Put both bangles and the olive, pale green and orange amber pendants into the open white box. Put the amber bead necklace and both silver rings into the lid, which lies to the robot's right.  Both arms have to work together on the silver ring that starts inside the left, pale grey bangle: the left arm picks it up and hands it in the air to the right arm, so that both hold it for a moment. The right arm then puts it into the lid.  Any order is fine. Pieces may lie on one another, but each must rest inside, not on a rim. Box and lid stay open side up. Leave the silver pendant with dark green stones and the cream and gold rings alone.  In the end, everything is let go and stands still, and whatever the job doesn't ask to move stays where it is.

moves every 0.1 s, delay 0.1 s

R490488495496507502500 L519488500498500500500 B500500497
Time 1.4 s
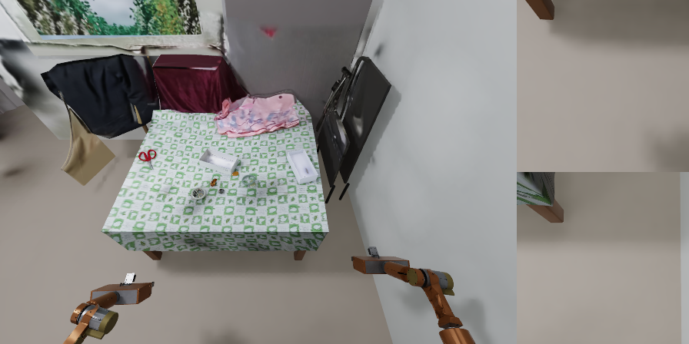C552 R605729322498589545600503499084e610645208 L385735301502590543600496503084e382640191 E500551

R482474494492514503500 L537479497496501501500
R477470494492515503491 L545475499497501501500
R477471493492515503491 L544475498496501501500e508502505
R478471493491515503493 L544475498496501501500e500503509
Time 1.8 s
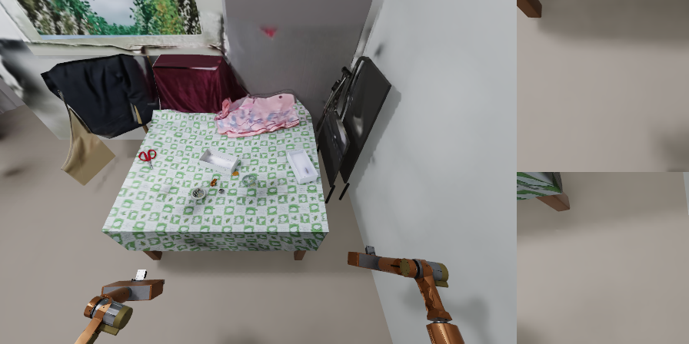C552 R595719317501595532597507476076e597645210 L405724301503593538600496503084e391640191 E500551

R478470494492515504495e478500516 L541476498496502502500
R478470494492515504493e484500516 L542475499496501501500
R479471493491515503494 L544474500496501500500e510505517
R478471493492516503493 L544475499496501501500e504506522
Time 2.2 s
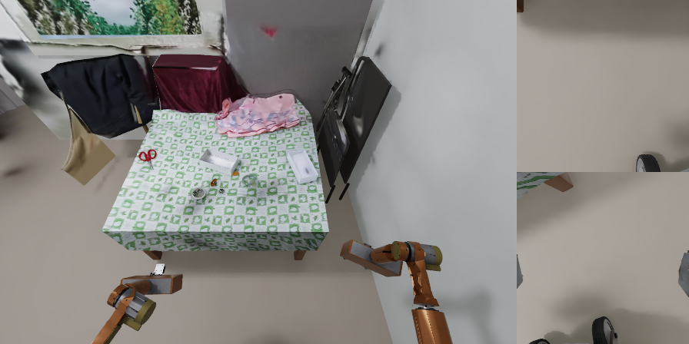C552 R585707312501599516588507453067e587645217 L424712301503595532600497501084e397642197 E500551

R478470493492515503494e488500520 L542475499497501502500
R478470493492515504494e495501522 L543475500497501501500
R480471494492515503495 L544475500496501501500e515505528
R479472493491515503493 L544474500496501501500e511506534
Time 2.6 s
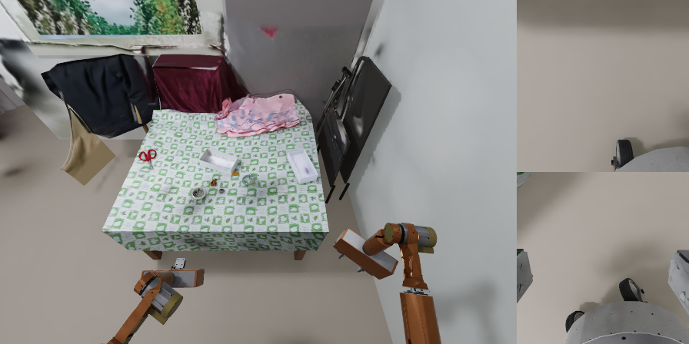C552 R576696308498600504575504434059e580645224 L440702301502596528600498501084e404644205 E500551

R478471493491516504494e491498523 L542474501497502501500
R488482499496509502500e503501514 L523486501
R500495503 L505498499e499501506
R502499502 L498503498e494501503
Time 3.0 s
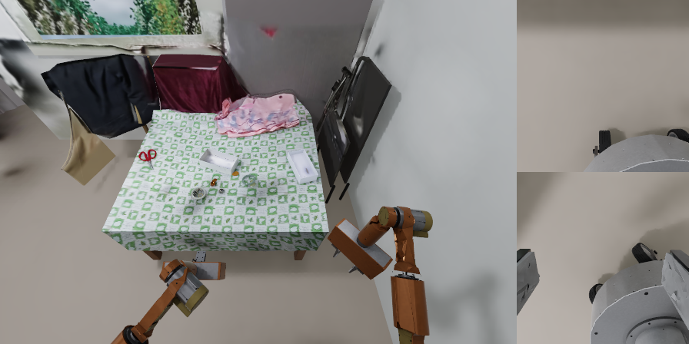C552 R567687306494600495563500422053e575643231 L455693302503597525600498499084e410645215 E500551

R503499502 L497503499
R503499503 L497502498
R501500502 L497502498
L499502499
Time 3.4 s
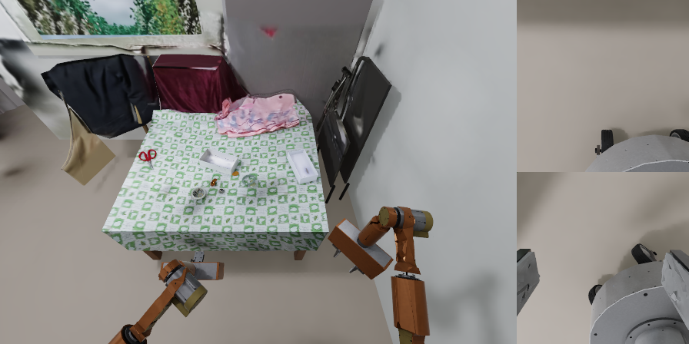C552 R568687306494600495563500422053e575643231 L454694302502597525600499499084e409645216 E500551

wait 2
B504503500
B508505500
B512508500
B515510500
B516511501
B517511500
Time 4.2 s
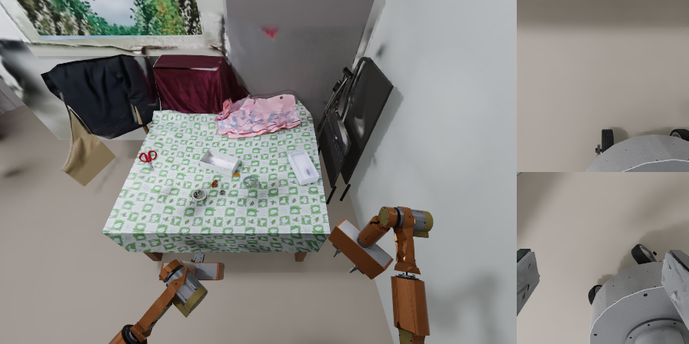C551 R567687306494600495562500421053e573644231 L453694303502597525600499497084e407645218 E500551

B517511500
B517511500
B516511500
B516511500
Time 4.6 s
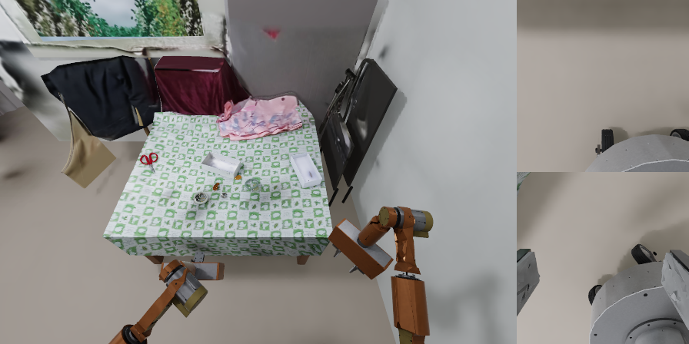C551 R566687303494600495563500423053e574643228 L452693299502597525600499499084e407644212 E500551

B516511500
B516511500
B517511500
B517511500
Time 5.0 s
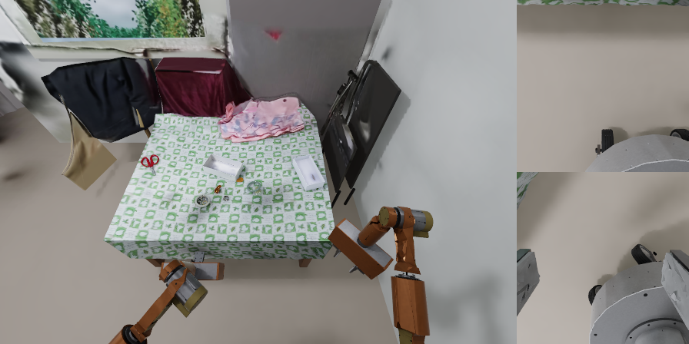C552 R568692306494600495563500422053e575648231 L454698302502597525600499499084e409650215 E500551

B517511500
B517511500
B516511500
B516511500
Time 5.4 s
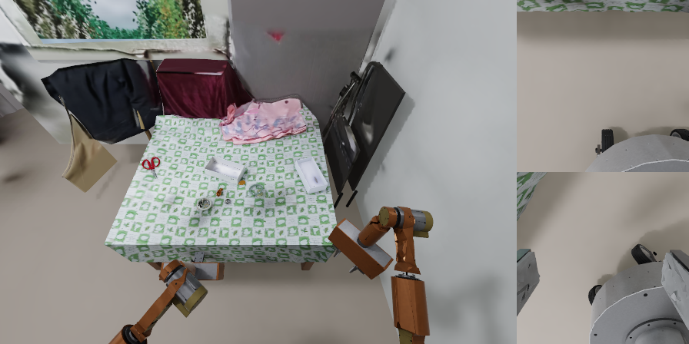C552 R574687308494600495565500424053e583644233 L460694301501597525600499501084e417645214 E500551

B516511500
B516511500
B517511500
B517511500
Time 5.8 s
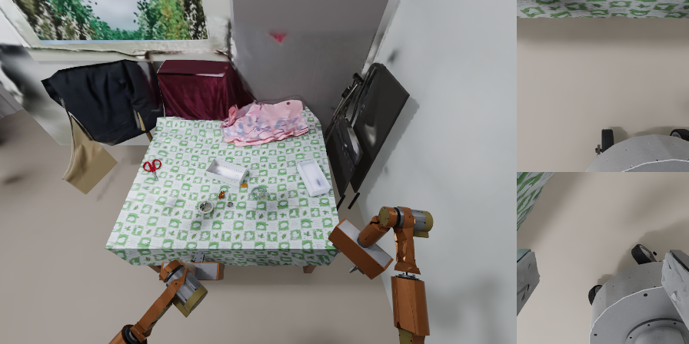C551 R568688306494600495563500423053e576645231 L455695301502597525600499499084e410646215 E500551

B517511500
B517511500
B516511500
B516511500
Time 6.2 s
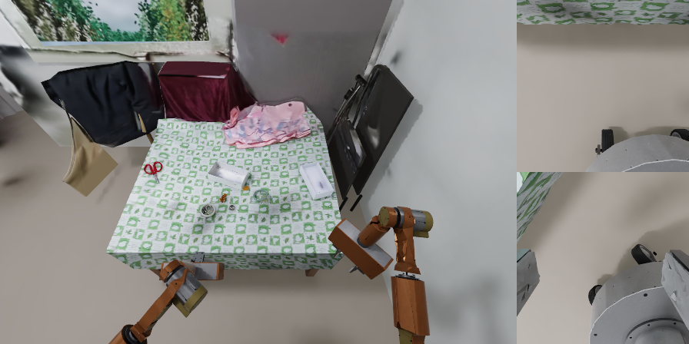C551 R568690306494600495563500422053e575646231 L454697303502597525600499498084e408648217 E500551

B516511500
B516511500
B517511500
B517511500
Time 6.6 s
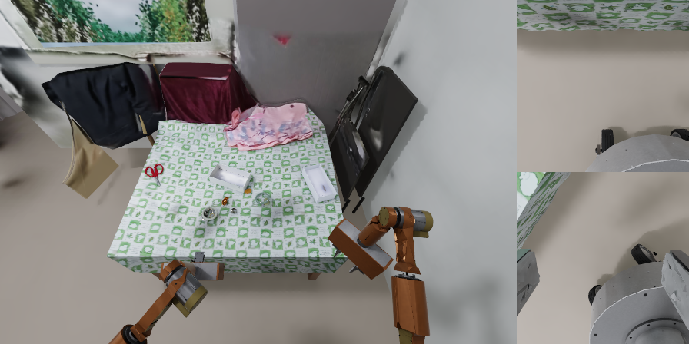C551 R566687309494600495564500423053e574643234 L452693304501597525600499500084e407645217 E500551

B517511500
B517511500
B516511500
B516511500
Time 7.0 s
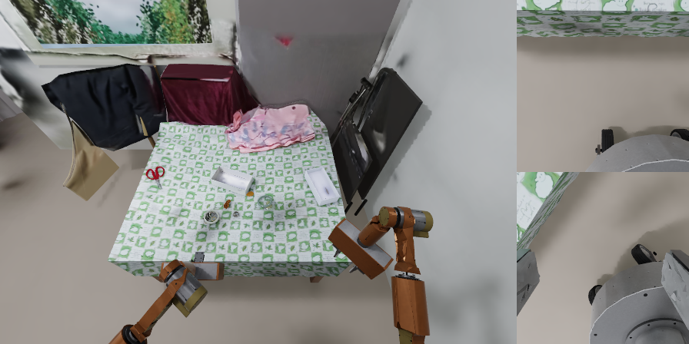C551 R569688306494600495564500423053e577645231 L455695301501597525600499500084e411646214 E500551

B516511500
B516511500
B517511500
B517511500
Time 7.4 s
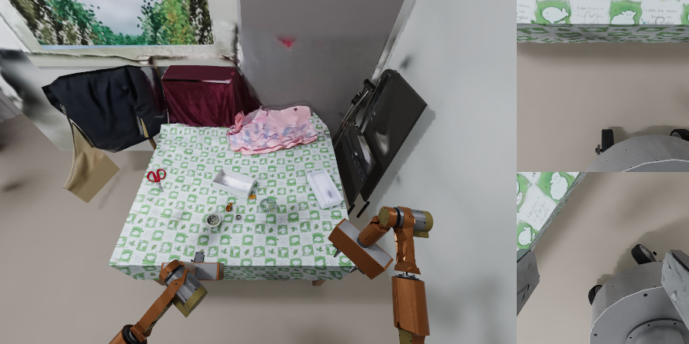C552 R570690305494600495564500423053e578647230 L456697299501597525600499500084e412648212 E500551

B517511500
B517511500
B516511500
B516511500
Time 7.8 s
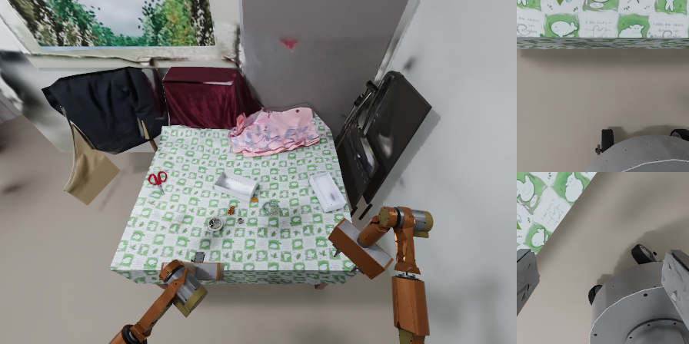C551 R569689307494600495563500423053e577645232 L456695302502597525600499500084e411647216 E500551

B516511500
B516511500
B517511500
B517511500
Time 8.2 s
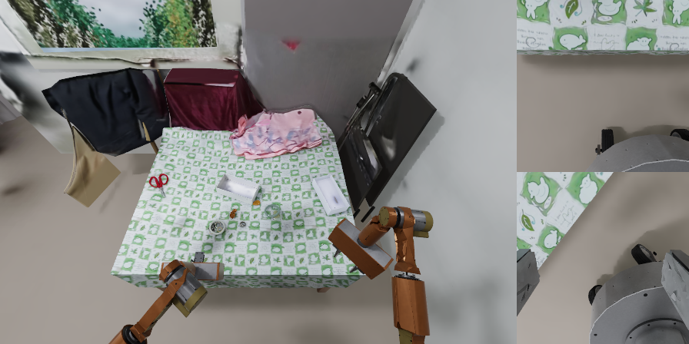C552 R572692301494600495563500423053e580648226 L458699296502597525600499499084e413650210 E500551

B517511500
B517512500
B516512500
B516511500
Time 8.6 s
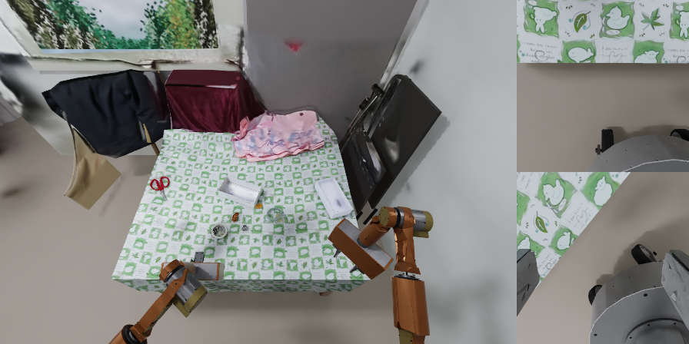C551 R566689306494600495563500423053e574646231 L453696301502597525600499499084e408647215 E500551

B516511500
B516511500
B516511500
B517511500
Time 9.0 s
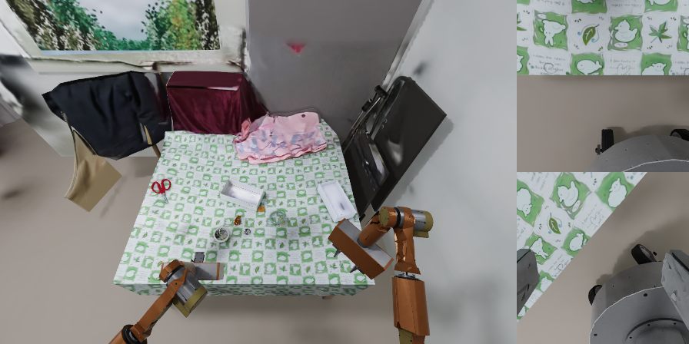C551 R568691310494600495564500423053e577647235 L455697304501597525600499500084e410649218 E500551

B517511500
B517511500
B517511500
B516511500
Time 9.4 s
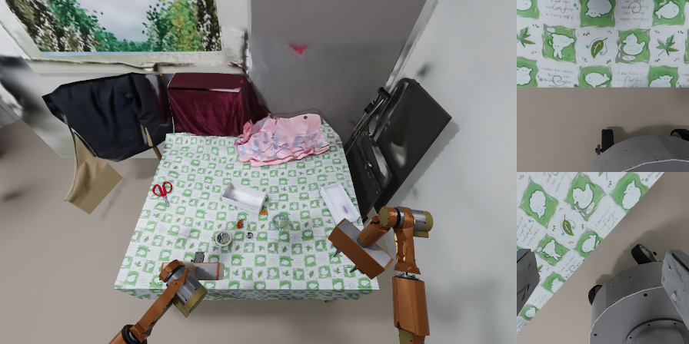C552 R568690305494600495565500424053e577647230 L454697299501597525600499501084e411648211 E500551

B516511500
B516511500
B516511500
B517511500
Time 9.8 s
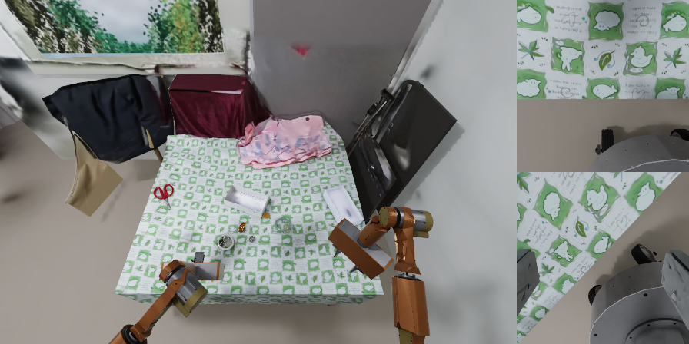C551 R566689305494600495563500423053e574645230 L452695300502597525600499499084e408647214 E500551

B517511500
B517511500
B517511500
B516511500
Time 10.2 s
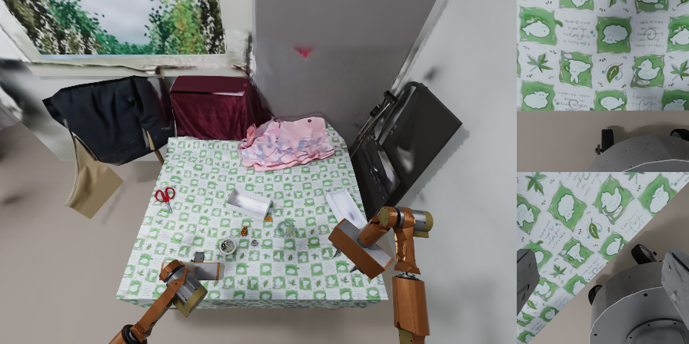C552 R568689306494600495563500422053e576645231 L455695302502597525600499499084e409647215 E500551

B516511500
B516511500
B516511500
B517511500
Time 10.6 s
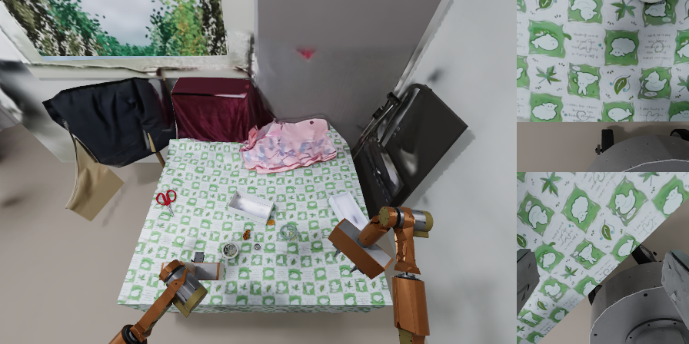C551 R566685306494600495564500423053e574641232 L452691301501597525600499500084e408643214 E500551

B517511500
B517511500
B517511500
B516511500
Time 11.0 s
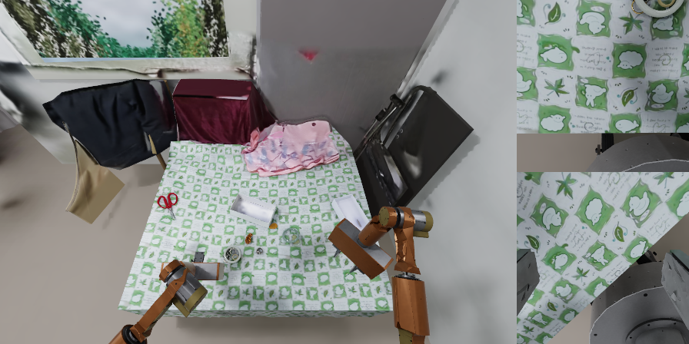C552 R570691305494600495564500423053e578647230 L456697299501597525600499500084e412649212 E500551

B516511500
B516511500
B516511500
B517511500
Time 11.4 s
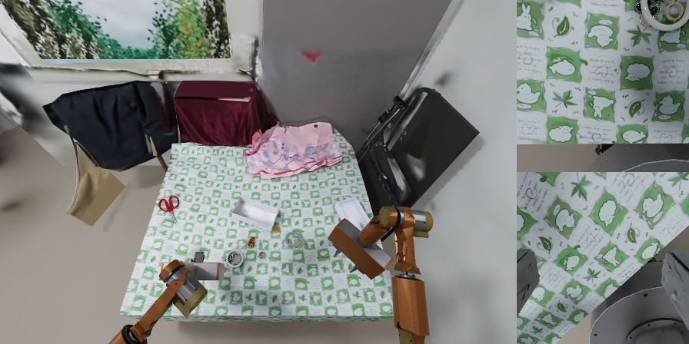C551 R566689309494600495564500423053e574645234 L452695304501597525600499500084e408647217 E500551

B517511500
B517511500
B517511500
B516511500
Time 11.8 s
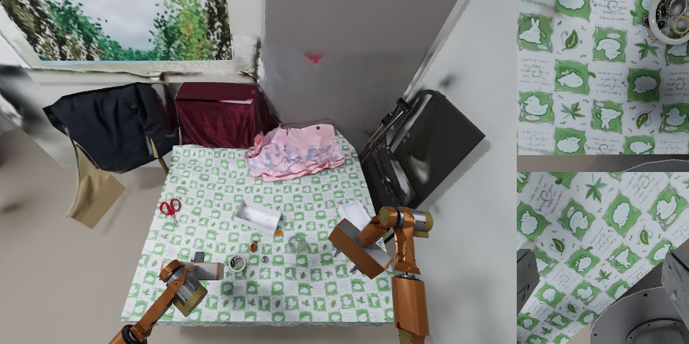C551 R570685307494600495564500423053e579641233 L457691302501597525600499500084e412643215 E500551

B516511500
B516511500
B516511500
B517511500
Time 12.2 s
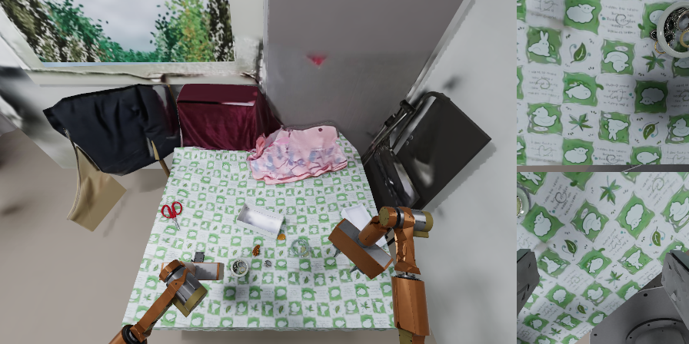C551 R569691306494600495563500422053e576647231 L455697303502597525600499498084e409649217 E500551

B517511500
B517511500
B516512500
B516512500
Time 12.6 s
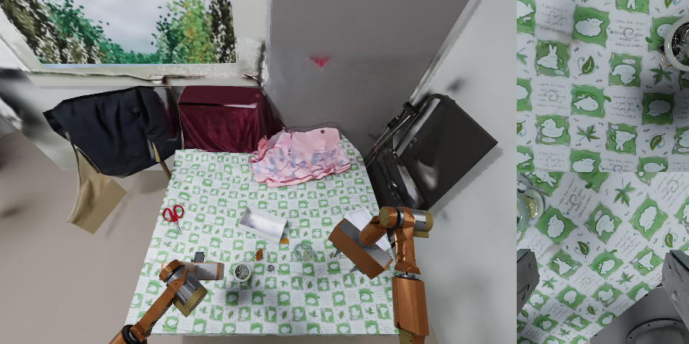C552 R567688307494600495563500423053e574644232 L453694302502597525600499499084e408646216 E500551

B516511500
B517511500
B517511500
B517511500
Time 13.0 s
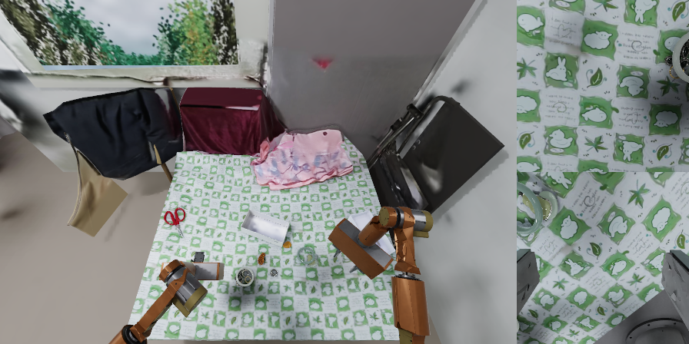C551 R566683304494600495563500422053e573639229 L452690300502597525600499499084e407641214 E500551

B517511500
B516511500
B516511500
B512508500
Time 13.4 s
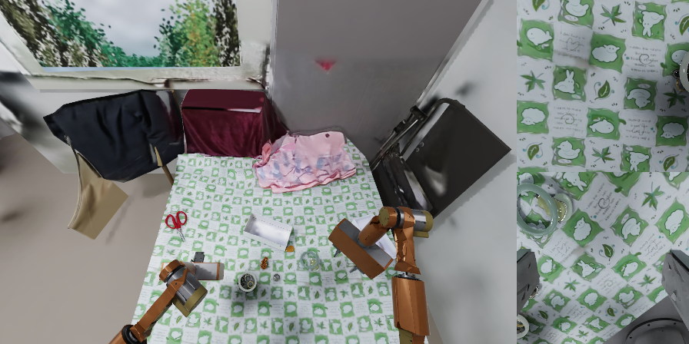C551 R565685308494600495563500423053e573642233 L451692303502597525600499500084e406643217 E500551

B508506500
B504503500
hold
hold
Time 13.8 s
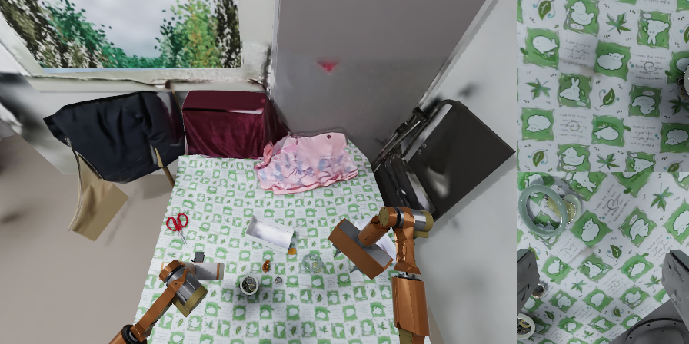C552 R568690306494600495563500423053e576647231 L454697301502597525600499499084e409648216 E500551

hold
L509501502501503500500e499501505
L533506506502511498500e496502518
L558514507503520497500e492503533
L569523504503526497500e489503545
L563533496502528499500e488500550
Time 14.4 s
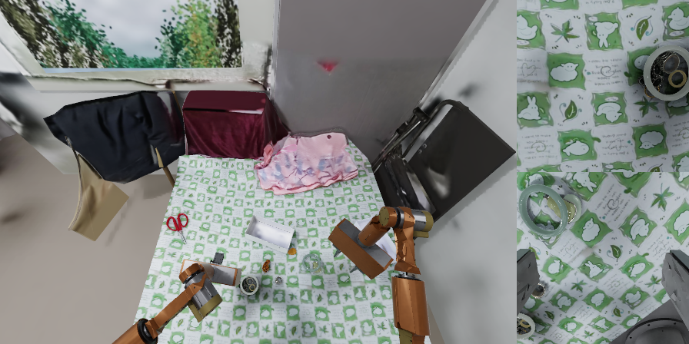C552 R568690306494600495563500423053e576647231 L472702302510596526597496478084e407649224 E500551

L546540492501526501500e488498551
L527543493500521503500e489495546
L510538496500516504500e492495538
L501523499500509503500e495496523
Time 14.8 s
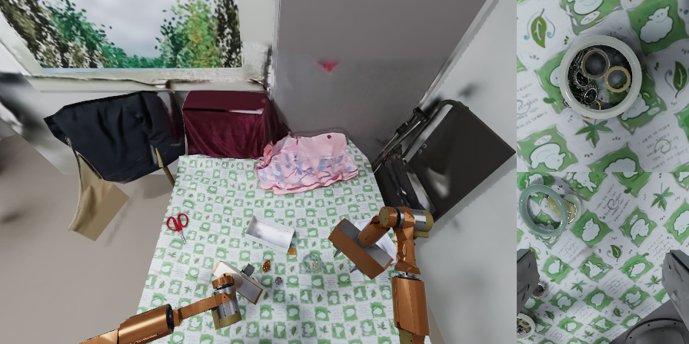C552 R568690306494600495563500423053e576647231 L490721298517596521582498443084e402648244 E500551

L499508502500503501500e499498509
hold
hold
hold
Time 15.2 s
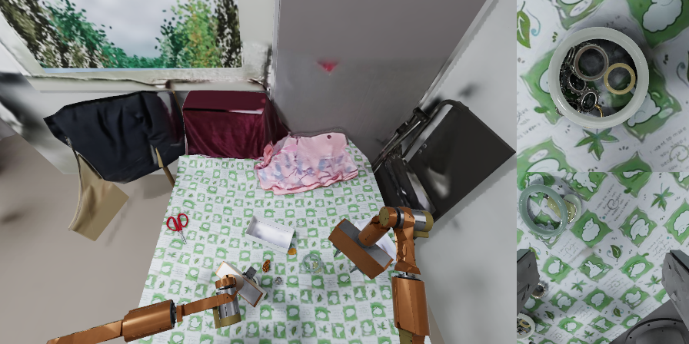C552 R568690306494600495563500423053e576647231 L490723298517596521580499441084e401647248 E500551

hold
L500506501500499500500
L500512501500497500500
L501513501500497500500
L501512502500497500500
L500512501e501498507
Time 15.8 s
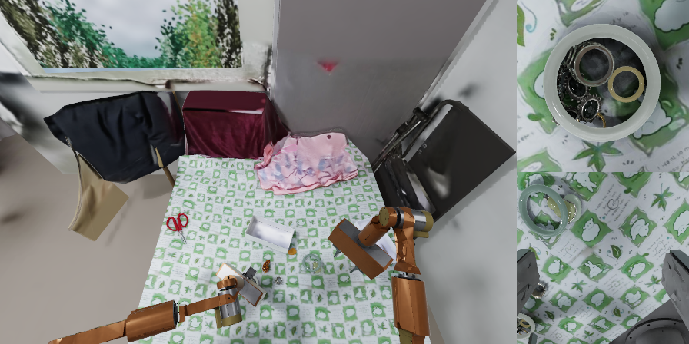C552 R568690306494600495563500423053e576647231 L490728299516596521582499443084e402647248 E500551

L500513500e499498509
L500511501
L500509501
L500507500500500500495
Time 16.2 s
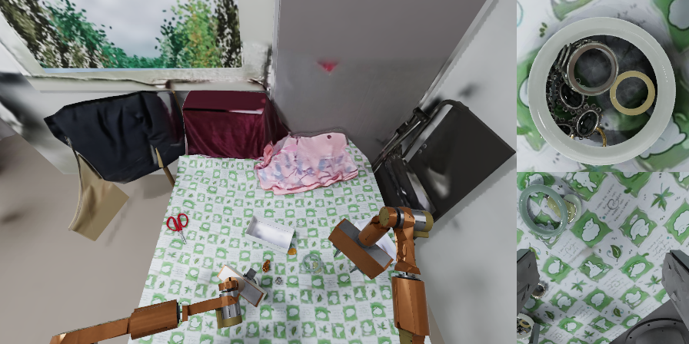C552 R568690306494600495563500423053e576647231 L490733299516596521583499444084e403647250 E500551

L500506499500500500495
L501503500500500500492
L501500500500500500492e499499506
L500500500500500500492e498499506
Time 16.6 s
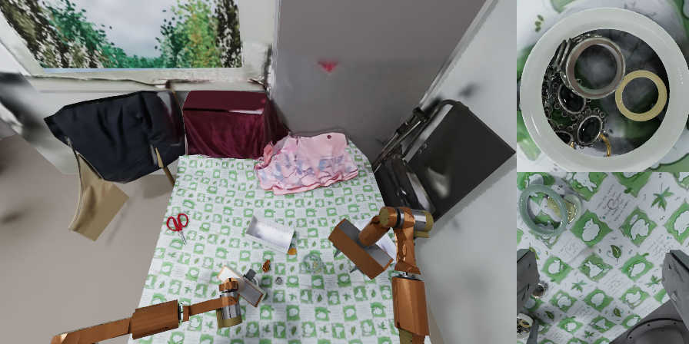C552 R568690306494600495563500423053e576647231 L490735299516596521583499444075e403647250 E500551

L499500500500500500492
L500500500500500500492
L500500500500500500495
L500500500500500500495
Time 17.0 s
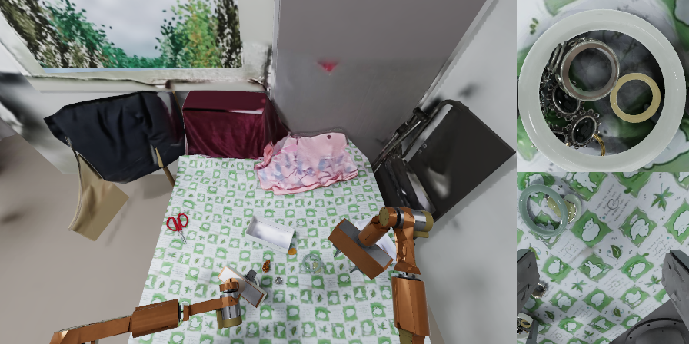C552 R568690306494600495563500423053e576647231 L490734299516596521583499444069e402647251 E500551

L500494500500500500506
L500488500
L500475500
L500463500
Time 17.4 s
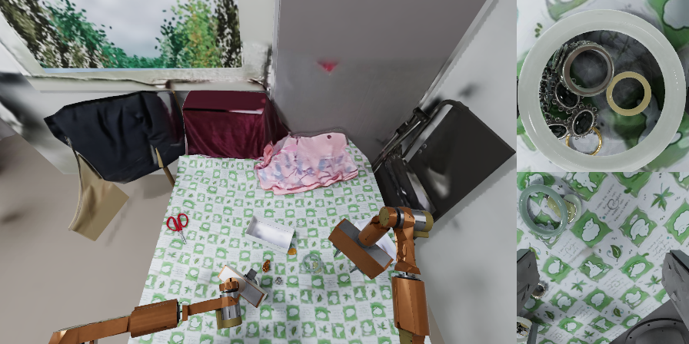C552 R568690306494600495563500423053e576647231 L491730299516596521583499444069e402646252 E500551

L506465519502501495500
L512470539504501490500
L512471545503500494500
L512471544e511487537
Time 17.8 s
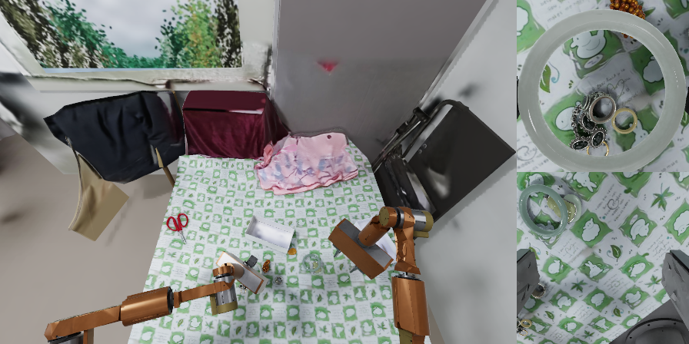C552 R568690306494600495563500423053e576647231 L493716309523594524582494443068e399645257 E500551

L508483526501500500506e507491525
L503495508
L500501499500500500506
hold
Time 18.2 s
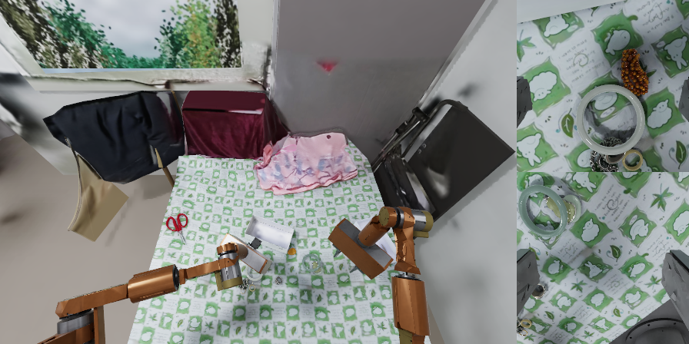C551 R568690306494600495563500423053e576647231 L497709319524594526582494443062e402642265 E500551

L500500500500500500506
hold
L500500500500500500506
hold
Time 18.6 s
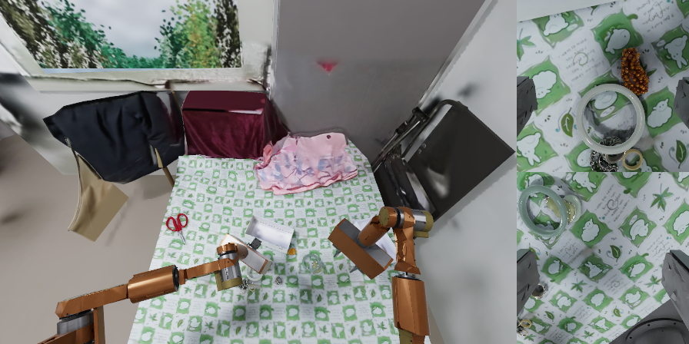C551 R568690306494600495563500423053e576647231 L496709319524594526582494443057e402642265 E500551

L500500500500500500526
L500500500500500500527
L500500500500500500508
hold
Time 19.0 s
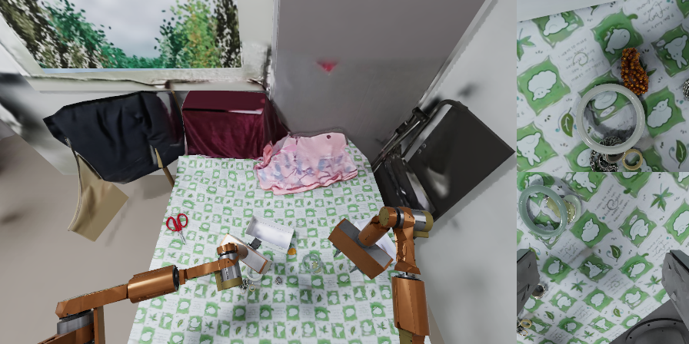C551 R568690306494600495563500423053e576647231 L496709319524594526582494443083e403642265 E500551

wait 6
L500508498498500503500e510501496
L497526490493499509500e530502486
L497538476488500513500e544502478
L500530473489501510500e537500481
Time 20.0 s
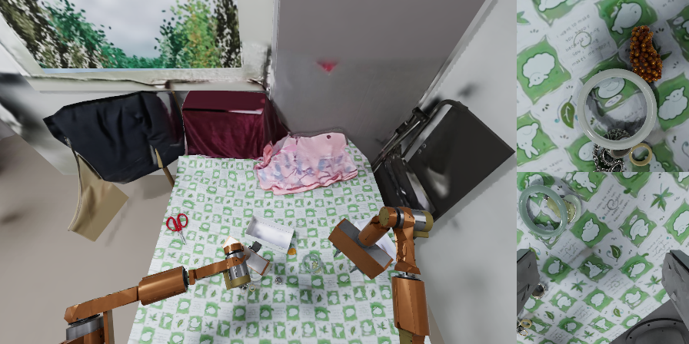C551 R568690306494600495563500423053e576647231 L495720314512598516583499444083e410643262 E500551

L503512485495501504500e516500491
L502502497
hold
hold
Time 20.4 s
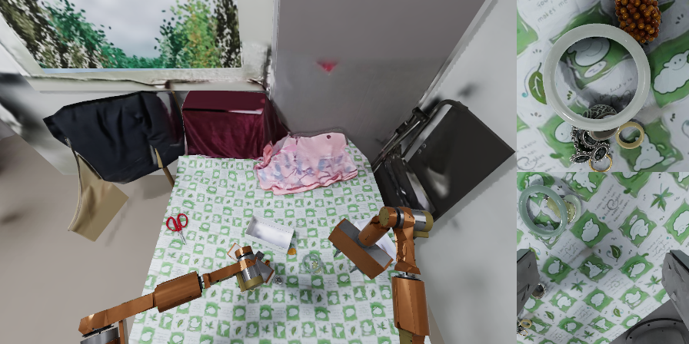C551 R568690306494600495563500423053e576647231 L495723310509599511582499443083e417643258 E500551

hold
L499505501
L499510501
L500512501
L500512501e497497511
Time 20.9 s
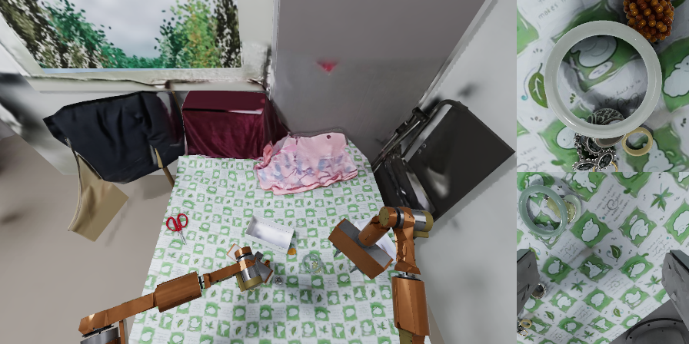C551 R568690306494600495563500423053e576647231 L494727310508599511582500443083e417642259 E500551

L500512501e496496513
L500512502
L500512501
L500509500
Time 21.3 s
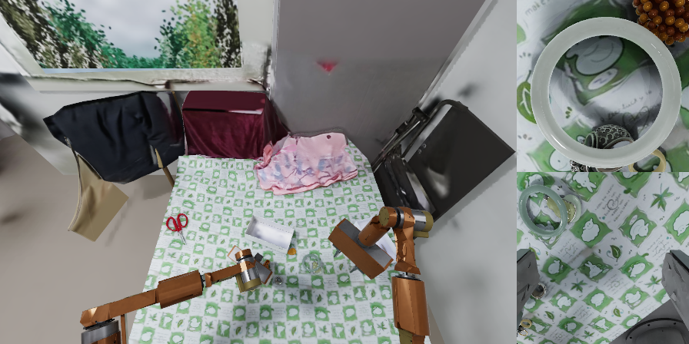C551 R568690306494600495563500423053e576647231 L494732311508599511582500443083e417642262 E500551

L500506500500500500495e497498508
L500505500500500500495e496497510
L500503501500500500492
L500501501500500500492
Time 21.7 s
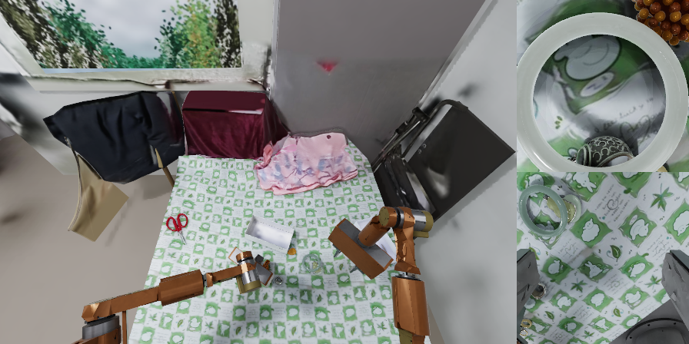C551 R568690306494600495563500423053e576647231 L495734310509599511582499443077e417641263 E500551

L500500500500500500492
L500500500500500500492
L500500500500500500492
L501500500500500500495
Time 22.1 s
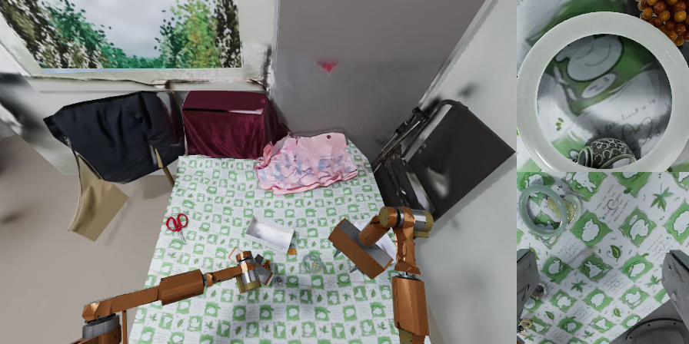C551 R568690306494600495563500423053e576647231 L495734310509599511582499443069e417641263 E500551

L500500500500500500495
L500494500500500500506
L501488500
L500478500
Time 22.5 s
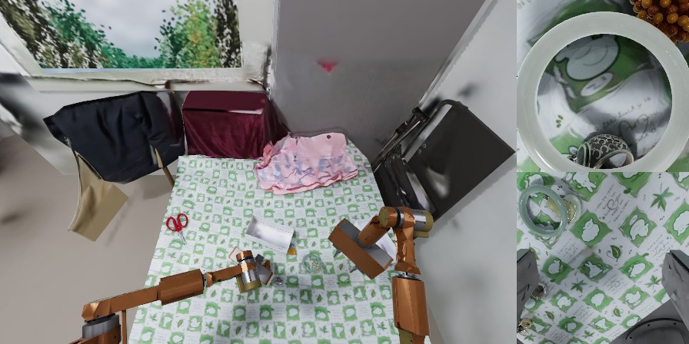C551 R568690306494600495563500423053e576647231 L495733310509599511582499443068e416641264 E500551

L499469500
L505469520506500493500e479498515
L511471540511500487500e473497518
L509471546510500490500
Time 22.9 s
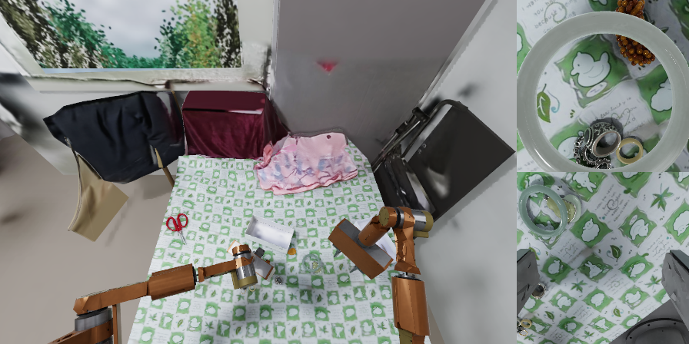C551 R568690306494600495563500423053e576647231 L497720316516597517582496443068e411640267 E500551

L510472544507500493500
L507483526503500497500
L502495507
hold
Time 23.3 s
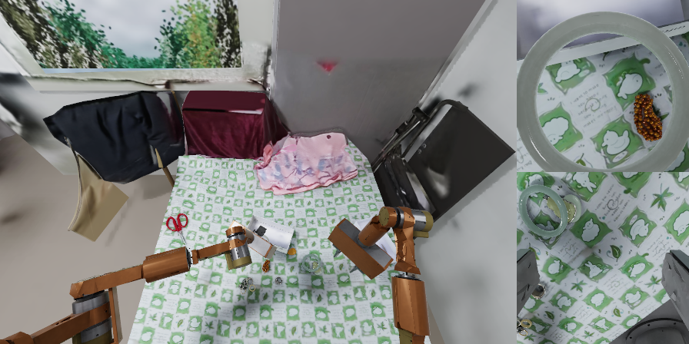C551 R568690306494600495563500423053e576647231 L501711331524594525582494443068e408638274 E500551

hold
hold
L501502507e504499502
L506505524e515494507
L511507538e527489512
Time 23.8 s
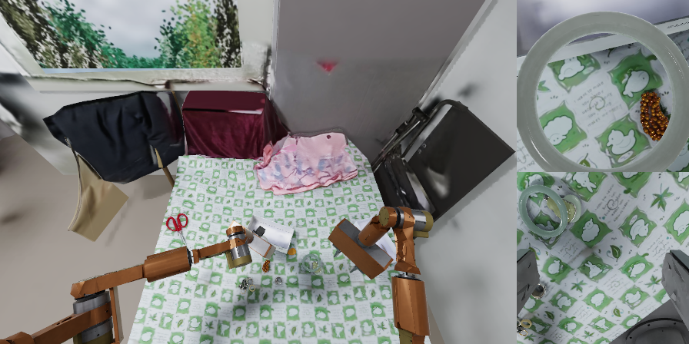C551 R568690306494600495563500423053e576647231 L500713332523594525582495442068e410637275 E500551

L512507543e532485515
L511506536e530485513
L508503522500501500500e520490508
L504500508e508496503
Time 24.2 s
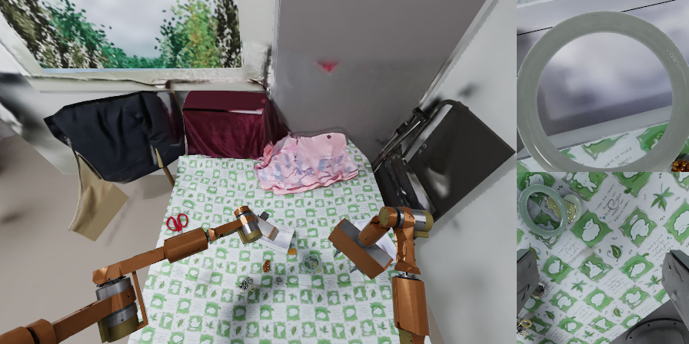C551 R568690306494600495563500423053e576647231 L504716348523594525581495442068e421632279 E500551

L502499501
hold
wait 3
L500505501500500500490
L501510501
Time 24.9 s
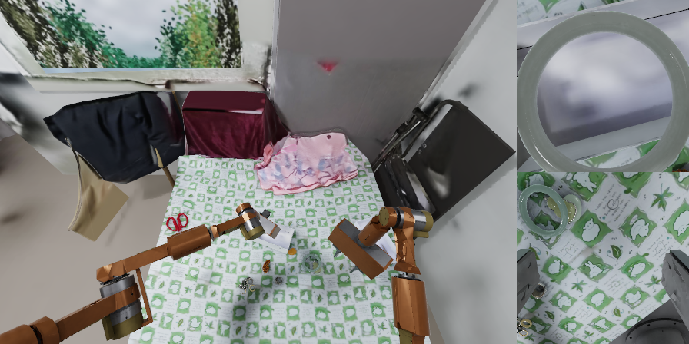C551 R568690306494600495563500423053e576647231 L505716350523594525581495442068e423631280 E500551

L501511501
L501510501
L501510501e502495506
L502511501e502494507
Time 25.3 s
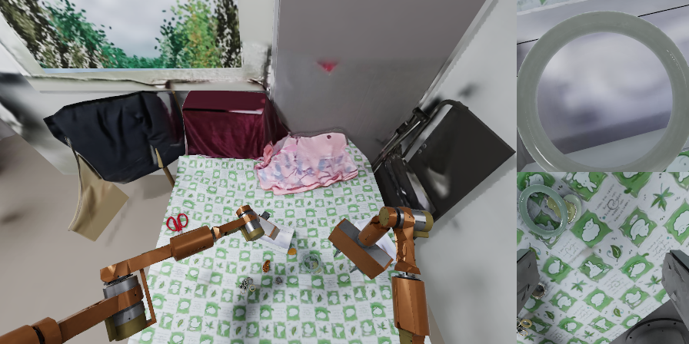C551 R568690306494600495563500423053e576647231 L505721350524594524581495442068e425630280 E500551

L501512502
L500512501
L501512499
L500513500
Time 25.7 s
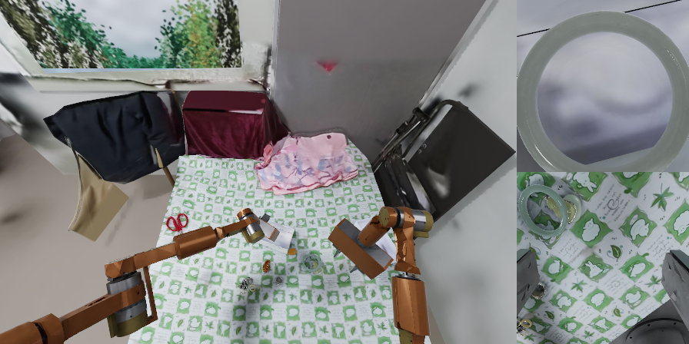C551 R568690306494600495563500423053e576647231 L505726350523594525581495442068e428628281 E500551

L500511500
L500509500
L501507500e503496504
L500505500e501496504
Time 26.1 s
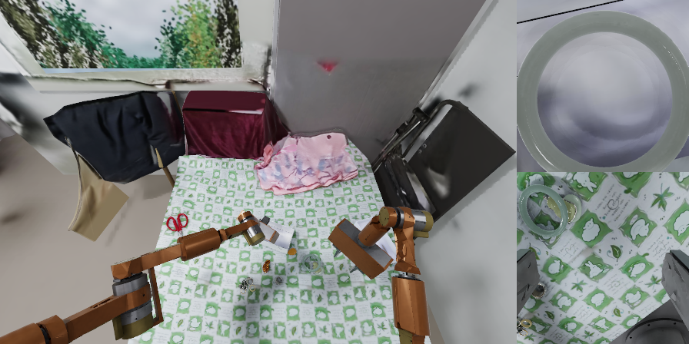C551 R568690306494600495563500423053e576647231 L506731350524594524581495442068e431627281 E500551

L501501500500500500514
L500500500500500500509
L500494500
L500489500
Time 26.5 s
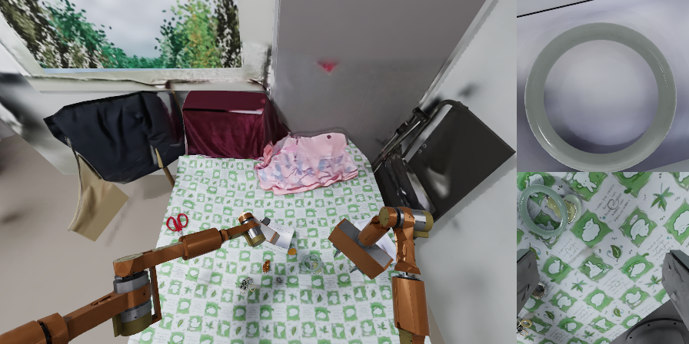C551 R568690306494600495563500423053e576647231 L506731350524594524581495441078e431626282 E500551

L500477500
L499466501e470500516
L493467482498492500461e465506508
L484472463495484501461
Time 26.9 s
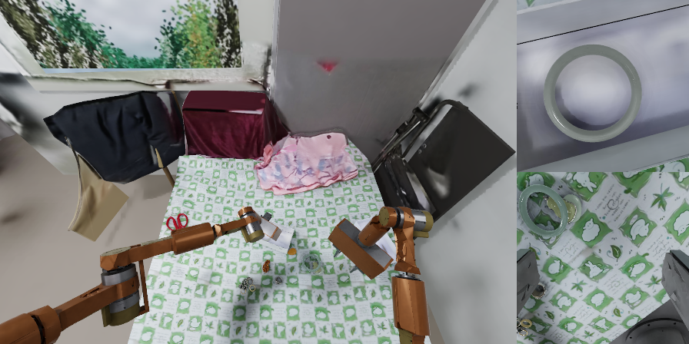C551 R568690306494600495563500423053e576647231 L506719349523594525583494444067e422628285 E500551

L485473457494483501482
L485473456494483502500
L491485475497491501500
L498497494
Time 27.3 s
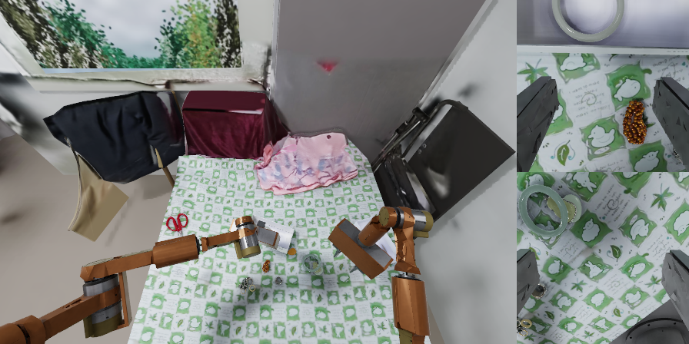C551 R568690306494600495563500423053e576647231 L501708332516596521594492466040e413633281 E500551

hold
hold
hold
L499502498499497500500e501501497
L498506490497490500500e504505490
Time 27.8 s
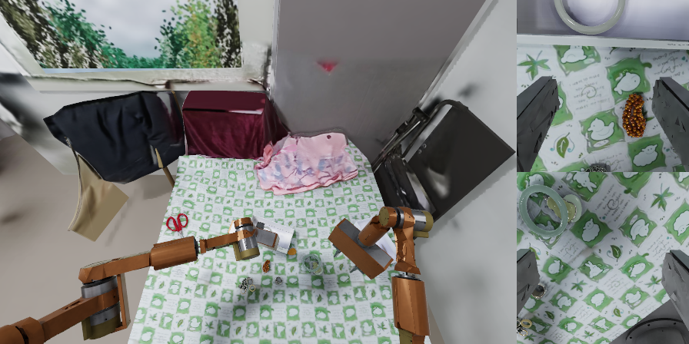C551 R568690306494600495563500423053e576647231 L500708331516596521594492467039e412634280 E500551

L495512479494482500500e506509482
L492516470491476500500e507512475
L489519463489472500500e508514469
L488520459489470501500e509514466
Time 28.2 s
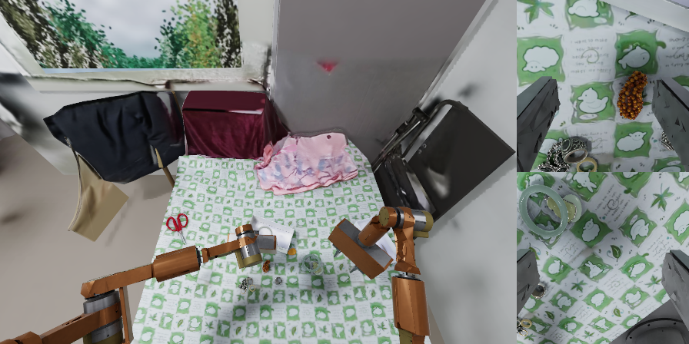C551 R568690306494600495563500423053e576647231 L497713322510598515599490498039e415637272 E500551

L488520458490471503500e510512467
L489517461491474504500e509509470
L491512468493480503500e506507476
L494507480496488502500e503504485
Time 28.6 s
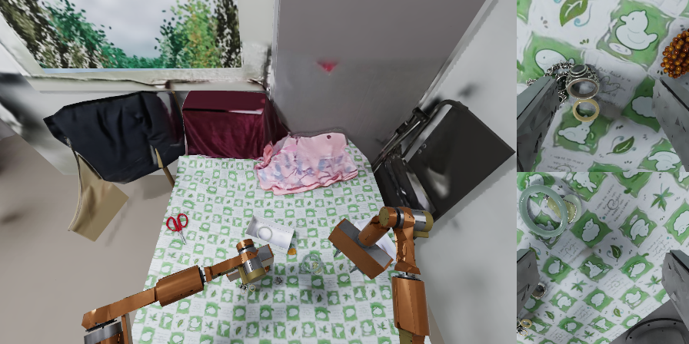C551 R568690306494600495563500423053e576647231 L491721304502600502590498543039e418642259 E500551

L497503492498496501500e501501495
hold
hold
hold
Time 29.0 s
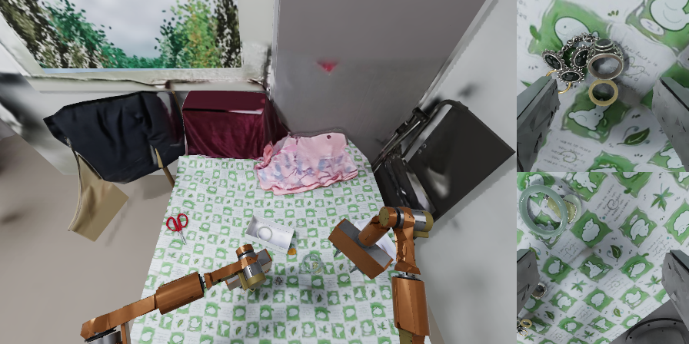C551 R568690306494600495563500423053e576647231 L490722302501600500589499547039e419643256 E500551

hold
L500506500500498500500
L501511501500495500500
L501512501500494500500
L500512500500495500500e495498510
L500513500e493497513
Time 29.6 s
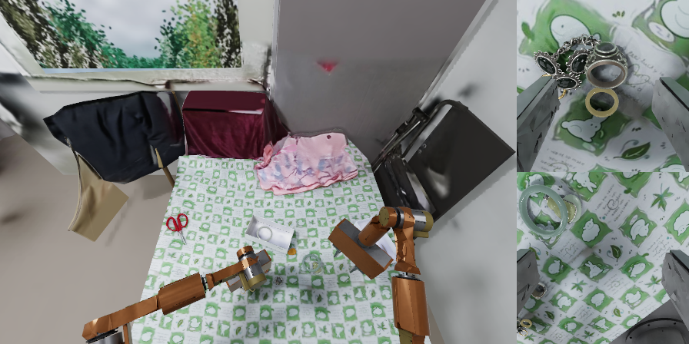C551 R568690306494600495563500423053e576647231 L491727302501600500585500553039e420643256 E500551

L499513502
L499511501
L500509500
L501507500500500500495e496498509
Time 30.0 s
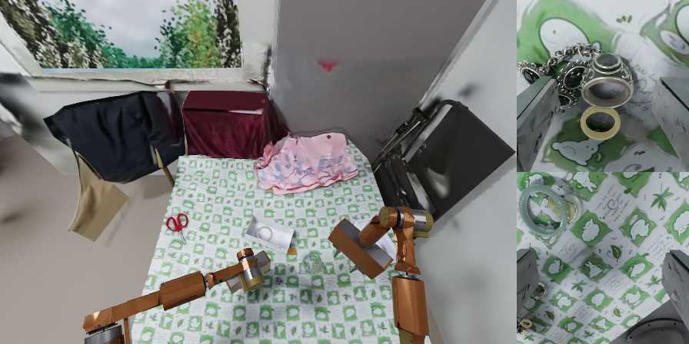C551 R568690306494600495563500423053e576647231 L490732302500600500584500554039e419642260 E500551

L501505500500500500495e495497512
L499502502500500500492
L499500501500500500492
L500500500500500500492
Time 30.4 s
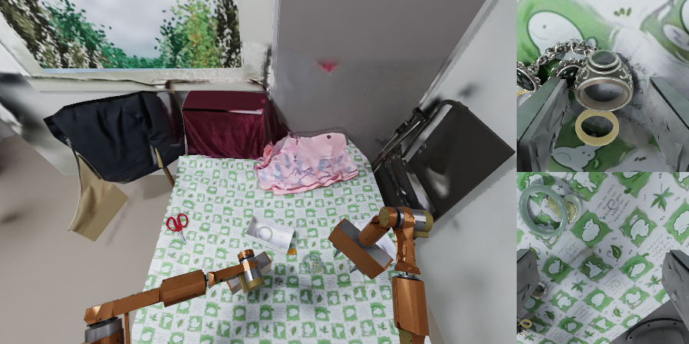C551 R568690306494600495563500423053e576647231 L491733302501600500584500554030e418641262 E500551

L500500500500500500492
L500500499500500500492
L500500500500500500492
L500500500500500500492
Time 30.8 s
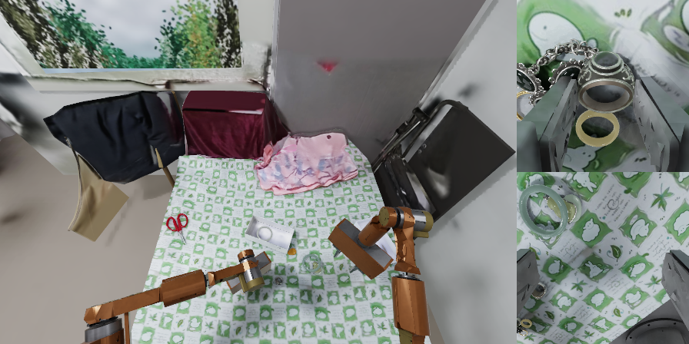C551 R568690306494600495563500423053e576647231 L491733302501600500584500554023e418641262 E500551

L500500500500500500495
L500500500500500500495
L500494500500500500506
L500488500
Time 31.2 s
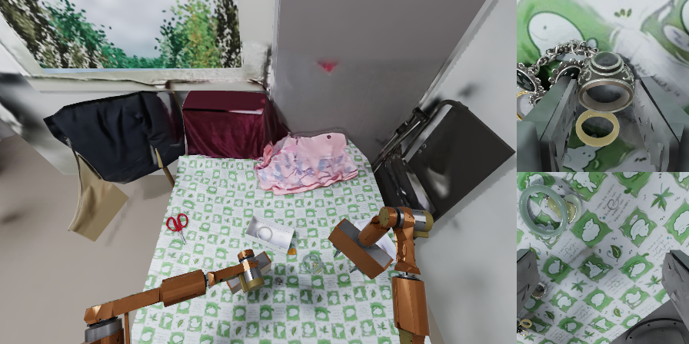C551 R568690306494600495563500423053e576647231 L491733302501600500584500554023e418641262 E500551

L500473500
L500460500
L510460504504504493500e479499512
L519463508507509487500e473500512
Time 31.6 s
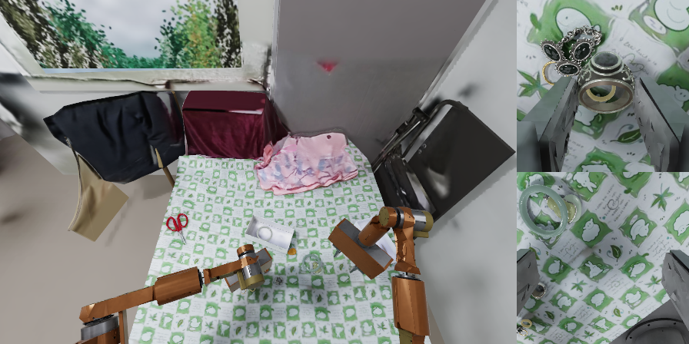C551 R568690306494600495563500423053e576647231 L492720302503600501585497552023e415641263 E500551

L519464509507510486500
L520463508507509486500
L520463508507509486500
L520464508507510486500
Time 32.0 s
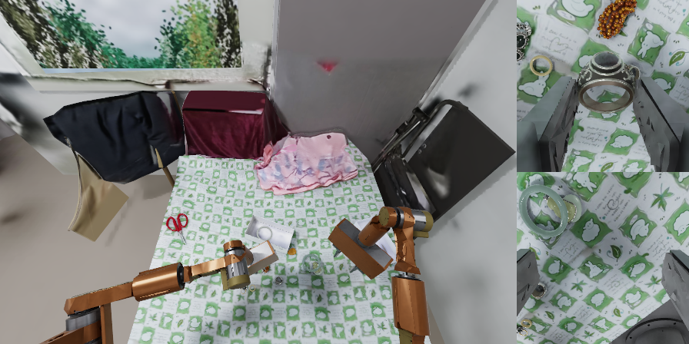C551 R568690306494600495563500423053e576647231 L502701306528596510589470536023e405641267 E500551

L511480505504506492500
L502496501
hold
hold
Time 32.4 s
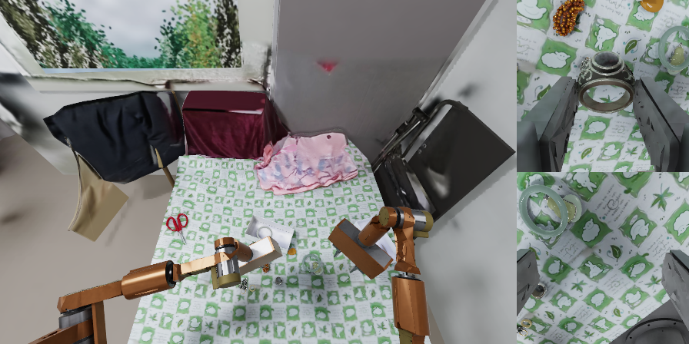C551 R568690306494600495563500423053e576647231 L505696307535593512588463530023e401641268 E500551

hold
R494496501500501508500 L504494502503503496500
R487491503499501516500 L507487503506507492500
R485490503499502517500e511502508 L508486502506508491500
R485491503499502517500e514503506 L508487503506508491500
R487491504499501517500 L507486503506508491500
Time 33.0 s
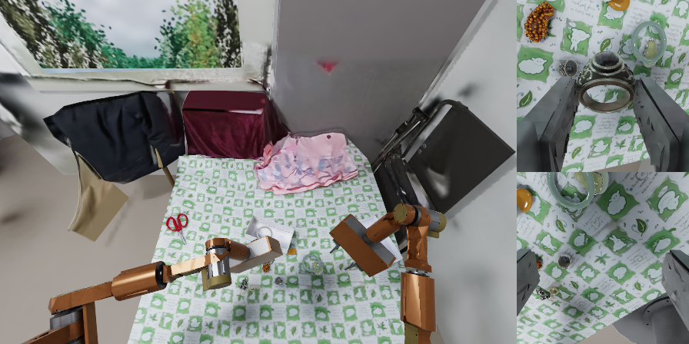C551 R563686308473596495560513421053e577647233 L508691309547587516585451518023e396642268 E500551

R487490504499502517500 L508486503506508490500
R486490504499502517500 L508486503506508490500
R485490503499502518500e510502503 L507486503506507491500
R485490503498502518500e513503501 L507486503506507491500
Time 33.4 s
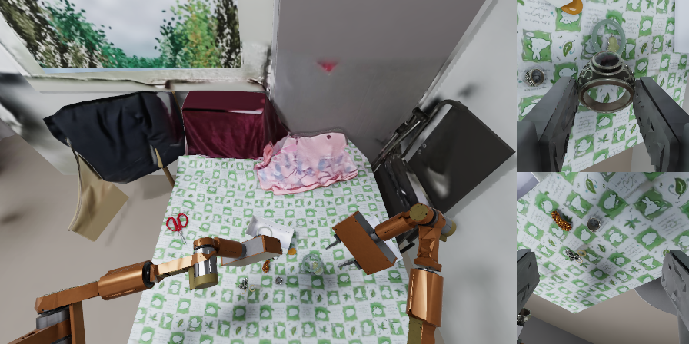C551 R555681310445583495551529419053e578647235 L512683311563576517577436501023e389641268 E500551

R488491503498502517500 L508486503506508491500
R487490503499502517500 L508486503506508491500
R486490503499502517500 L508485503506508491500
R485490503499502517500e505501499 L507485503506508491500
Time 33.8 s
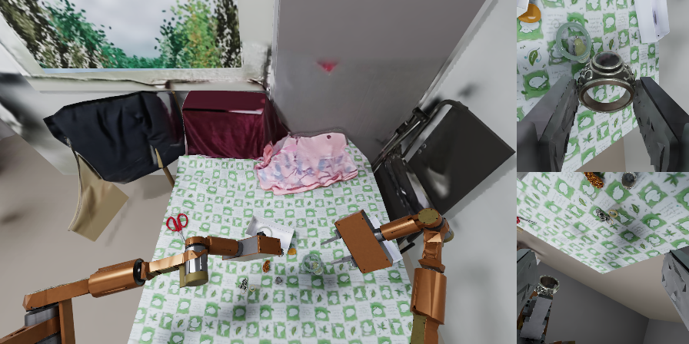C551 R551678310428569495542537417053e579647236 L515678311573566515568428488023e383640269 E500551

R485490503499502518500e508502498 L507486503507508490500
R487491503499502517500 L508486503507507490500
R487491503499502517500 L508486503506507491500
R486489504499502518500 L508485503506508491500
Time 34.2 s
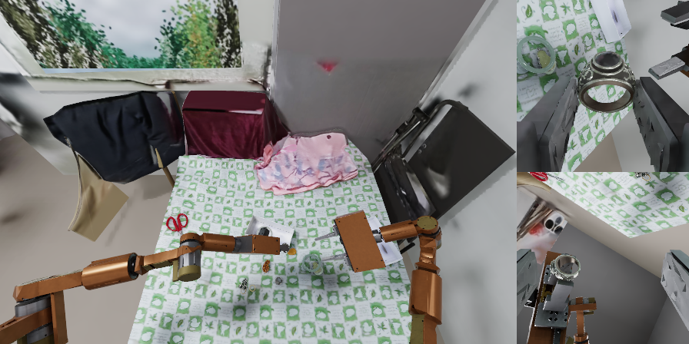C551 R545674312412547496528545416053e580647236 L519671312584553512554421472023e378637274 E500551

R486489504498502517500e503501500 L507485504506508491500
R486489503498502517500e506501499 L507485504506508491500
R487490503499502517500 L508485504506508491500
R487490503499502518500 L508485505506508491500
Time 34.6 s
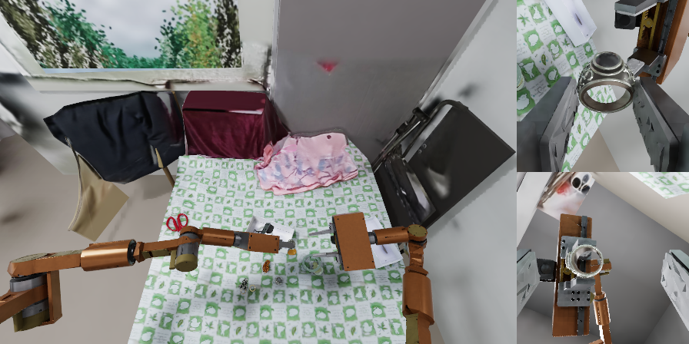C551 R538669313403522498513549414053e579646237 L523665312592539505538417459023e375629286 E500551

R487489503499502518500 L507484506507508491500
R492494502499501510500e502500501 L503490506504504495500
R498499501e506502498 L499497505
hold
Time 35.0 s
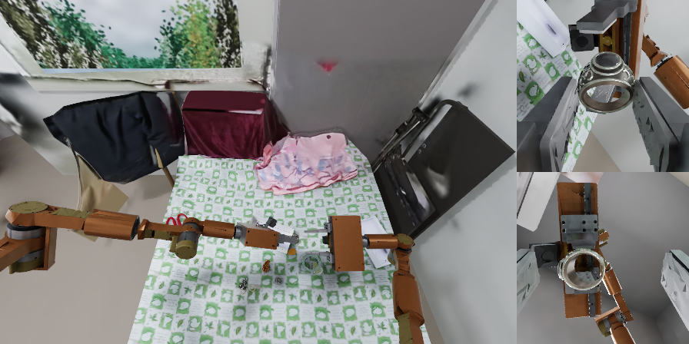C551 R534665314400502500501549413053e577646238 L525660314595530500526418450022e375612305 E500551

hold
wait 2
R496498500
R493496500
R492496500
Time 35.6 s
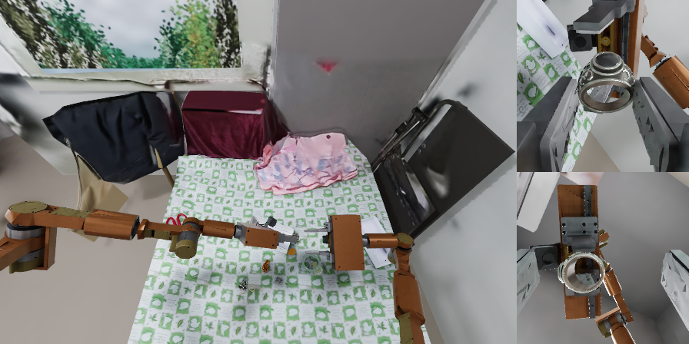C551 R534665314400503500501549413053e578646238 L525660314595530500526418450022e375612305 E500551

R492496500e505502495
R493496500e508503494
R495498500
R497499500
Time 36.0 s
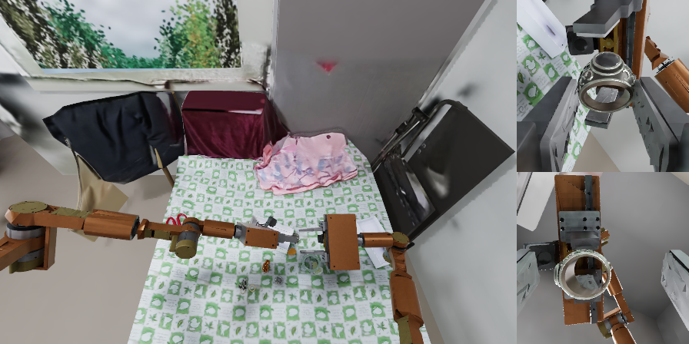C551 R530663314400502500501549413053e578646236 L525660314595530500526418450022e375612305 E500551

R497498500
R496498500e507502496
R496498500e510503495
R497498499
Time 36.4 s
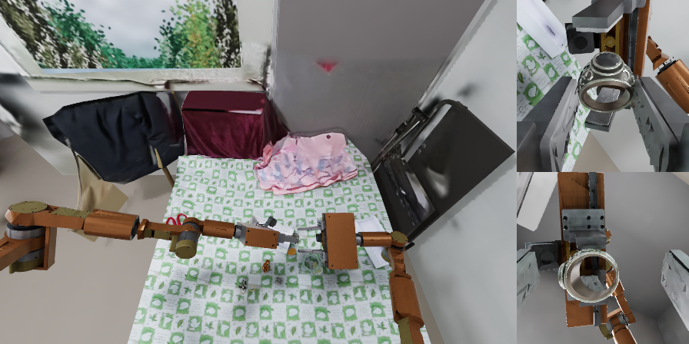C551 R528662314400502499502549413053e579647235 L525660314595530500526418450022e375612305 E500551

R497498500
R497499500
R497499500e509502497
R498499500e511503497
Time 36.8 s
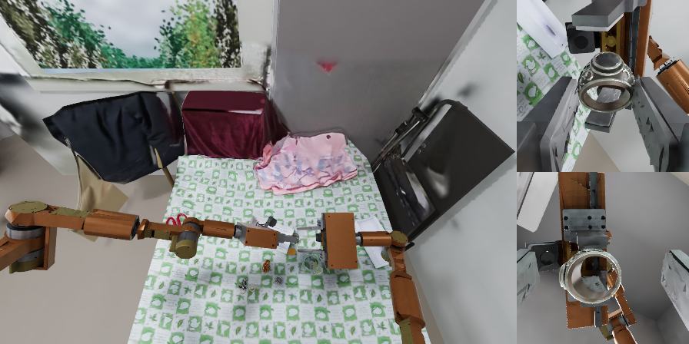C551 R527662315400502500501549413053e580647234 L525660314595530500526418450022e375612305 E500551

R499500500
hold
R499499500500500500494
R498499500500500500494e508502498
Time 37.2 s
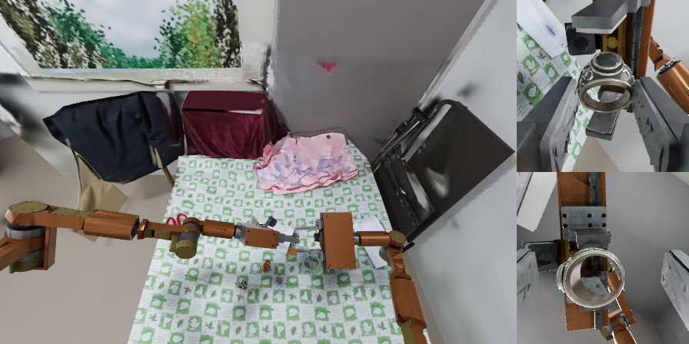C551 R526661314400502500501549413051e582648233 L525660314595530500526418450022e375612305 E500551

R498499500e510502497
R499499500
R498499500
R498499500
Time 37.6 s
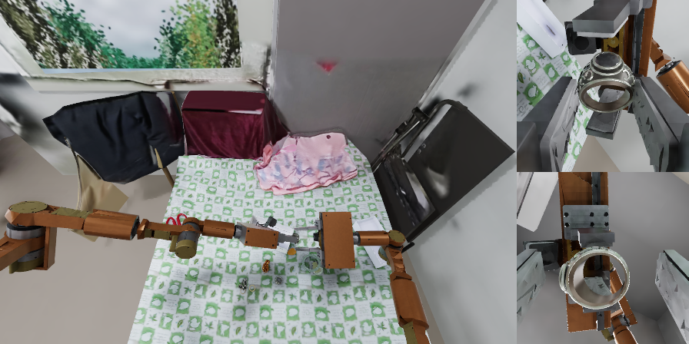C551 R526661315400502500501549413047e585648233 L525660314595530500526418450022e375612305 E500551

R498499500
R498499500500500499494e509502498
R498499500501500500494e511502498
R499500500501500500493
R500500500500500500488
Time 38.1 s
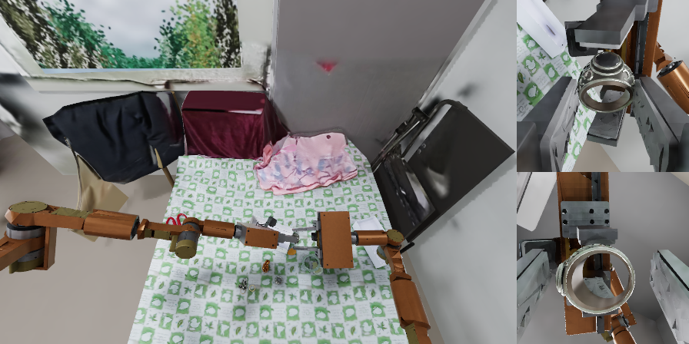C551 R524660315400503500501550413041e586649232 L525660314595530500526418450022e375612305 E500551

R500500500500500500488
R500500500500500500488
R500500500500500500488
R500500500500500500488
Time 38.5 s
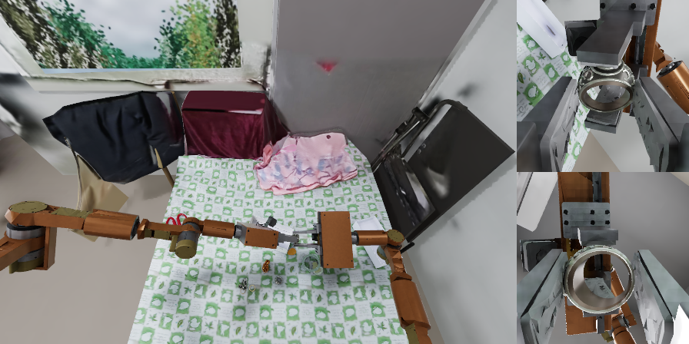C551 R524660315400503500501550413026e587649232 L525660314595530500526418450022e375612305 E500551

R500500500500500500494
R500500500500500500494
R500500500500500500494
R500500500500500500504
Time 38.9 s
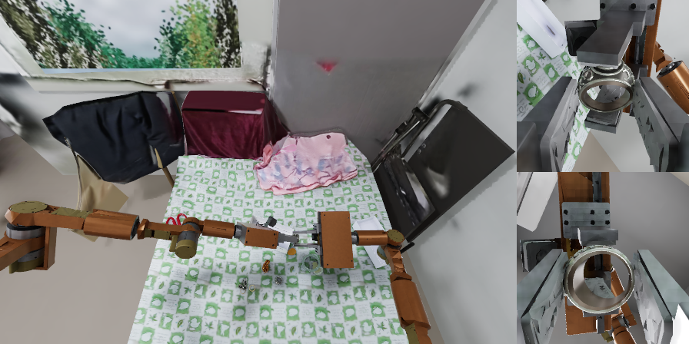C551 R524660315400503500501550413026e587649232 L525660314595530500526418450022e375612305 E500551

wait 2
L500501500500500500523
L500501500500500500523
L500500500500500500507
hold
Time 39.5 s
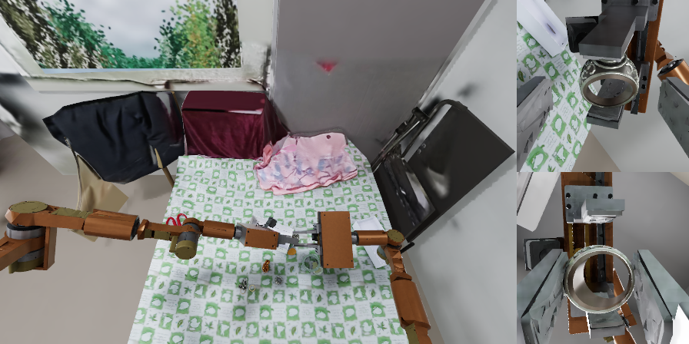C551 R524660315400503500501550413026e587649232 L525660314595530500526418450045e375612305 E500551

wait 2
L495497500
L490494500
L483490500
L478486500
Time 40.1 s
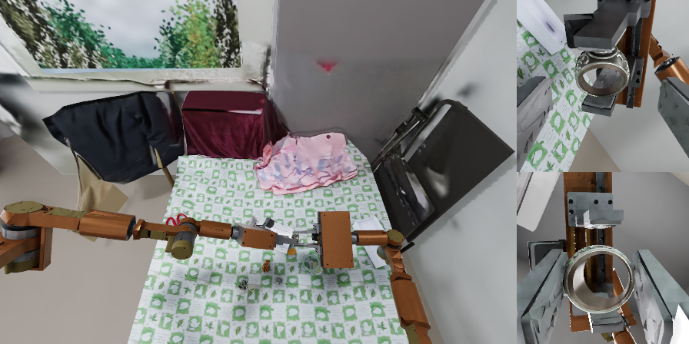C551 R524660315400503500501550413026e587649232 L522659313595530499526417450045e372612304 E500551

L467480505500498502500
L457475509500497505500
L454475508499497506500
L454474509499497506500
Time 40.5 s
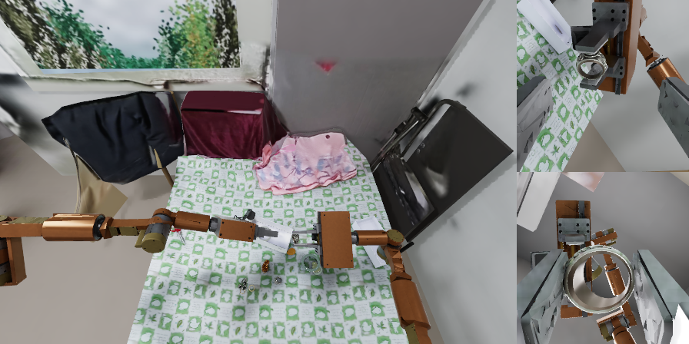C551 R524660315400503500501550413026e587649232 L507649315594535501531418451045e357612297 E500551

L454473510500496506500
L454472510500496506500e463480490
L454473509500497507500
L454473510500497507500
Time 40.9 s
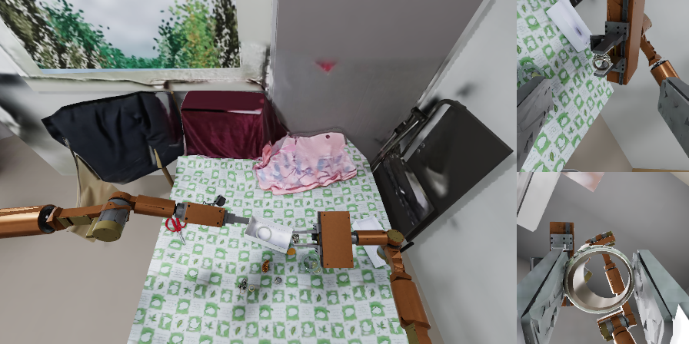C551 R524660315400503500501550413026e587649232 L487638319590544505541421454045e340604292 E500551

L454472511500497506500
L455472510499497506500
L474484507500498503500e483487491
L493496503e497503494
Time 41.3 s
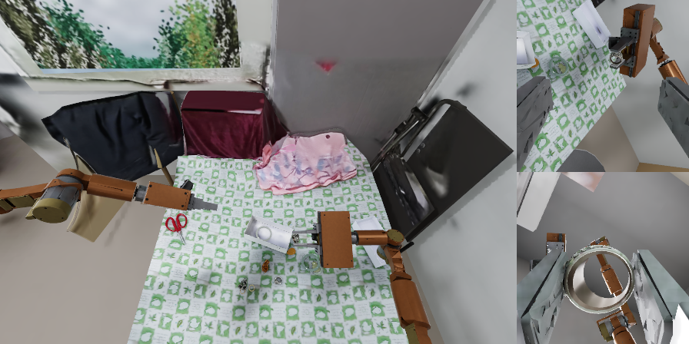C552 R524660315400503500501550413026e587649232 L468624324586550510549425456045e327591290 E500551

hold
hold
hold
R500504501501499498500e502500502
R501515504505498493500e507501508
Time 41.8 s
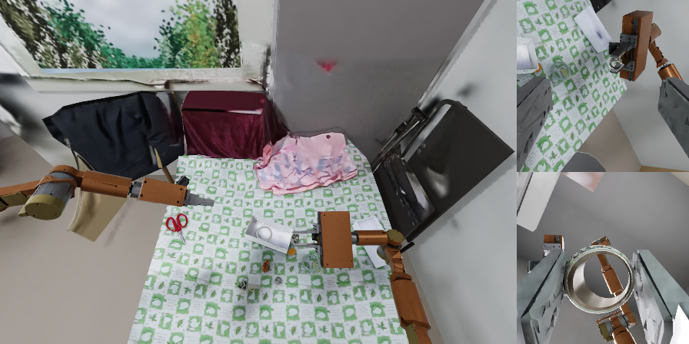C551 R525661315400504500502550413026e588649233 L468625324586551510549425456045e326591289 E500551

R505529508511496486500e514501515
R511543513516493480500e521501522
R521554518520489476500e527500529
R535561523523486472500e531498533
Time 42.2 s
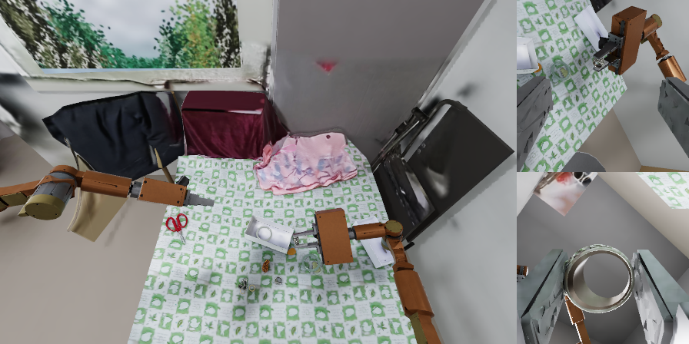C551 R529679320406532493527565429026e596649241 L468625324586551510549425456045e326591289 E500551

R550564528525484469500e533496533
R567564532526481467500e536493534
R583559536524478465500e538490535
R595549539521477465500e537487534
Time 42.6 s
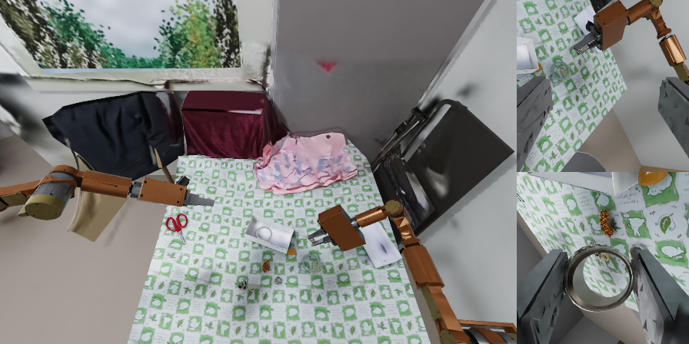C551 R557707333436577491575559471026e610646255 L468625324586551510549425456045e326591289 E500551

R602536540519476466500e535486531
R604523538515477468500e533485527
R598512534510480472500e529485524
R584504528507483477500e524486520
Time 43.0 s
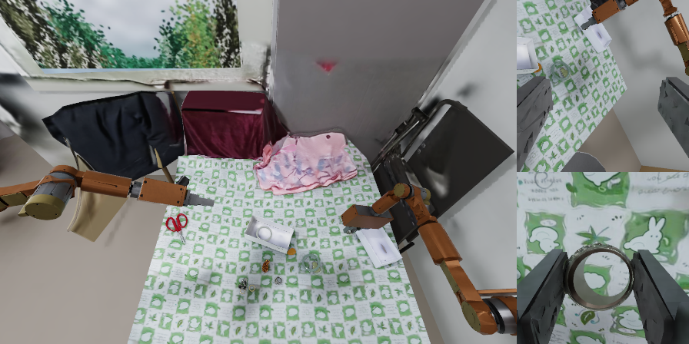C551 R595718347476597496597524508026e623641266 L468625324586551510549425456045e326591289 E500551

R563499521504487482500e518489513
R537497512502493489500e510493509
R513498505501498497500e504498503
R503500501
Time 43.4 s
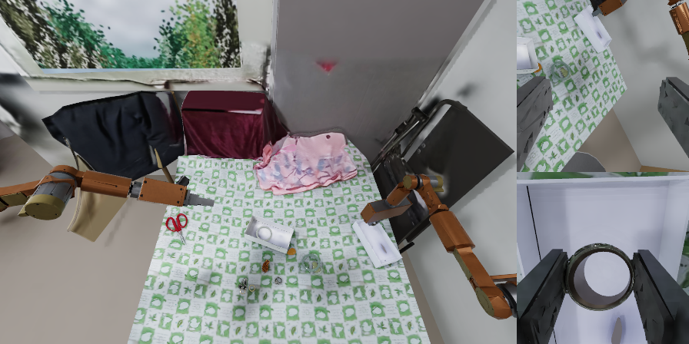C551 R618718355499600500597501524026e630637271 L468625324586551510549425456045e326591289 E500551

hold
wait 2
R499505500500500500506
R499510500
R499511499
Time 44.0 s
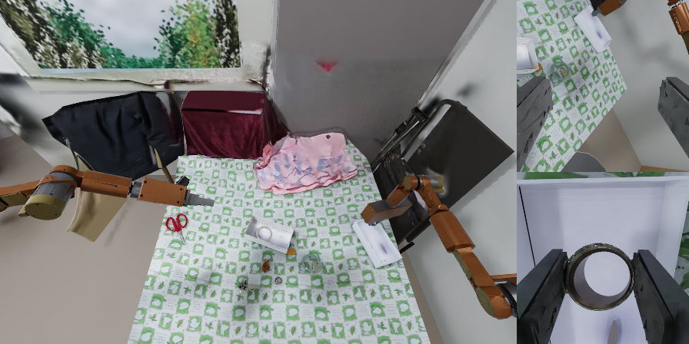C551 R619720355499600500597501524026e630637272 L468625324586551510549425456045e326591289 E500551

R499510500
R500512500
R500513500
R500511499
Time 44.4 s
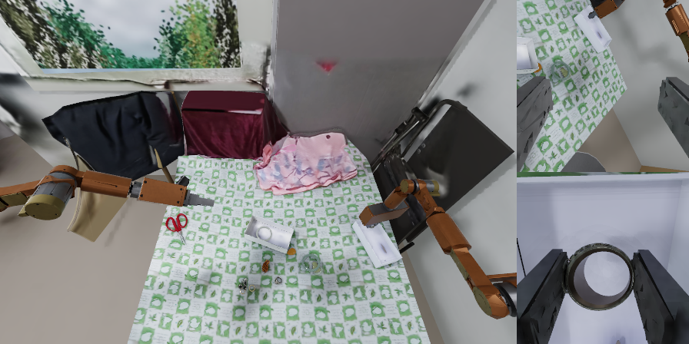C551 R619725355499600500597501524026e629637272 L468625324586551510549425456045e326591289 E500551

R500509500
R500507500
R500506500
R500503500500500500514
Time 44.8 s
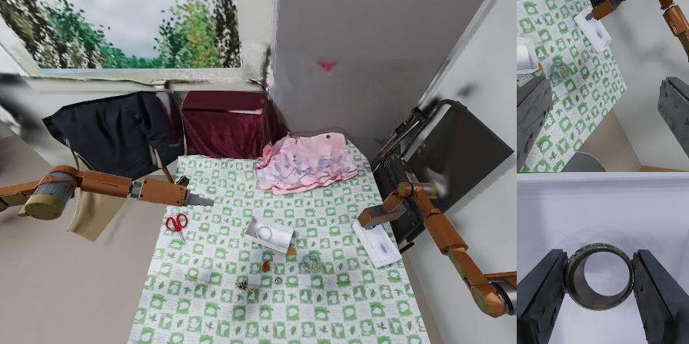C551 R619728355499600500597501524026e628637272 L468625324586551510549425456045e326591289 E500551

R500500500500500500509
R500494500
R500489500
R500486500e498502497
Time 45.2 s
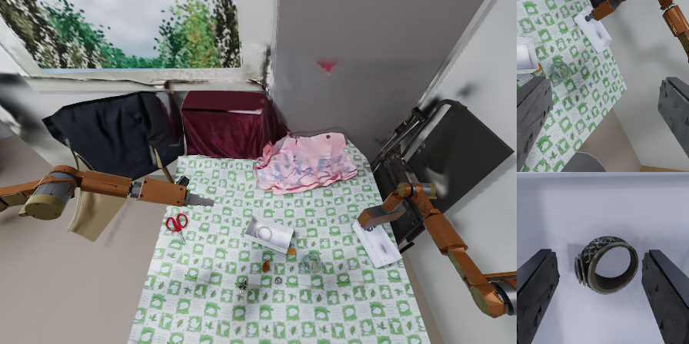C551 R618727354499600500597501525035e627638272 L468625324586551510549425456045e326591289 E500551

R500484499e498502497
R481479492500508500506
R463473486500516500506
R456472484500518500500
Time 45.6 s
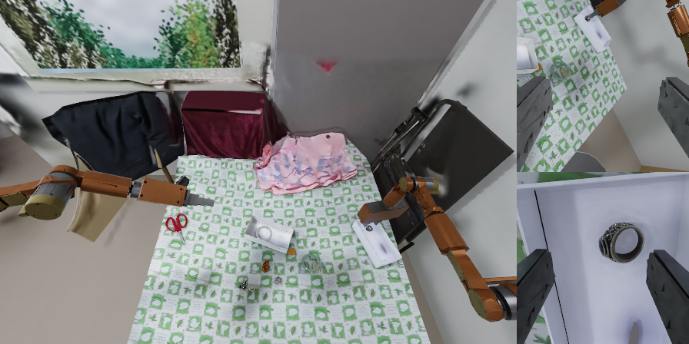C551 R611717352499600500599501512041e624640269 L468625324586551510549425456045e326591289 E500551

R457473484500518500500
R457473485500517500500
R457472485500518500500
R457472484500510500500
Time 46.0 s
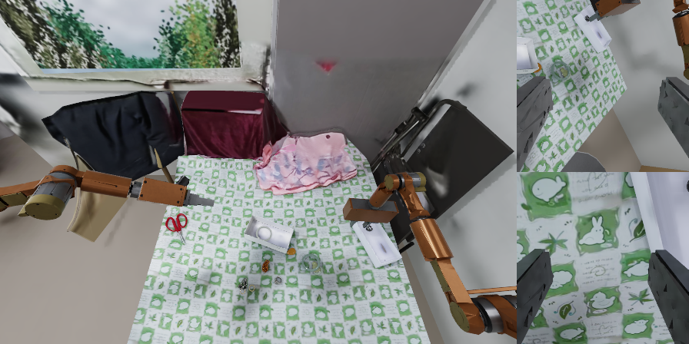C551 R594706346500600500599500487041e615643265 L468625324586551510549425456045e326591289 E500551

R456472485
R476485492
R494497498
hold
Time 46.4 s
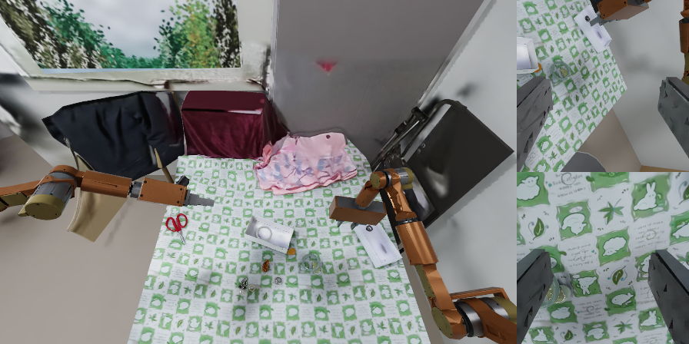C552 R580697341500600501599501483041e606644264 L468625324586551510550425456045e326591289 E500551

hold
hold
R489505498499501501500e495500500
R460518493e481501500
R427531484498500501500e465501498
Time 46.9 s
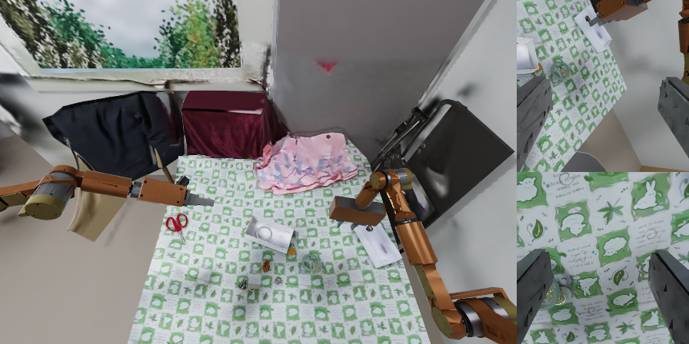C551 R577700341500600500598500480041e604644263 L468625324586551510549425456045e326591289 E500551

R400539473e452499497
R389539464e447497495
R391534458e446494494
R405526458501499500500e451492494
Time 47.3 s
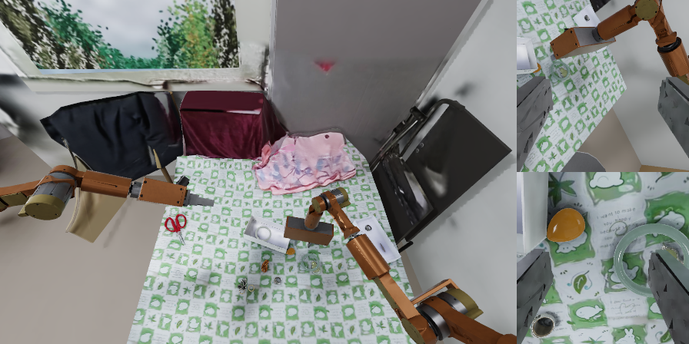C551 R535716328499600498598501480041e586644261 L468625324586551510550425456045e326591289 E500551

R427518465502498499500e461492494
R457510478e476495496
R484503492e492498498
R497500499
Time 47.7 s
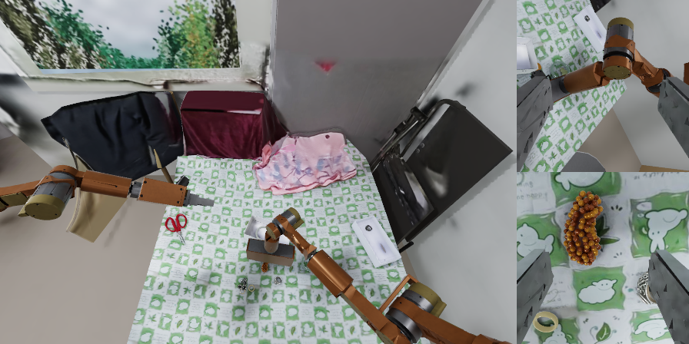C551 R508723315500600499598500482041e571641259 L468625324586551510550425456045e326591289 E500551

hold
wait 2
R499504500
R498509500500501500500
R497510501500502500500
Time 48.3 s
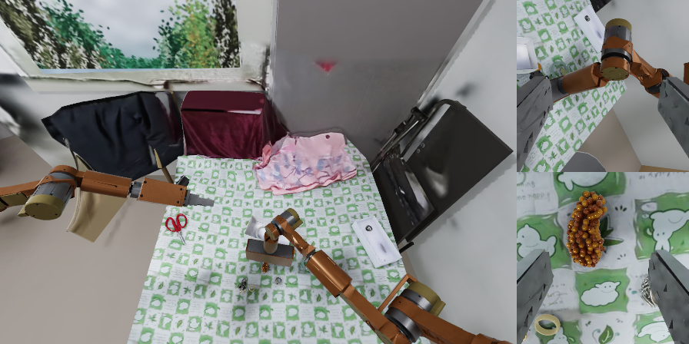C551 R508724315500600500598500482041e570641259 L468625324586551510550425456045e326591289 E500551

R497509501
R496509501500501500500
R496510501
R498511500
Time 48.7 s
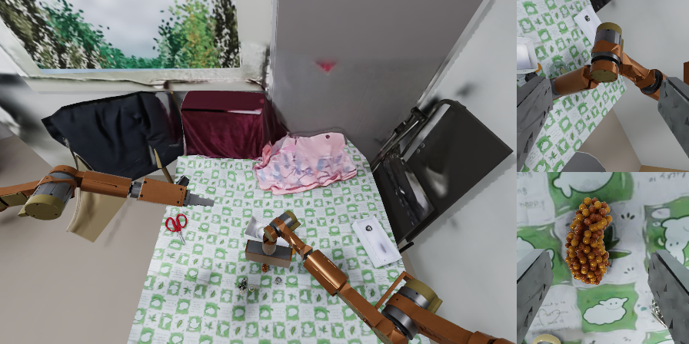C551 R507729316500600500598500480041e569640260 L468625324586551510550425456045e326591289 E500551

R500512500
R500511500
R499509501
R500507500500501500495
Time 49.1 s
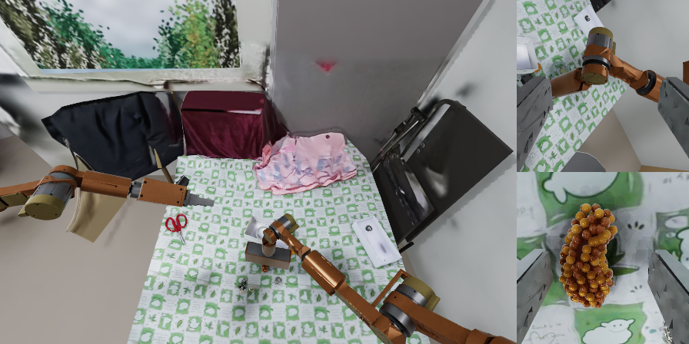C551 R507733316500600500598500479041e568639261 L468625324586551510550425456045e326591289 E500551

R500505500500501500495
R500502500500500500492
R500500500500500500492
R500500500500500500492
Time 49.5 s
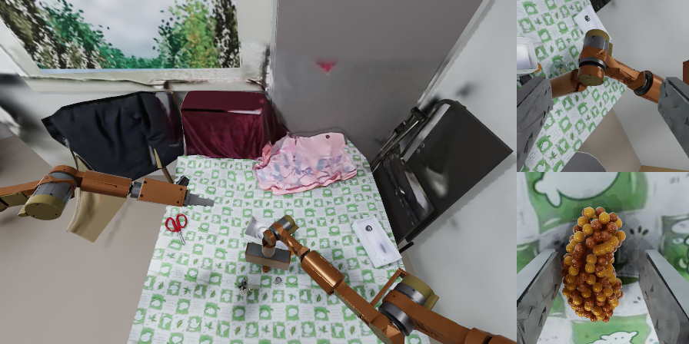C551 R507735316500600500598500479030e567639262 L468625324586551510550425456045e326591289 E500551

R500500500500500500492
R500500500500500500492
R500500500500500500492
R499500500500500500492
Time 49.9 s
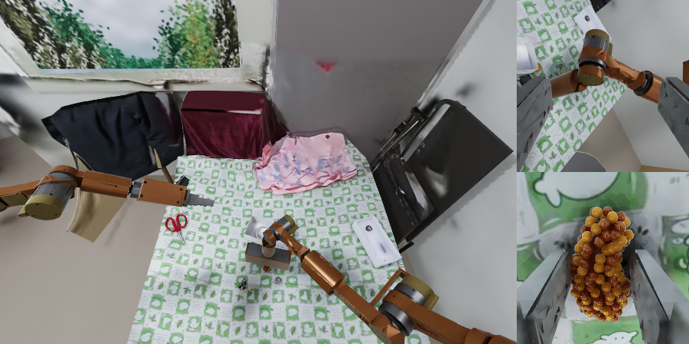C551 R507735316500600500598500479024e567639262 L468625324586551510550425456045e326591289 E500551

R499500500500500500495
R500500500500500500506
R500494500
R500488500
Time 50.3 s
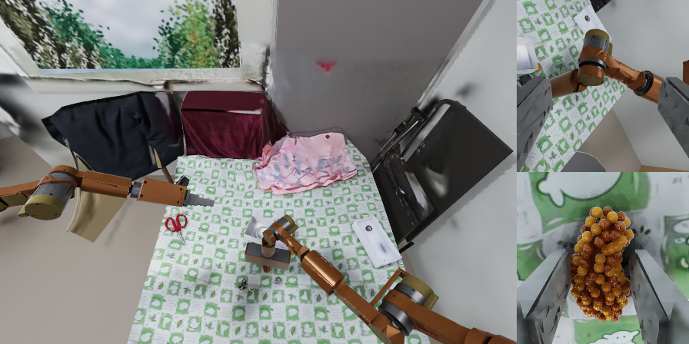C551 R507735316500600499598499479024e567639261 L468625324586551510550425456045e326591289 E500551

R500483500
R500479500
R519475504501508500500
R539473509501516500500
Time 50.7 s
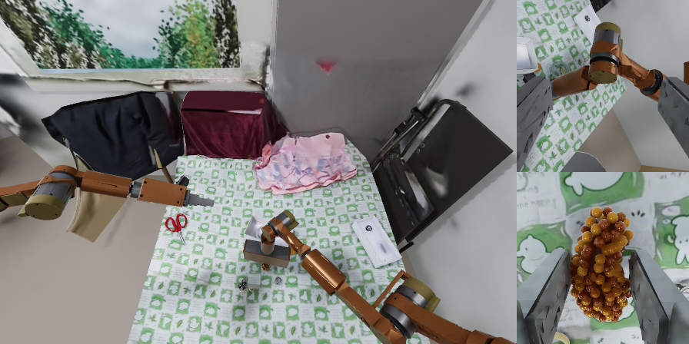C551 R507726316500600500597500477024e569640260 L468625324586551510550425456045e326591289 E500551

R546474510500518500500
R545473510500519500500
R545473510500514500500
R545473510500509500500
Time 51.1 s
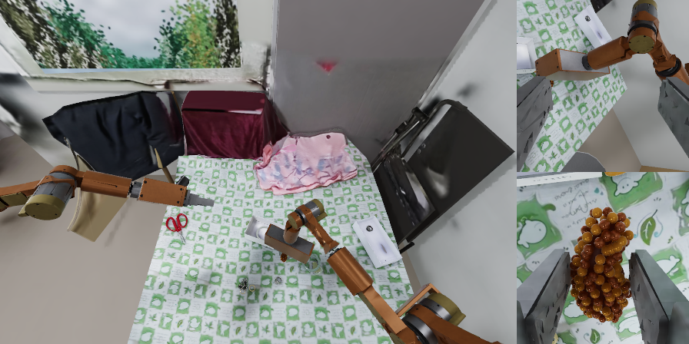C551 R526714321500600500588500452024e581645257 L468625324586551510550425456045e326591289 E500551

R545473511500504500500
R545473511
R526484506
R507497502
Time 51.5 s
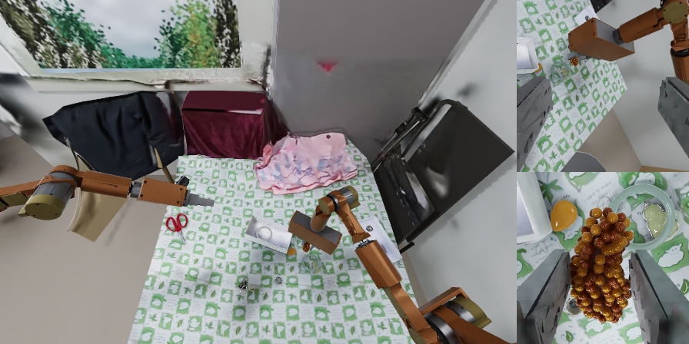C551 R545702326500600501585501447024e591646257 L468625324586551510549425456045e326591289 E500551

R499501499
hold
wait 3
R509504503e504500501
R534515512498500500500e517500503
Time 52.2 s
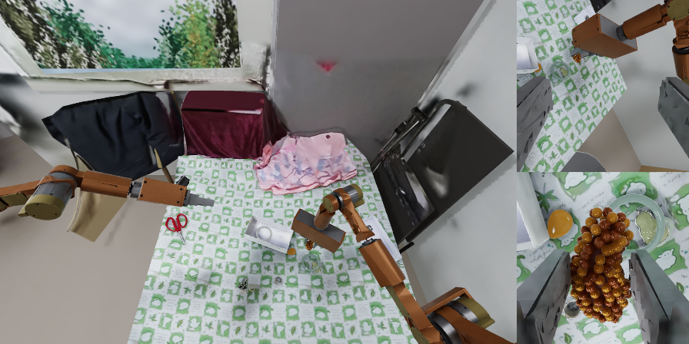C551 R546702326499600501585501447024e595646258 L468625324586551510550425456045e326591289 E500551

R566528522e533500505
R593533528498500500500e546498505
R610532527e553496505
R615526525e554493503
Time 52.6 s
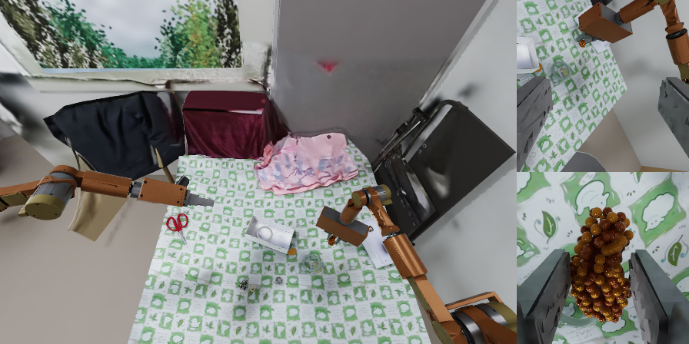C551 R582715337499600498586500448024e610645259 L468625324586551510550425456045e326591289 E500551

R608518519502502499500e550491501
R588510514503502499500e541491499
R555505507e525494500
R521501502e509497500
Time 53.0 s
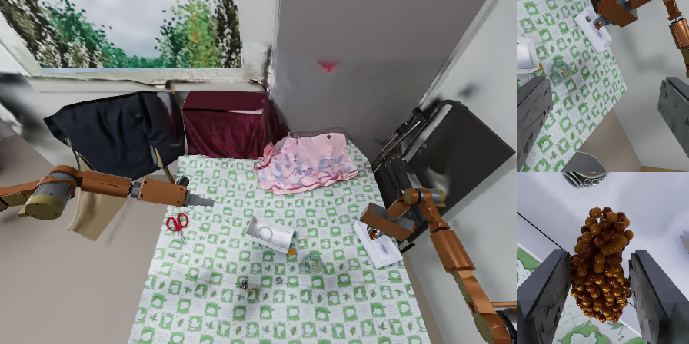C551 R618721343500600500585500447024e627643259 L468625324586551510549425456045e326591289 E500551

R503500501
hold
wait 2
R500506500
R500512500
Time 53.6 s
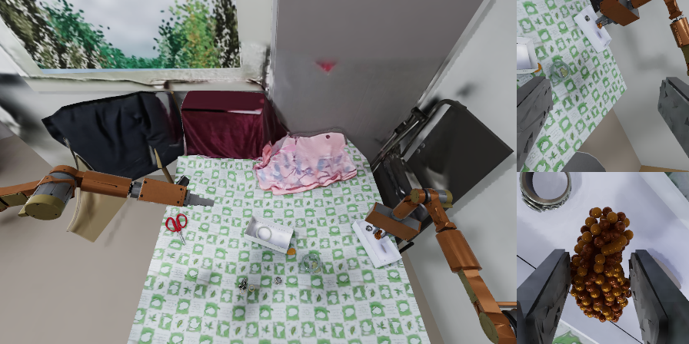C551 R621721343500600500584500446024e628642260 L468625324586551510549425456045e326591289 E500551

R500510499
R500510500
R500513500
R500511500
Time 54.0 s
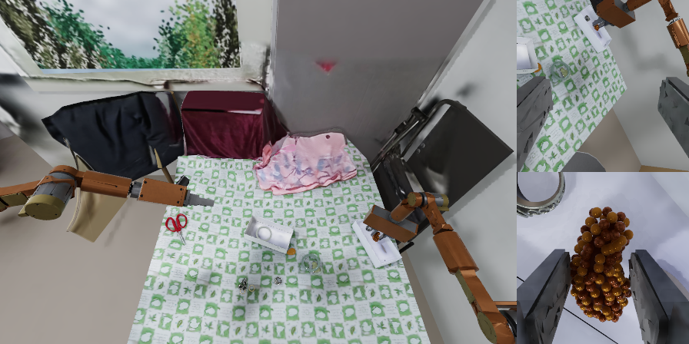C551 R621727343500600500584500446024e628642260 L468625324586551510549425456045e326591289 E500551

R500509500
R500507500
R500505500
R500502500500500500514
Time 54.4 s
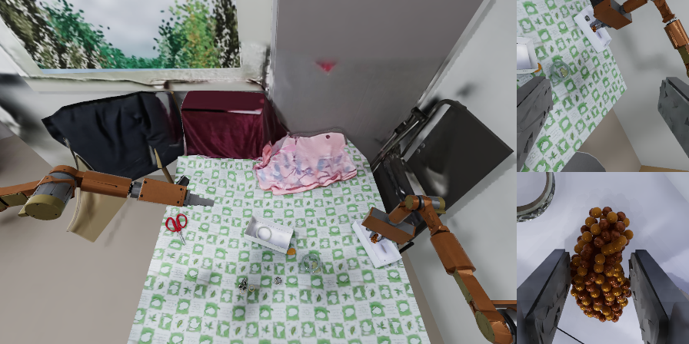C551 R621730343500600500584500446024e627642260 L468625324586551510549425456045e326591289 E500551

R499500500500500500509
R500495500
R500489500
R500482500
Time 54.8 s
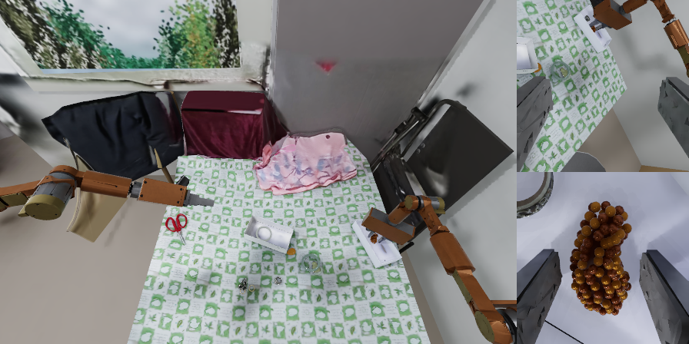C551 R621729343500600500584500446033e627642260 L468625324586551510549425456045e326591289 E500551

R500477500
R482474493500492500507
R464473486500484500507
R458472484500481500500
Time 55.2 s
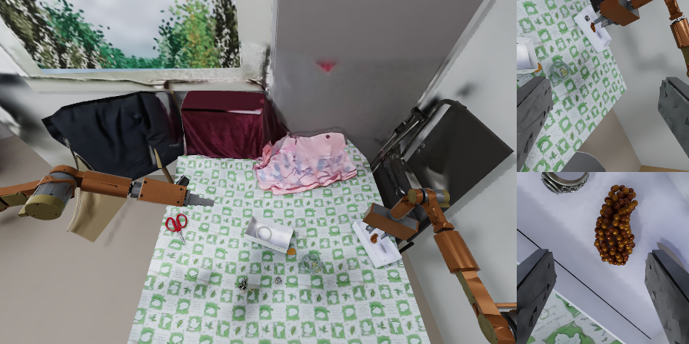C551 R616718342500600500589500454039e627643258 L468625324586551510549425456045e326591289 E500551

R458472483500481500500
R476484491500490500500
R495497498
hold
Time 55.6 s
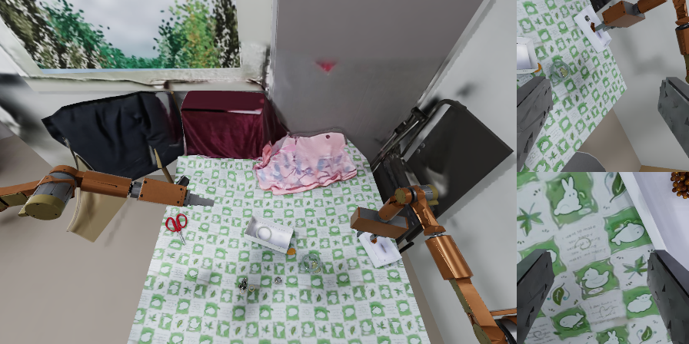C551 R601710336499600500596501474040e624645255 L468625324586551510549425456045e326591289 E500551

hold
R481508494e490503498
R433525478497499500500e465509495
R379536458496497500500e437512491
R346532444498495500500e420509486
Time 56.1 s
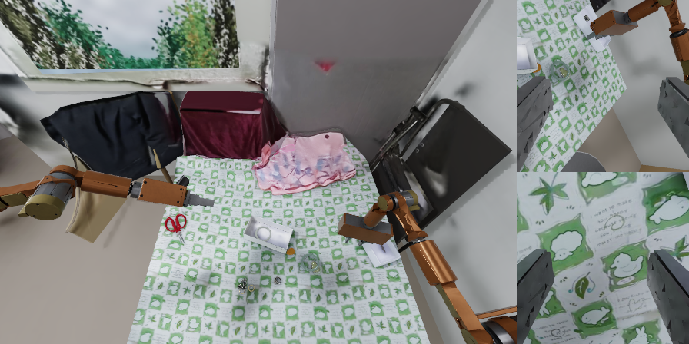C551 R583717329501600498596499473040e616646254 L468625324586551510549425456045e326591289 E500551

R405515465499496501500e450504491
R412505463501496501500e454500490
R392502453504496500500e443497486
R413497460503494502500e455496488
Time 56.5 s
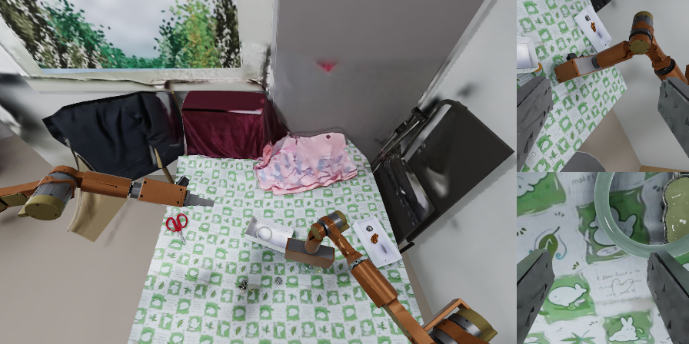C551 R534724310501600498598499478040e592648250 L468625324586551510550425456045e326591289 E500551

R469497487e483498496
R495499499
R500500501
hold
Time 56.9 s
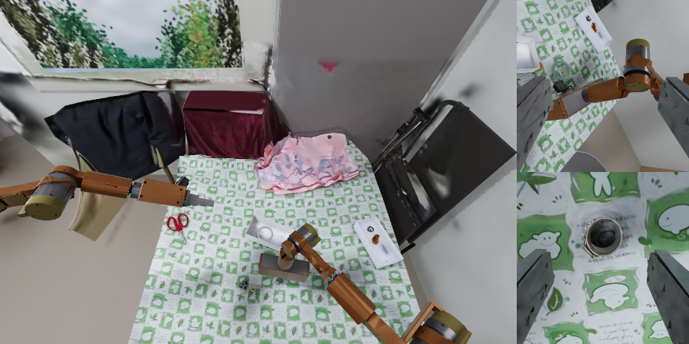C551 R519723303499600500598501482040e581648246 L468625324586551510550425456045e326591289 E500551

hold
R500503500500509500500
R500505499500517500500
R501507499500517500500
R500507499500517500500
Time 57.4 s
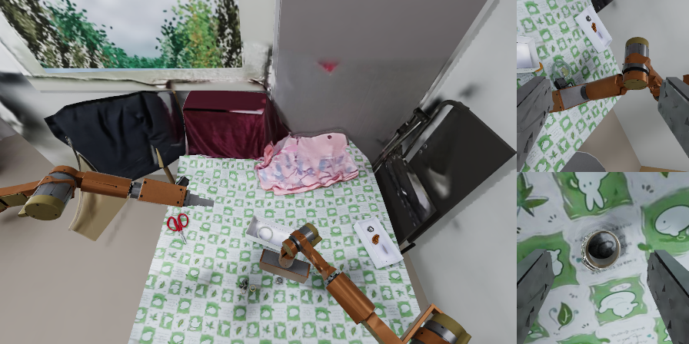C551 R519724304499600501594501466040e580647245 L468625324586551510550425456045e326591289 E500551

R499507499500518500500
R499506499500518500500e499500500
R500506499500518500500e500500502
R500507501500518500500
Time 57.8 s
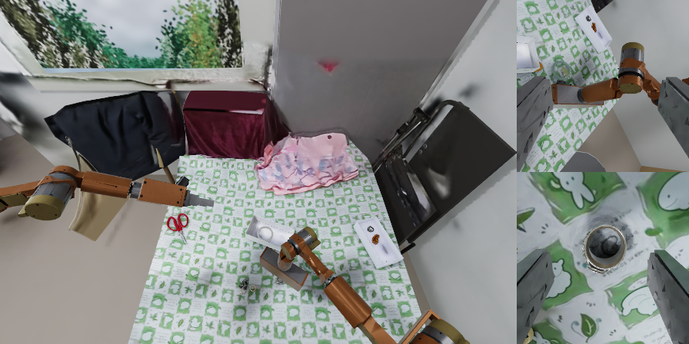C551 R518727303499600500581501441040e578647243 L468625324586551510550425456045e326591289 E500551

R500510500500510500500
R500512499
R500511500
R500509500e505500508
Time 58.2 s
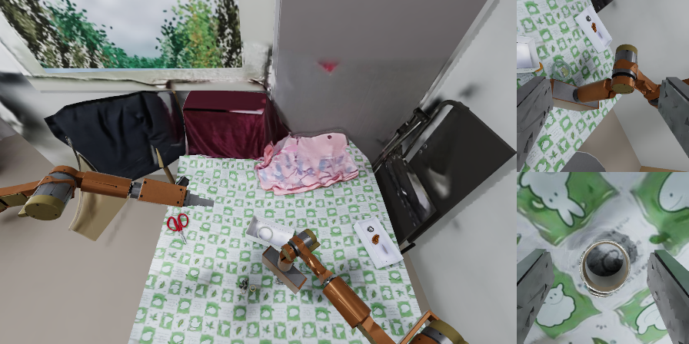C551 R520732304500600501572500431040e578647244 L468625324586551510550425456045e326591289 E500551

R500507500500500500495e506500509
R500505500500499500495
R501503500500500500492
R500501501500500500492
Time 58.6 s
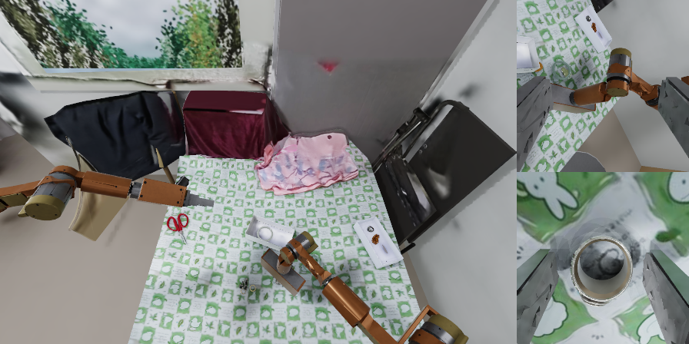C551 R519734303500600500573501432034e579647245 L468625324586551510550425456045e326591289 E500551

R500500500500500500492
R500500500500500500492
R500500500500500500492
R500500500500500500492
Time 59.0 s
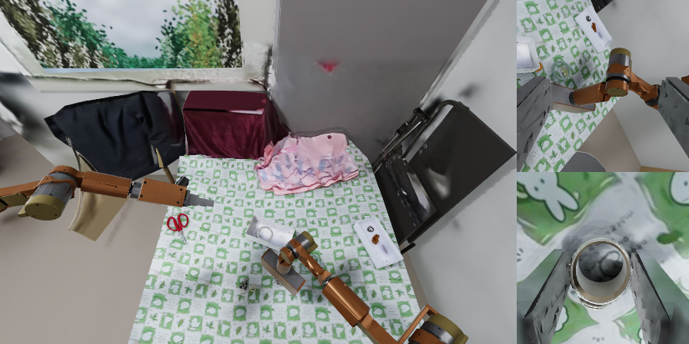C551 R519735303500600500573500432024e579647245 L468625324586551510550425456045e326591289 E500551

R501500500500500500495
R500500500500500500495
R500494500500500500506
R501488500
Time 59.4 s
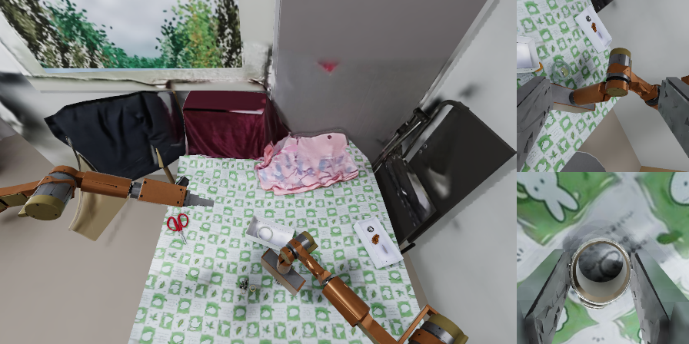C551 R519734303500600500573500432024e579647245 L468625324586551510550425456045e326591289 E500551

R500483500
R500480500
R519476505500492500500
R538472510500483500500e538506510
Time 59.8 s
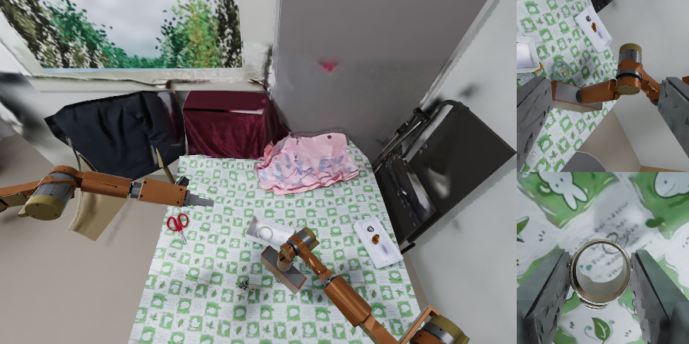C551 R521725304499600500577501436024e583648246 L468625324586551510550425456045e326591289 E500551

R546472512500484499500e544505512
R547473512500485499500
R545473511500492500500
R546472512
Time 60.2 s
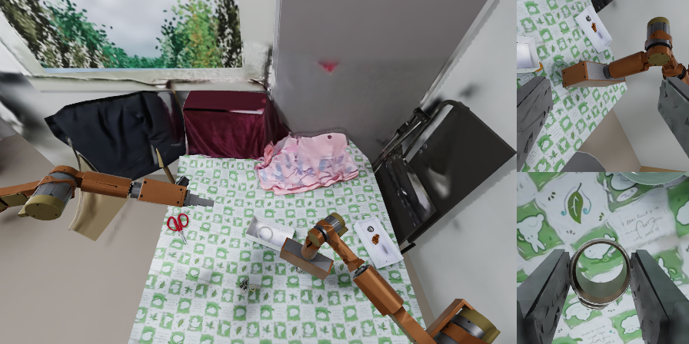C551 R538714308500600500588500452024e597649249 L468625324586551510550425456045e326591289 E500551

R526484507
R507497502
hold
hold
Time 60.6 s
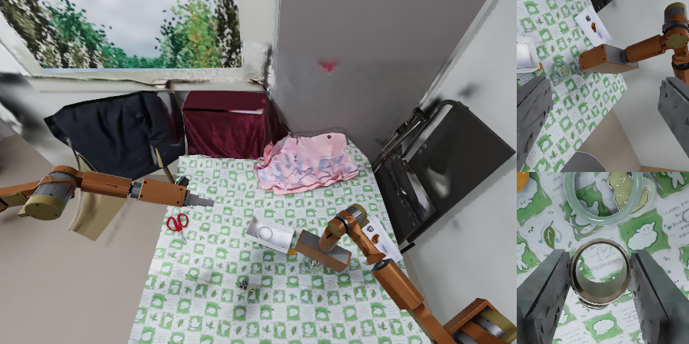C551 R548708312500600501588501452024e605649250 L468625324586551510550425456045e326591289 E500551

hold
R507503503e503500499
R528510511499500500500e512500499
R555517520498500500500e523499498
R578521527498501500500e531497497
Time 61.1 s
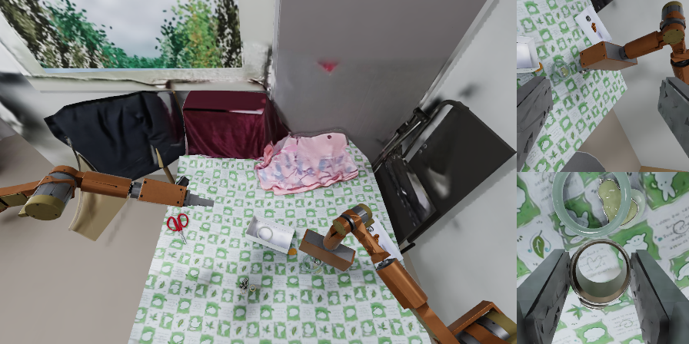C551 R559712316499600499589500454024e610649249 L468625324586551510550425456045e326591289 E500551

R595522528e537495497
R605519526e540493496
R605514521e538492496
R596508516501501500500e534492496
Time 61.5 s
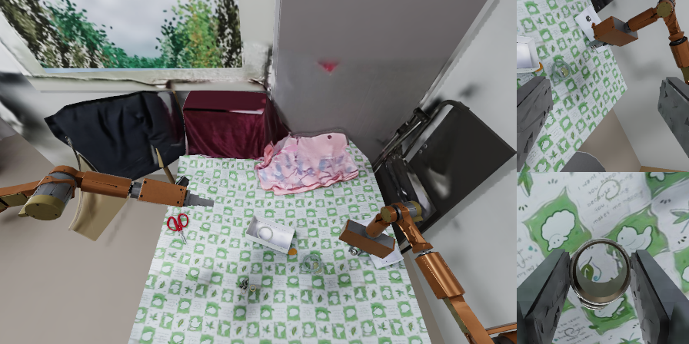C551 R597719326499600498589500454024e623647248 L468625324586551510549425456045e326591289 E500551

R576503511502501500500e528492496
R546501505e517495497
R518500501e506498498
R503500500
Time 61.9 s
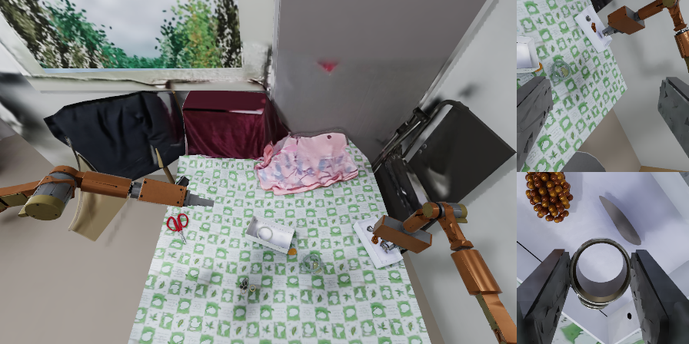C551 R625721331499600500588501452024e633644247 L468625324586551510549425456045e326591289 E500551

hold
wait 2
R500506499
R501512499
R501510499
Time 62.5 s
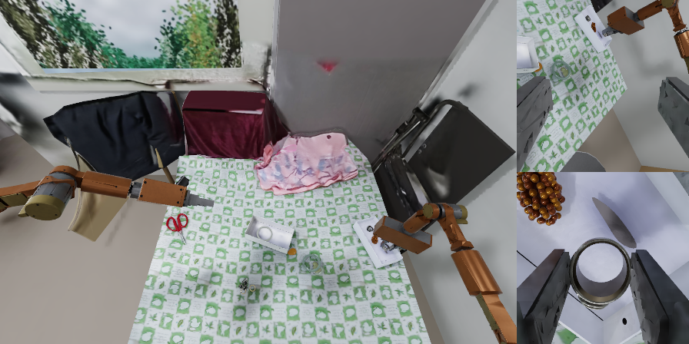C551 R625722331499600500588501452024e633644247 L468625324586551510549425456045e326591289 E500551

R500509499
R500512499
R500511500
R500509500
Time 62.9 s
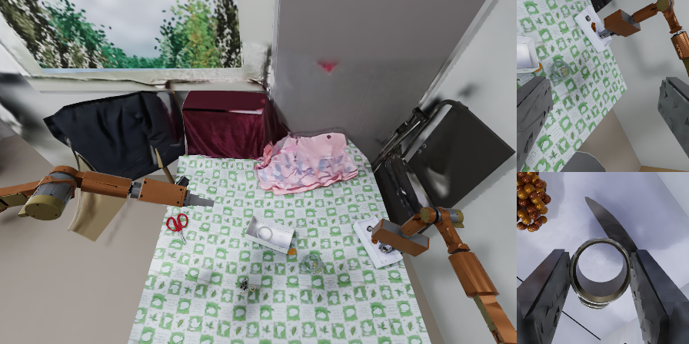C551 R625727330499600500588501452024e633644247 L468625324586551510549425456045e326591289 E500551

R500507500
R500506500
R499503501501500499514
R500500500501500499509
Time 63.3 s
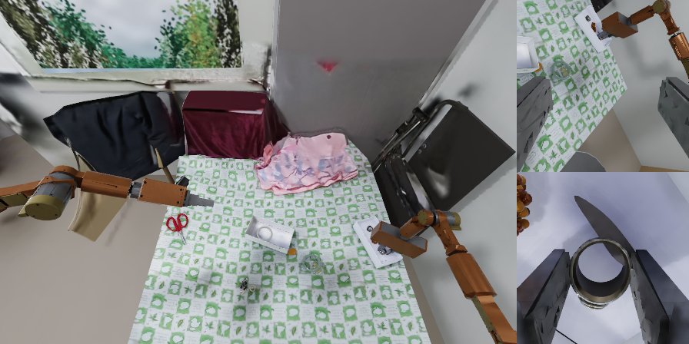C551 R625730329499600500588501452029e632644247 L468625324586551510549425456045e326591289 E500551

R500494500
R500488500
R500482500
R500479500
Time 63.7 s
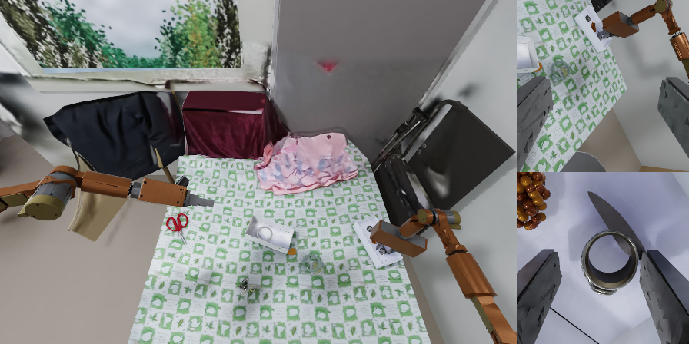C551 R624727330500600500588500453033e632645246 L468625324586551510549425456045e326591289 E500551

R481475498500491500540
R461472495500483500540
R455471495500482500530
R455472496500482500510
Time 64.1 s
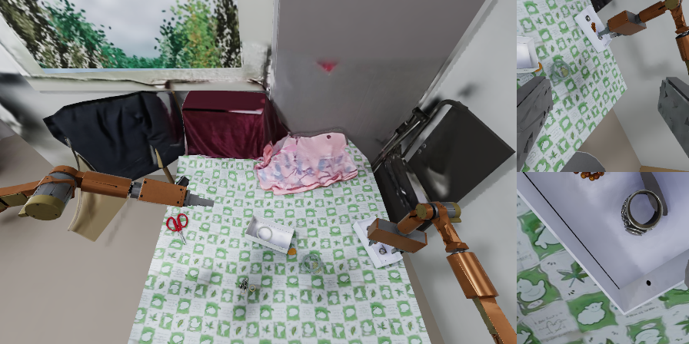C551 R615716328500600500594500467078e632645246 L468625324586551510549425456045e326591289 E500551

R475484498500489500500
R494496500
hold
hold
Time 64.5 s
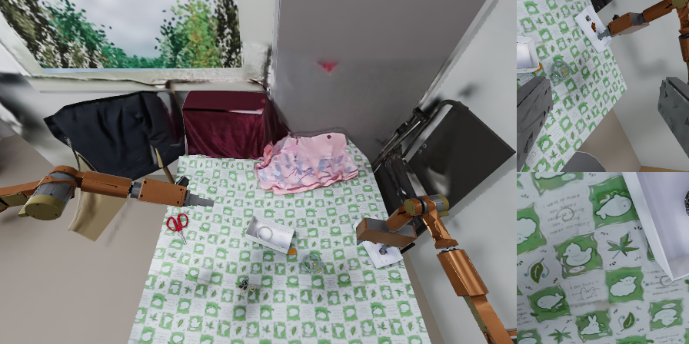C551 R604710328499600501598501481084e628646247 L468625324586551510549425456045e326591289 E500551

hold
R485507499500496501500e491502501
R444521495499484501500e469507505
R402530491498471501500e446509511
R382528488499465501500e435507513
R390519487501467500500e440503510
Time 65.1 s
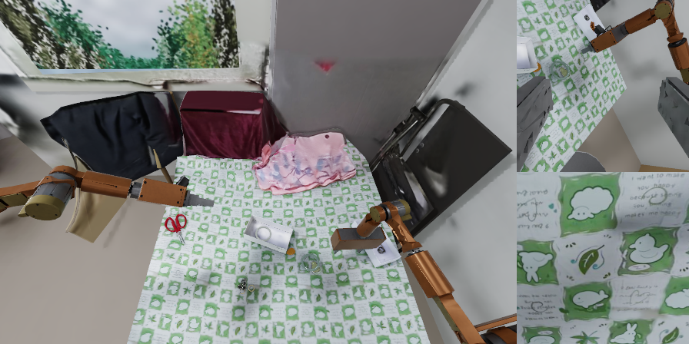C551 R577719324499600498599501511084e615648250 L468625324586551510549425456045e326591289 E500551

R427509491502477500500e460500506
R471501497501491501500e485500502
R495500500
hold
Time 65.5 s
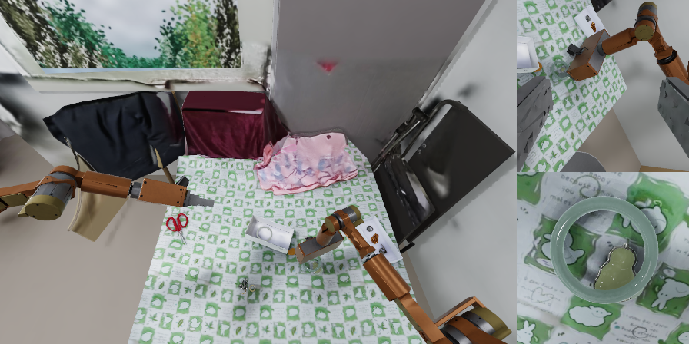C551 R550723321499600500592501538084e600648252 L468625323586551510550425456045e326591289 E500551

hold
hold
R501503498500499500500
R502507497500498500500
R502509497500497500500
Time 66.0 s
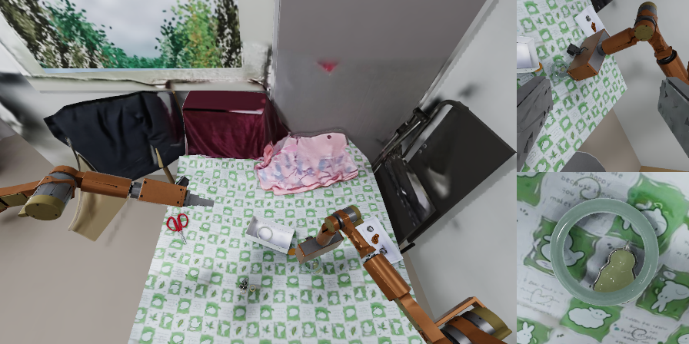C551 R551724321499600500592501539084e600648252 L468625324586551510549425456045e326591289 E500551

R501509497500497500500
R501509496500497500500
R502509496500497499500
R501511498
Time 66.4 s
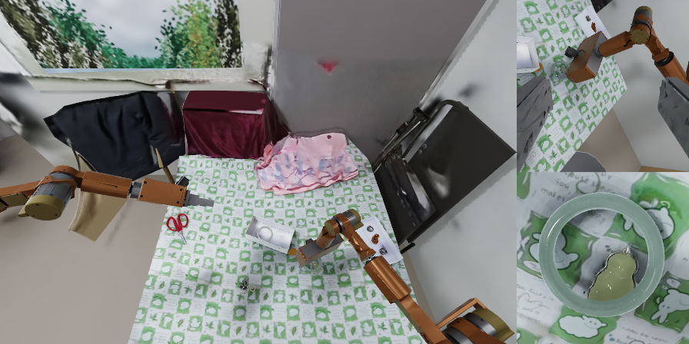C551 R551727320499600500590501543084e600649251 L468625324586551510549425456045e326591289 E500551

R500513500
R500511500
R500509499
R500507500500500501495
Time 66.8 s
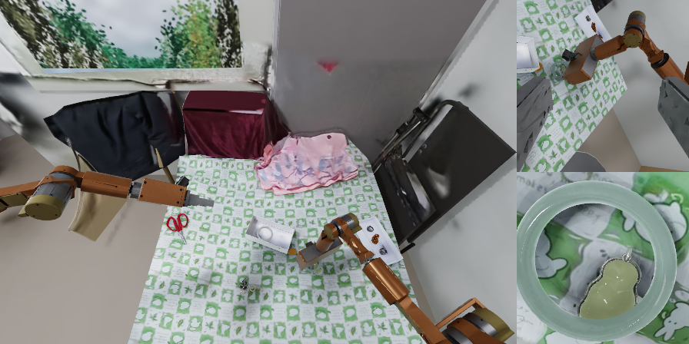C551 R553733319500600500590501543084e601649251 L468625324586551510549425456045e326591289 E500551

R500505500500500500495
R500503500500500500492
R500501500500500500492
R500500500500500500492
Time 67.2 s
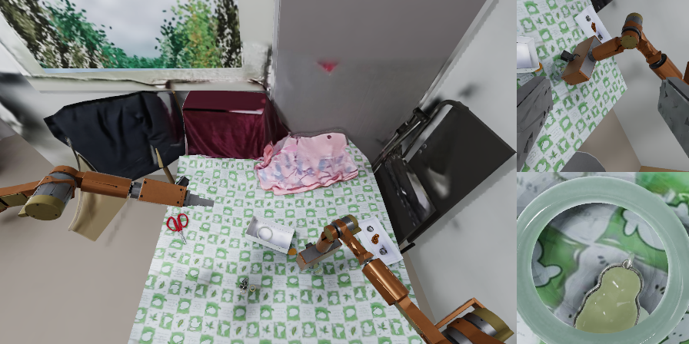C551 R553735319499600500590501543074e601649251 L468625324586551510549425456045e326591289 E500551

R500500500500500500492
R500500500500500500492
R500500500500500500495
R500500500500500500495
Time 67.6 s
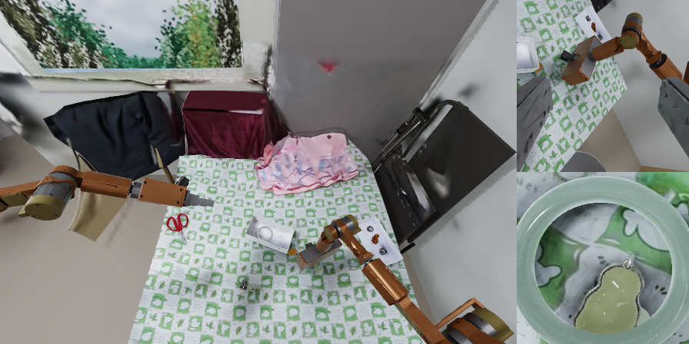C551 R553735319499600500590501543072e601649251 L468625324586551510549425456045e326591289 E500551

R500494500500500500506
R500488500
R500483500
R500480500
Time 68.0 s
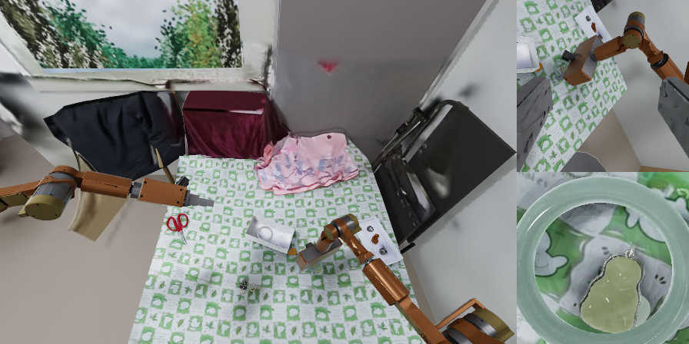C551 R552732319500600499590501544072e600649251 L468625324586551510549425456045e326591289 E500551

R483476511503508503500
R467472523506515506500
R461471526507515507500
R460471526506515508500
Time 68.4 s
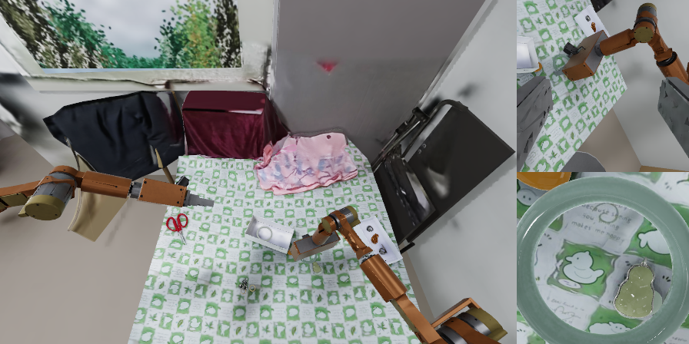C551 R544721324495600505595503530072e596648252 L468625324586551510549425456045e326591289 E500551

R478483514503508505500
R495496503
hold
hold
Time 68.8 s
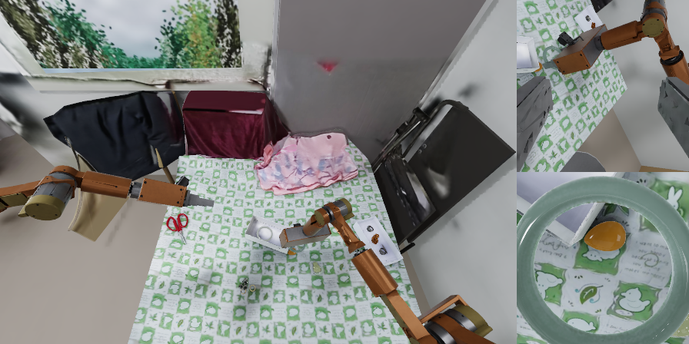C551 R535714331489599511597509521072e590647254 L468625324586551510549425456045e326591289 E500551

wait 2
R493501505501502500500e495498504
R477505518502506502500e484494515
R460508531502511504500e473488527
R447507537503513505500e465482534
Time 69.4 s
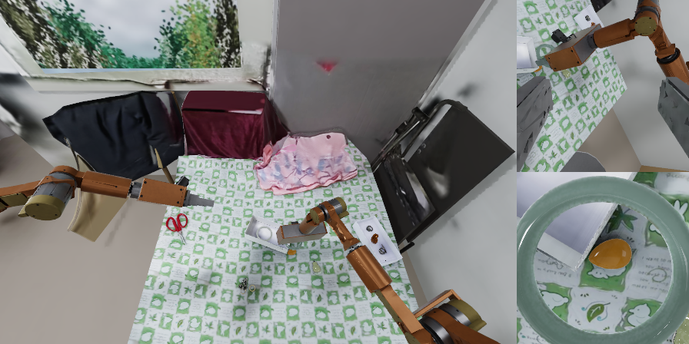C551 R530717336489598513599510513072e586645257 L468625324586551510549425456045e326591289 E500551

R446504536504512505500e465480533
R455501529503510504500e470481527
R472500518502506502500e481486517
R489499507e493495507
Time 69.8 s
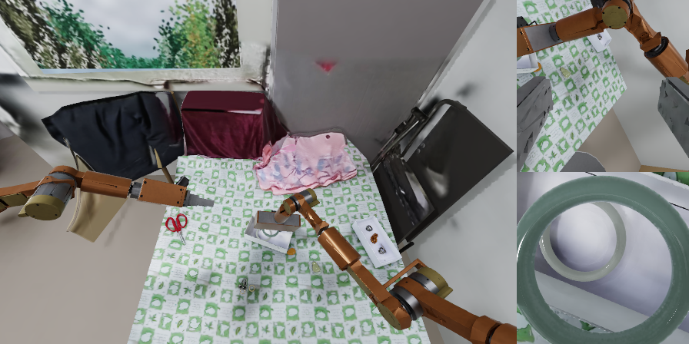C551 R508718350485597520599516496072e574638269 L468625323586551510550425456045e326591289 E500551

R498499502
hold
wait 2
R500501500500500500490
R499503499
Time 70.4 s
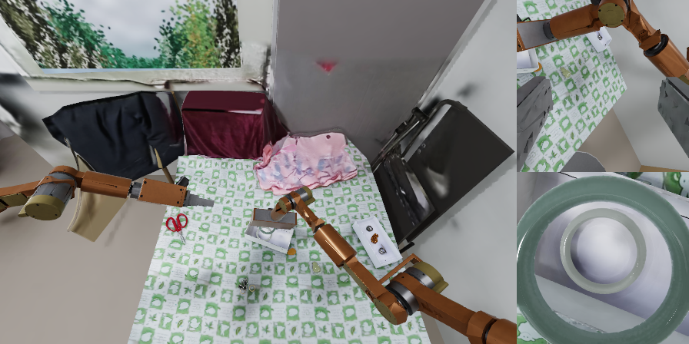C551 R508718351485597521599516496072e572637271 L468625324586551510550425456045e326591289 E500551

R499504499
R499505500
R500505500
R499504499
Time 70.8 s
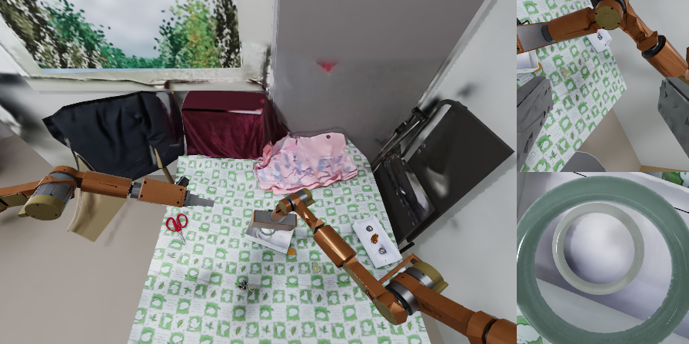C551 R508720350485597520599516496071e572637271 L468625324586551510550425456045e326591289 E500551

R499508500
R500512500
R500513500
R500513500
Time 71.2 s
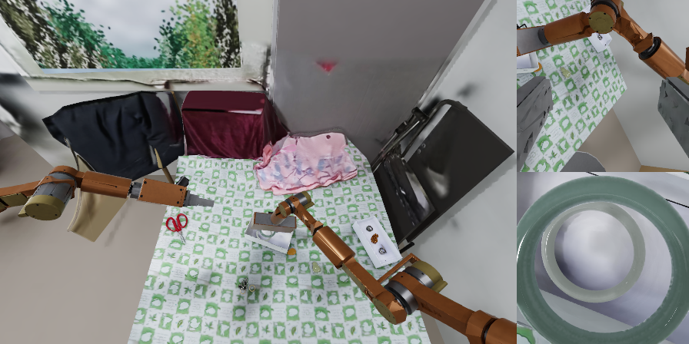C551 R508725350485597520599516496071e571636271 L468625324586551510550425456045e326591289 E500551

R500511500
R500510500e494498499
R499507500e494498498
R500505500
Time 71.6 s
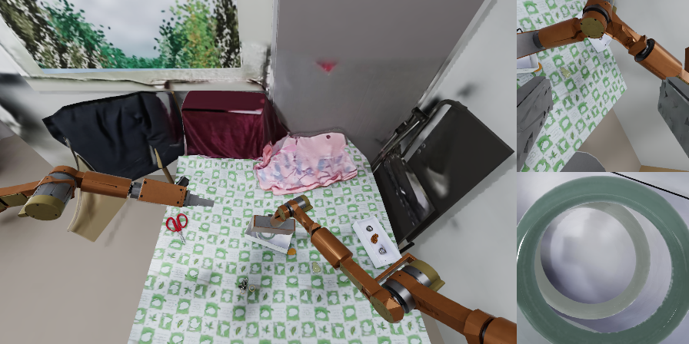C551 R508729350485597520599516496071e570636272 L468625324586551510550425456045e326591289 E500551

R500503500500500500514
R500500500500500500509
R500494500
R500489500
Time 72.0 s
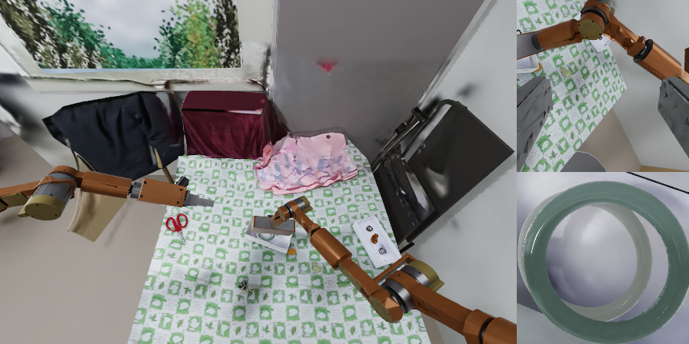C551 R508730349486597520599516496081e569635271 L468625324586551510550425456045e326591289 E500551

R500479500
R500470500
R517470489497494497460
R534472478493487493460
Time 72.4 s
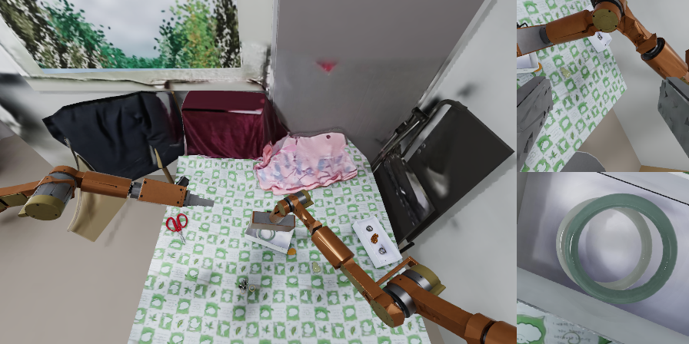C551 R509717347486597518599514500059e572637269 L468625323586551510550425456045e326591289 E500551

R539473476492485492478
R539472477493485492493
R523485487496492496500e508504495
R506498497e498501495
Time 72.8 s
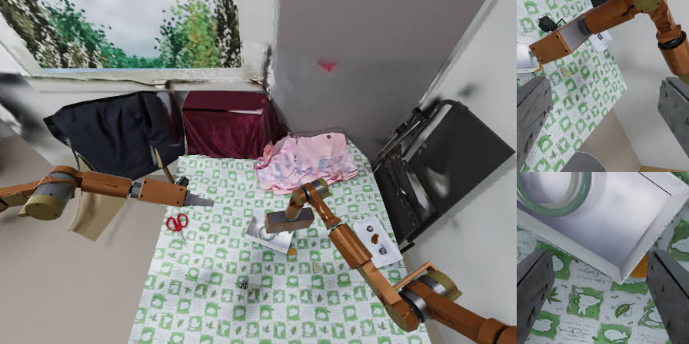C551 R524707340494600507598505518039e579640268 L468625324586551510549425456045e326591289 E500551

hold
hold
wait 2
R519512490499499499500e514507490
R562537465497495497500e547521468
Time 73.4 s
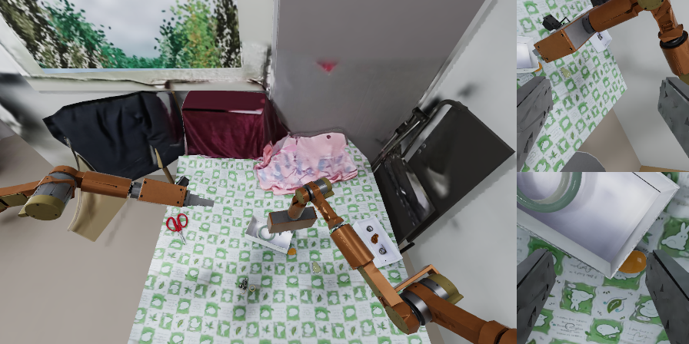C551 R525708339493600506598505519038e582642265 L468625323586551510550425456045e326591289 E500551

R592551443495491494500e570525450
R577539448495492495500e558516456
R534516475498497498500e526506479
R506503495
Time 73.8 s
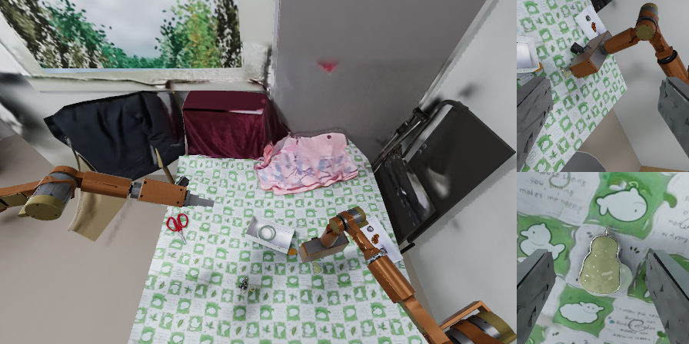C551 R556724319500600499596500528038e602649250 L468625324586551509549425456045e326591289 E500551

R500500500
hold
hold
R499505501
R498511502
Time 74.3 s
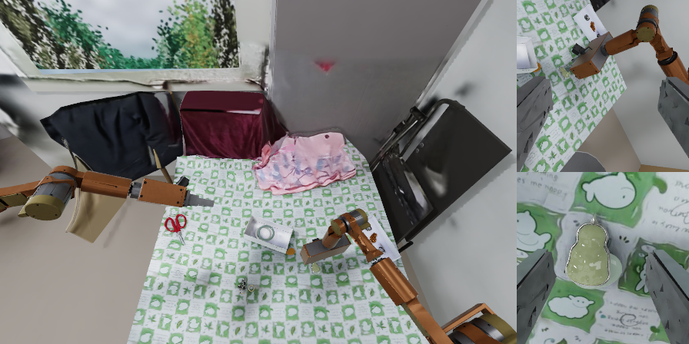C551 R556725319500600500596500528038e603649249 L468625324586551510550425456045e326591289 E500551

R498513502
R499512502500499500500
R499512501
R500513500
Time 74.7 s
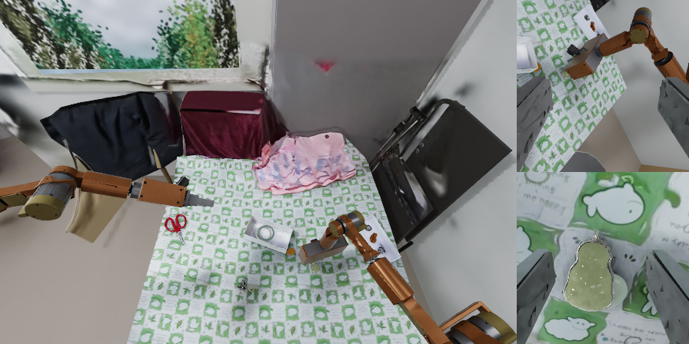C551 R555730320499600500596500529038e602649250 L468625323586551510550425456045e326591289 E500551

R500511500
R500509500
R500507500500500500495
R499506500500500500495
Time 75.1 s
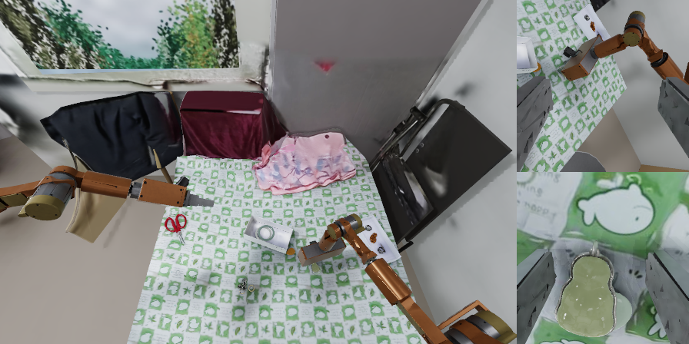C551 R555734320499600500596501529037e601649250 L468625323586551510550425456045e326591289 E500551

R499503500500500500492
R500500500500500500492
R500500500500500500492
R500500500500500500492
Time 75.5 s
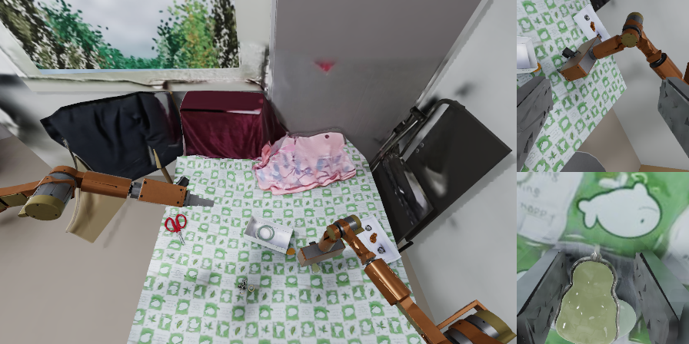C551 R555735320499600500596501529026e601649251 L468625323586551510550425456045e326591289 E500551

R500500501500500500492
R500500500500500500492
R500500500500500500492
R500500500500500500495
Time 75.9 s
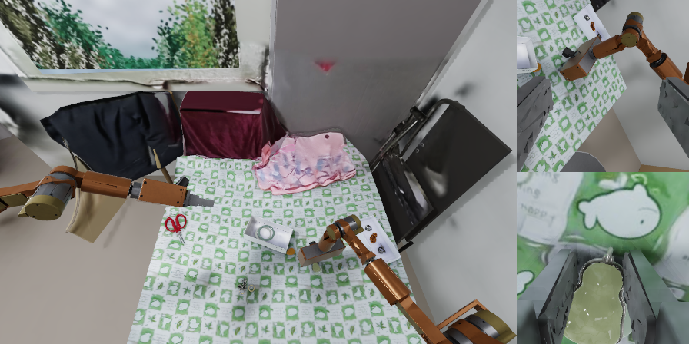C551 R555735320499600500596501529018e601649251 L468625323586551510550425456045e326591289 E500551

R500500500500499500495
R500494500500500500506
R500488501
R500483500
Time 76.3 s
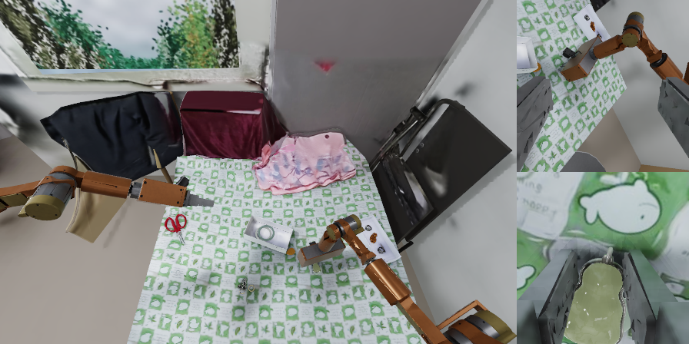C551 R555734320499600500596500529018e601649251 L468625324586551510550425456045e326591289 E500551

R500478500
R484474513500508501500
R469472525501516502500
R462470530503517502500
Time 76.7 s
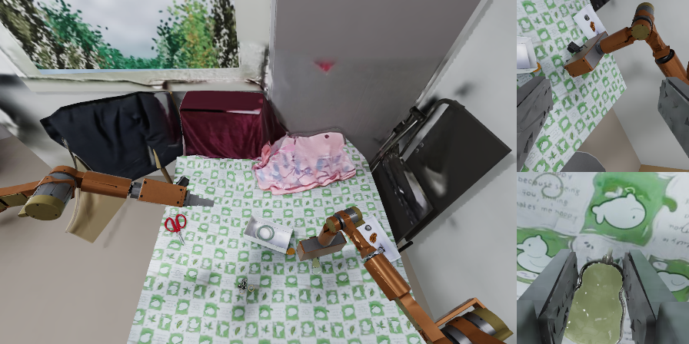C551 R551724323499600500598501520018e598648253 L468625323586551510550425456045e326591289 E500551

R463471529502517502500
R478484517501509502500
R494495505
hold
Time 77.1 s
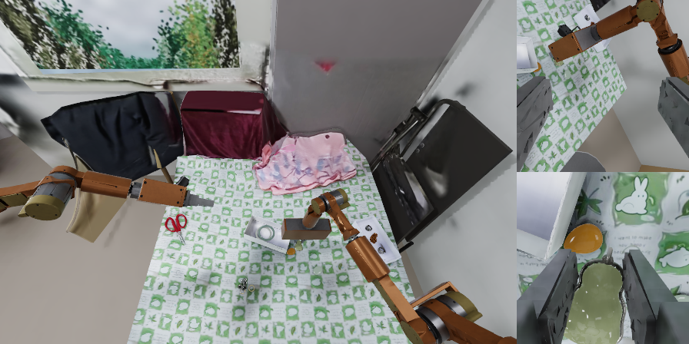C551 R538714333496600504600504502018e587645260 L468625323586551510550425456045e326591289 E500551

hold
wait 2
R494502504500498500500e497498504
R481507513501492500500e490493515
R469510522503486501500e484488524
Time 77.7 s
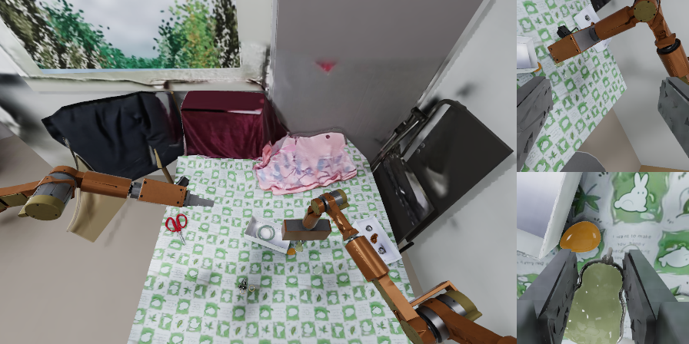C551 R538716334496600503600504504018e586644262 L468625324586551510549425456045e326591289 E500551

R465510527504484501500e481485528
R470508525503486500500e481484527
R481504517502491500500e487489518
R492500507501497500500e495496507
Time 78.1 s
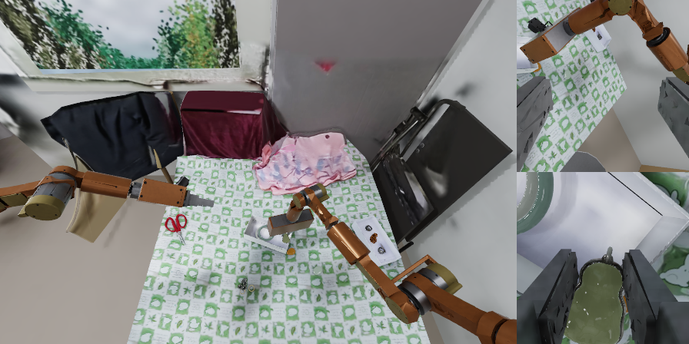C551 R525720345495600507597503525018e580639272 L468625323586551510550425456045e326591289 E500551

R498499502
R500500499
hold
hold
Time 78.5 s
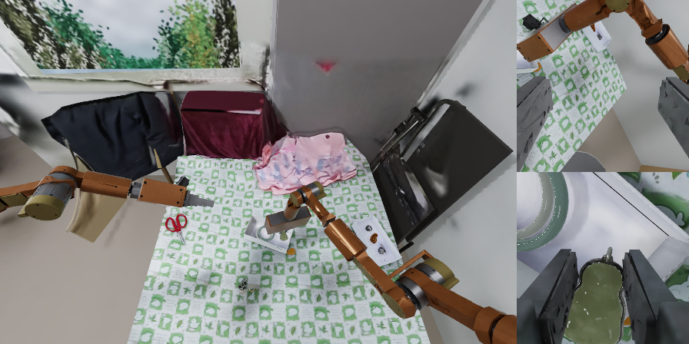C551 R524719346494600508596503527018e578637274 L468625324586551510550425456045e326591289 E500551

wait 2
R499505500
R499510500
R499511500
R499510500
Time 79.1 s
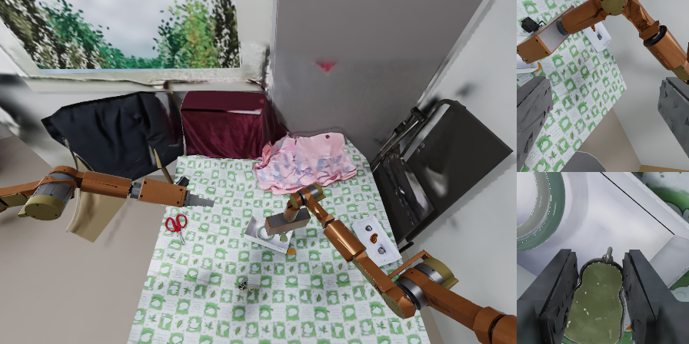C551 R524722345495600508596503527018e578637274 L468625324586551510550425456045e326591289 E500551

R499510499
R500511500
R500512500e492499497
R499512500e492498497
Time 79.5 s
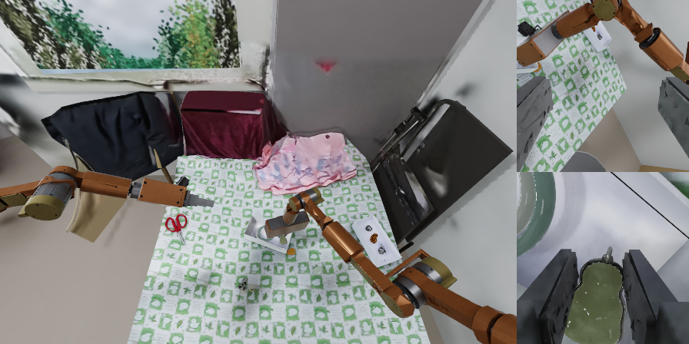C551 R523727345495600508596503527018e577637274 L468625324586551510550425456045e326591289 E500551

R499511499
R500509500
R500507500
R500505500
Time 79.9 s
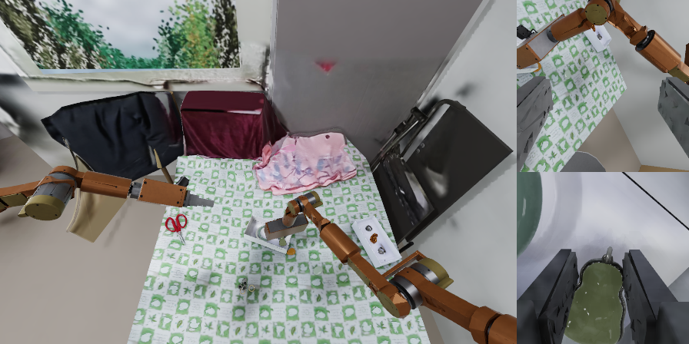C551 R523732345495600507596503527018e575636274 L468625324586551510550425456045e326591289 E500551

R500502500500500500514
R500500500500500500509
R500494500
R500489500
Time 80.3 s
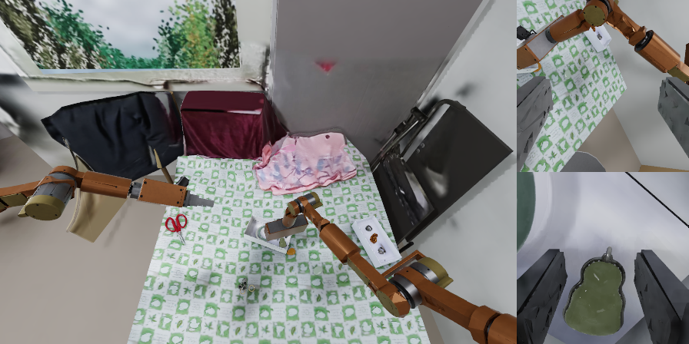C551 R523732345495600507596503527028e575636274 L468625323586551510550425456045e326591289 E500551

R500477501
R500467500e499504489
R515468487500508500517e507513474
R529471473499516500517
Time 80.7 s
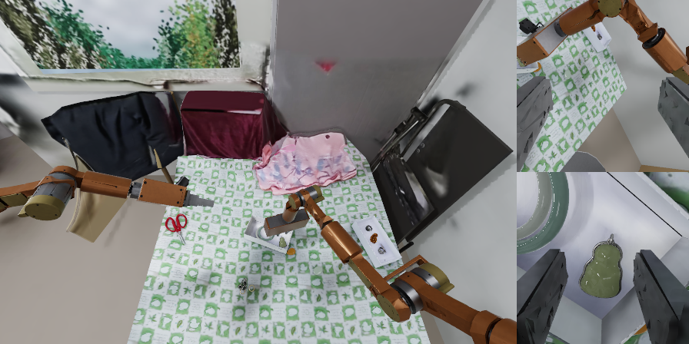C551 R524721345494600508597503525034e575638271 L468625323586551510550425456045e326591289 E500551

R520487481499510500500
R505499495
hold
hold
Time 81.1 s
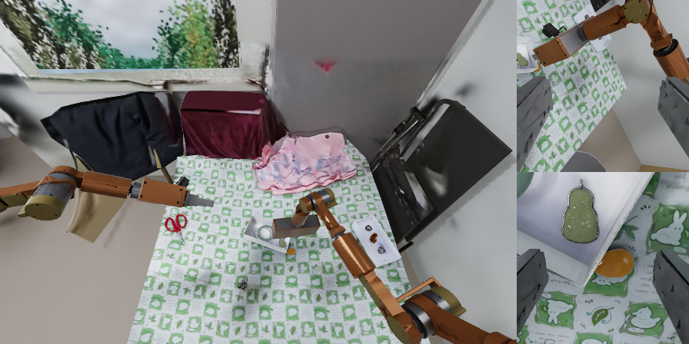C551 R529716338495600507599504513045e579642262 L468625323586551510550425456045e326591289 E500551

hold
R502500499500501500500e501500500
R506502496499505500500e504502497
R510504493499511500500e508504495
R515506490499516500500e513506492
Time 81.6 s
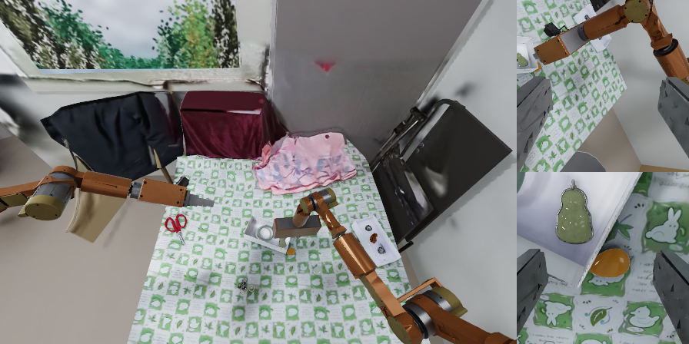C551 R531716337496600507600504507045e580643261 L468625323586551510550425456045e326591289 E500551

R520508487498519501500e517507489
R522509484498521501500e519508487
R524509481498523500500e521508485
R525508479497524500500e522507484
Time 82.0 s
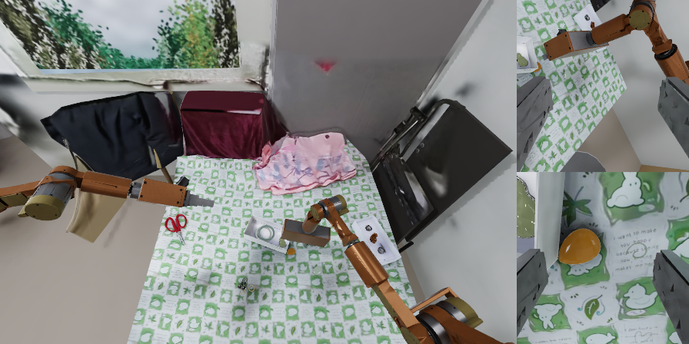C551 R540719332497600505597505476045e588646257 L468625323586551510550425456045e326591289 E500551

R525508478497525500500e523507484
R525508478498524500500e523506483
R524507478498522499500e522505483
R521505478498521499500e520504484
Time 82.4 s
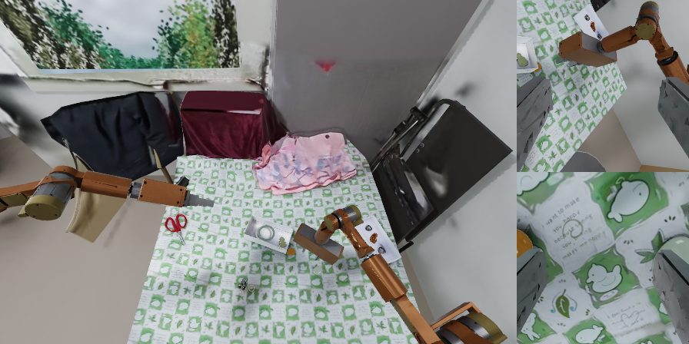C551 R552723321499600502578502438045e598649249 L468625323586551510550425456045e326591289 E500551

R517504480498518500500e518503486
R515504483499515500500e515502488
R511502488499511499500e511501491
R506501493499506499500e506501496
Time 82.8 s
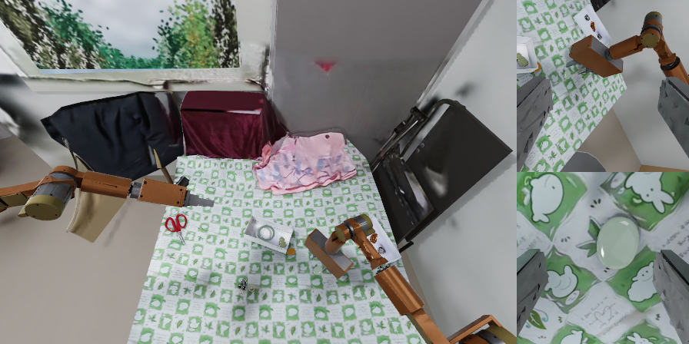C551 R558725313500600500561500421045e604650244 L468625323586551510550425456045e326591289 E500551

R502501497e503500498
hold
hold
hold
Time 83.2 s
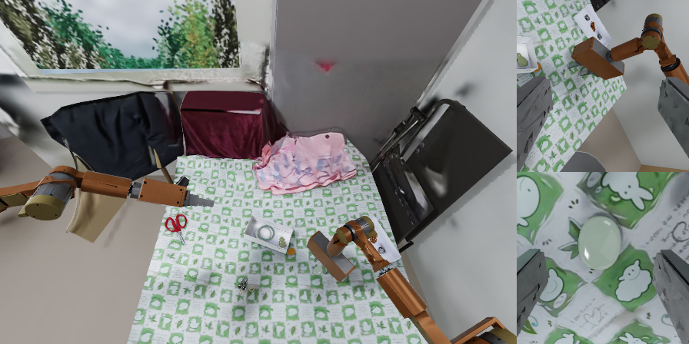C551 R559725313500600500560499420045e605650243 L468625323586551510550425456045e326591289 E500551

hold
R499505500
R498511499
R498513498500501500500
R498513498
R499513499
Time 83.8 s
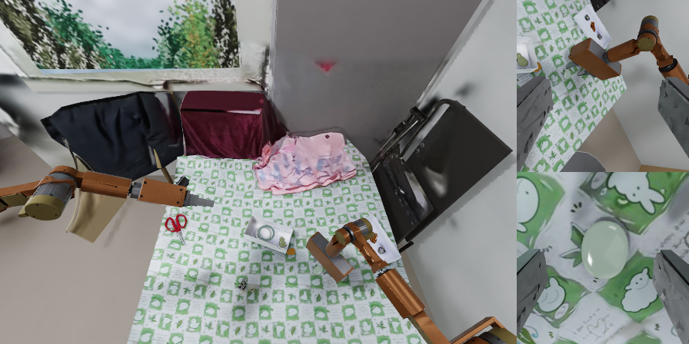C551 R558728313500600500559500419045e605650243 L468625323586551510550425456045e326591289 E500551

R500513500
R500511500
R500509500
R500507500500500500495
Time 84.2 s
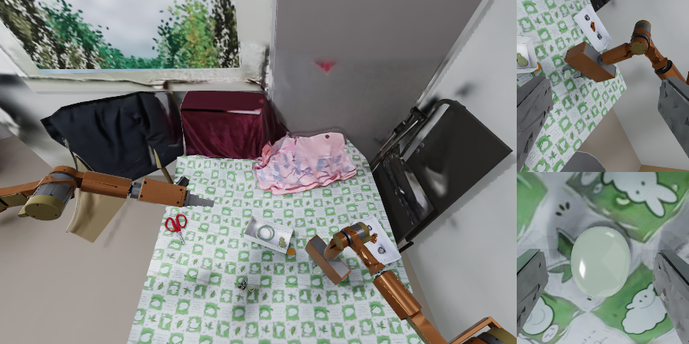C551 R558734313500600500559500419045e604650243 L468625323586551510550425456045e326591289 E500551

R501506499500500500495
R500503499500500500492
R500501500500500500492
R500500500500500500492
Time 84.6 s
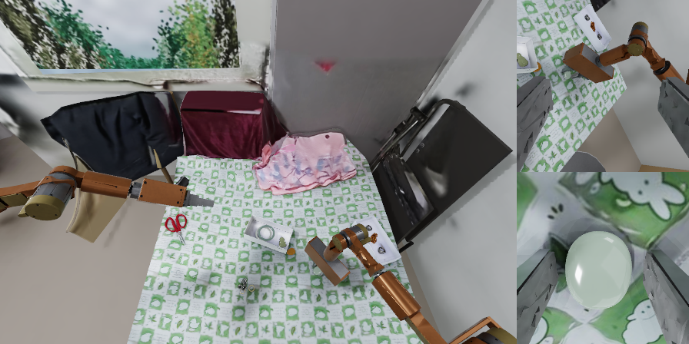C551 R558735313500600500558500419035e604650243 L468625323586551510550425456045e326591289 E500551

R500500500500500500492
R500500500500500500492
R500500500500500500492
R500500500500500500492
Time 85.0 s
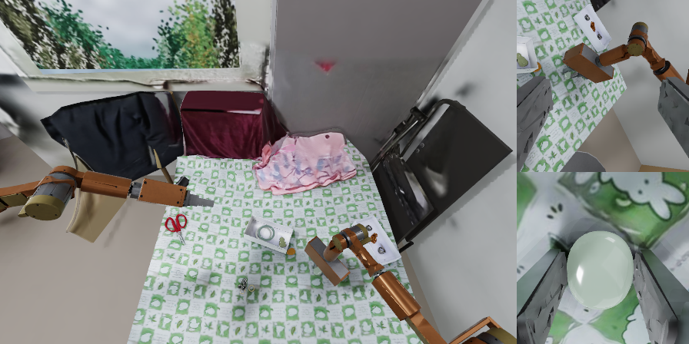C551 R558736313500600500558500419027e604650243 L468625323586551510550425456045e326591289 E500551

R500500500500500500495
R500500500500500500495
R500494500500500500506
R500488500
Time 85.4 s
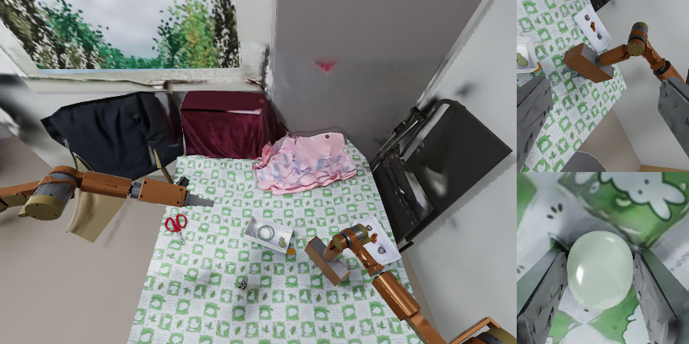C551 R558735312500600500559500419027e604650243 L468625323586551510550425456045e326591289 E500551

R500482500
R500477500
R486473513501508501500
R471472527502517502500
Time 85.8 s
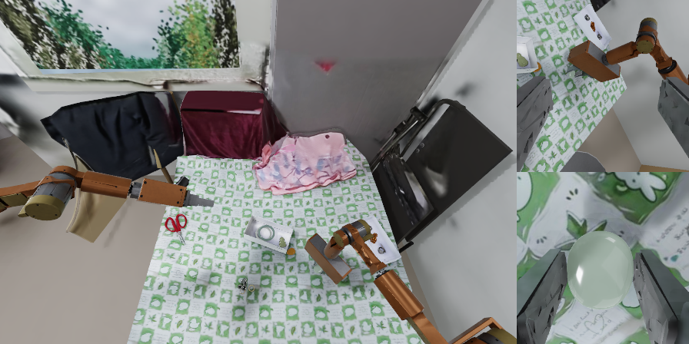C551 R557726314501600500554499416027e601650245 L468625324586551510549425456045e326591289 E500551

R464471532503518503500
R464471531503517503500
R480484517502510502500
R494495504
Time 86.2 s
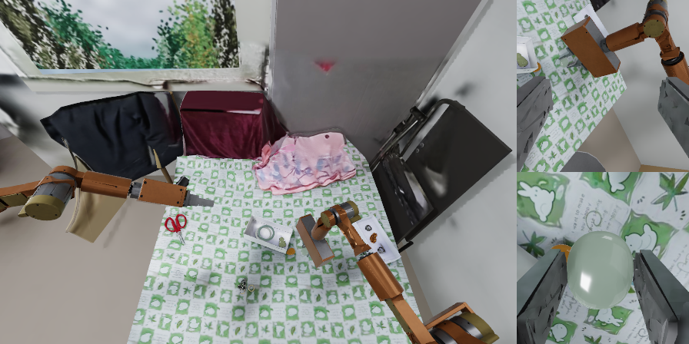C551 R543715326496600505535506406028e592648251 L468625323586551510550425456045e326591289 E500551

hold
hold
hold
R494502504e496498507
R481506515499501500500e488493520
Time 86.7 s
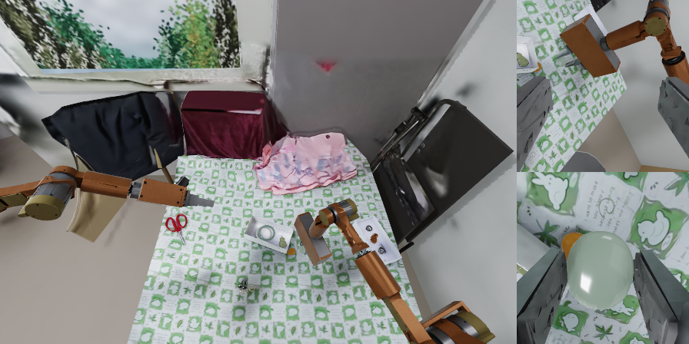C551 R542715326496600505533506406028e589647253 L468625323586551510550425456045e326591289 E500551

R467510527500503501500e480487534
R460509535501504501500e475482541
R462507535501504500500e474479542
R469503530501504500500e478480536
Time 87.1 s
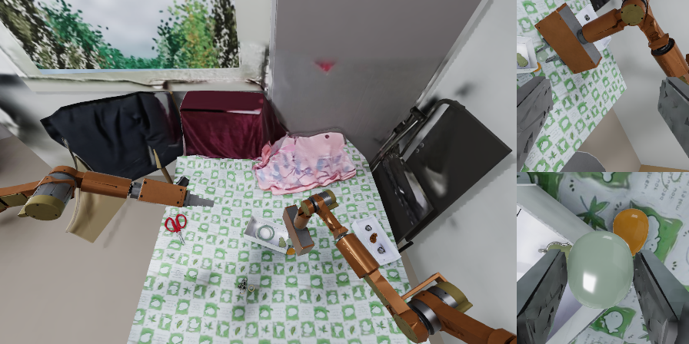C551 R530719337497600505528506404028e583642265 L468625323586551510550425456045e326591289 E500551

R482501519e486486522
R493500508e494494508
R498499502
hold
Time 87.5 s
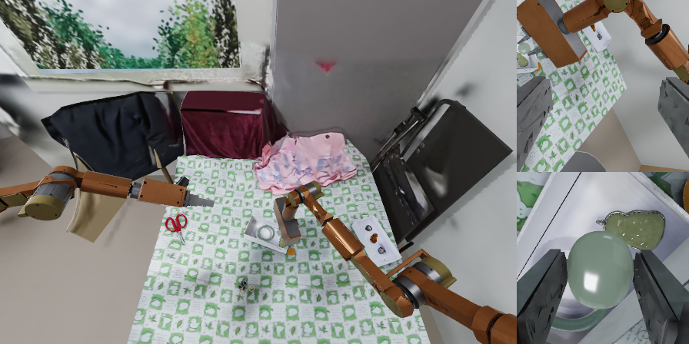C551 R523719345496600506526507404028e577637274 L468625323586551510550425456045e326591289 E500551

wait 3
R499505500
R499509499
R499511499
R498511499
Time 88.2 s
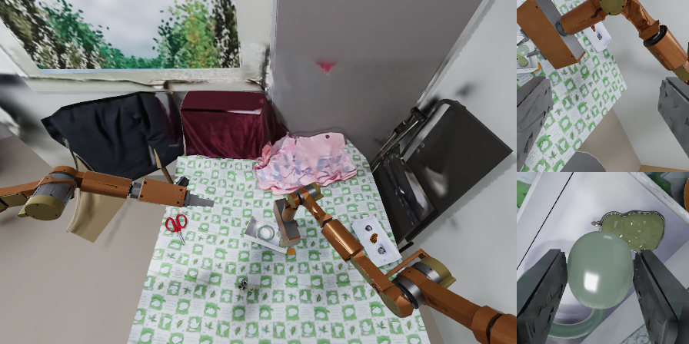C551 R523722344496600506525506404028e576637274 L468625323586551510550425456045e326591289 E500551

R499512499
R500513500
R500511500
R500509500e493499498
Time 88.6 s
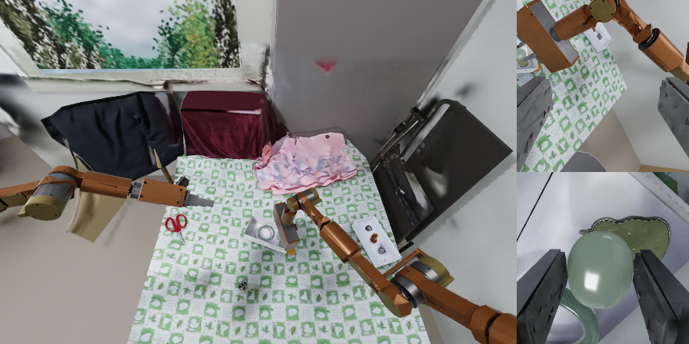C551 R523728343497600505525506403028e575636274 L468625323586551510550425456045e326591289 E500551

R500507500e493499497
R499505500
R500503500500501500514
R500501499500501500509
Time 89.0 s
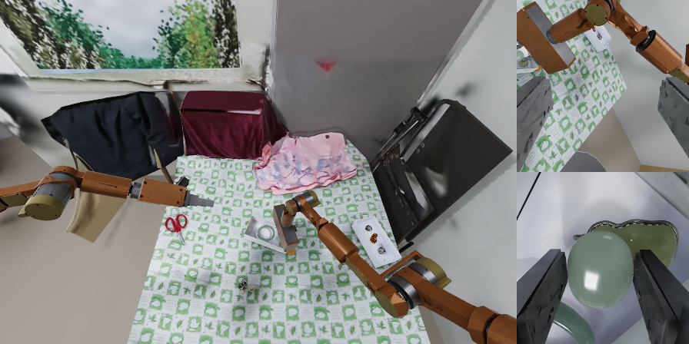C551 R522731343497600505525506403032e574636274 L468625323586551510550425456045e326591289 E500551

R500494500
R500488500
R500481500
R500476501
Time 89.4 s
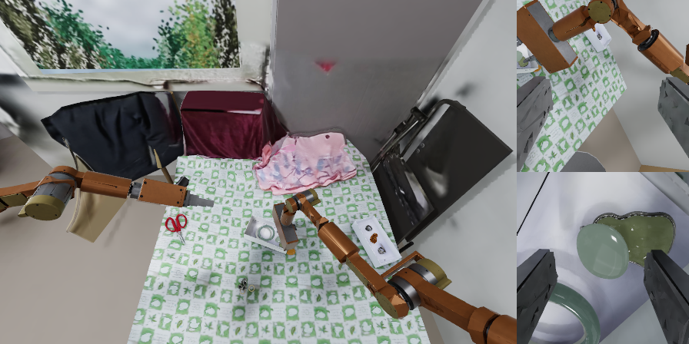C551 R522727343497600506525506403037e574637272 L468625323586551510550425456045e326591289 E500551

R515474487499508501510
R530472474498516502510
R521486482499510501500e510513475
R506499495e498503491
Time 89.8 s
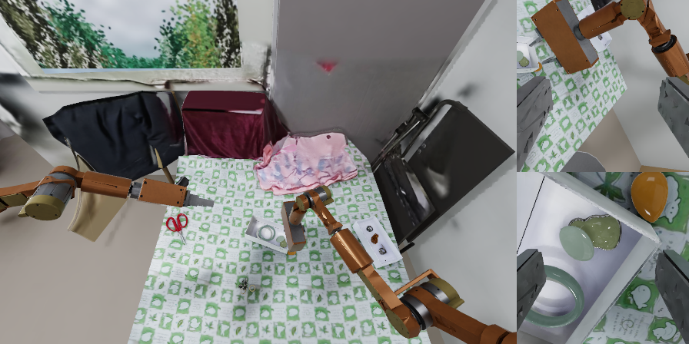C551 R531716337496600504511505401047e579641265 L468625324586551509549425456045e326591289 E500551

hold
hold
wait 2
R502501499499502501500e503501500
R508504496499508501500e511504498
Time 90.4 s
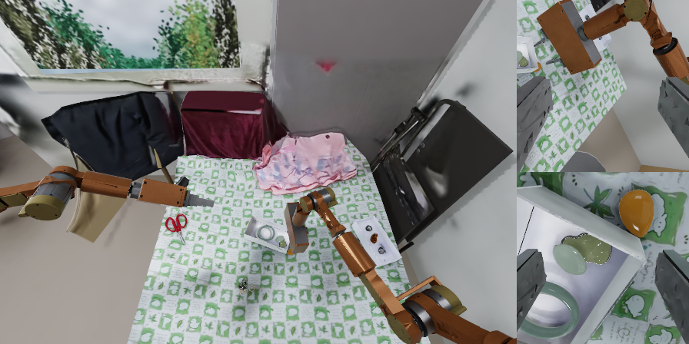C551 R530716336495600504510504401047e581643262 L468625323586551510550425456045e326591289 E500551

R513508491499516502500e519507494
R517510487498519503500e525508491
R518511485497519502500e526508491
R516509486497516502500e522506493
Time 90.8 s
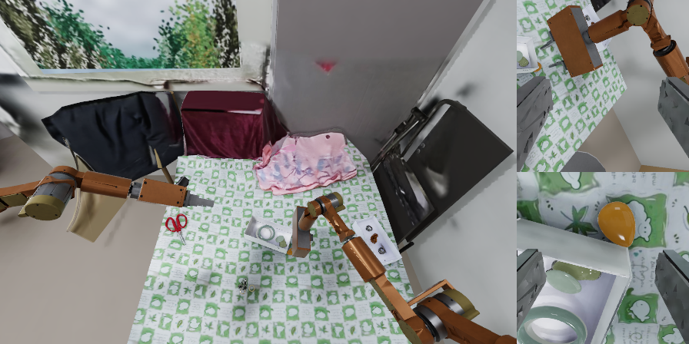C551 R535719333493600503486502401047e587645260 L468625323586551510550425456045e326591289 E500551

R510506491498510501500e515504494
R504503496499504500500e505501498
hold
hold
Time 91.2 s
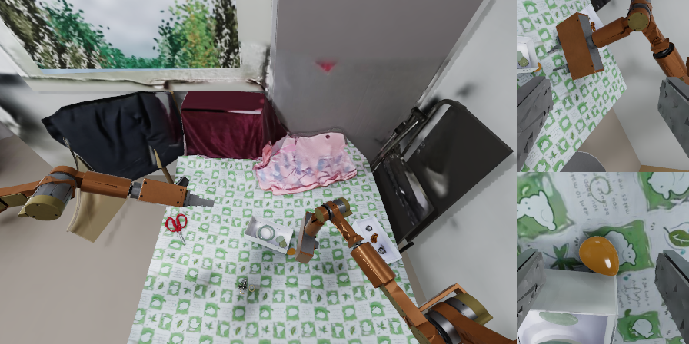C551 R539721329492600501473499404047e592646259 L468625323586551510550425456045e326591289 E500551

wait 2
R498504501
R496508501
R495510502
R495510502
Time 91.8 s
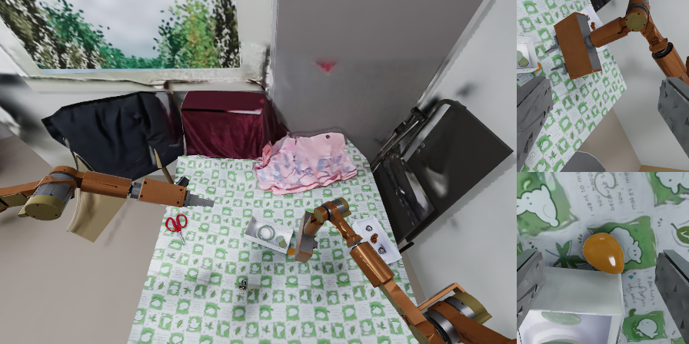C551 R538723330492600502473499404047e592646259 L468625323586551510550425456045e326591289 E500551

R495509502
R496510501
R495510501
R495510501e490499498
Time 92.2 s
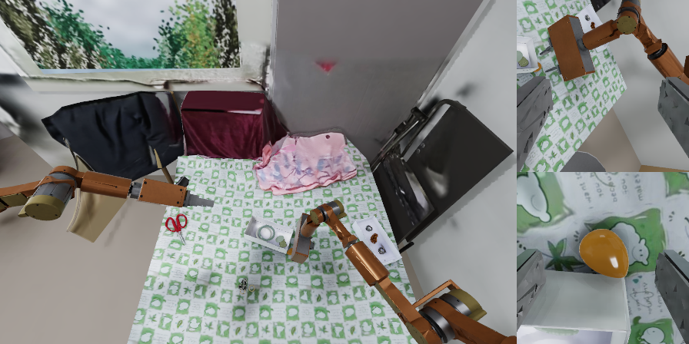C551 R536727331492600502473499404047e590645260 L468625323586551510550425456045e326591289 E500551

R497511500e491499497
R498512499
R500511500
R500509500
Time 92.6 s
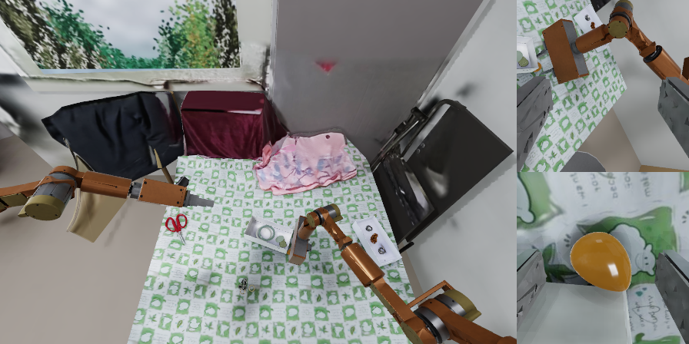C551 R535732331492600502473499404047e587645260 L468625323586551510550425456045e326591289 E500551

R500507500500500500495
R500506500500500500495
R500503500500500500492
R500501500500500500492
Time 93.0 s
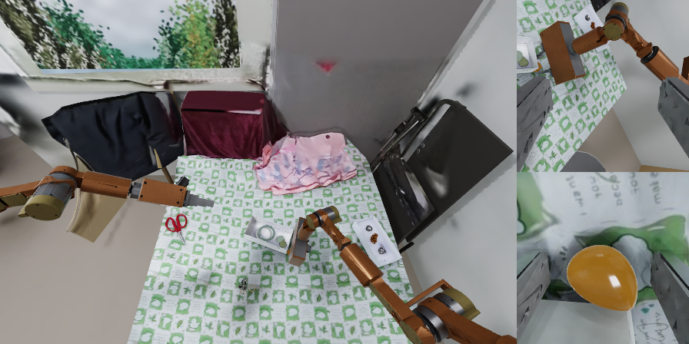C551 R535735331492600502473499404041e586645261 L468625323586551510550425456045e326591289 E500551

R500500500500500500492
R500500500500500500492
R500500500500500500492
R500500500500500500492
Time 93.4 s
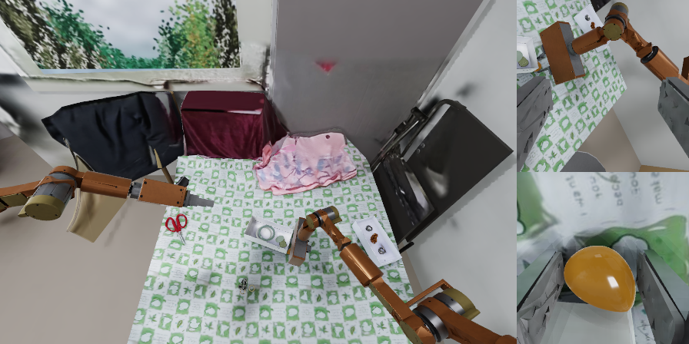C551 R535735331492600502473499404029e586645261 L468625323586551510550425456045e326591289 E500551

R500500499500500500492
R500500500500500500495
R500500500500500500495
R502494499500500500506
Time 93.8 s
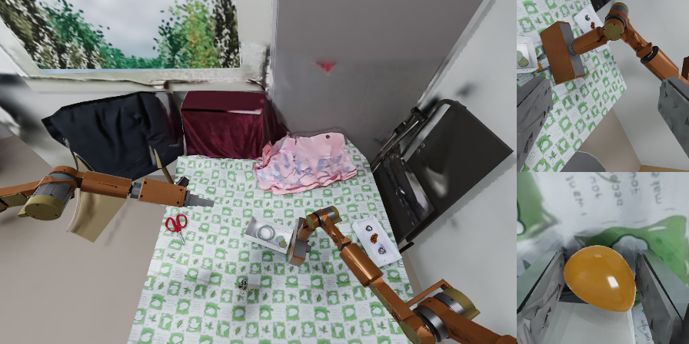C551 R535735331492600502473499404029e587645260 L468625323586551510550425456045e326591289 E500551

R504488498
R503474499
R501461499e499502492
R488464515501505497500e480493508
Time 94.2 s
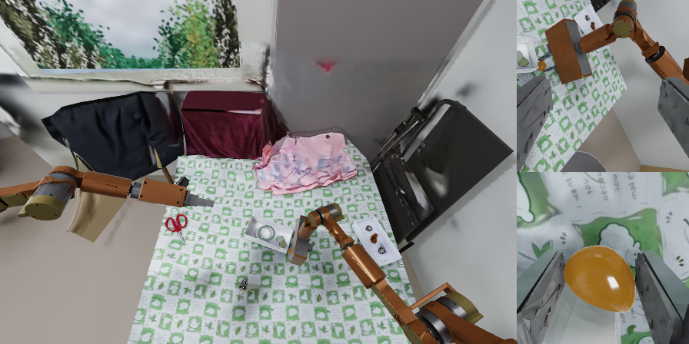C551 R535727330492600501473499404029e586645260 L468625323586551510550425456045e326591289 E500551

R476470530502510494500
R480482520502506496500
R493494506
hold
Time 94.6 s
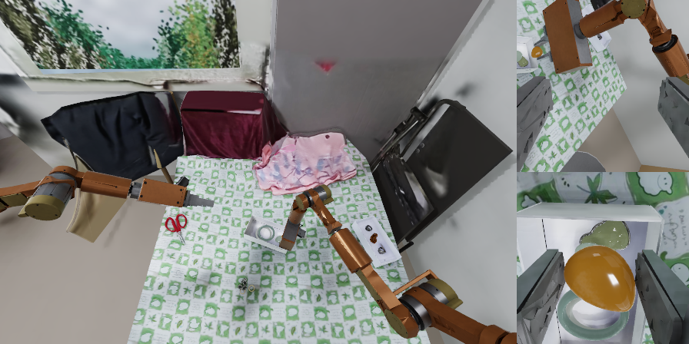C551 R527716338497600505465504406029e578641265 L468625323586551510550425456045e326591289 E500551

hold
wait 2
R494504505500494500500e500496509
R486511515500485500500e498489526
R487510519500484500500e497487528
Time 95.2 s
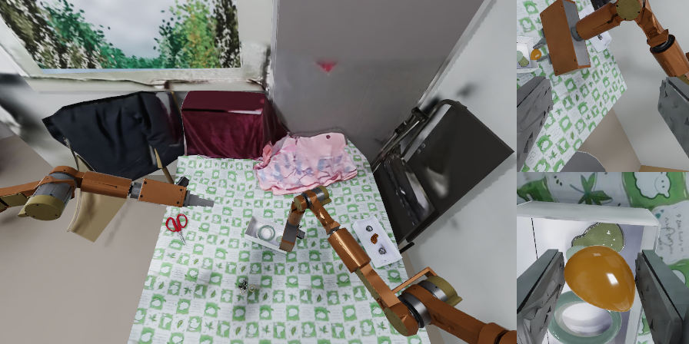C551 R526718339497600504472503404029e578640267 L468625323586551510550425456045e326591289 E500551

R495503511500493500500e498493514
R499500503
hold
hold
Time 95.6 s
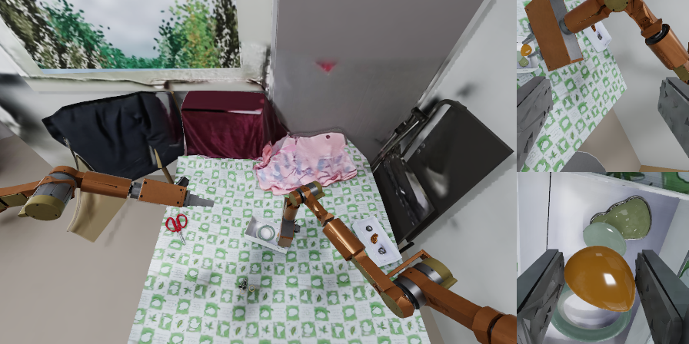C551 R524719343497600504482503402029e577637274 L468625323586551510550425456045e326591289 E500551

hold
R500506500
R500512500
R500513499
R500512499
R500513500
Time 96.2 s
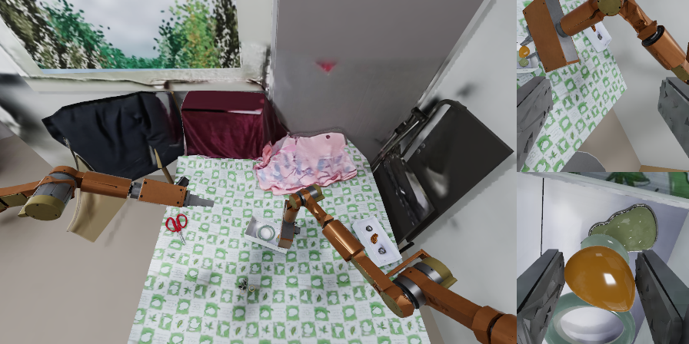C551 R525724343497600504481503402029e577637274 L468625323586551510550425456045e326591289 E500551

R500511500
R499509500e493499497
R499507500e492499497
R499505499
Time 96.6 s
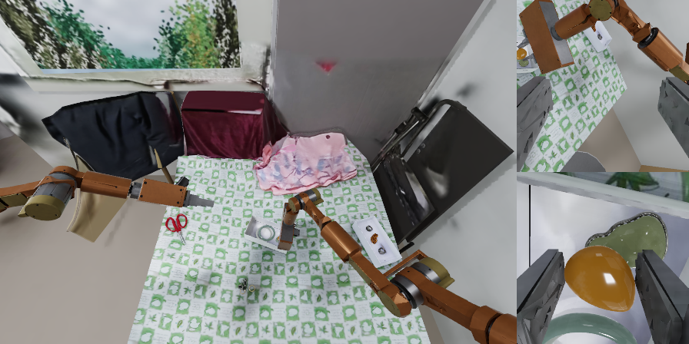C551 R525729343497600504482503402029e575636274 L468625323586551510550425456045e326591289 E500551

R500503500500500500514
R500500500500500500509
R500494500
R500489500
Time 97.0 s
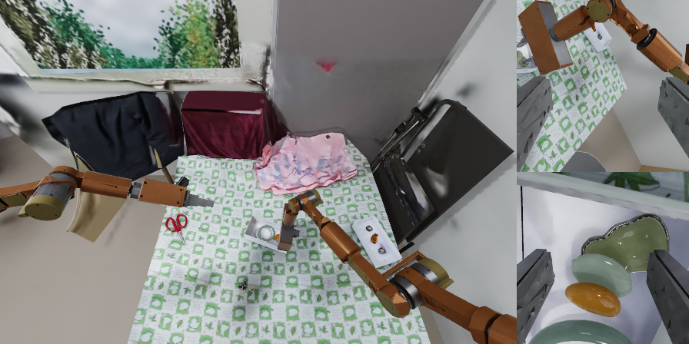C551 R525729343498600503482503402039e575636274 L468625323586551510550425456045e326591289 E500551

R500477500
R500467500
R500480500
R500496500e497501496
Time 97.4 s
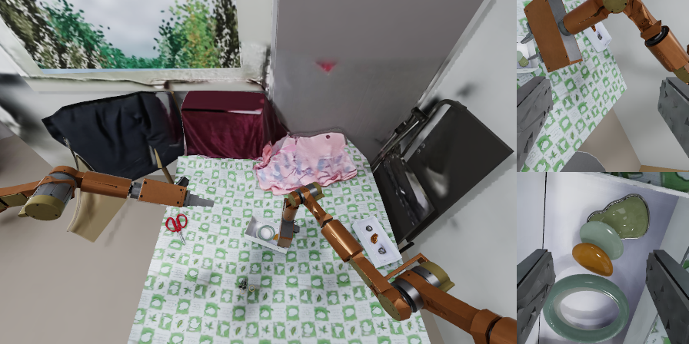C551 R523718344496600504482504402039e575637272 L468625323586551510550425456045e326591289 E500551

Re496500497
hold
hold
hold
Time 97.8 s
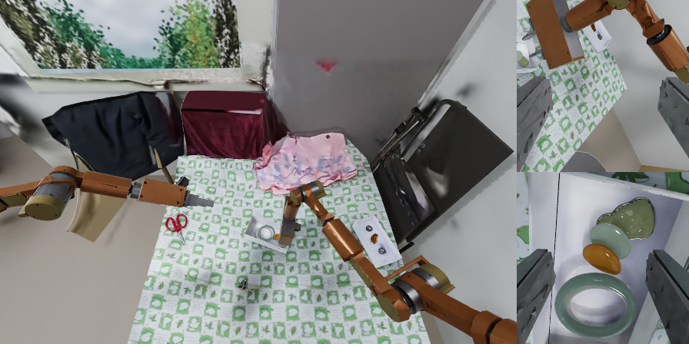C551 R524718344497600504481504402039e576639269 L468625323586551510550425456045e326591289 E500551

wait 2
R510486485
R520473469
R524471464
R524471465
R524470465
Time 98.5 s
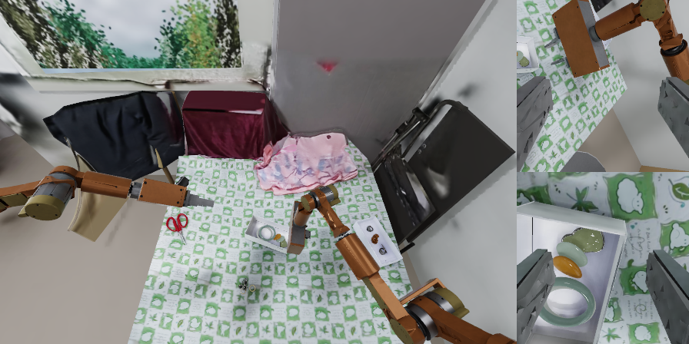C551 R532707331497600504481503402039e582644260 L468625323586551510550425456045e326591289 E500551

R524470465
R524471465
R524470465
R513483480
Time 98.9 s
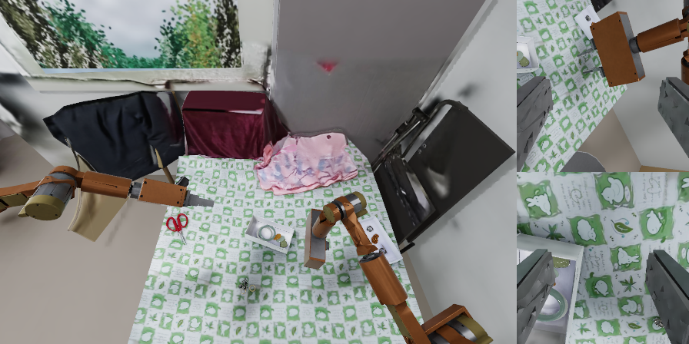C551 R542694316497600504482503402039e589648249 L468625323586551510550425456045e326591289 E500551

R503497496
hold
hold
hold
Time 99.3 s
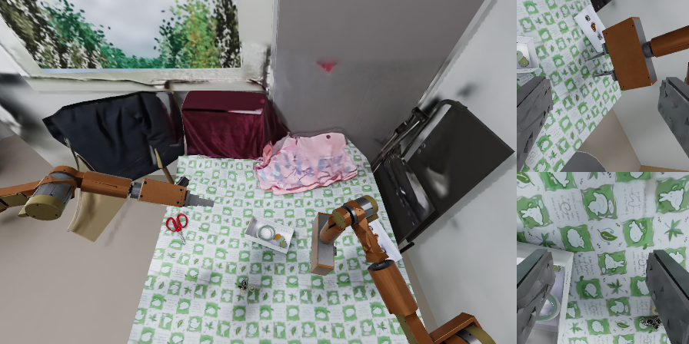C551 R544691313497600504482503402039e591649245 L468625323586551510550425456045e326591289 E500551

hold
hold
hold
hold
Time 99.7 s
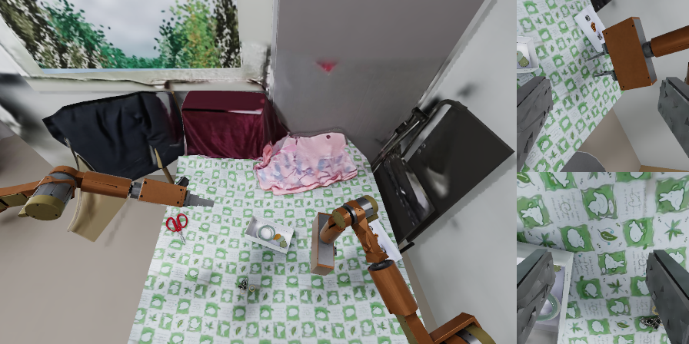C551 R544691313497600504482503402039e591649245 L468625323586551510550425456045e326591289 E500551

hold
hold
hold
hold
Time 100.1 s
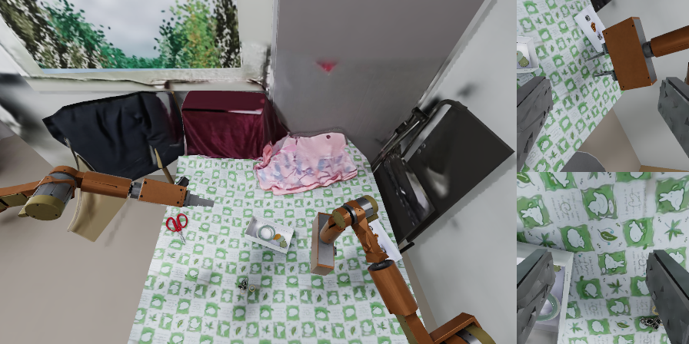C551 R544691313497600504482503402039e591649245 L468625323586551510550425456045e326591289 E500551

hold
hold
hold
hold
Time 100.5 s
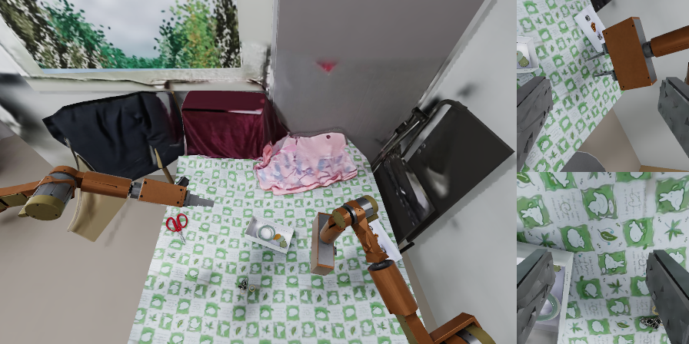C551 R544691313497600504482503402039e591649245 L468625323586551510550425456045e326591289 E500551

done
